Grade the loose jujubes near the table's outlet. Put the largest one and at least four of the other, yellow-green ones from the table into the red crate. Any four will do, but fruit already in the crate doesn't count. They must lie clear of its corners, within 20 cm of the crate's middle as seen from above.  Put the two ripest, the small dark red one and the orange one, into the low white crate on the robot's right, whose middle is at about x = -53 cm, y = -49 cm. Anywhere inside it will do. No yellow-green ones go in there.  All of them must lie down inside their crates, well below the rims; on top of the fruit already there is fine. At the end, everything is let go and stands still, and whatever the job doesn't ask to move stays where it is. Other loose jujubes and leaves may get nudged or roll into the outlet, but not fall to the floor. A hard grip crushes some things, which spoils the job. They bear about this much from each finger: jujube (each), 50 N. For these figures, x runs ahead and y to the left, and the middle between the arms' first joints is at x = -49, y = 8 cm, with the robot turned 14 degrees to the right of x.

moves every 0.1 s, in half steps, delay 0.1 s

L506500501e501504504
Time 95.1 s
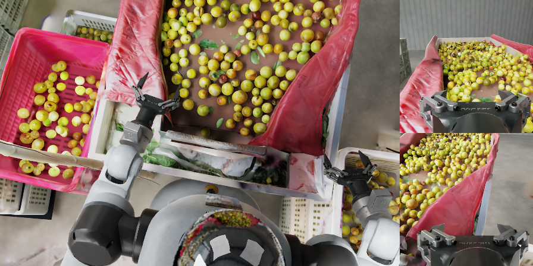C580 R603771285494560580600502506103e570728143 L472765342534526591594499465102e413742188

L523502506502506500500e506512511
L549504514504514499500e513526526
L572508520504518497500e519536539
L599508522506524497500e525546555
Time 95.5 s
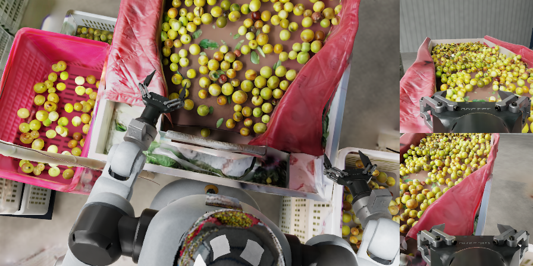C580 R603771285494560580600502506103e570728143 L480766343540524588591500459102e415745192

L621508522508532499500e530550568
L639508521508538501500e536554581
L657504518511542504500e543554596
L672502511511546506500e547550608
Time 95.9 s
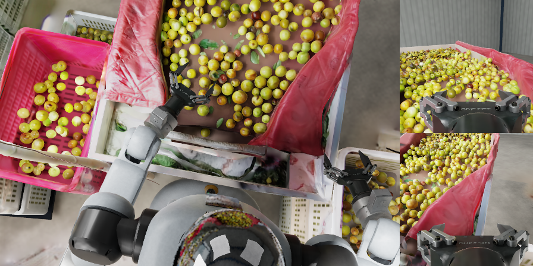C580 R603771285494560580600502506103e570728143 L507767347561519577578504437102e421755207

L679502500512550510500e549542620
L679504492513554514500e552532629
L676506483514556520500e556522639
L662510477516556526500e557508643
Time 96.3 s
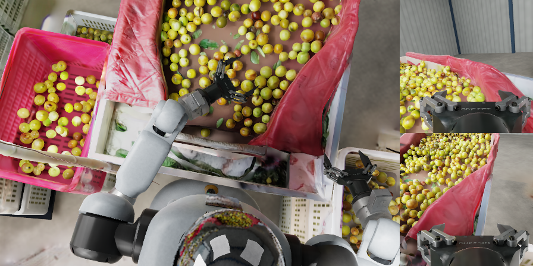C580 R603771285494560580600502506103e570728143 L544767346584520550547517414102e431763232

L645516471517556530500e557492645
L621526473518554535500e557478645
L594532480519552541500e557464643
L565536491520548547500e556450637
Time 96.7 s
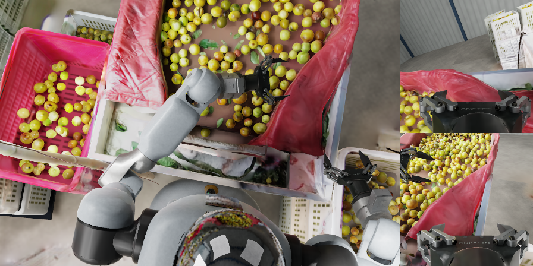C580 R603771285494560580600502506103e570728143 L572771339591538517503535406102e443761261

L536534508520540549500e552440627
L512532524519534552500e548432616
L488526538519526552500e544426604
L472516551519520550500e537424589
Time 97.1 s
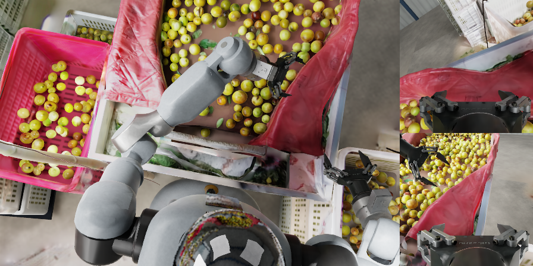C580 R603771285494560580600502506103e570728143 L578778341574568500462541417102e453748287

L459508558518516546500e533426576
L453496561517510542500e529430562
L453490557514506536500e525436551
L461484547511502529500e521446539
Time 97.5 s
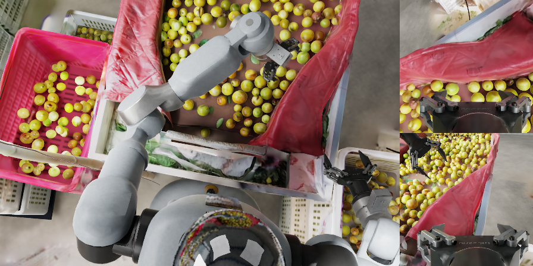C580 R603771285494560580600502506103e570728143 L569779353548588503441535427102e460734302

L469486536508500521500e515460526
L483492519504500513500e511476514
L493498507e505490505
hold
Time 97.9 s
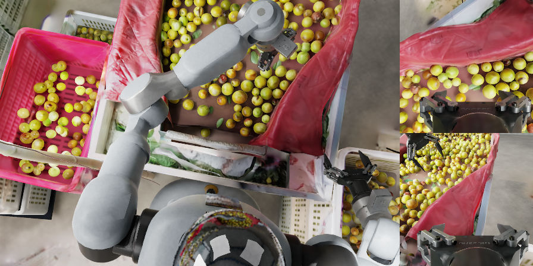C580 R603771285494560580600502506103e570728143 L563776359536593508436530429102e462727307

hold
hold
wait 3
L488506492506508497466
L475512484511518494466
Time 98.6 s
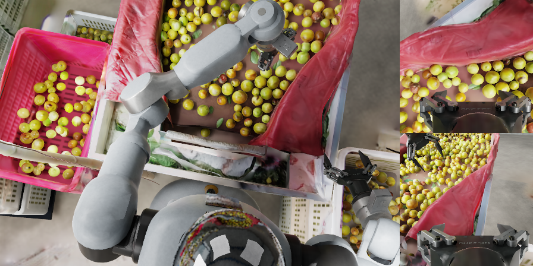C580 R603771285494560580600502506103e570728143 L563776359536593508435531430097e461727307

L459524472514522498475e419508500
L456526467514524502492e416492506
L454524467513526508500
L458524467510524511500
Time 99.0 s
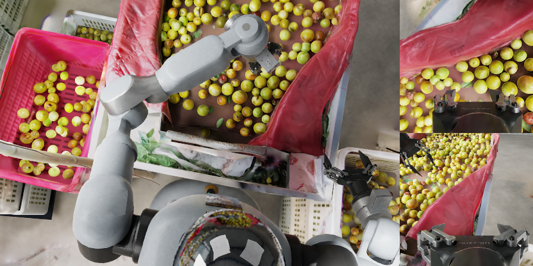C580 R603771285494560580600502506103e570728143 L555781354537592511426537444068e448727307

L458528465505522515500e462470515
L454532465503522518500e467458524
L453526475504520522500
L456530469500520524500
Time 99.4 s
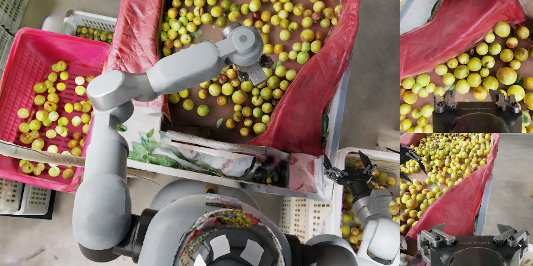C580 R603771285494560580600502506103e570728143 L547786348530595509415531457068e441723309

L478518479498512514500e499462520
L481514485498510512500e500452524
L468516493499510516500
L469522487497510517500
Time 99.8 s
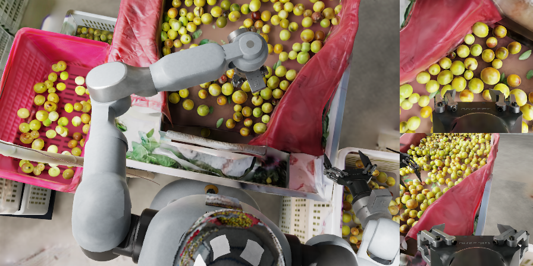C580 R603771285494560580600502506103e570728143 L540791342516598505407517467068e441716313

L486512488498506511500e507466517
L490508491499506508500e508454521
L484506499500506510500
L487510492497504509500
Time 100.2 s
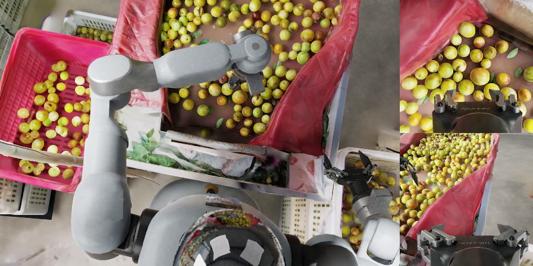C580 R603771285494560580600502506103e570728143 L536794340508600503404509472068e443710316

L490508491497504507500e510468512
L490508491497504507500e513456516
L488506500499504508500
L489508496499504508500
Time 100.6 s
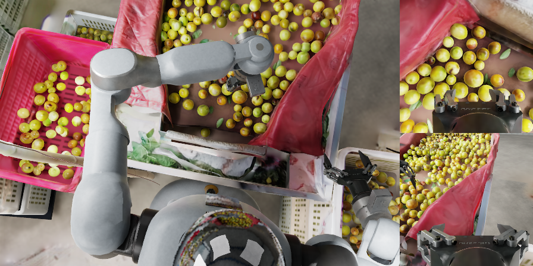C580 R603771285494560580600502506103e570728143 L534795338503600501404504474068e445705318

L495506495e509478507
Le505478507
L499498504
hold
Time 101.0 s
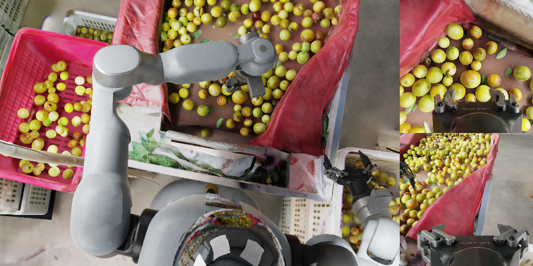C580 R603771285494560580600502506103e570728143 L532796338500600501403500476068e447701319

hold
L503518493500504500500
L506536489498506500500
L506550485498506500500
L502546489e514494502
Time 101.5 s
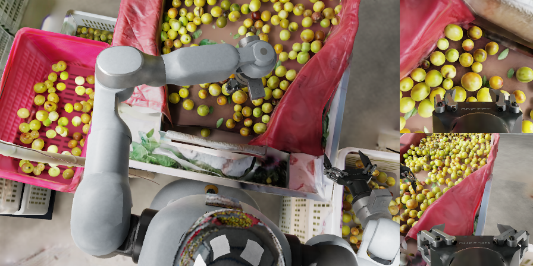C580 R603771285494560580600502506103e570728143 L533799337500600501402500478068e448702319

L501540492498504500500e513486504
L498518502
L498516500
L500518498
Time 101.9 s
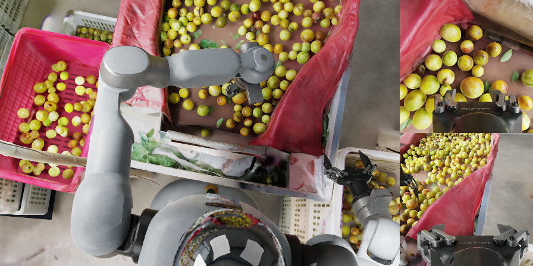C580 R603771285494560580600502506103e570728143 L534807336500600500402500480068e450702319

L499522496
L501520496e511494502
L502518498e511492502
L498514502
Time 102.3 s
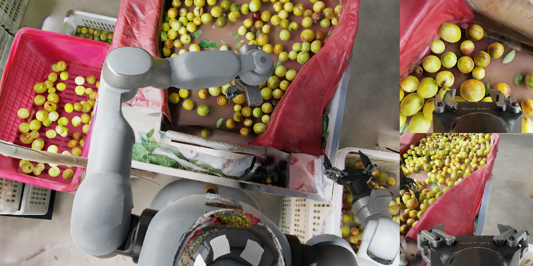C580 R603771285494560580600502506103e570728143 L534811335500600500402500480068e451702319

L500514502
L500512498
L499508496
L500504498
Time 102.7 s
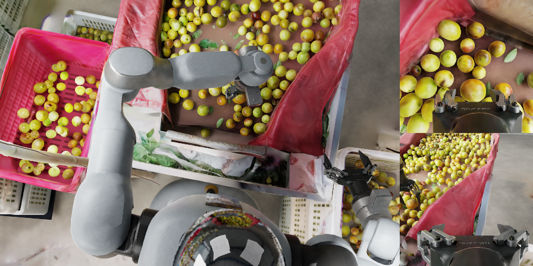C580 R603771285494560580600502506103e570728143 L534813336500600500402500480068e452703319

L500502498
L501502496
L501502496
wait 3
L500500498500502500468
L500500500500500500468
L500500500500500500478
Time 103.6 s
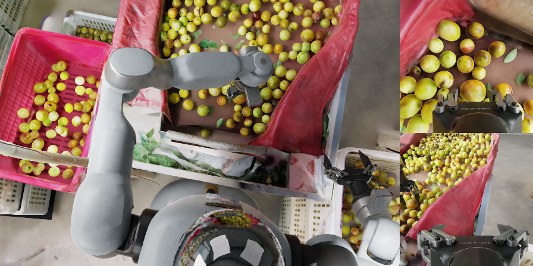C580 R603771285494560580600502506103e570728143 L534813335500600500402500481056e452703319

L500500500500500500484
L500500500500500500484
L500500500500500500484
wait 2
L498480500
L496458501
L489436508502498502490
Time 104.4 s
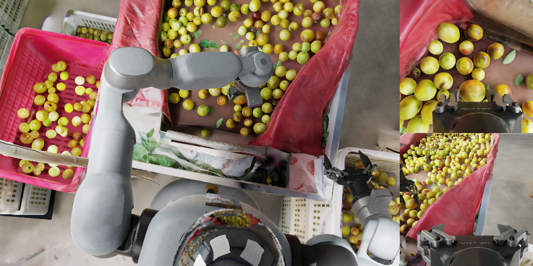C580 R603771285494560580600502506103e570728143 L533811334500600499402499481053e452702319

L481430509
L473434509505498503490
L463438510507498507490e479438510
L457444509508498509490e483432509
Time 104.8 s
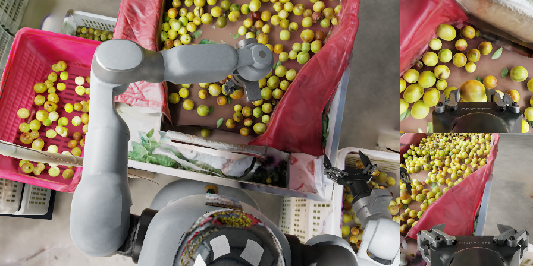C580 R603771285494560580600502506103e570728143 L529799336497600502402497479053e447694321

L450448515510498511490
L439458512508498513490
L439462512508498513490
L438466515510496512490e488432500
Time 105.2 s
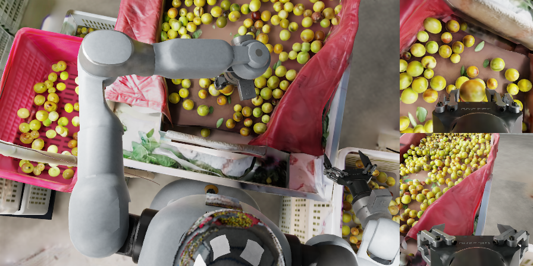C580 R603771285494560580600502506103e570728143 L518789338489599507403491477053e443683322

L436470515511496514490e494424499
L430472518513498516490
L431478512511498514490
L429482512511496514490e493446493
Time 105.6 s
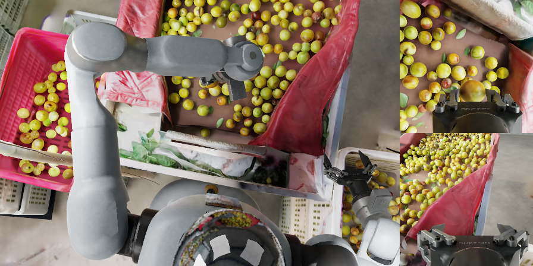C580 R603771285494560580600502506103e570728143 L507784341480597514405484474053e441673322

L429482514511496514490e503438493
L430482518511498516490
L431486514511496516490
L429488514511496514490
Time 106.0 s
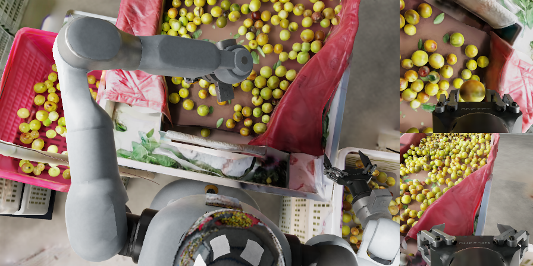C580 R603771285494560580600502506103e570728143 L491780344468592521408475469053e440662320

L429488514511498514490e506448489
L427486514509498515490e514442487
L430482518509500515490
L430488516509498515490
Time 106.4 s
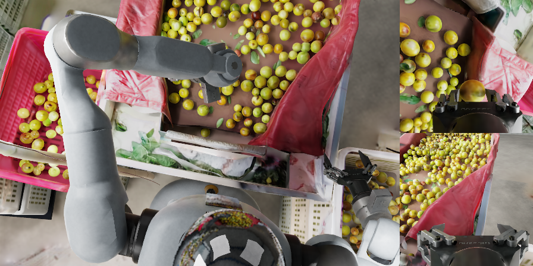C580 R603771285494560580600502506103e570728143 L476778347458587526412468466053e440654318

L427490512507498515490e504468489
L429488514504498513490e506462489
L430484518506500513490
L430488516504500513490
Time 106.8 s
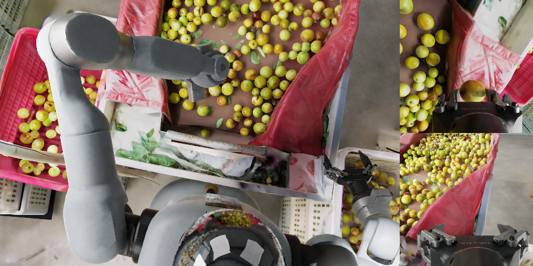C580 R603771285494560580600502506103e570728143 L463776350450582529415461464053e440649317

L429492514502500512490
L430490516502500512490e502474489
L429490514500500512490e509472490
L430486518500502514490
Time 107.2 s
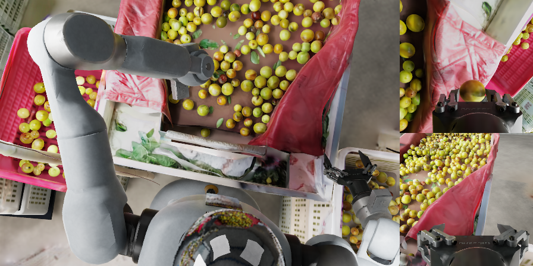C580 R603771285494560580600502506103e570728143 L447775353442576531419454463053e439646315

L430490518498502512490
L430492518496502511490
L430490520496500511490
L430490520496500511490e499486492
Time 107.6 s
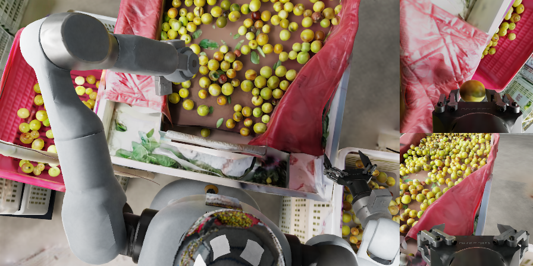C580 R603771285494560580600502506103e570728143 L433773356436571530423445466053e437643314

L430492520493502509490e501484494
L429490522492504512490
L429490522491502510490
L428498520489502508490
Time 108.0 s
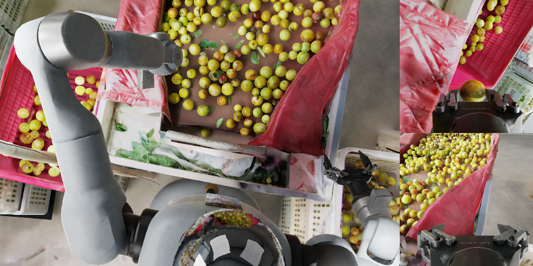C580 R603771285494560580600502506103e570728143 L419772360432568527427438472053e436642313

L428500520487502506490
L430508516487502504490
L430514516487502504490
L433526511482504501490
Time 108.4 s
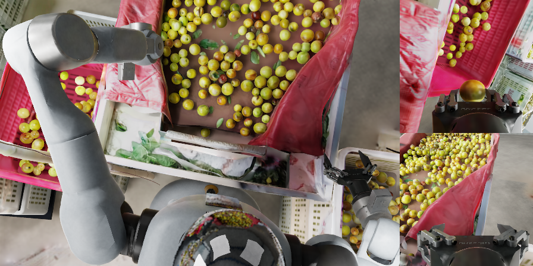C580 R603771285494560580600502506103e570728143 L405773363430568522429432481053e431643312

L437534511481504497490
L442540506483502493490
L448548505480502491490
L456554501480502489490
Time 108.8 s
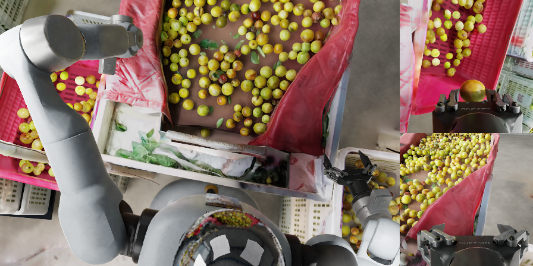C580 R603771285494560580600502506103e570728143 L394782364433573514426433494053e426647312

L462558500481502485490e462540500
L471556499485502484490e463538498
L479548497490500488490
L490538500490500489490
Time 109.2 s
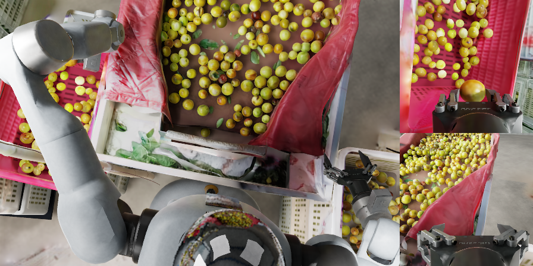C580 R603771285494560580600502506103e570728143 L388794363441581505419441504053e420654313

L492520501495500495490
L492516503497500494490
L498522498495500493490
L491520497495500495490e509510507
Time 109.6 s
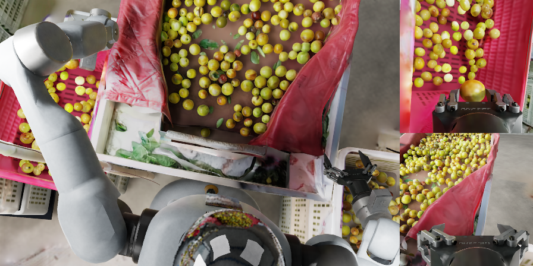C580 R603771285494560580600502506103e570728143 L387799362446584501416446508053e418658313

L494516499497500496490e513506508
L494510501498500498490
L496512499497500496490
L496514501497500496490
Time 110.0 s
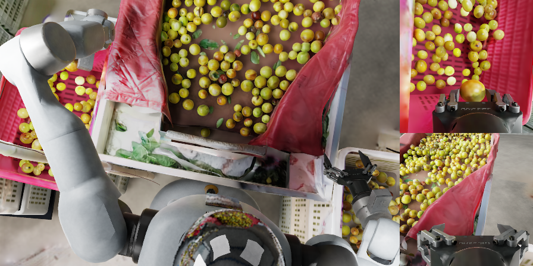C580 R603771285494560580600502506103e570728143 L387803362449586499414449509053e420660314

L496514499497500496490e511506506
L496508499e511502504
L494498503
L496498503
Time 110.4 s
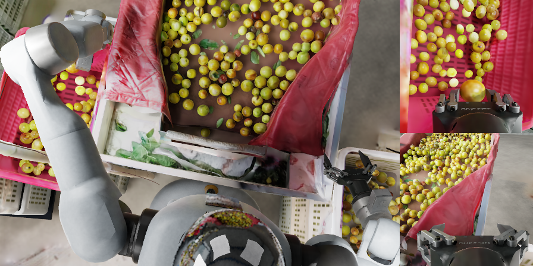C580 R603771285494560580600502506103e570728143 L386805361451587497413451510053e421661315

L498498502
hold
L498498502
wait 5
L490518502498504498490
L482536503497508496490
L473552494495508495490
L471558497495510493490
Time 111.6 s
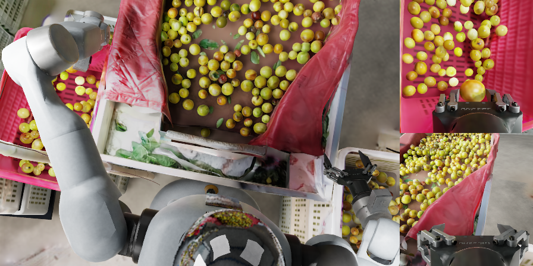C580 R603771285494560580600502506103e570728143 L384809362452588499413453515053e420665315

L471560499495512493490
L471560499495512495490e505548507
L471560499495512495490e509552507
L470558501495514497490
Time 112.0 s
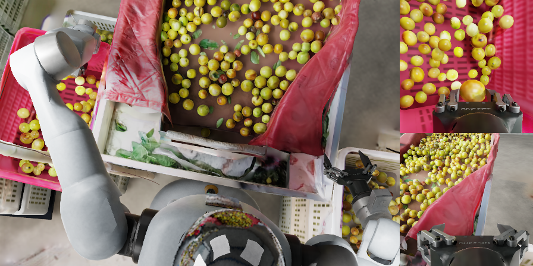C580 R603771285494560580600502506103e570728143 L378822362457590499412458524053e419674316

L470558503493516497490
L472558501493518495490
L470558503493522497490
L470558501490524500490
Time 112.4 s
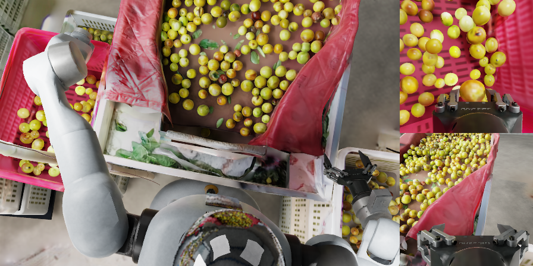C580 R603771285494560580600502506103e570728143 L373834362460592501415463538053e420686316

L476554500492520501490
L481544505496516503490
L482536503496514503490
L490520502498508500490
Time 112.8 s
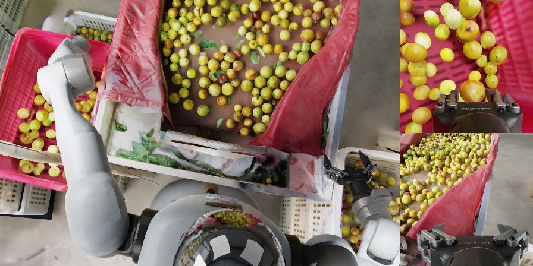C580 R603771285494560580600502506103e570728143 L368843362460591502421464550053e422697315

L492516503500506500490
L492518503498506502490
L493522493496506503490
L498518498e492520491
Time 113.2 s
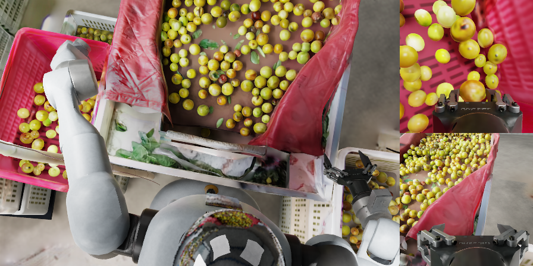C580 R603771285494560580600502506103e570728143 L366848362459591503425464555053e422703314

L494514501500504500490e490518489
L493516497500504500490
L491516495
L495514497498504500490
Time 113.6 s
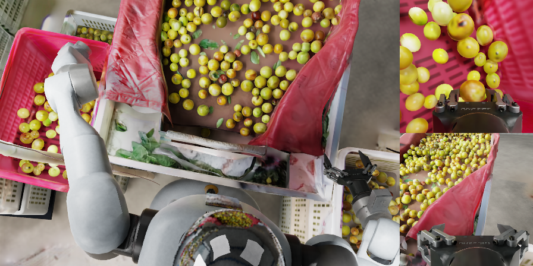C580 R603771285494560580600502506103e570728143 L364851363458591504427464558053e422707312

L500508500
L502504500
L502502498
L503504495
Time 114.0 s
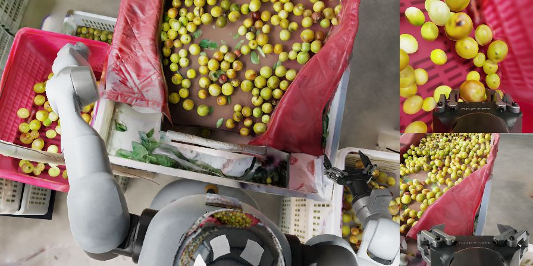C580 R603771285494560580600502506103e570728143 L364851363458591504428464559053e422708312

L504502497
hold
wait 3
L500500500500500500514
L500500500500500500512
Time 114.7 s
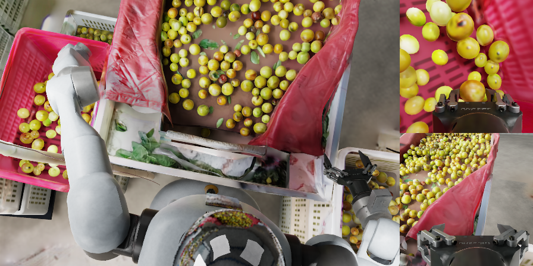C580 R603771285494560580600502506103e570728143 L364852362458591504428464559053e422709312

L500500500500500500509
hold
hold
hold
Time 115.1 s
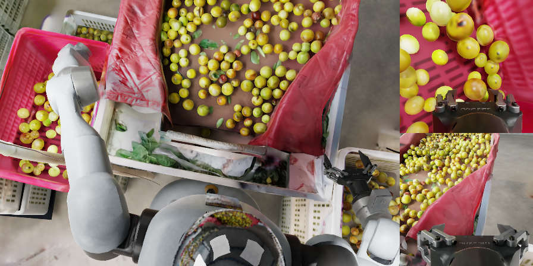C580 R603771285494560580600502506103e570728143 L364852362458591504428464559063e422709312

hold
L508480501496502499500
L516460499491504495500
L525444504493502495500
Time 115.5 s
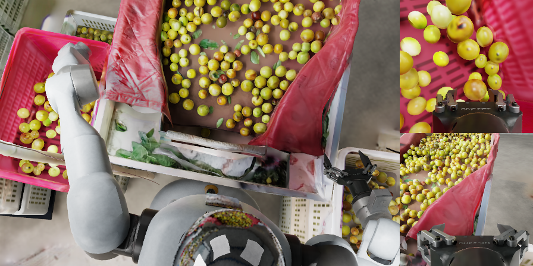C580 R603771285494560580600502506103e570728143 L365849362459591502428466561063e422705313

L524438498495498497500
L527438489498492498500
L527438489500486502500
L528440487505480503500e482428501
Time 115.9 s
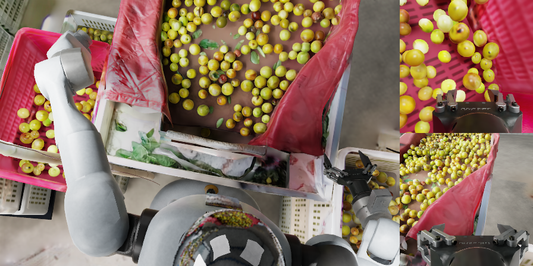C580 R603771285494560580600502506103e570728143 L370838364460592500427468560063e422692316

L531438491507478505500e479430497
L534440488511474504500
L537440492515472506500
L533440488515470508500
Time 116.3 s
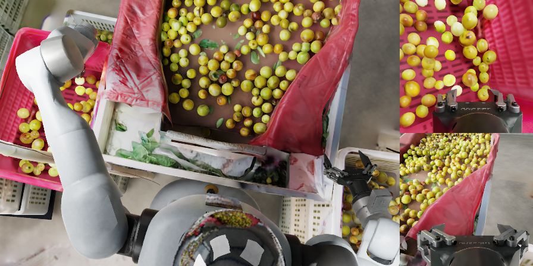C580 R603771285494560580600502506103e570728143 L376823363455589499419460542063e420676316

L533440488518470509500e514442500
L533440490518474511500e520444501
L527436493516478513500
L527436493518482513500
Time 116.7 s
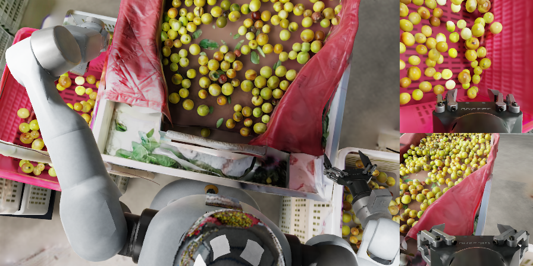C580 R603771285494560580600502506103e570728143 L382809361448585501416449518063e421665316

L528436497519486515500
L528436495517488515500
L524436498517490517500
L522434500515496520500
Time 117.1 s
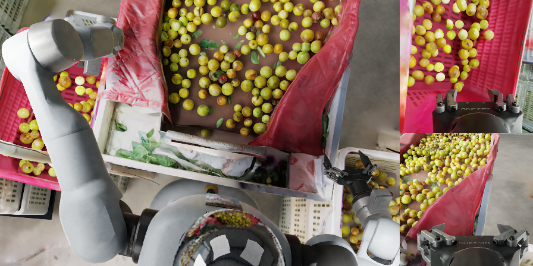C580 R603771285494560580600502506103e570728143 L386795361437578506422437500063e425656315

L522434498514498522500
L528438497515498520500
L538444498517498515500e522480498
L552454497518496511500e518486499
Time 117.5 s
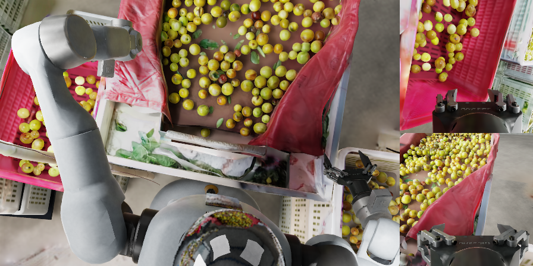C580 R603771285494560580600502506103e570728143 L390781362426566513433426490063e432650315

L562466498517494505500
L571478498516494499500
L571482498518492497500
L570492496515492495500
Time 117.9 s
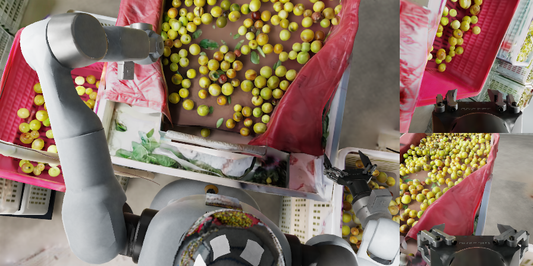C580 R603771285494560580600502506103e570728143 L403774361423561517437426477063e437648315

L573496498515494493500
L573502498514494489500
L572508496512492488500
L570508494510492488500e527500504
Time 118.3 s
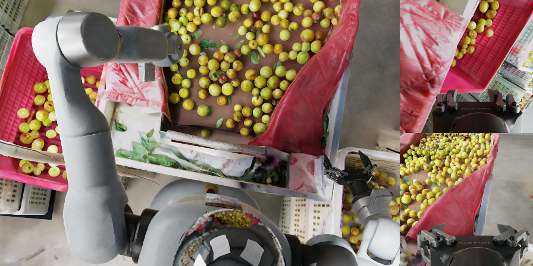C580 R603771285494560580600502506103e570728143 L418773361425563520434433465063e442647316

L572508496512492488500e527500502
L573506498512492486500
L572508494510492484500
L570508494510490484500
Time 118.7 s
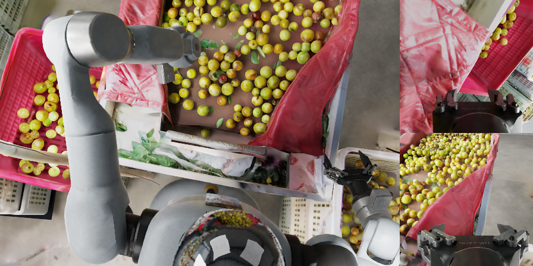C580 R603771285494560580600502506103e570728143 L432775359430569521431443456063e446647316

L572510492507490483500
L572510492507490483500
L572510492507490481500
L571512490505490479500
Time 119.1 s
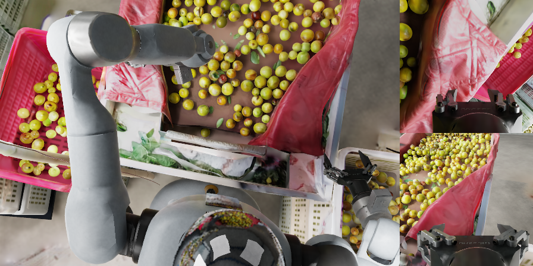C580 R603771285494560580600502506103e570728143 L445776358437575520429453448063e447647316

L569510490505490479500
L569510490505490479500
L571512488504490477500
L569512486502488477500
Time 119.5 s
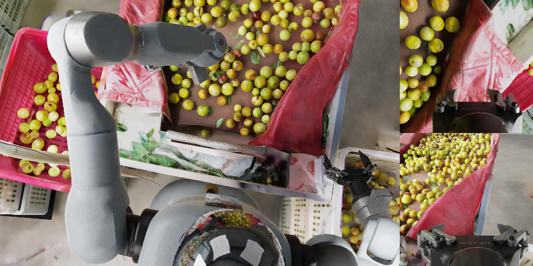C580 R603771285494560580600502506103e570728143 L462779355449584518426468441063e446648317

L566512485500488478500
L569512486500488476500
L569512486500488476500
L569512486498488476500
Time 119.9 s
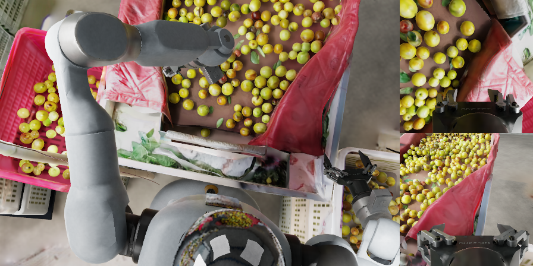C580 R603771285494560580600502506103e570728143 L476781352462591515427480435063e443651317

L568514484498488474500e475530506
L565516487498486476500e475532506
L566518483496486476500
L568520484496488476500
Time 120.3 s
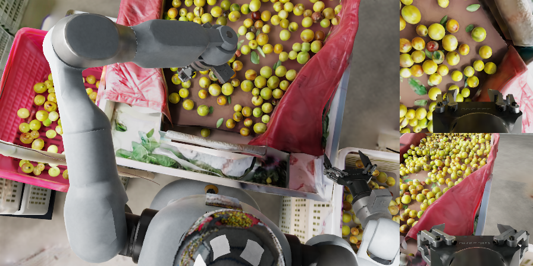C580 R603771285494560580600502506103e570728143 L491784348477597510430491429063e440656319

L563520487494486477500
L535514494496490487500
L528516497498492490500
L538520496496490489500e509512505
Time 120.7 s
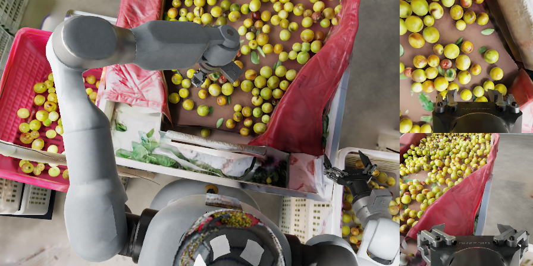C580 R603771285494560580600502506103e570728143 L501787345489599506434497425063e438661320

L535522492494492489500e513512504
L519510503499496494500
L512514498499496496500
L514516498497496496500
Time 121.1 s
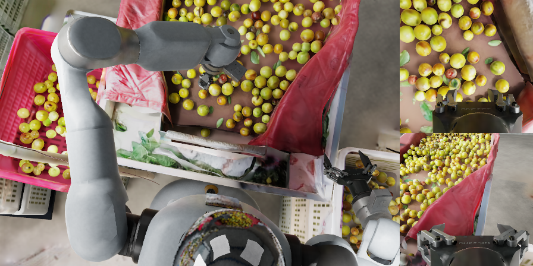C580 R603771285494560580600502506103e570728143 L507791344496600503438500421063e440664320

L511518496495496497500
L512514500e514498502
L512512500500496498500e516494501
L509510503500496498500
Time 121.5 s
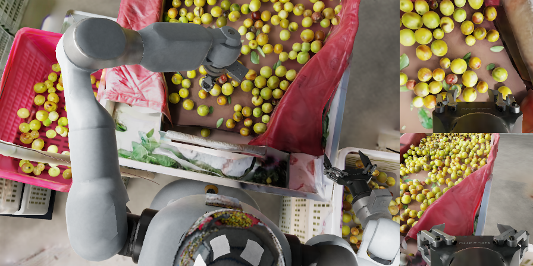C580 R603771285494560580600502506103e570728143 L510794343498600501440499420063e441666321

L507510505
L506512501497498496500
L506506501
L501502504e506494499
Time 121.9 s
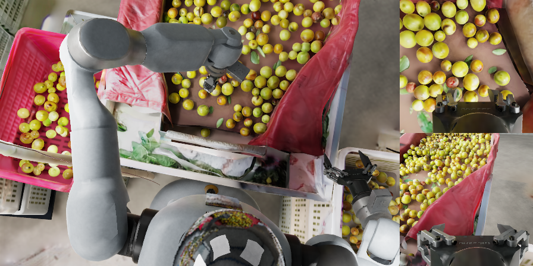C580 R603771285494560580600502506103e570728143 L511796343499600500441499419063e443667321

Le506492499
L499498504
L501498504
hold
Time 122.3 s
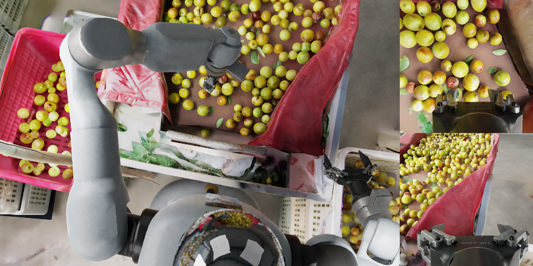C580 R603771285494560580600502506103e570728143 L511796343500600499441499419063e443667321

hold
L500518502502498502491
L502538500502498502491
L499552492500500500493
L497548496
L498540498
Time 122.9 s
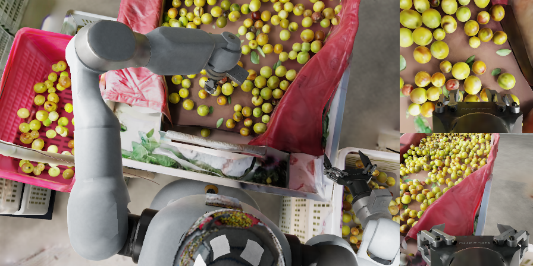C580 R603771285494560580600502506103e570728143 L512803343500600501442501419055e445670322

L500524498
L498520498
L500520500e514506502
L499522496e516506501
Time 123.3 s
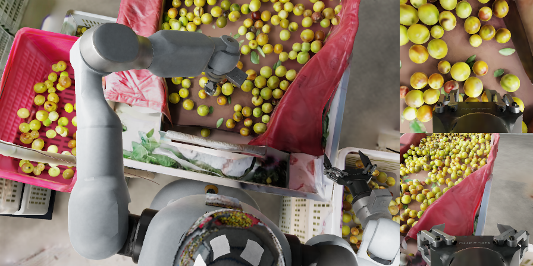C580 R603771285494560580600502506103e570728143 L512808343500600501442501418054e446674322

L497518496
L498518498
L497520496
L500518498
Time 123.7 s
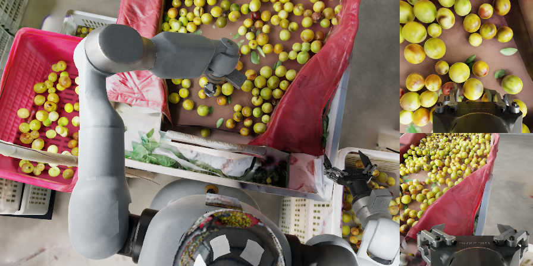C580 R603771285494560580600502506103e570728143 L512812343500600501442501418054e448675322

L500514498
L500508498
L500504498
hold
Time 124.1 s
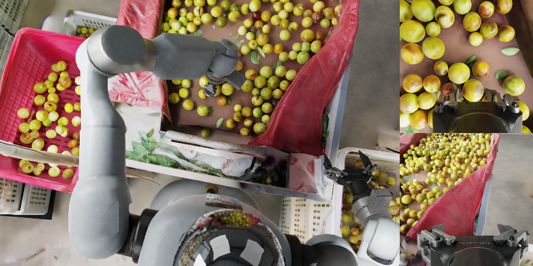C580 R603771285494560580600502506103e570728143 L512814343500600501442500418054e448677322

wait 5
R489504508499494496460 L500500500500500502472
R478508514497488492460 L500500500500500502472
R469508521496482490460e561484504 L500500498500500500481
R464508524496480489476e574480506 L498500500500500500485
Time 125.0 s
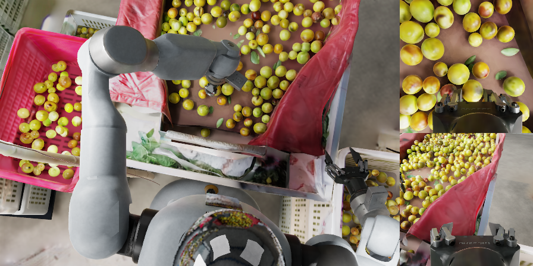C580 R601772287492561579599499511067e574728144 L512814343499600501442500419042e449676322

R459510521496478489488 L496478501500500500485
R457510521496478489500 L496458499500500502485
R460508525496478489500 L492438503
R460508525496478489500e576488528 L490430502502504502490
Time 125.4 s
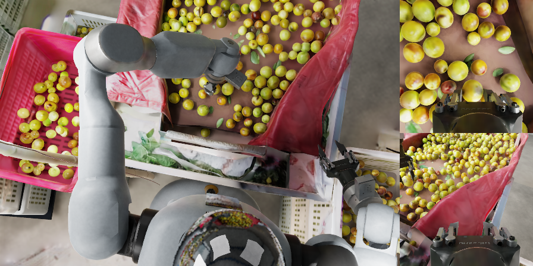C580 R593775291486565575596491526050e588725147 L511809343498600501442500419042e447673322

R462508525498478488500e578484529 L478430504503504506490
R459510523498476490500 L472436503506504509490
R461510523498476490500 L462442502506506511490
R463510522498478490500 L456446501506508511490
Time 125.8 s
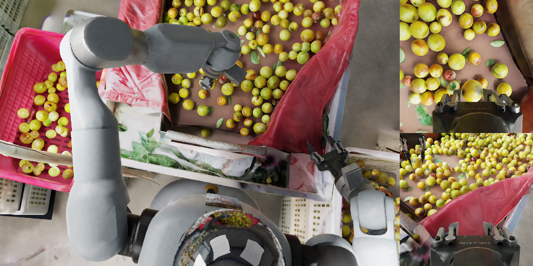C580 R586777296480567571590484541050e602723153 L506795344494600504440499420042e444662320

R463508522498478490500 L448452505508508513490
R463508522498476490500e572484553 L442458506511508514490
R463510522498476490500e572480557 L438464504511508516490e505444483
R465510520498476490500 L436468503509508519490e511446482
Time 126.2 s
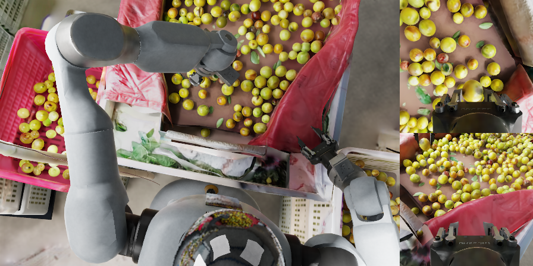C580 R578778301473570567581479555050e614722162 L495786345484598511435498424042e442652318

R465508520498478490500 L436474505510510521490
R465508520500478490500 L434478505509510519490
R463508520501476492500 L432482505509510519490
R463506520501476492500e546486567 L430482506509510519490
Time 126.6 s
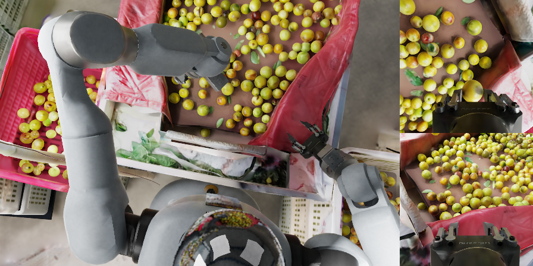C580 R571780304468572562571474566050e623720172 L483781347474595518432495427042e444644315

R465504522501478492500e542488566 L432484505505512519490
R465506520501476492500 L432484505505512519490
R465506520501476492500 L432486507505512519490
R465504520501476494500 L430486508501510520490
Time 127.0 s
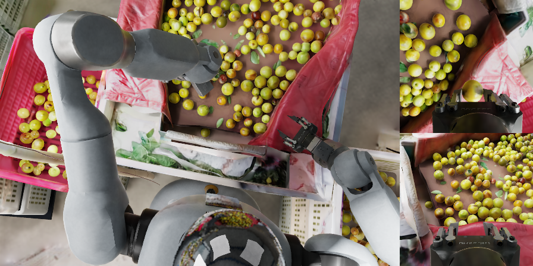C580 R562781308461574555555470578050e631720187 L467778349462588527426488433042e445639312

R463502520501476494500 L430486508499512520490
R463502522503478493500 L433486511499512518490
R461500523503478493500 L431488510497512519490
R463504520501478494500 L431488514497514517490
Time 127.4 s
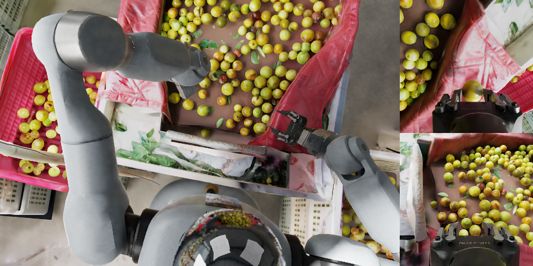C580 R555782312456576549539467586050e632724198 L453776351452583530423477440042e446636311

R463504522501478492500 L431488512493514517490e479498497
R463506522498478490500 L431488512491512518490e473502498
R464506524498478490500 L431494512490512516490
R466506524500480490500 L431494514489514516490
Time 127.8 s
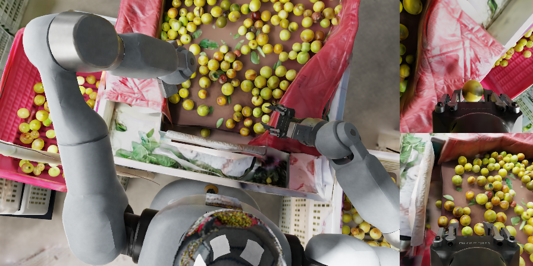C580 R548783315454579541524466591050e631729209 L440774353446578531421466449042e444635310

R466508524498480488500 L430490516487512516490
R463510522496480489500 L432490520486512514490e469502497
R466508526498480488500 L431492522486514513490e461506498
R467510522496480487500 L430496516484512513490
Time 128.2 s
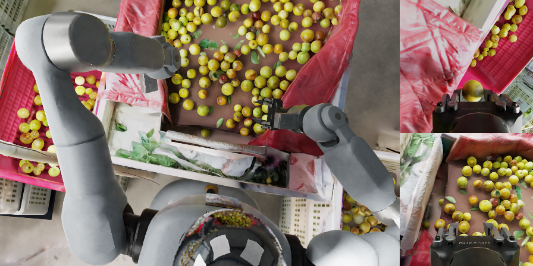C580 R541786320456584532506467594050e627733225 L424773357440574529421451464042e441635310

R469512523496480487500e470514574 L432498518482512513490
R469512523496482487500e470508572 L433500522482514511490
R471514521494482487500 L430508518479512510490e470512501
R471512523494482487500 L431516514479510508490e466518504
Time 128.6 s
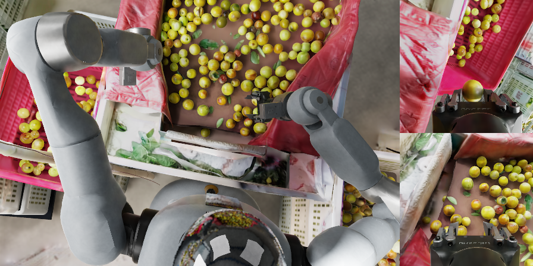C580 R535788323460588524491470595050e623735238 L412773360437573526423441478042e438635310

R474514525493482485500 L435526513478508504490
R473514523493482485500e475472581 L439532512478508500490
R475514522491482485500e477464583 L443538512479506497490
R480514524491482485500 L447544509481504495490e456540505
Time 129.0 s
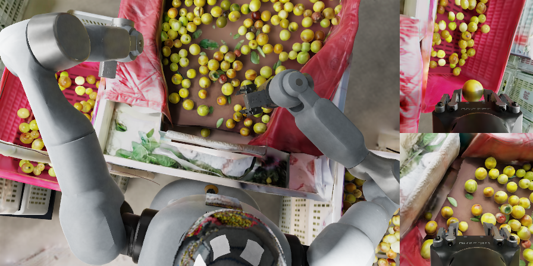C580 R529791326467593515476477594050e617733253 L400778362437575518423436496042e432640311

R477516522491484485500 L457552507483502493490e450546506
R477518522491484485500e464458575 L464558504484500489490
R479514520492484487500e468450574 L477556506486500488490
R492510524494488487500 L479546506490498489490
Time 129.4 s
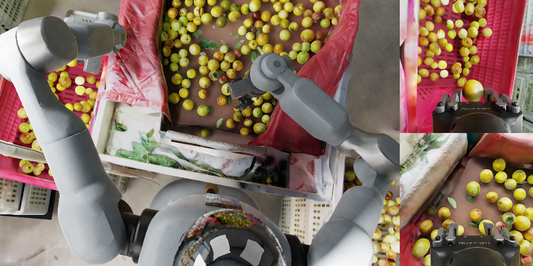C580 R524794330475597504462486592050e610727268 L391790362442581508420441507042e424649312

R490510516492490489500 L485536505492498491490
R493508509495494495500e488464535 L490518504
R495506507497496494500e495456531 L494516503497498496490
R506506511499496492500 L498520502495498495490
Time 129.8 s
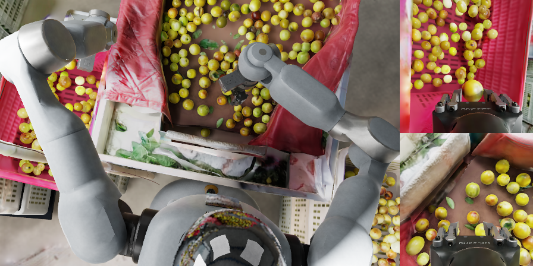C580 R521796333481598498454493589050e604719278 L387798362446584502416447510042e421655314

R495504509497496494500 L494520501
R495504505497496496500e488466526 L496516503497498496490
R495502505497496496500e494456527 L498514500
R504502510499498494500 L494510503500498498490
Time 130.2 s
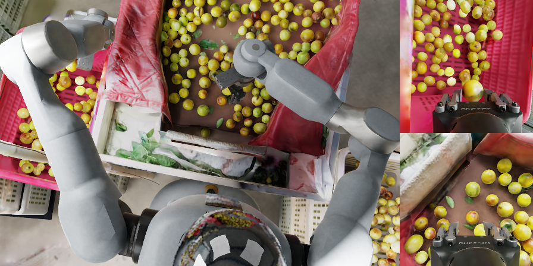C580 R520797333484599495452496588050e602715283 L387801361449586499415449511042e421658314

R499502508499498496500 L498512500497498496490e511506506
R497504505e491470518 L498512500e513506506
R496502503498496498500e491462520 L497508505500500498490
R505500507 L500504502
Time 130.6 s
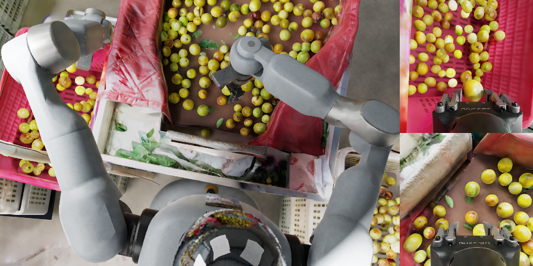C580 R520798334486599493450499587050e600709286 L386804361451587497413451511042e422660315

R503500506
hold
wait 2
R498506500 L489516498498502500490
R496512501 L481534495496506499490
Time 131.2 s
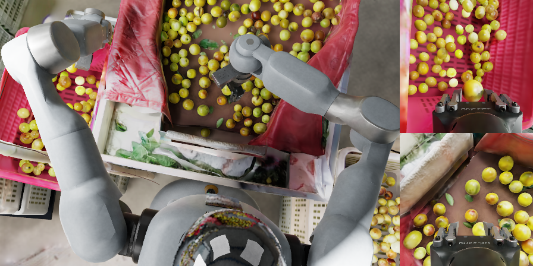C580 R520798335487599493450499586050e599707288 L386805361451587497413452511042e422661315

R496520499 L471552487493506497490
R495526497e493488507 L467556487493506497490
R497526496e493486509 L468558489493508497490
R502522502 L470558489493508497490
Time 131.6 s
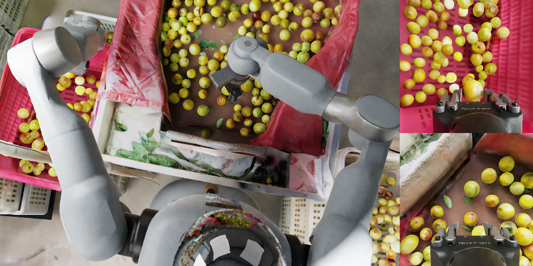C580 R519802335486599493450499586050e598707288 L380815359453588496413454518042e420669316

R500522502 L470558489491508497490
R497524496 L468558489491510497490
R497526496 L470558489491512495490
R495526497e490500504 L471558487491512493490
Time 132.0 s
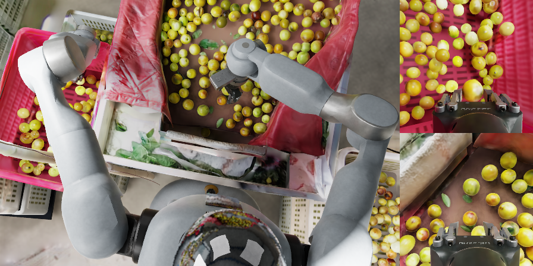C580 R519806335487599493450499586050e597707289 L375828356455589493413459528042e420680316

R497526496e492500503 L471558485489514494490
R502524498 L471558485487518494490e511564496
R500514500 L481532495493512497490
R497516494 L486526502496510501490
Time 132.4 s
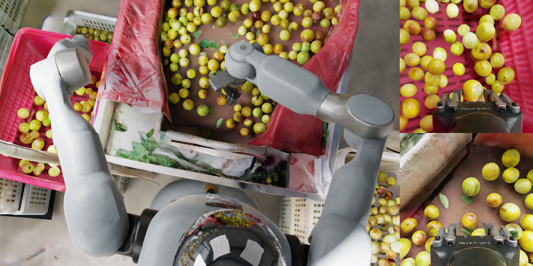C580 R518810335487599493450499586050e595707289 L370839351459591490415466540042e421692316

R497516496 L486534502494512499490
R499516494 L487540492494512499490
R499512496 L488520500498508500490
R498510498 L494516503498506498490
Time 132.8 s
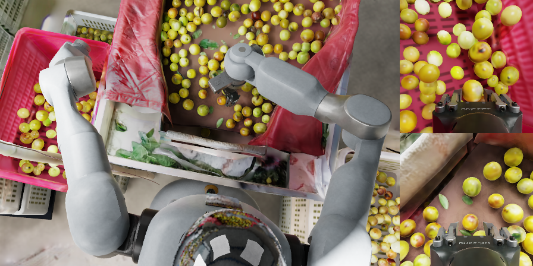C580 R518812335487599493450499586050e595709289 L367845350459590489418468547042e422700314

R498510498 L496518503498508498490
R499510496 L492520499498508500490
R499510496 L496516501
R499508496 L498514502498504500490
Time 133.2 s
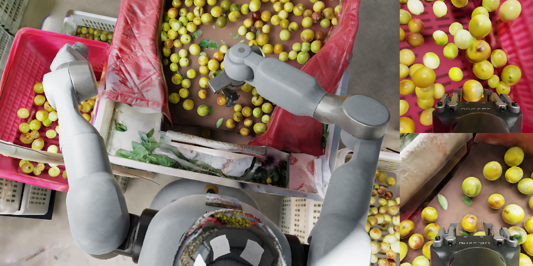C580 R518814335487599493450499586050e594709289 L365849350459591489420470551042e422704313

R500508498 L498512502
R500508498 L498512502498504500490
R499508496 L496512501498506500490
R499506496 L498510500e495510495
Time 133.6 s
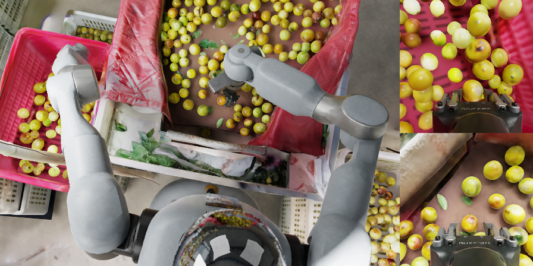C580 R518815335487599493450499586050e594710289 L364851350459590489421470554042e423707312

R499504496 L500506502
R500504498
R500504498
hold
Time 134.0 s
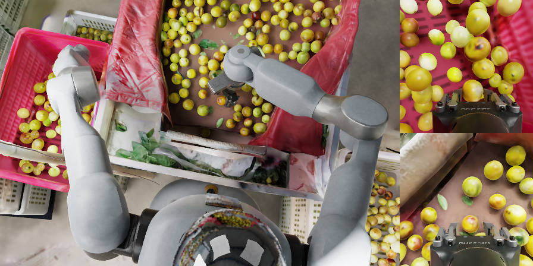C580 R517815335487599493450499586050e594710289 L364852350458590489422470555042e422709312

hold
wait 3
R500500500502500500468 L500500498500500500514
R500500500502500500468 L500500498500500500514
R502500498500500500479 L500500500500500500511
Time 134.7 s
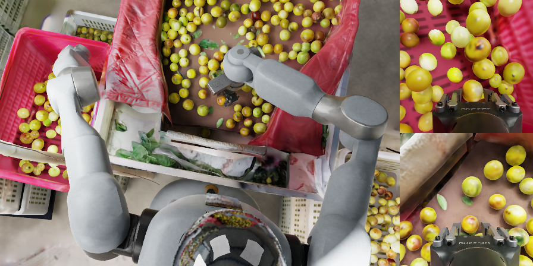C580 R517815335487599494449499586037e594710289 L364852350458590489422471555048e422709312

R504500499500502500485
R502500500500502500485
R500500500500500500485
hold
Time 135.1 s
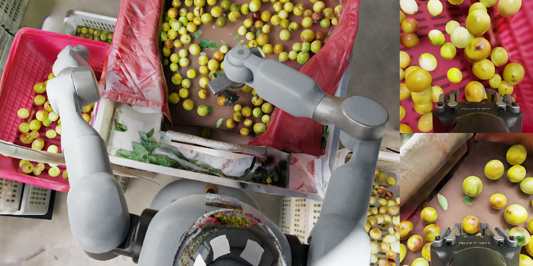C580 R518815335487599494450499586034e594710289 L364852350458590489422470555054e422708312

L513480504497502496500
L523462506495504495500
R502482500 L528446511497502494500
R504466501 L531444505
R509448507 L529440503500496498500
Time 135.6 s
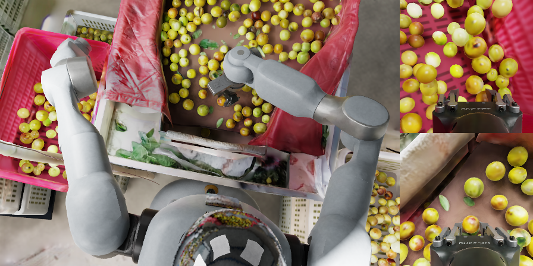C580 R518815334487599493449499586034e594710289 L368845352461591488422474557054e422700314

R513442506502502500490 L531440505502492500500
R517442503 L529438505507488503500
R520442499502504502490 L531440505509486505500e488430502
R526444496 L533440505511482504500
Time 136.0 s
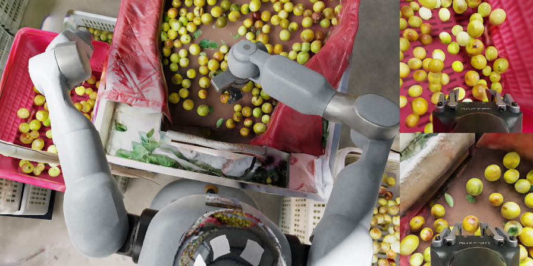C580 R520803334487599494450499587034e600704288 L374830355460591490419470551054e422684317

R529448493502504502490 L534442507513478506500
R531452489502506502490 L532440509515478508500
R534454484502506502490e544456482 L532440509516478510500
R537460482504506501490e545454478 L528438509516480513500e521446503
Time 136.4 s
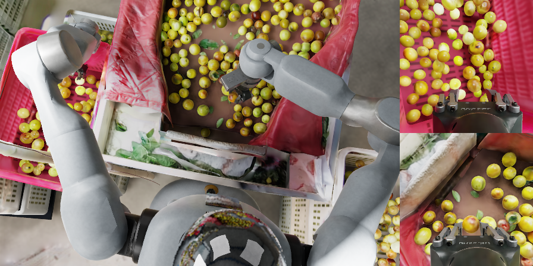C580 R526794331485599495454498589034e608699285 L380818358456589493414460533054e421671316

R544464482504506499490 L529438513517482515500e529450503
R544472474502506502490 L527436516519484517500
R544474474502506502490 L521436515521484519500
R544478472505508503490 L521436515520486521500
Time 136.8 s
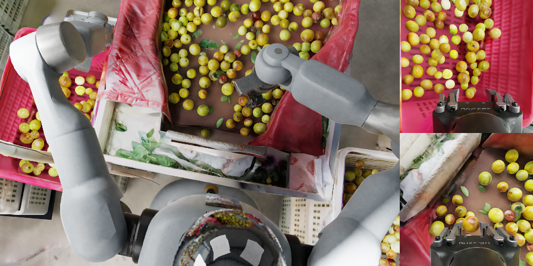C580 R533788327485599497457496590034e616693280 L384806361447585498416448516054e424662316

R544480472505508503490 L519436517520488523500
R546486470502508502490e547480452 L518436521521490527500
R544488472502508502490e543480452 L515436520521490529500
R548490470502508502490 L525438518522492525500e529492503
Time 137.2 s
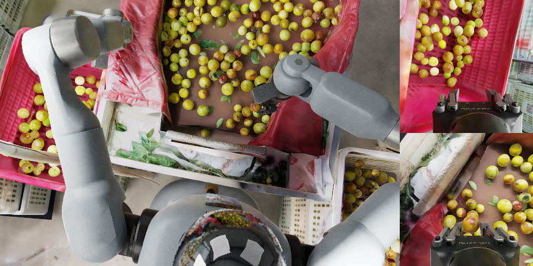C580 R544785320482598500463493593034e627690269 L387790366431572506428431495054e434656317

R547490468502510502490 L531438515522494523500e525490502
R547490468502510502490 L545450505521498515500
R545492468502508502490 L557458501520500509500
R545492468500508502490 L563468491514502502500
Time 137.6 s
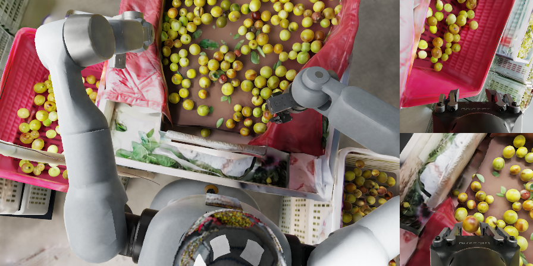C580 R553783314481598503469491595034e635688258 L394778369421559514439423480054e440653318

R545492468500508500490 L567476489513504496500
R547492468500508500490 L568484482511504492500e494472489
R547492468502508500490 L569488478508504488500e488476490
R548494470502508500490 L569496474508504485500
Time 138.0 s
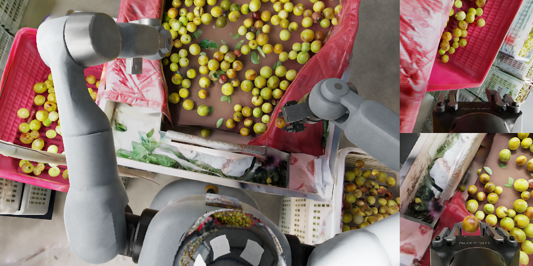C580 R562782307481598504475492596034e641687246 L408773367423560522436428474054e443647316

R545494468500508500490 L567496477506506485500
R546494470500510500490 L569500474504506485500
R546492470500510500490 L569500476504506485500
R545494468500508498490 L571502476501508484500e487486492
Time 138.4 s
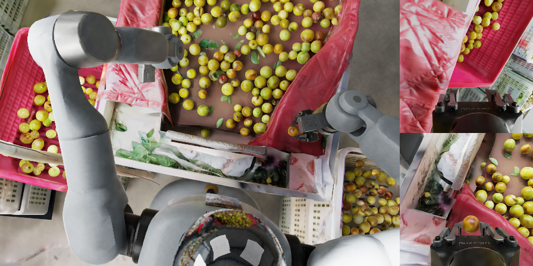C580 R572781300481598505481492598034e644685233 L422772363431567527428437473054e441643314

R547494468500508498490 L571502478499508484500e483490493
R545494466498508498490 L569504478497506484500
R547494468498510498490 L570504480497506484500
R545494468500510498490 L568506480497506484500
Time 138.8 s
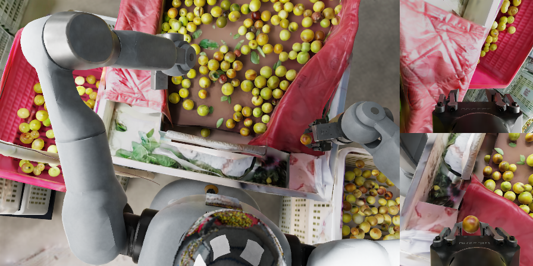C580 R581781293482598504487493599034e646683221 L437773359441575530419445477054e440640313

R547494468500508498490 L568506480496508487500
R545494466498508498490 L570506482494508487500
R547496468498510498490 L572506484491508485500e490510504
R547496468500510498490 L571508486491508485500e487514504
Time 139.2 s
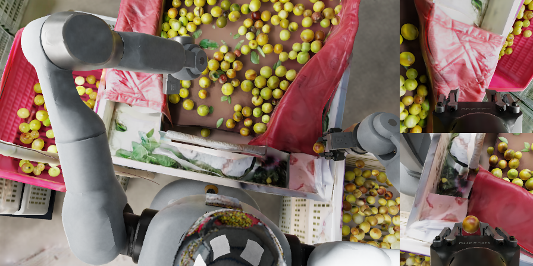C580 R590780286483599504494495600034e646681209 L452774355451582530413454484054e440640312

R547496468499510496490 L566512483492508487500
R545498466497508496490 L570512482490508488500
R543498466498508498490 L571512486489510486500
R545500466498510498490 L571512488489510486500e495520509
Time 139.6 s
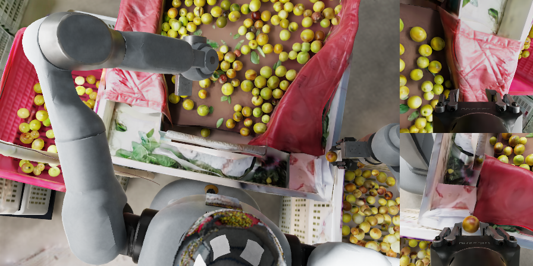C580 R599779279485599504500496600034e645680198 L466776352461588527408462492054e439642313

R547502466498510498490 L569512486488510488500e496524511
R547506466498508498490 L569514488487510486500
R549508463498508498490 L569512490487508486500
R546512462496508501490 L567514489488510488500
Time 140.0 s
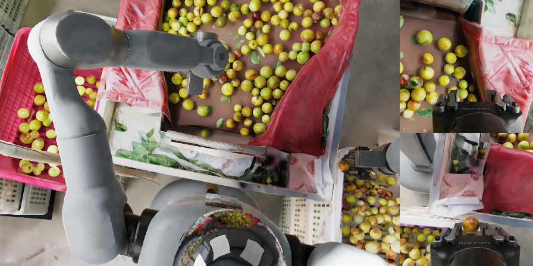C580 R608780273486599504505497600034e643678189 L481779349472594522404471502054e439645315

R546514462496508501490e488478466 L571514490487512486500
R544518462496508501490e489476471 L569516488486510486500e502532512
R544520462498508500490 L569516490488510488500e502538514
R542524462498506502490 L567518491489510486500
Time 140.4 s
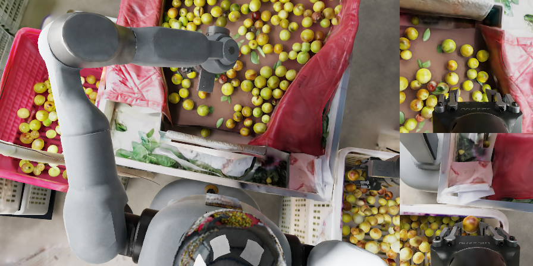C580 R616783265486599502510499600034e640675182 L495782346483597514403481513054e441650317

R540528461496506503490 L568518493487510486500
R536532463497506505490 L568520493488510488500
R533536466497504505490 L568522493490510488500
R523524478 L540514495495506493500e501534508
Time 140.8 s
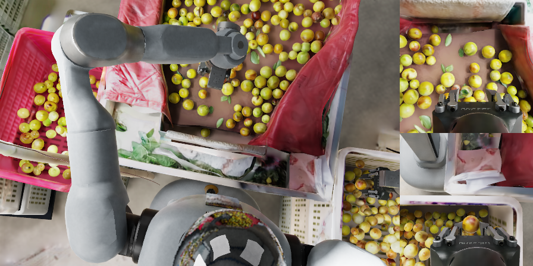C580 R623789258483598502512501599034e638673178 L509786344494600507403492522054e444656319

R515522483498502502490 L532516499497506494500e499536508
R515526483499500504490 L538520496493506493500
R517528479497500505490 L537520494493506493500
R510518488 L524512498
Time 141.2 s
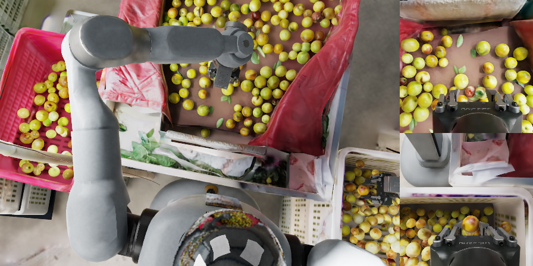C580 R627794255480598500513502599034e638673178 L517789343499600503404498527055e446662321

R507516493 L514514500
R505516493501500504490 L514518500e505532505
R505516491 L514520500498502500500e501536506
R507514493 L508518499
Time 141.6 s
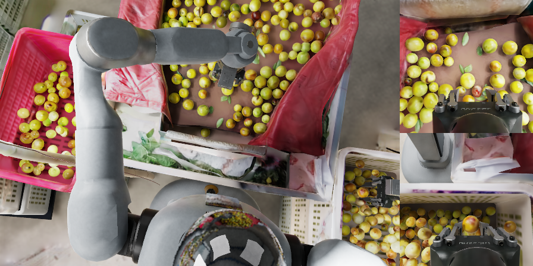C580 R628797253478598501513502599034e639673179 L521792343500600502404499529055e447666321

R503512495498500502490 L505512503
R505512495 L508510499500502500500
R505510495 L510512498
R503510495500498502490 L508512499498502500500e500524502
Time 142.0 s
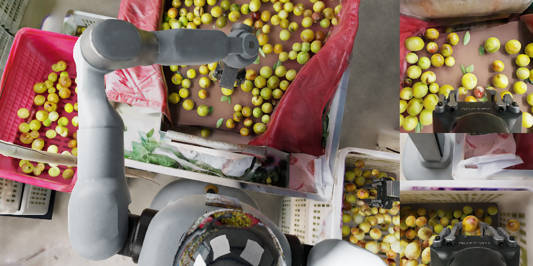C580 R628799252477597500513503599034e639673180 L522794343500600502404499529055e448669322

R503508495 L506510499e496526503
R504506497 L504506499
R502504500e503494508
R502502500
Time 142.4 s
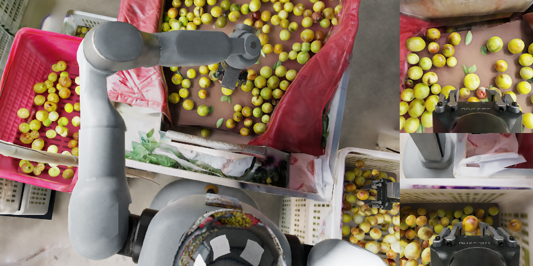C580 R628800251476597500512503599034e639673181 L523796343500600501405500530055e449673322

hold
hold
hold
R501520504 L498508498
R501540506 L498516498
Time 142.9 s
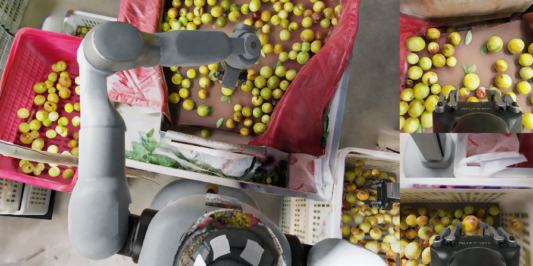C580 R629801252476597500512503599034e640673182 L523796343500600501405499530055e449673322

R498560500496500501490 L498524498
R500568500 L498526498
R498572500 L500526498e494530501
R500570498 L502526498e494534501
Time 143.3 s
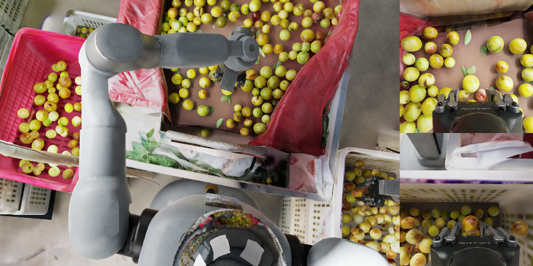C580 R628812254476597500512503599034e643676190 L523800343499600501405499530055e449676322

R495570497498502500490 L500526498
R493570497 L498526500
R491572495 L500526500
R489570496 L502528498
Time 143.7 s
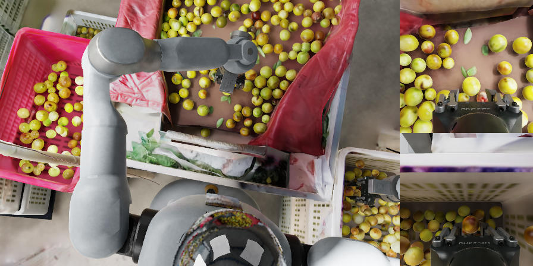C580 R627826255475597501513503599034e645682200 L522806343500600501405499530055e448681322

R493542493 L502516500
R495538493 L502514500e494522499
R497544496 L502514502e491524497
R493544493 L499518496
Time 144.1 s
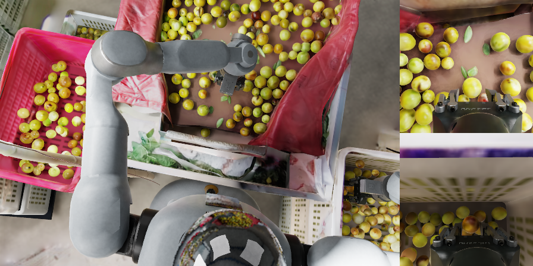C580 R625836255475597500513503599034e646687207 L523809343500600501405499530055e449685322

R499526492e497522507 L498508502
R499522496e498520502 L500506502
R502522498 L500508500
R497522496 L502510498
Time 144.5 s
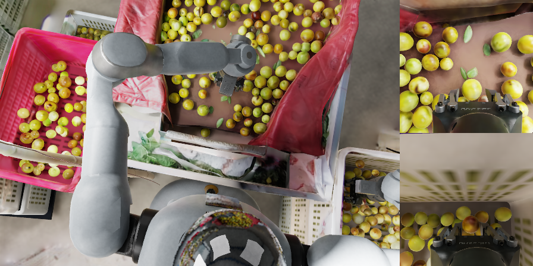C580 R625842254476597500513504599034e646691210 L523811343500600501405499530055e449687322

R500518498 L502508498
R498516498 L502506500e493514497
R499514496 L502506500e491516497
R497514496 L500506498
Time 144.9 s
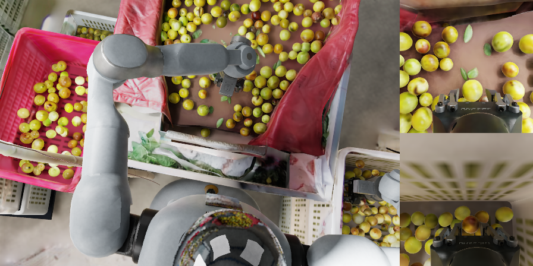C580 R625845255476597500513503599034e646693212 L523813343499600501405499530055e449689322

R499514494
R497514494 L498502502
R499508494
R499504496
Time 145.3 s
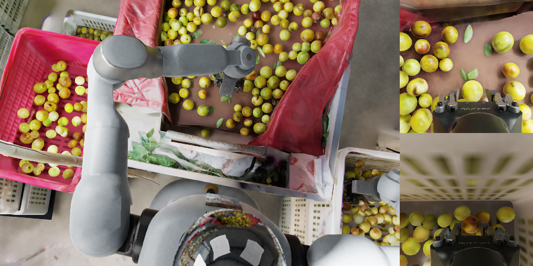C580 R625847255476597500513503599034e645694213 L523814343499600501405499530055e448690321

hold
hold
R497502496
R497502496
hold
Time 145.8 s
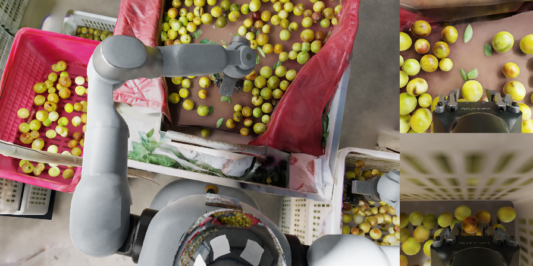C580 R625848254476597500513504599034e645695213 L523814343500600501405499530055e448690321

hold
hold
R500500500500500502514 L500500500500500498471
R500500500500500502512 L500500500500500498471
R502500500500500500509 L500500498500500500480
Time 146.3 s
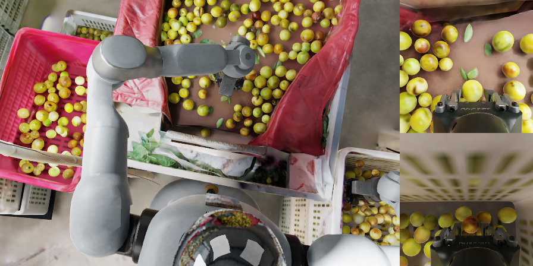C580 R624848254475597500513504599039e645695213 L522814343500600501404500530044e448690321

L503500495500502500485
L504500497500502500485
L502500498500500500485
hold
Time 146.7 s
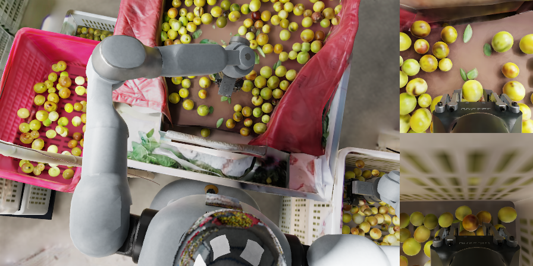C580 R624848254475597500513504599044e645695213 L522814343500600501405500530042e448690321

R500478500
R502456500
R509438503 L498482500
R507430503 L498464500
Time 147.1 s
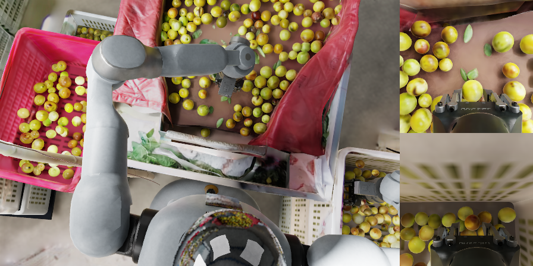C580 R625842253475597499512504599044e646691210 L522813342500600500405500530042e448689322

R505426503 L495444507502498502490
R505426503504502499500 L489438508505496503490
R505426503 L483438507507496505490e476476500
R504428501504500497500 L476442504507494507490e473478498
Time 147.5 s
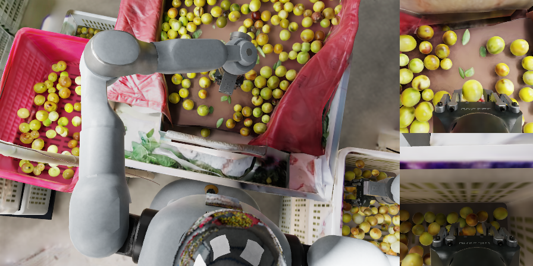C580 R626828253475597500513504599044e645682200 L520803343497600502404497528042e445684322

R505428505506500497500 L470448503507492507490
R503426504 L465448506507494507490
R505426503504502497500 L457454507510492509490
R504426510506502497500 L455458508510492511490
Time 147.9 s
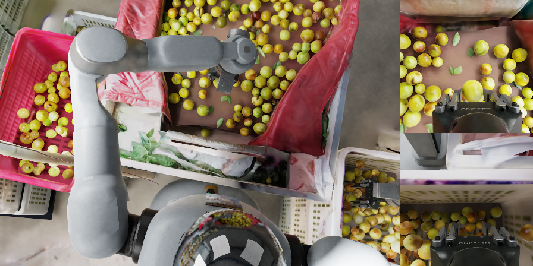C580 R627814252476597502514502599044e643675190 L513793344491599507403490522042e440679322

R500426512503502495500 L450466502510492511490
R499428516503502493500e485464472 L446468507512490510490e489448496
R494428523503500493500e489468482 L442472506512490512490e495442495
R494432515499500492500 L443474510514492512490
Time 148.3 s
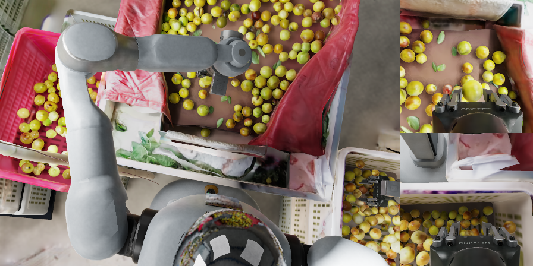C580 R627801255479598504515499599044e640669183 L504787345484598513403482515042e437672321

R490434524498500490500 L442480506512492512490
R488434535498500490500 L438482506512490512490e497458492
R475442545501498492500 L441484508514490512490e503452491
R466452548501496494500 L441484508514492512490
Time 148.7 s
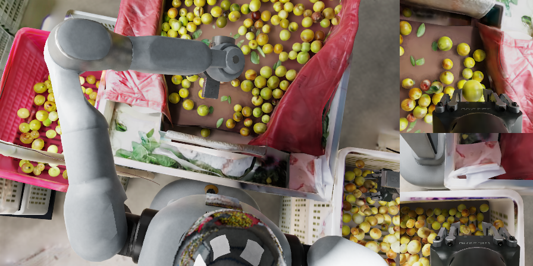C580 R625786259487599501516501599044e639668181 L490782347473594522404472504042e435663319

R453464548502494498500 L438488506514492512490
R452472553504494499500 L437488509514492512490e503462491
R447480549502492502500 L438490506512492510490e511456490
R446484550503490504500 L441486510512492510490
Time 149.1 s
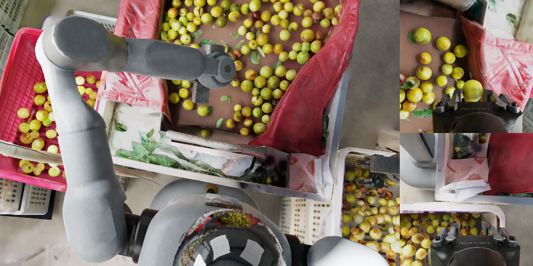C580 R616780268489599501513500599044e641672186 L478780348464589529407464495042e435657318

R443488548505490505500 L439488508510492512490
R443492548505492505500 L437490509510494512490
R443494544503492506500 L437490511510494511490e511464490
R441496545503490506500 L437490509508494509490e516458489
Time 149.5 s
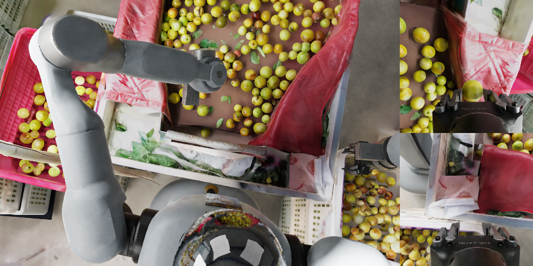C580 R605778278485599503507498600044e644679195 L465778350456583533410457487042e435653317

R441498545505490505500 L440486514508496511490
R443500546505490505500 L439490510506494511490
R445502546505490507500 L439490510506494511490
R445502546505492507500 L437490513504496510490e507474491
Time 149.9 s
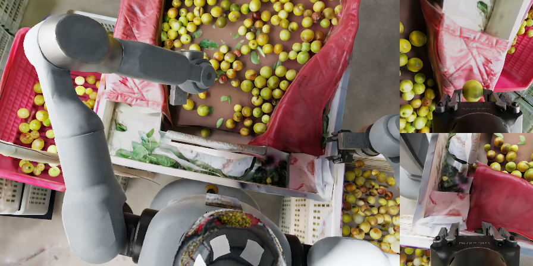C580 R593778286481598504500496600044e646685206 L453776352448578535414451482042e436648315

R445502546505492505500e499546553 L437490513502496510490e511472490
R443502548505492505500e495548556 L440486516502498512490
R442506542503492506500 L440490516500498510490
R446508542503492504500 L438492517500496510490
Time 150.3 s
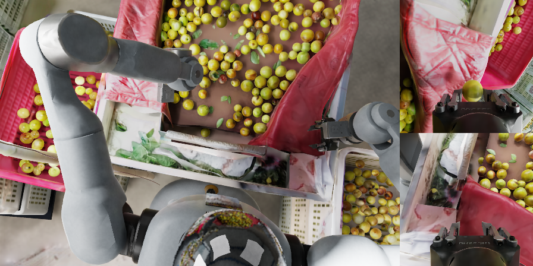C580 R581779296477597506494492599044e645693216 L440775354442574535419445480042e436644314

R445506546505494503500 L438492519498496511490e503486495
R447506545505494503500 L438492517496498511490e507484495
R447508545504492501500 L439488522496498511490
R447508547504494501500 L439490521493498509490
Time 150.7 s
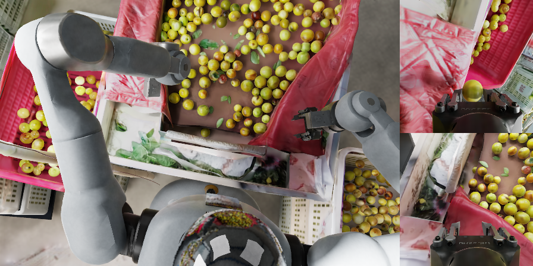C580 R570780304474596508489489599044e643700228 L428774356436570531424438481042e436643313

R447508545502494502500 L439492522493498509490
R449510547504494499500 L439492521491498510490
R449510547504494499500 L440496518489498508490
R449510547504494499500e474506565 L438500519487498506490e494502499
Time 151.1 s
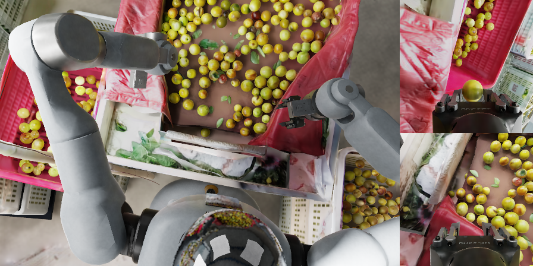C580 R558782314473596509484486598044e638706241 L416773359431568526428432485042e433643313

R451510549504496497500e471502568 L438506519487498504490e492506501
R453512548503496495500 L438510519487500504490
R452512551503494495500 L440518514486500502490
R452514551503496495500 L441524510486498500490
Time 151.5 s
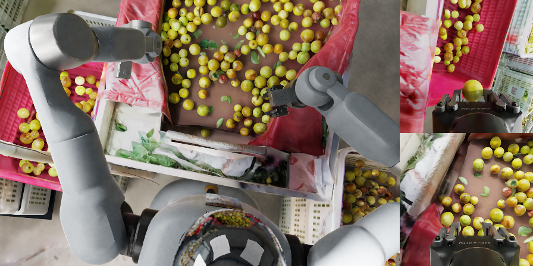C580 R548784323474596511480484597044e632708254 L404775362429568519430429494042e431645313

R454514550503496493500 L445532509485500496490
R453516548503496493500 L449536511485500492490
R454516550505496495500 L454542506484500490490
R456520550505498495500 L461546507486500488490
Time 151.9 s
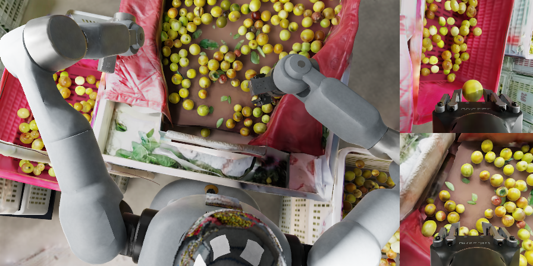C580 R539787332477597512477482596044e624710265 L395782363431572511428431502042e427649313

R458522550503498493500e450496555 L467552499487500486490
R456524550503498493500e448494553 L469552499487500486490
R477514532 L482530499492500491490
R484518525 L486524502497500492490
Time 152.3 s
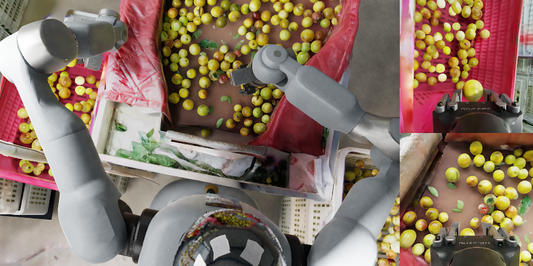C580 R528792342480597515474480595044e613711276 L388793362439579503421439511042e421656314

R483522529502500498500 L492532501494502489490
R474522527 L487536496492500489490
R486516514 L492518499497500494490e509508507
R494518511502500500500 L494512503499500494490e517502507
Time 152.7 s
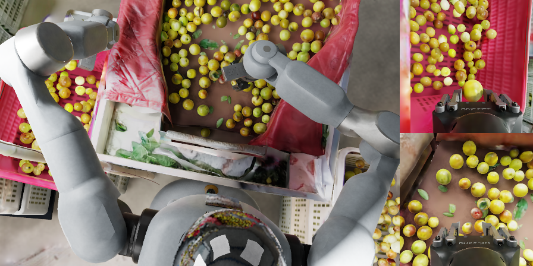C580 R524795347481597516474479594044e607712280 L387800362445584500417446514042e419659314

R495520509 L496514503497500494490
R493522505 L490514504497500496490
R495516507 L494514501497502496490
R497514507 L496510501
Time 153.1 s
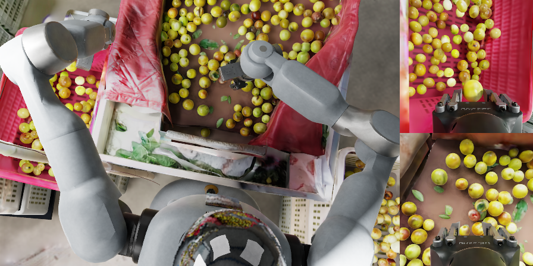C580 R523798349481597517474478594044e605714281 L386803362448586499415449516042e421660315

R497514505500502500500 L498510500499500496490e515502506
R497514505 L498510500e517500507
R499514504 L492506503498500498490
R499510504 L496508503
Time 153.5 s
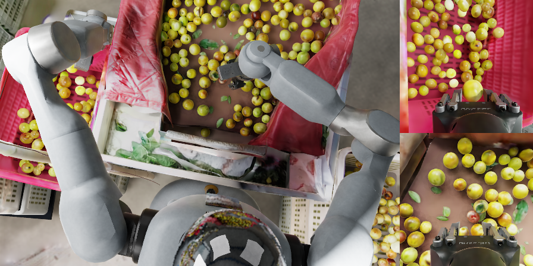C580 R522800350481597517475478594044e604715281 L386805361451587498414452517042e422661315

R498508502 L497502505
R500504500e499510494
Re501510494
hold
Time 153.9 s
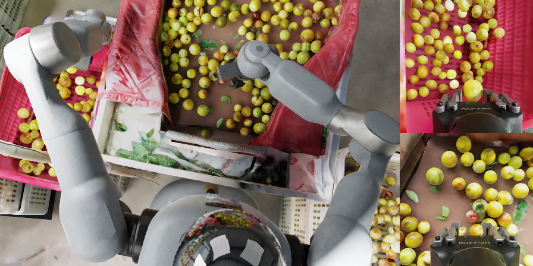C580 R522801351481597517475478594044e603716281 L386806361451587497414452517042e422662316

hold
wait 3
R499504504502500500500 L493518495500498498490
R497508505 L488536488501496496490
R495514505502502500500 L480552477499496496490
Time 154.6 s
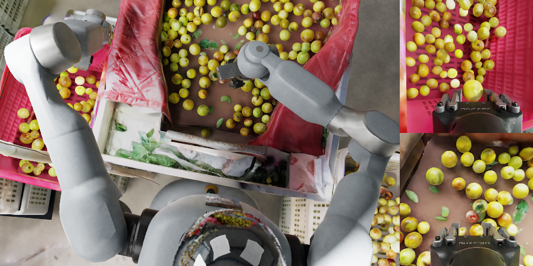C580 R521802351481597518475478594044e603717281 L386808361452588497413453516042e422663316

R497518505 L478556475497496496490
R496520503 L480558479499496494490
R498520502500502500500 L476558480499496494490
R496520503e489522494 L476558476497496496490e501548504
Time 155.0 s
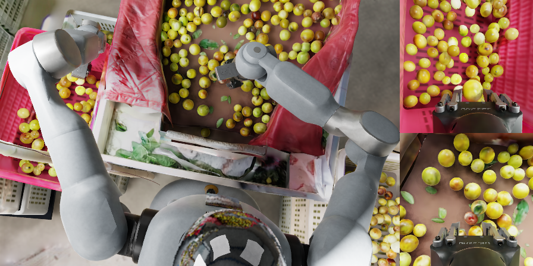C580 R520804352482596519475477594044e601718281 L383818357455589495411456515042e420670316

R498522500e489522494 L478558477495498495490e505550503
R494520499 L478556477491502493490
R496518503 L476554476489504494490
R496518503 L479554473488504492490
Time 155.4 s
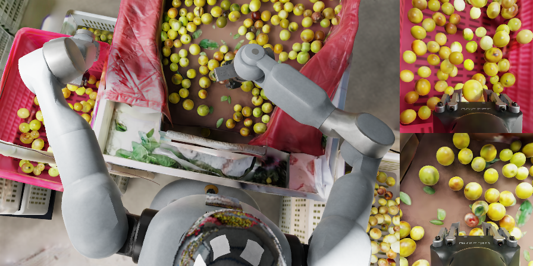C580 R520808353482596519476477594044e599721280 L379832351461591490409463517042e420682316

R496520501 L481554473486504488490
R498514500 L483530485491502493490
R500512500 L481526493500492500490
R498512500 L487534494504488499490
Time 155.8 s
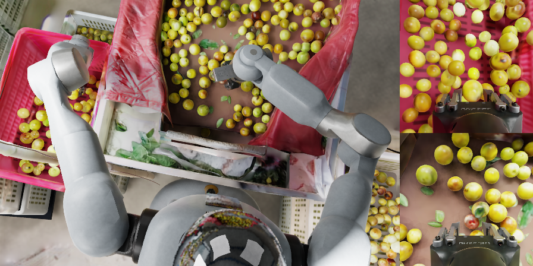C580 R519810354481596519476477594044e598723280 L376841347466593484407470520042e419692315

R498514500e491518493 L483538483502488500490e507542495
R498510498e493516493 L487520492502494500490e510524498
R497508496 L488514502502496502490
R498506500 L492518499504490501490
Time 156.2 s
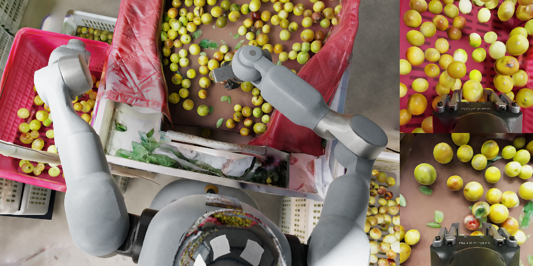C580 R519812354482596519476477594044e597725280 L374846345468593483405470513042e420698314

R498506500 L491518493502490502490
R498506500 L491514495502492502490
R500506500 L489512498502494502490
R500506500 L491512493502494502490
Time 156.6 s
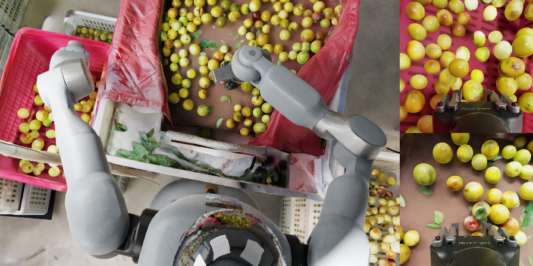C580 R519813354482596519476477594044e596725280 L374850345469593483405469507042e420701313

R500506500 L491510493502494502490
R498506500 L491510495502494502490
R498504498 L491508497
Re495512495 L493504497
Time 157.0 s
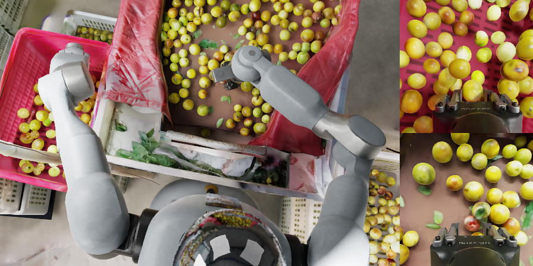C580 R519814354482596519476477594044e596725279 L373852344469593483405469503042e420704312

Re497512494 L495502497e509502503
R495502497 L495502497e509502503
L496500501
hold
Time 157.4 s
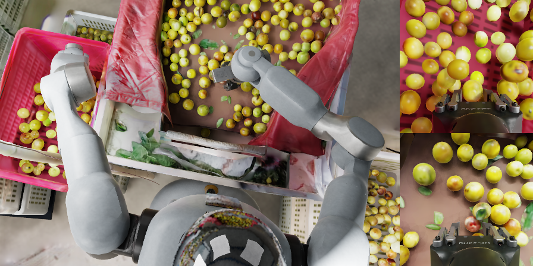C580 R519814354482596519476477594044e596726279 L372852344469593483405469502042e420704312

hold
hold
hold
hold
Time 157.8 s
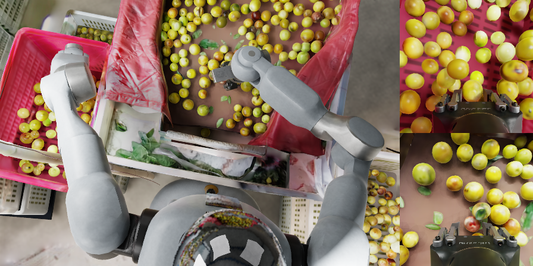C580 R518814354482596519476477594044e596727279 L372852344469593483405469502042e420704312

hold
R502500500500500500473 L500500500500498500514
R502500500500500500473 L500500500500498500513
R502500500500500500481 L500500500500500500510
R502500500500500500486
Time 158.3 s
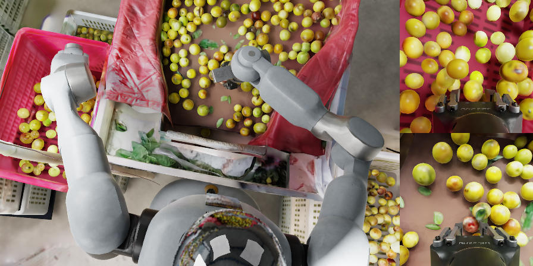C580 R518814354481596519476477594032e596727279 L372852344468593483405468502052e420704312

R502500500500500500486
R502500500500500500486
hold
L507480503500504498500
L513460508497508496500
R503482495 L514440514497510496500
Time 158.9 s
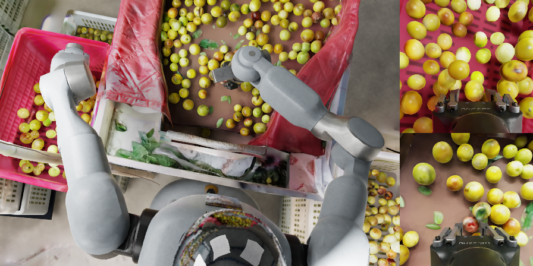C580 R519814354481596519476477594032e596726279 L373850344469594483405469505053e421701313

R509462490 L514436510496510499500
R514442489 L516434511498510500500
R516432489 L518436513499510504500
R521434482 L519436515499508508500
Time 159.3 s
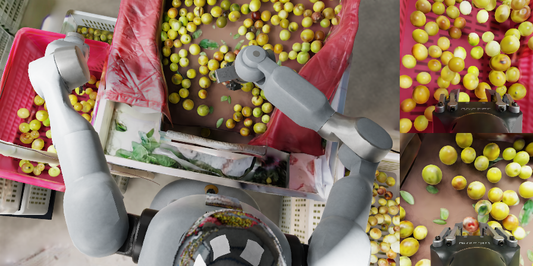C580 R521808351482597518476478594032e599725278 L376838348468593484405470512053e421689316

R525438478 L519436517501508508500e500438502
R530444473498500502490 L517436519502508510500e498440498
R532446470 L517436517502506512500
R535452468498502502490 L519438517505506515500
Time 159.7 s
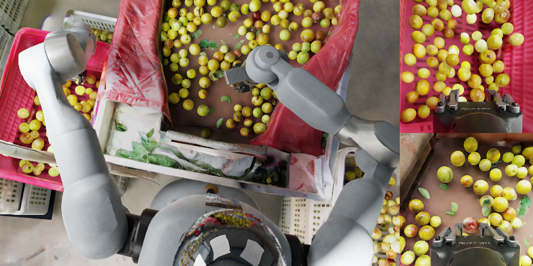C580 R526797346481597517476478595032e608720275 L378824352461591487409463517053e422676317

R536456463498502502490 L520436521505506517500
R540464461496504503490 L519436515505504517500
R542468458 L515434518507504519500e516456497
R544474458496502501490 L515434516508504521500e513458496
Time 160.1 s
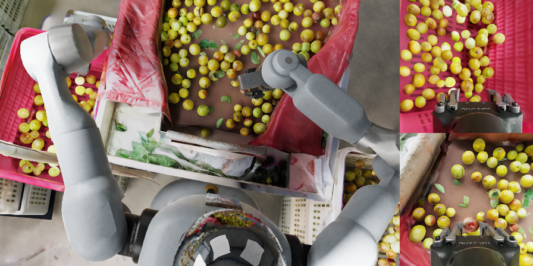C580 R534789338480597515478481596032e617716269 L382811357449586493415451518053e427666318

R543480454494502501490e545468464 L520436511509504519500
R545484454494504503490e546466462 L522434512510504521500
R550486457496504501490 L518432509510502525500
R549490455496504501490 L517434507512502524500
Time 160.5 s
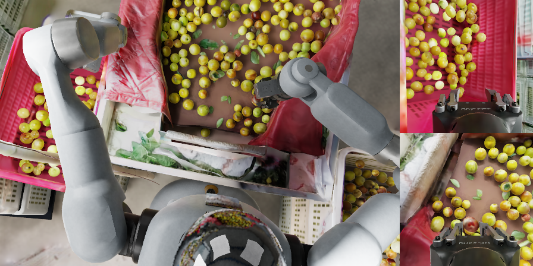C580 R545785327479597511481485597032e627711260 L386795361434575501426435516053e433657318

R545490454494504501490 L517432505514502524500e520476497
R547492452494504501490 L527436502516498522500e509478494
R547490454496504501490e536464451 L540446495517494515500
R549492453496504501490e536460449 L550454496520494509500
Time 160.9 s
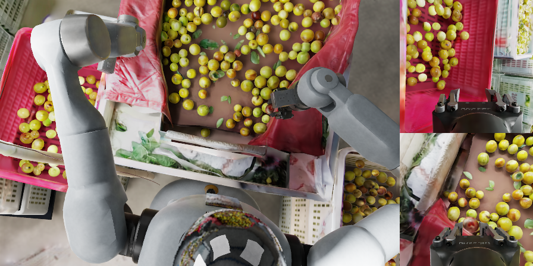C580 R554783318478597508484488598032e634707250 L390781362422562508438422507053e439652317

R552492457496504499490 L558458494523492504500
R552492457496506499490 L561468488524490498500e501476492
R549492455496506499490 L565476487523488492500e492478491
R549494455498506498490 L565486479522486488500
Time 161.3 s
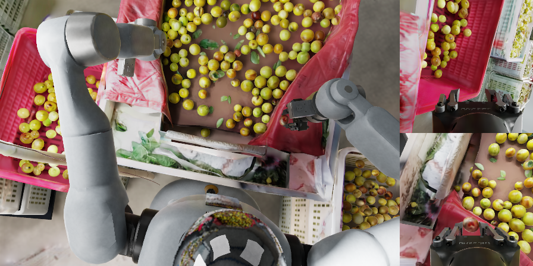C580 R565782308479598506488492599032e641700239 L402773361420559513440421488053e443647316

R549494455498504498490 L568486482524486486500
R549494455498506498490 L570492480522486484500
R550494457498506498490 L568494482520484485500
R550496457498506498490e513464443 L570500480519484483500
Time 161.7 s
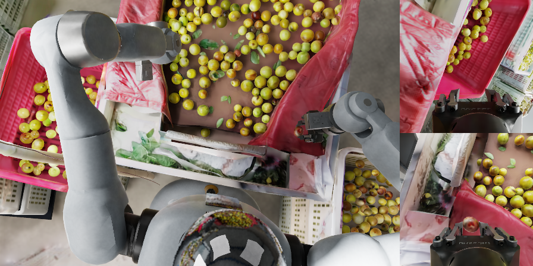C580 R576781299481598504491494599032e644695226 L416771357425565514434432468053e442643314

R552496459498508498490e509462444 L570500482519484481500
R554494458497506496490 L568502480517484479500
R552494461497506496490 L566504481517482479500
R552496459497508496490 L565504479514482477500
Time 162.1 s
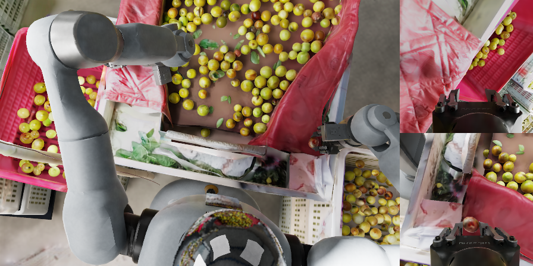C580 R587780290483598503496496600032e646688214 L431772353433573515431447451053e442641313

R554498458499508496490 L567506478512484478500
R552498457499508496490 L565508479512484478500
R551498455497508496490 L567510477510484476500
R552502457498508498490 L565512475508484476500
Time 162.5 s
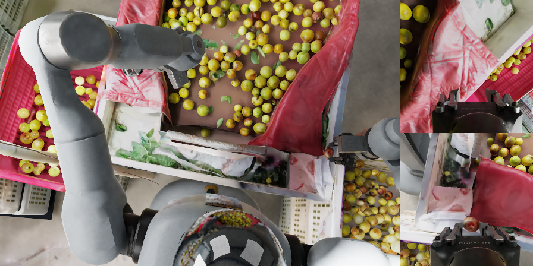C580 R598779282486599503501497600032e646682202 L445773348444582514431464438053e438640312

R552504457498508498490 L565512477506486477500
R553508455498508498490 L564518473504488475500
R552510457498508498490 L562520471502488473500
R553514455498508498490 L561522467500490474500
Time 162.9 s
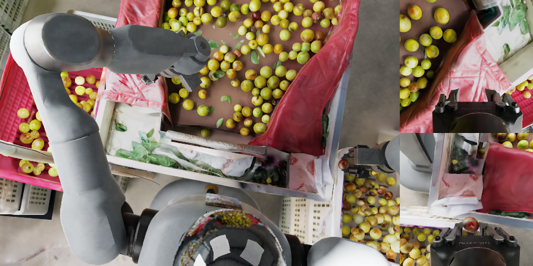C580 R608780273487599503506498600032e643676191 L459776343459590513432479429053e433642312

R552516457498508500490 L560524470498490474500e478514500
R551522455496508503490 L559528468496492474500e480516501
R549526455498508502490 L556528472498494474500
R545534456496508503490e491470485 L556532470496494474500
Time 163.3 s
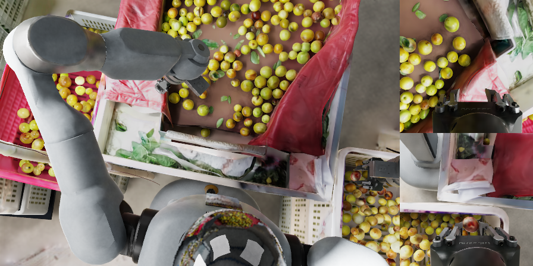C580 R617783266487599502509499600032e641672184 L470780338474596510434490426053e428645312

R541538455495508505490e495474495 L554536471494494475500
R526524475498504502490 L532522483496496487500
R523526478499504504490 L522522486494496491500e507506505
R517532479499502506490 L531528489496496487500e511506506
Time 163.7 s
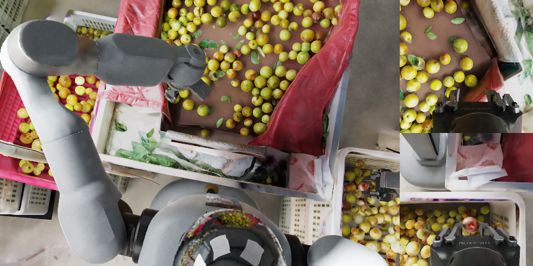C580 R625789258484599501513501599032e639667182 L481787333490599506436498423053e423652313

R520534474497504505490 L525530492496496489500
R510520486 L511518492497498494500
R505518493499502504490 L508516499497498496500
R503520493 L508520501
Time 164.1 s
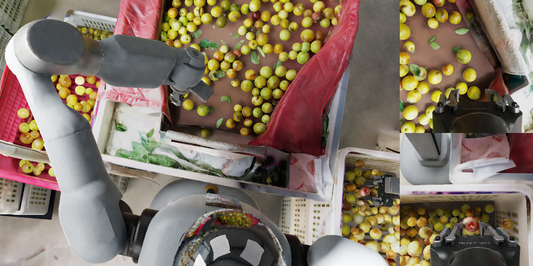C580 R628794254481598501515502599032e639667182 L486792331496600503437500422053e425654314

R505522491499502504490 L506522501497500496500e519498507
R503518493 L506516501e523492504
R503514495499500504490 L501510506500500500500
R501514496 L503510504
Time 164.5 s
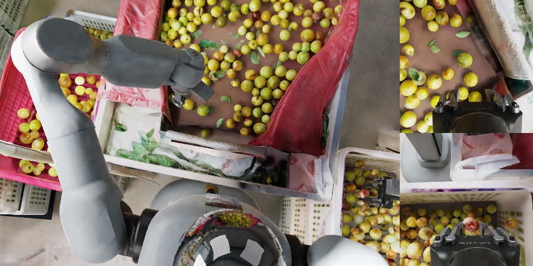C580 R628797253479598500515503599032e640667183 L487795330498600502437500422053e427654315

R503514495 L504514499498498498500
R501514496500500502490 L504514499
R501512496 L504510501e519492503
R502508498 L502506502e516488501
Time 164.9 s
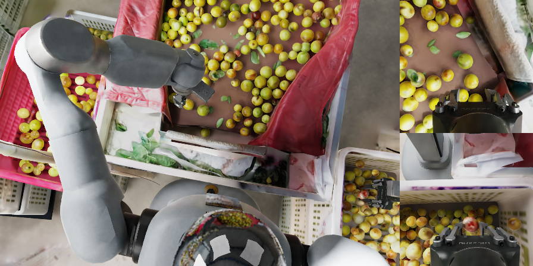C580 R629799251477597500515504599032e640668184 L488798330499600500438500422053e428656316

L499500506
L497500507
L499498504
hold
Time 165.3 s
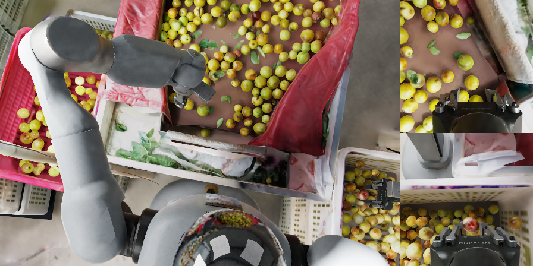C580 R629800251477597500515504599032e640668185 L488798330499600501438500422053e430655316

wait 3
R499518494498500502490 L498508502
R498534486 L498514500500500498500
R496550476500498502490 L499522496
R496556474 L497524496
R495560470 L500524498e521506507
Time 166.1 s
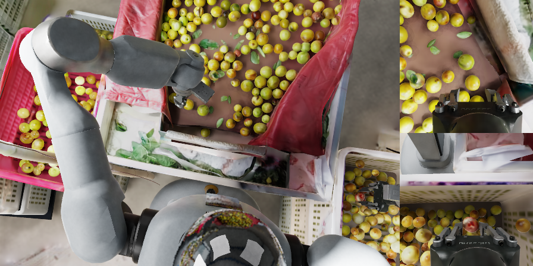C580 R628806250476597501514503599032e641670187 L488800330500600501438501422053e430656317

R494560475498498502490 L500524498e525504506
R494560475 L500522498
R494560477 L498524498498500500500
R488560478 L499526496
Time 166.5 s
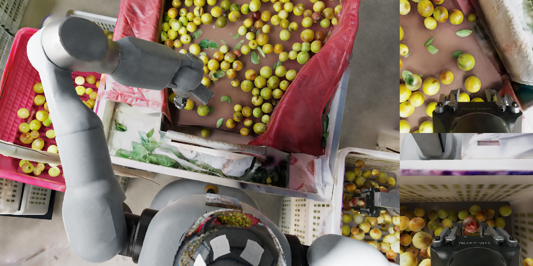C580 R627820245475597500513503599032e644675192 L488805330500600501438501422053e433658318

R487560482 L500526500
R486560486 L502524498
R484560489 L500524498
R487556492 L500522498e519508505
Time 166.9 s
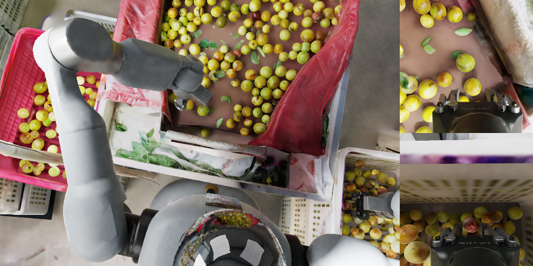C580 R624832242474597500513503599032e645681198 L488810330500600500438500422053e435661319

R493548493 L500520498e521504505
R497540494 L500516498
R499522496 L500510498
R501518496 L499508496
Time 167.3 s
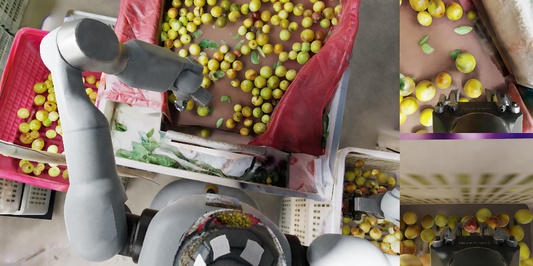C580 R622841241474597500512504599032e645687203 L488813330500600500438500422053e437662320

R502520500 L502508498
R500520498 L502510498
R500516498 L502508498
R500514498 L502508498e514498502
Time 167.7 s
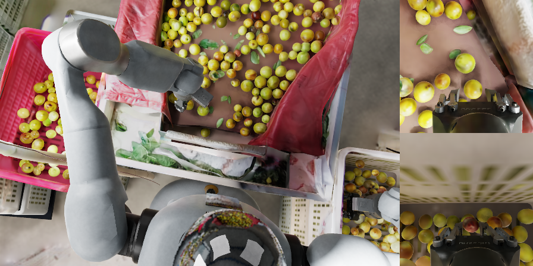C580 R622845241475597500513504599032e645690205 L488814330500600500438500422053e438663320

R498512498e497516496 L501508496e514498502
R498512498e497516496 L500504500
R500512500 L500504502
R500508500
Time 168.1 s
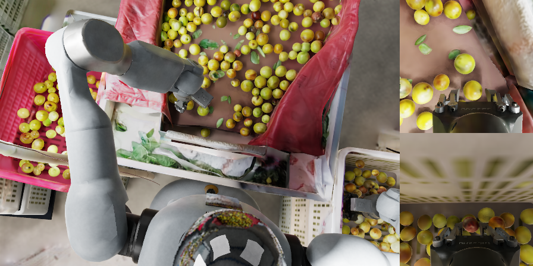C580 R622847241474597499513504599032e645692205 L488815330500600500438500422053e439663320

R501502504 L499504496
L499502496
L501502496
L501502496
L501502496
L501502496
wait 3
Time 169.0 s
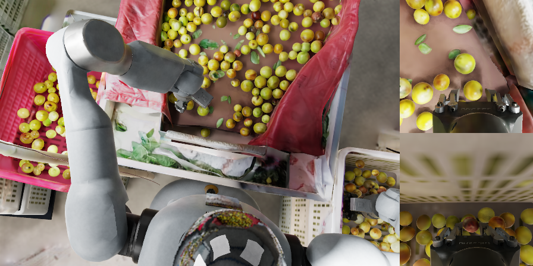C580 R622848241474597500513504599032e645693205 L488816330500600500438500422053e440664320

hold
R500500500498500500515 L500500500500502500469
R500500500498500500515 L500500500500500500469
R500500502500500500512 L500500500500500500479
L498500500500500500486
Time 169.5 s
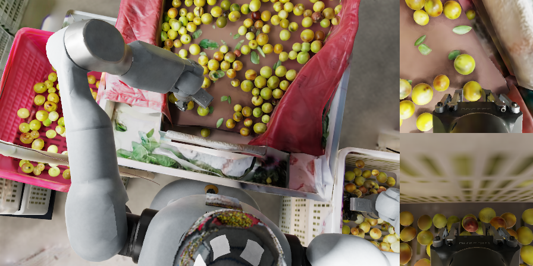C580 R622848241474597499513505599044e645693205 L488816330500600500438500422038e440664320

L500500500500500500486
L500500502500500500486
hold
R500490500
R500482500
R500472502 L498478500
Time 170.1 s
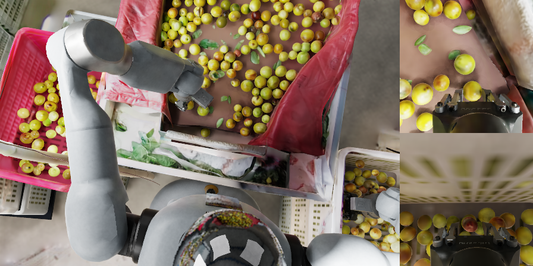C580 R622847241474597499513505599046e645692205 L488816330500600500438500422038e440663320

R501468504 L498458500500504500490
R501466506 L497438505502506500490
R501468506 L492432503502506502490
R501468506502498500500 L487430504503506504490
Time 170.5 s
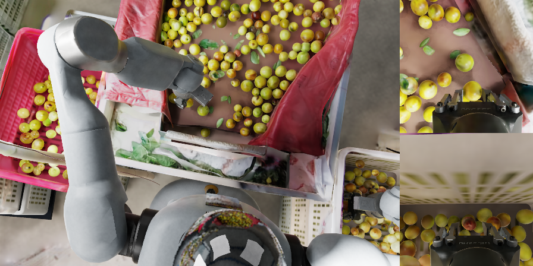C580 R622841241474597499513505599046e645688202 L488807330500600500435500424038e438656318

R501468506 L485430507503506506490
R501466506 L477432510506506509490
R501466508 L474436513508508511490
R504468510500498500500 L466442514509508515490
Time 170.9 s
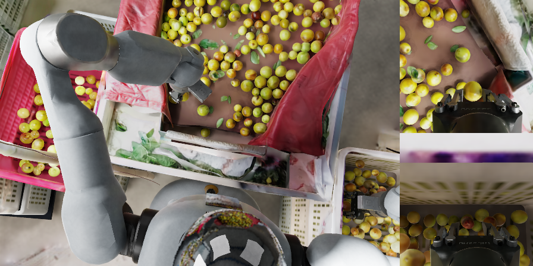C580 R622835243474597499512504599046e645684200 L484793332495600504432499427038e436644314

R506468509 L460446517511508516490
R506468511502496500500 L451454522512510520490
R506468511 L443462524512510524490
R504470511500496498500 L440472526515510526490
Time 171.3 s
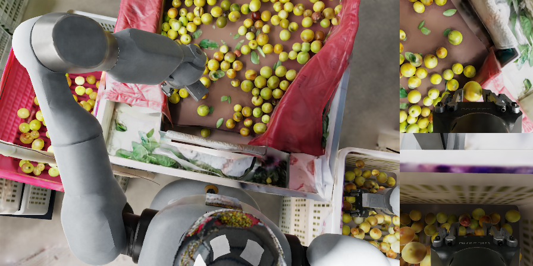C580 R623829244474597499510504599046e645680197 L476784336484598511428496430038e438636310

R504470511 L438478527515510528490
R506470513 L435484525511510527490
R510470511502498500500 L438484527511510527490
R508470513502496500500 L434484527508510525490
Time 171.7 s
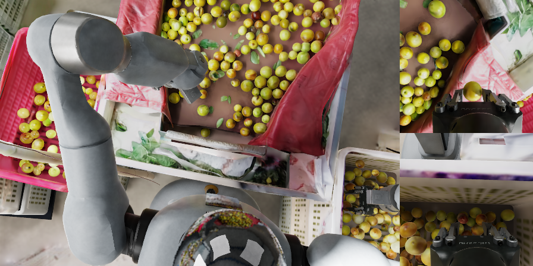C580 R625823247475597498508504600046e644677195 L462779342465591523424487436038e447631308

R508470513 L435488523504512524490e505506505
R509470515502496500500 L431488524500510524490e493510507
R508470513502496500500 L434492519495510521490
R508470511500496498500 L435490525495512519490
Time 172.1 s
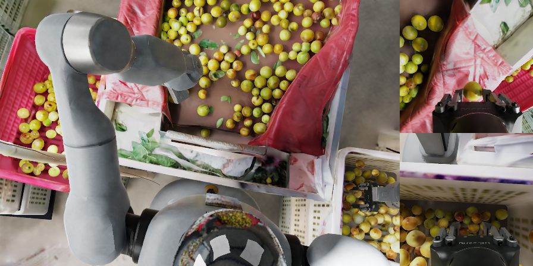C580 R626818249475597498506503600046e644675193 L449776347453583528423476442038e450632309

R508470513 L433488525495510521490
R508470513 L433488525493510519490e473514509
R508468509502498500500 L433492523489512518490e457518509
R505468507 L432496518487510516490
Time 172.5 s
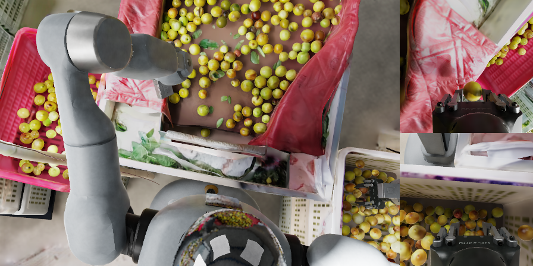C580 R628811251476597498504503600046e643673191 L434774353442576529422460452038e449633309

R507468507 L434494519487512516490
R505468507 L430492520484512515490e464510504
R505468507500500498500 L430494520482512515490e454514504
R505468505e497480496 L430500518480508512490
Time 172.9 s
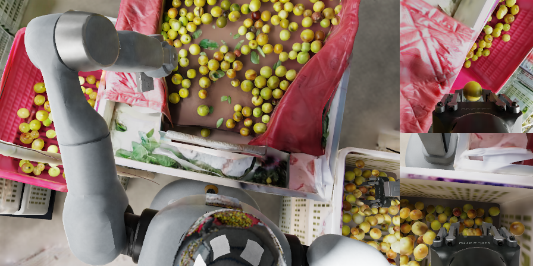C580 R630805253476597498504503600046e642671189 L420773356436573526424445466038e444635310

R505468505e495478497 L434502519479510510490
R506470497498502498500 L431506522481510509490
R503470495 L432516516479510508490
R504468497 L435526513476508502490e455530508
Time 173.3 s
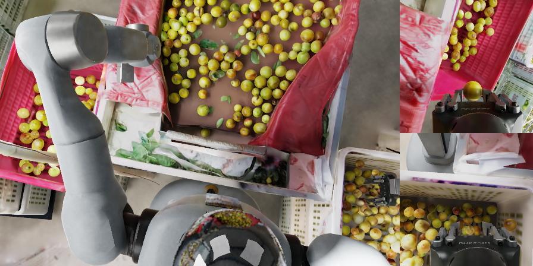C580 R631798254477597498505504600046e641667188 L406774360433571520426436482038e439638311

R504466501500502498500 L438532515478508500490e446534505
R502466500500504500500 L445544513481506495490
R502468500500504500500 L455550510481506493490
R504468497498504498500 L456554505482504491490
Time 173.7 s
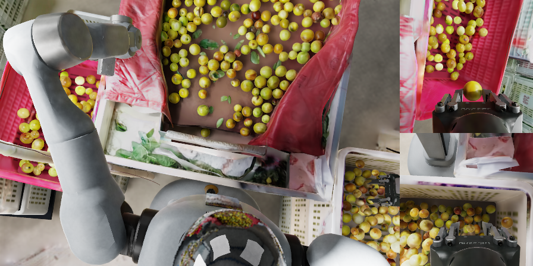C580 R631792253477597498507504600046e640664185 L395782362435575512424435499038e431644313

R502466498 L462558504484502487490e454546504
R502470498500504498500 L470554503486500486490e456544501
R501474496 L480548503490500488490
R499480496500504500500 L491538506494500491490
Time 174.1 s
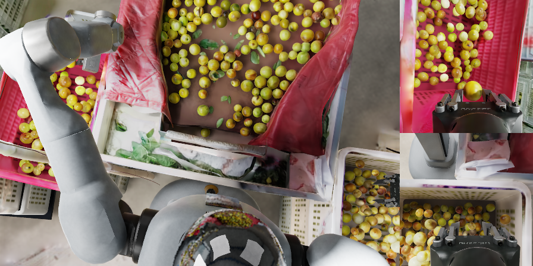C580 R632786253478597497509505599046e639662183 L389793361442581504419442507038e424652314

R502488498 L492520503
R502490498 L494518503497500494490
R500488498 L498522500495500493490
R500488498500502500500 L493520497497498494490
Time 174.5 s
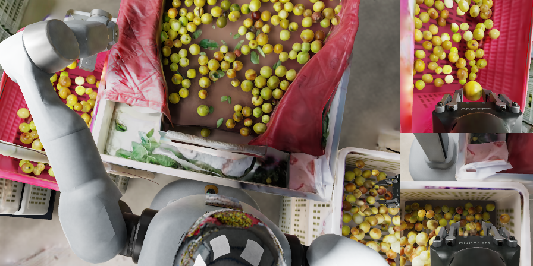C580 R632783253478597498511505599046e638660181 L387800362447585501416447510038e422657314

R499492496 L496516501499500496490
R501494496 L496514503497500496490
R500494498498502498500 L498514500e509508505
R500492498 L496510503499498496490e509506505
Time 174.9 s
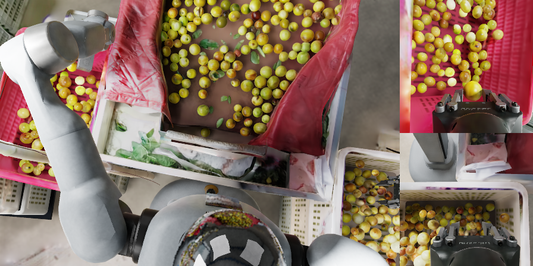C580 R632782252478597498512505599046e637659180 L387803361449586499414449511038e421659315

R498492500e498488502 L498510502
R500494498 L496508501498500498490
R499498494 L500506500
R497500496
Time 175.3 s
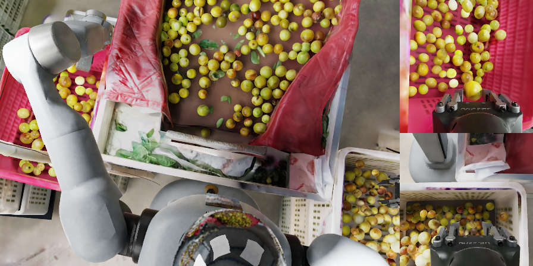C580 R632781252478598498513505599046e637658181 L386805361451587497413451512038e422661315

hold
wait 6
L496522499495506497490
L489542498491512495490
L481558495489516494490
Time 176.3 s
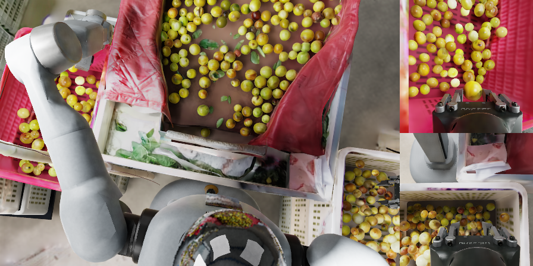C580 R632781252478598497513505599046e637658181 L386808361452588497413453516038e422663316

L477564498488518492490
L477566496486518490490
L477566496486520490490
L477566496490520489490e509558505
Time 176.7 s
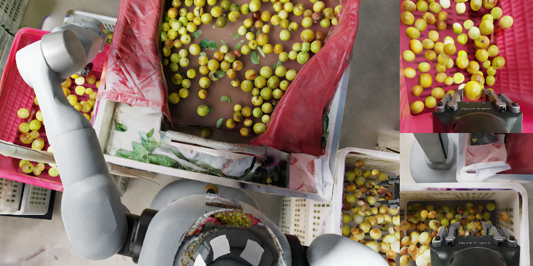C580 R632781252478598497513505599046e637658181 L383822360458590495414462534038e422674317

L479566493492520487490e506558501
L478564491490524488490
L482564489491524485490
L480558489492524489490
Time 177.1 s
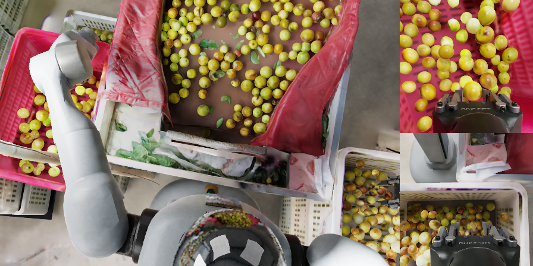C580 R632781252478598497513505599046e637658181 L381835358465594494417473549038e423685317

L476548490493520493490
L481538497495516497490
L489520504498510498490
L493516505498508498490e490524491
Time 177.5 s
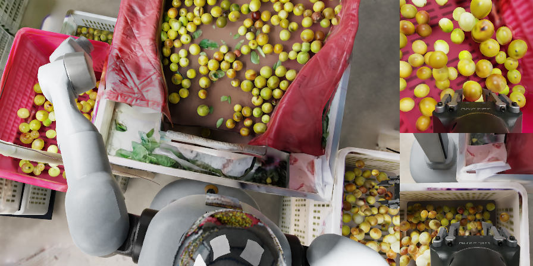C580 R632781252478598497513505599046e637658181 L378846355471595493425482563038e422697315

L489518504496510501490e490528489
L489520498496506499490
L490514500498506500490
L491510506500506500490
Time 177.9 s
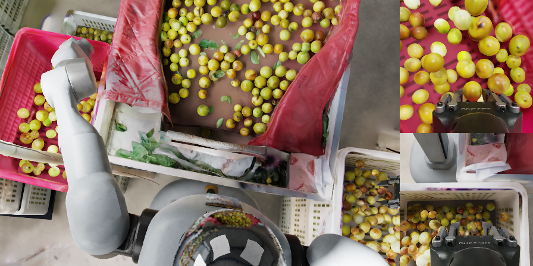C580 R632781252478598497513505599046e637658181 L377850355471595492428484568038e422702314

L496512503498506498490
L492514499498506500490
L492512503498508500490
L496508501
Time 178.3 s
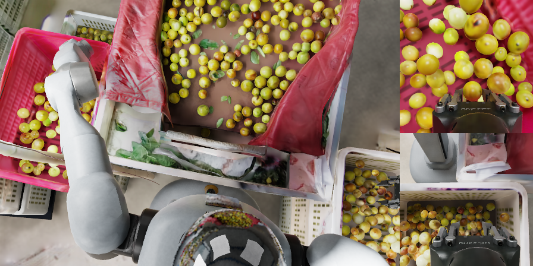C580 R632781252478598497513505599046e637658181 L376853355471595491432486571038e422706313

L497500505
L498498502
hold
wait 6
L498500500500500500516
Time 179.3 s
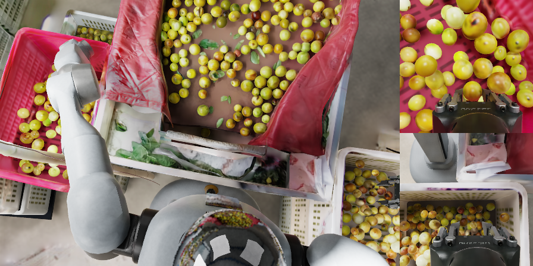C580 R632781252478598497513505599046e637658181 L375853355471595492433486573038e423707312

L498500500500500500516
L500500500500500500513
hold
hold
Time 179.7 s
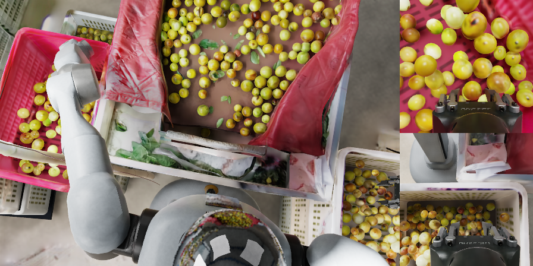C580 R632781252478598497513505599046e637658181 L375853355471595492433486573051e423707312

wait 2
L504480501498502498500
L511460504496504499500
L514440512498500500500
L517436505498496500500
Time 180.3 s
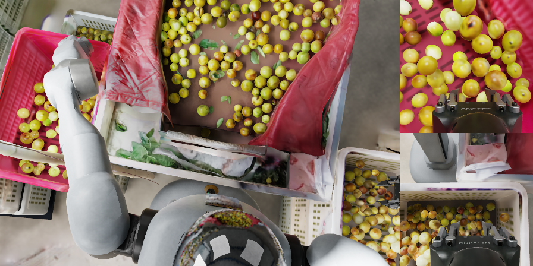C580 R632781252478598497513505599046e637658181 L377847357471595491434487574052e423701314

L516434501501490504500
L514434500505484507500e480422503
L520434501510478509500e478422500
L522436500514474510500
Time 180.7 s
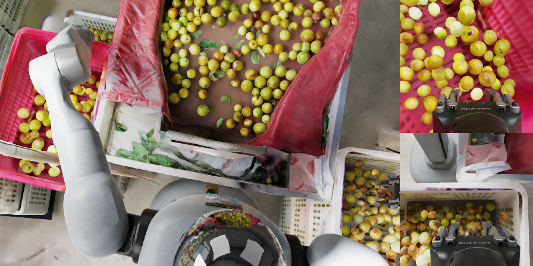C580 R632781252478598497513505599046e637658181 L379833359467594491428481567052e421686317

L525440502516472511500
L520444499516470511500
L518446499518472511500
L518446501520474513500e514444500
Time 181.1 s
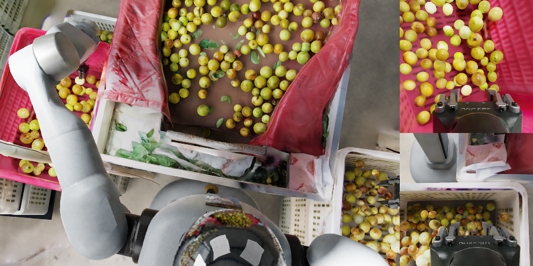C580 R632781252478598497513505599046e637658181 L382820361460591496418466547052e418672316

L518442499520474513500e523444502
L515436504523478514500
L511434504523480516500
L512434500523480516500
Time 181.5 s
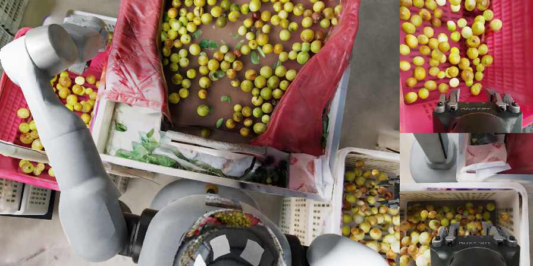C580 R632781252478598497513505599046e637658181 L384807362450587503416451523052e420661315

L515434504523484516500
L511432504521488517500
L511432502519492517500
L509432503519494517500e500466488
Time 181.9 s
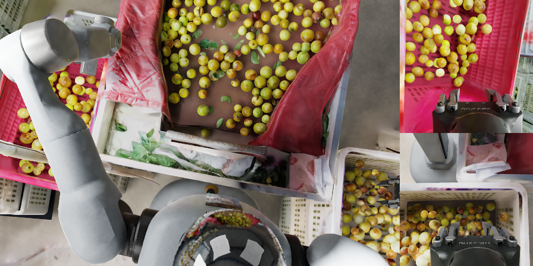C580 R632781252478598497513505599046e637658181 L385793364439578511422438504052e423653313

L520436499521494515500e498470488
L534442494522492510500
L549452490521492505500
L561460490522492500500
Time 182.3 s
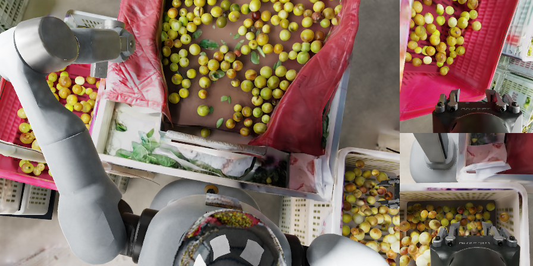C580 R632781252478598497513505599046e637658181 L389779364430569519429431488052e424647312

L566472485519492495500
L570480482517492493500
L570486482515490491500
L572492482514492489500e500494498
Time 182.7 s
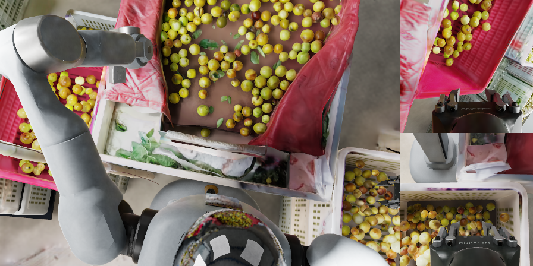C580 R632781252478598497513505599046e637658181 L402773361431568524428436472052e427642311

L572494484514492487500e498496498
L572498480512490486500
L570498482512490486500
L572500484510492486500
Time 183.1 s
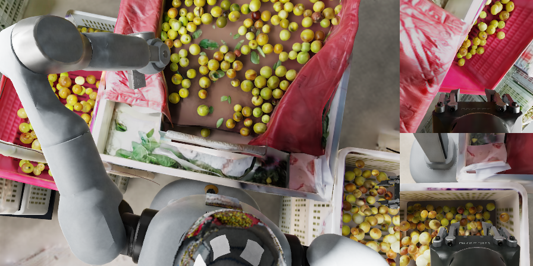C580 R632781252478598497513505599046e637658181 L416773357435571526425446461052e427642310

L572502480508494485500
L572504480506494485500
L569506478504492485500
L572508480504494485500
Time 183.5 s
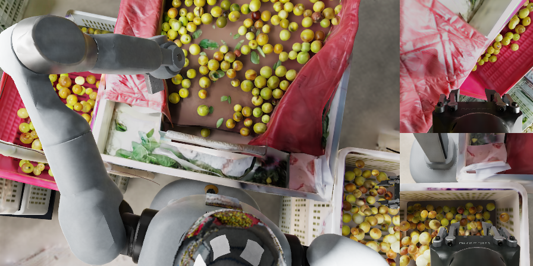C580 R632781252478598497513505599046e637658181 L431773354441577527423457453052e428642311

L569510476502494486500e515500504
L569510474499496484500e513500504
L569510478499496484500
L569512474497496484500
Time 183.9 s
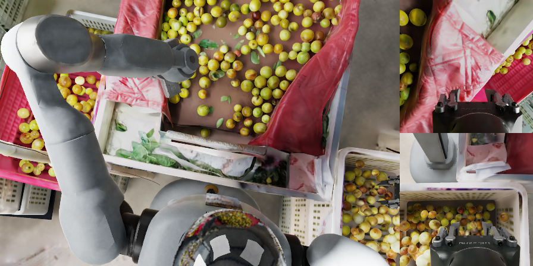C580 R632781252478598497513505599046e637658181 L445775349449582525421467449052e430642312

L569516474493498483500
L567516475493500483500
L565516475493500483500
L564518473491500483500
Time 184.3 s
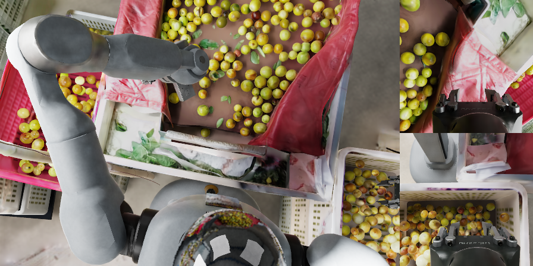C580 R632781252478598497513505599046e637658181 L459777344459589521418475449052e430645313

L566520471489500482500
L564520473487500482500
L563520475487502482500
L563522475486504480500
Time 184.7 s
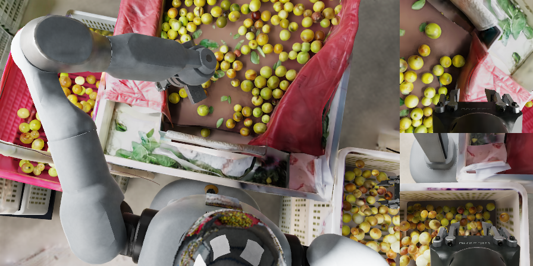C580 R632781252478598497513505599046e637658181 L472781338471595514415481451052e430648314

L562524473487504482500
L560524474489504482500
L562526473489504482500e491540510
L558528474489504484500e493542509
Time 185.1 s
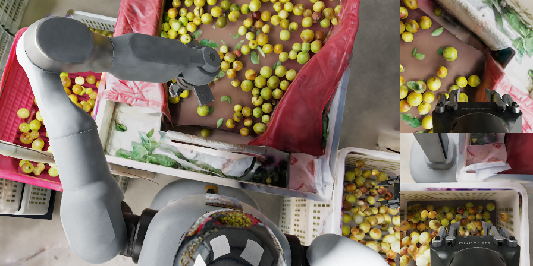C580 R632781252478598497513505599046e637658181 L485786332485599506411489456052e429654316

L534518486494502491500
L531516489496502490500
L536520486496502489500
L533524482494502491500
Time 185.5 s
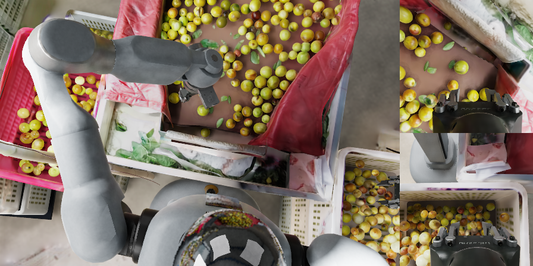C580 R632781252478598497513505599046e637658181 L493790329492600502410494458052e428659317

L521514490497502494500
L515512495
L515516495500502498500
L515518493500504498500
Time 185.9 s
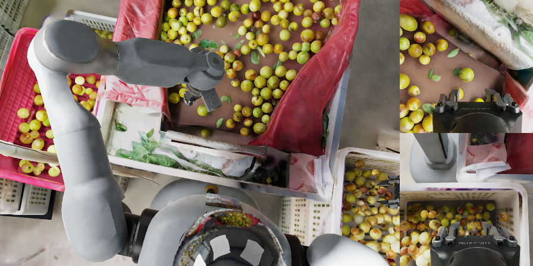C580 R632781252478598497513505599046e637658181 L498794327497600500409497459052e429662318

L511514496
L511512496502502498500
L511512496
L511512492500502498500
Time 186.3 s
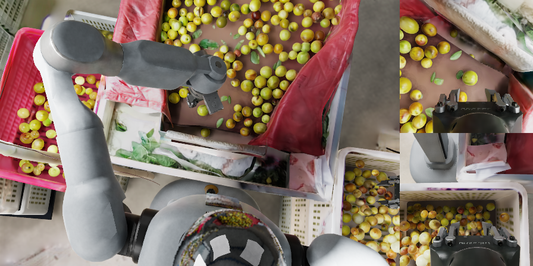C580 R632781252478598497513505599046e637658181 L500797326498600501408498460052e431664319

L511512494
L506506497
Le494506499
hold
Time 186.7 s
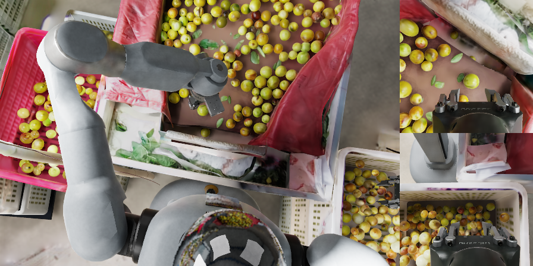C580 R632781252478598497513505599046e637658181 L501798325499600501408499461052e432666319

hold
hold
hold
L500518498500500498500
L499538496
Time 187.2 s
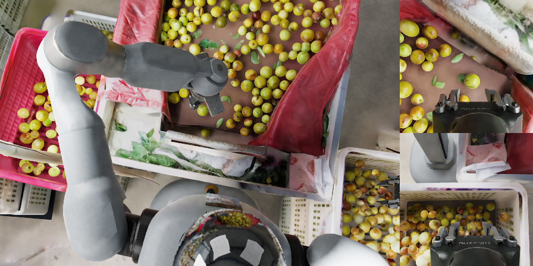C580 R632781252478598497513505599046e637658181 L502799325499600501408500461052e432667319

L497550494
L499546496
L502538498
L500522500
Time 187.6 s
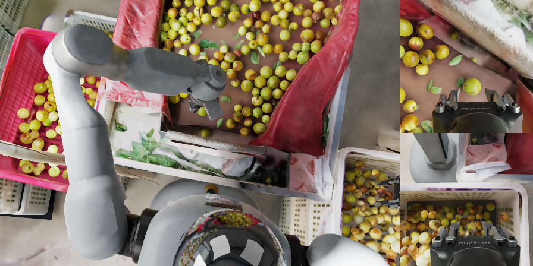C580 R632781252478598497513505599046e637658181 L501808324500600500408500461052e433672320

L500518502500500498500e498518500
L503520504e498518500
L500520500
L500516500
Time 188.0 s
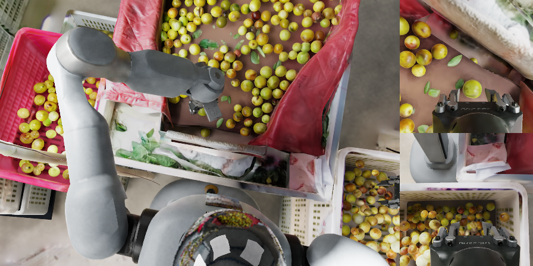C580 R632781252478598497513505599046e637658181 L501812324500600500408501461052e433676320

L500516500
L500516500
L502516500
L502512500
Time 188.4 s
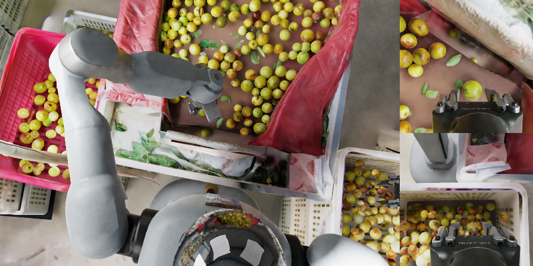C580 R632781252478598497513505599046e637658181 L501815324501600500408501461052e434678321

L502506500
hold
hold
hold
L502502500500502500473
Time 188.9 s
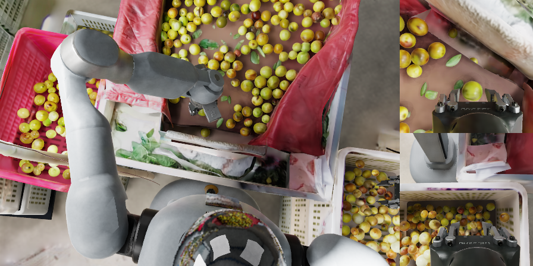C580 R632781252478598497513505599046e637658181 L501816324500600500408501461052e434678321

L502500500500502500473
L500500500500500500481
L500500500500500500485
L500500500500500500485
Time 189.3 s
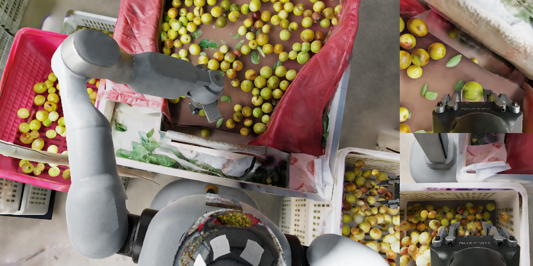C580 R632781252478598497513505599046e637658181 L501816324500600500408501461041e435678321

L500500500500500500485
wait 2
L498480500
L498458500500500502490
L495438505503500504490
L491432508505500503490
L483432509505500507490
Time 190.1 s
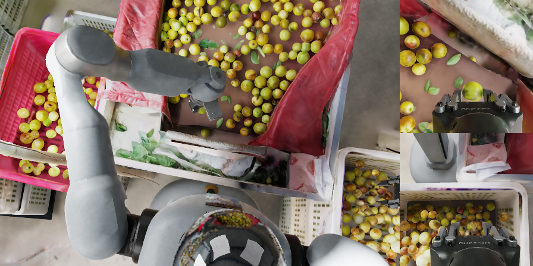C580 R632781252478598497513505599046e637658181 L500807325498600501408499461041e433673320

L477434510506500509490
L474438515508502511490e484462490
L466442516510502512490e484464490
L461448519511502514490
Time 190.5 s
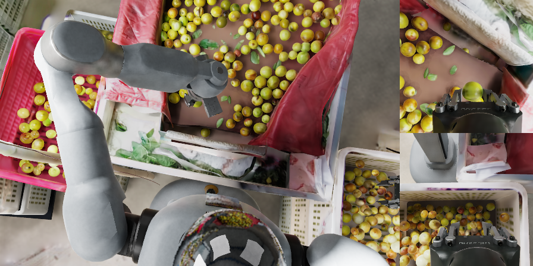C580 R632781252478598497513505599046e637658181 L495795327491599506408494462041e431664319

L453452522511502516490
L447460525513502518490
L447464523514504520490
L443470524514504520490
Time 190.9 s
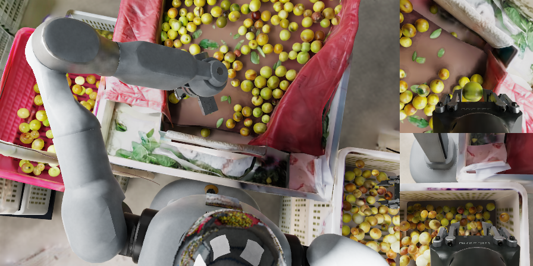C580 R632781252478598497513505599046e637658181 L486786332480597514409487462041e431657317

L442474526514504520490
L438480527512502522490
L440480526512504522490
L440482528510504521490
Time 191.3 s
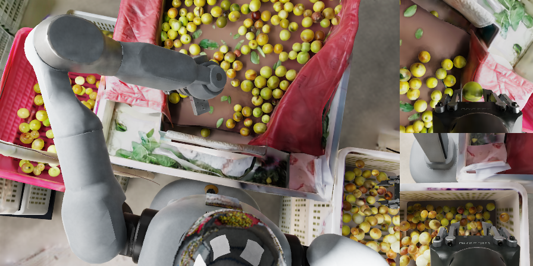C580 R632781252478598497513505599046e637658181 L474781337466591524410477462041e434651316

L438482527507504519490
L438484527505504517490
L438484527505504517490
L436484527503504518490e517474493
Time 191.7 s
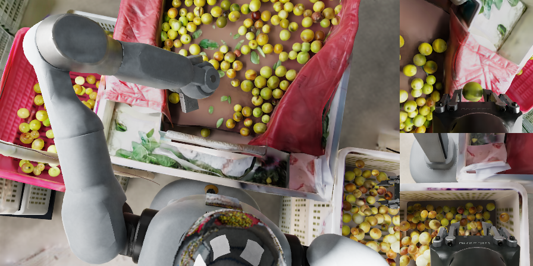C580 R632781252478598497513505599046e637658181 L459778344454583531414465464041e436647315

L436486527501502518490e517474493
L436484529501502516490
L436486527498504514490
L434488527496504513490
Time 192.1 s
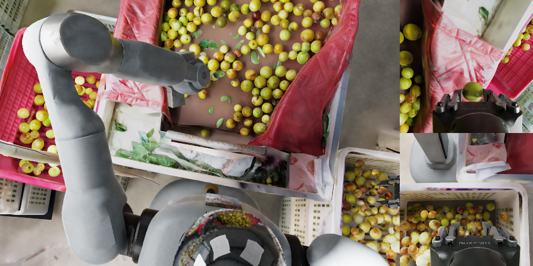C580 R632781252478598497513505599046e637658181 L446775349445577532417455467041e438644314

L433490525496502513490
L433490525496502513490e503486493
L433490525494502513490e503486493
L434488527492502512490
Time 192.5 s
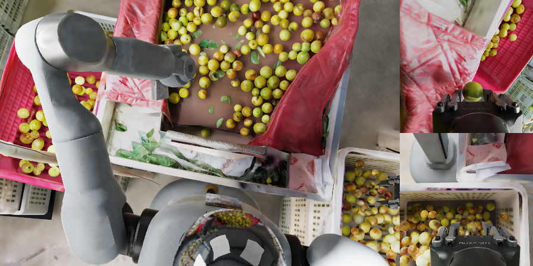C580 R632781252478598497513505599046e637658181 L433774354439573531421446471041e436642313

L436492527489502510490
L431494526489502510490
L433496525489502510490
L431500524489502508490
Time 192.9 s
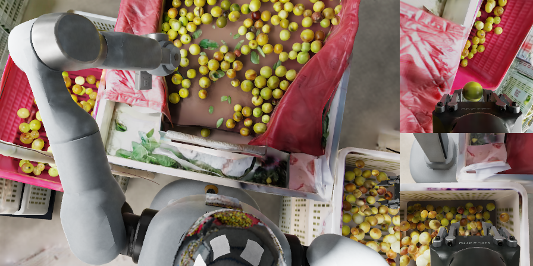C580 R632781252478598497513505599046e637658181 L420773358434570526425437478041e434641312

L433504523487502506490
L432512518484500503490
L434518519484502501490
L434526515484502501490
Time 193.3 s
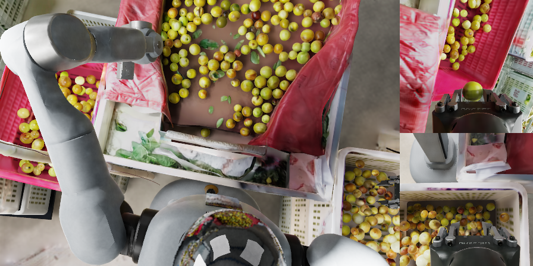C580 R632781252478598497513505599046e637658181 L406775362432571520427433488041e430643312

L439534510484502499490
L444542507483502493490
L448546505482502491490
L454552502482502489490
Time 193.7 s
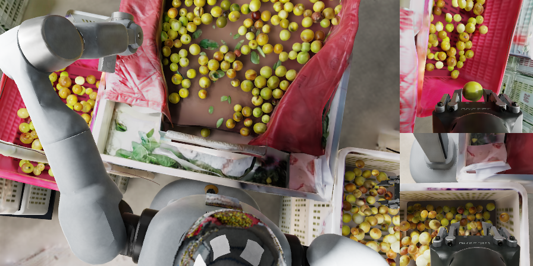C580 R632781252478598497513505599046e637658181 L395783364435575512424435499041e425648312

L463558498482502487490
L469554497486500488490
L477546498490500489490
L484538499492500489490
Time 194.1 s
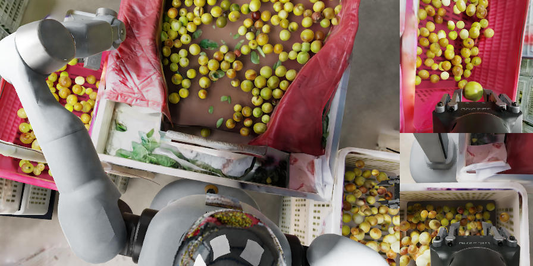C580 R632781252478598497513505599046e637658181 L389795363442582504419442508041e420655313

L490520500495500495490
L492514499497500496490
L498520498495500495490
L493520495495500495490e511508506
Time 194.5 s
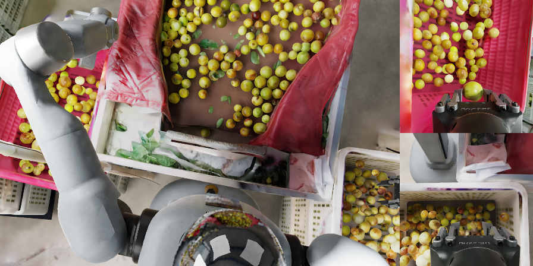C580 R632781252478598497513505599046e637658181 L388800363447585500416447511041e419659314

L494516499497500494490e517504507
L494512501
L494512499498500498490
L495514497495500497490
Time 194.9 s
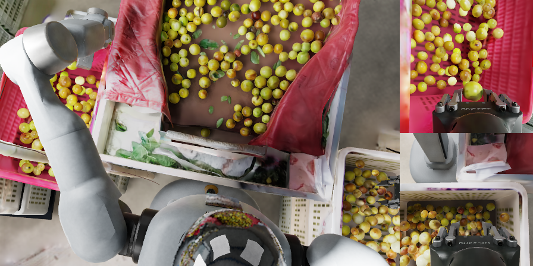C580 R632781252478598497513505599046e637658181 L387803362450586498414450512041e421660315

L496512499497500496490
L496506501e511500504
Le513498504
hold
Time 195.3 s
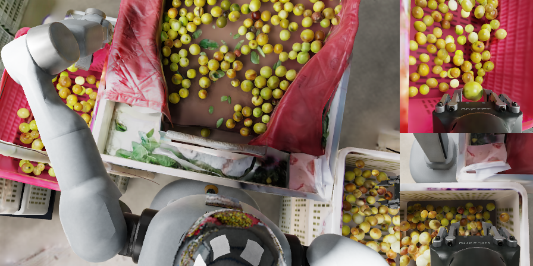C580 R632781252478598497513505599046e637658181 L386805361451587497413452513041e421662315

hold
hold
L495520505499506496490
L491542508497512492490
L484562501496514490490
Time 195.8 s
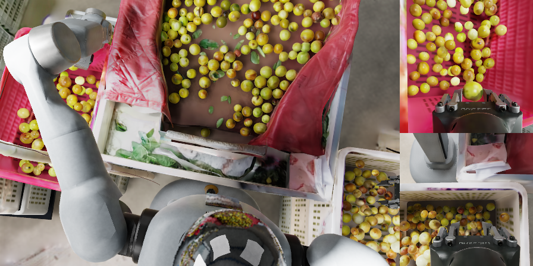C580 R632781252478598497513505599046e637658181 L386808363453588498413454517041e421663316

L482568503496514489490
L483568505496514489490
L481566509498516490490e505554505
L481568509498518490490e507556505
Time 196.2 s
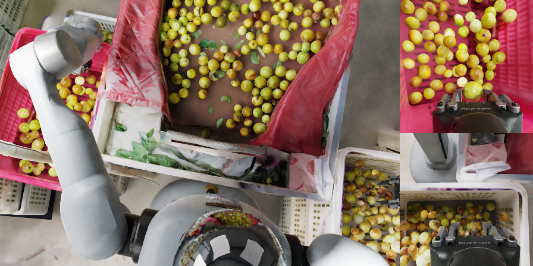C580 R632781252478598497513505599046e637658181 L384822364461592501412462528041e420673316

L479568508497518492490
L479568508499518494490
L482566511501518494490
L485562507497518494490
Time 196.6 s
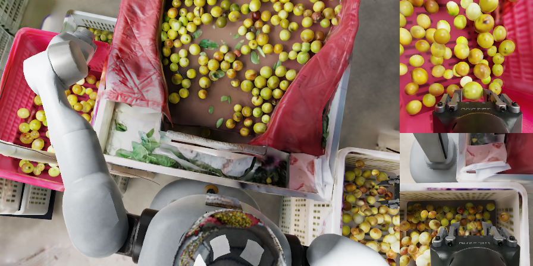C580 R632781252478598497513505599046e637658181 L380836365467594505414468541041e420686316

L485550509496518499490
L488538510498516498490
L491520508500508500490
L488518502498508500490
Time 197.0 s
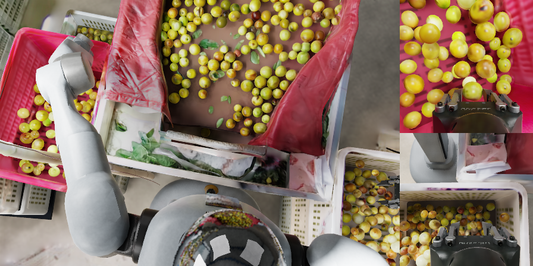C580 R632781252478598497513505599046e637658181 L378846366470595506419471551041e421697315

L494522503498510500490
L492522499496508501490
L496518501496508501490
L495514505498506500490
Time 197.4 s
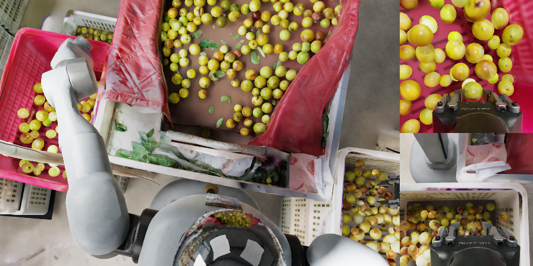C580 R632781252478598497513505599046e637658181 L376850367470595506422472556041e422702314

L496514501498506500490e494520491
L494514501498506500490e492518491
L496516499500504498490
L493508497
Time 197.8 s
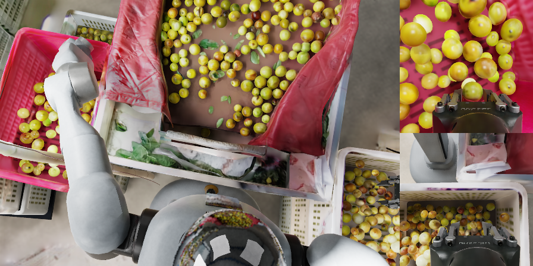C580 R632781252478598497513505599046e637658181 L376852368471595507424473560041e422706312

L495502497
hold
hold
hold
L500502498498500500515
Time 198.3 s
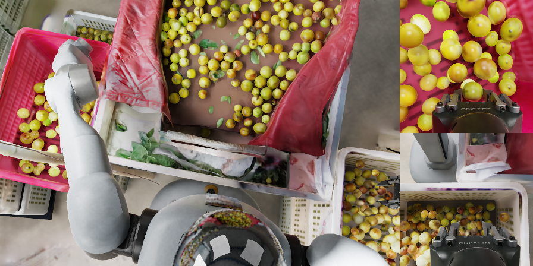C580 R632781252478598497513505599046e637658181 L375853367471595507425473560041e422707312

L500502498498500500515
L500502498500500500512
hold
hold
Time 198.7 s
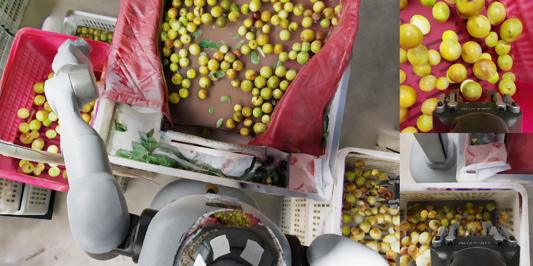C580 R632781252478598497513505599046e637658181 L375853367471595507425473560053e422708312

hold
hold
L506478499496506501500
L512458498492510501500
L518444497492508501500
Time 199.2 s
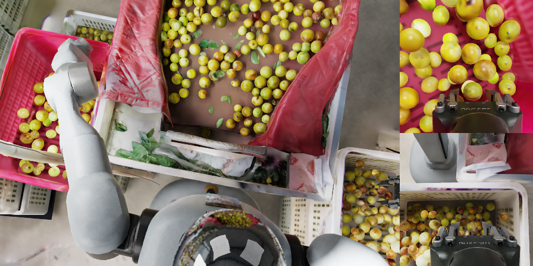C580 R632781252478598497513505599046e637658181 L376850367471595505427474563054e422704313

L518440487490504502500
L517438483492498503500
L518438487495492505500e487428506
L519438483499486506500e484430501
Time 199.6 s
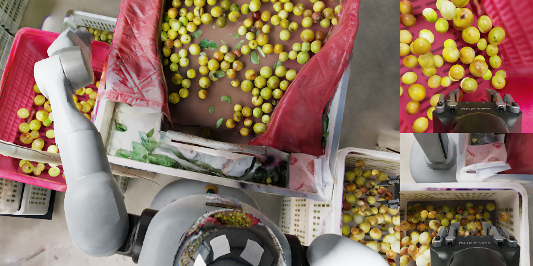C580 R632781252478598497513505599046e637658181 L378837366468595501428475565054e422689316

L522438484503480506500
L521438480505474507500
L517438483508470511500
L517438483510470512500
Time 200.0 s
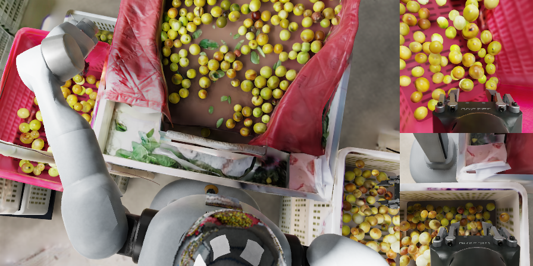C580 R632781252478598497513505599046e637658181 L381825365463593499421469553054e420677317

L520438486512472512500
L518438487512476512500e520442501
L516436489513478514500e531444503
L515434495515482516500
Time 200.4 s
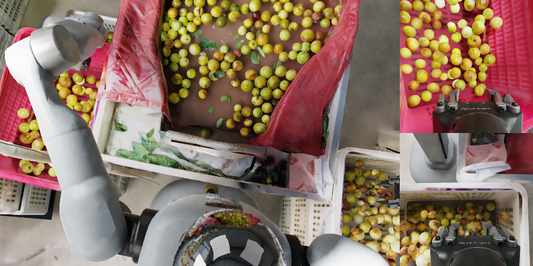C580 R632781252478598497513505599046e637658181 L384809363453588499415455529054e421664316

L513434496515484516500
L513436496513488518500
L514436500515490518500
L512434500515492518500
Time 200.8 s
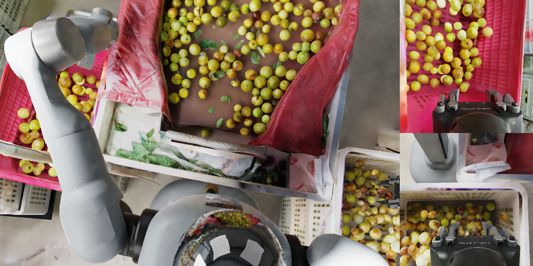C580 R632781252478598497513505599046e637658181 L386795363442581503419442513054e426655315

L510434500513494518500
L510464500508498511500e501482494
L504492499e489498496
L499504492
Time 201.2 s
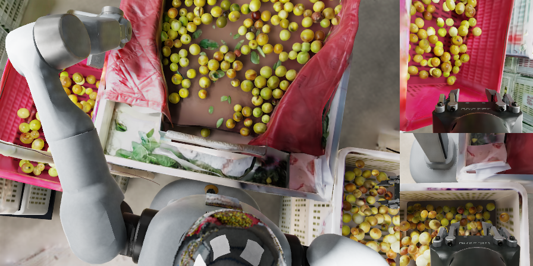C580 R632781252478598497513505599046e637658181 L388785365434575507425434505054e430649314

L499502496
hold
hold
hold
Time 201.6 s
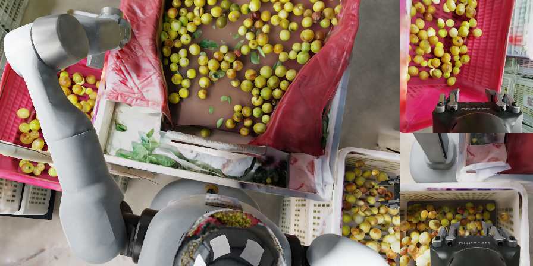C580 R632781252478598497513505599046e637658181 L388785364434575507425434505054e429649314

hold
hold
hold
hold
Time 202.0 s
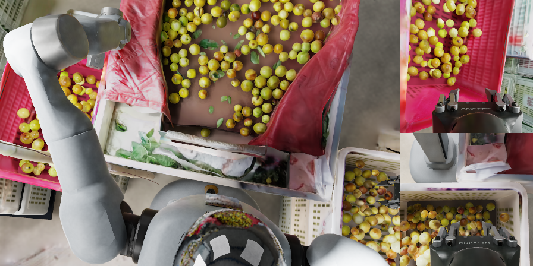C580 R632781252478598497513505599046e637658181 L388785364434575507425434505054e429649314

hold
hold
hold
hold
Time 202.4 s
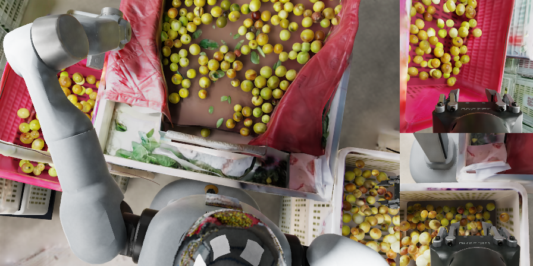C580 R632781252478598497513505599046e637658181 L388785364434575507425434505054e429649314

done
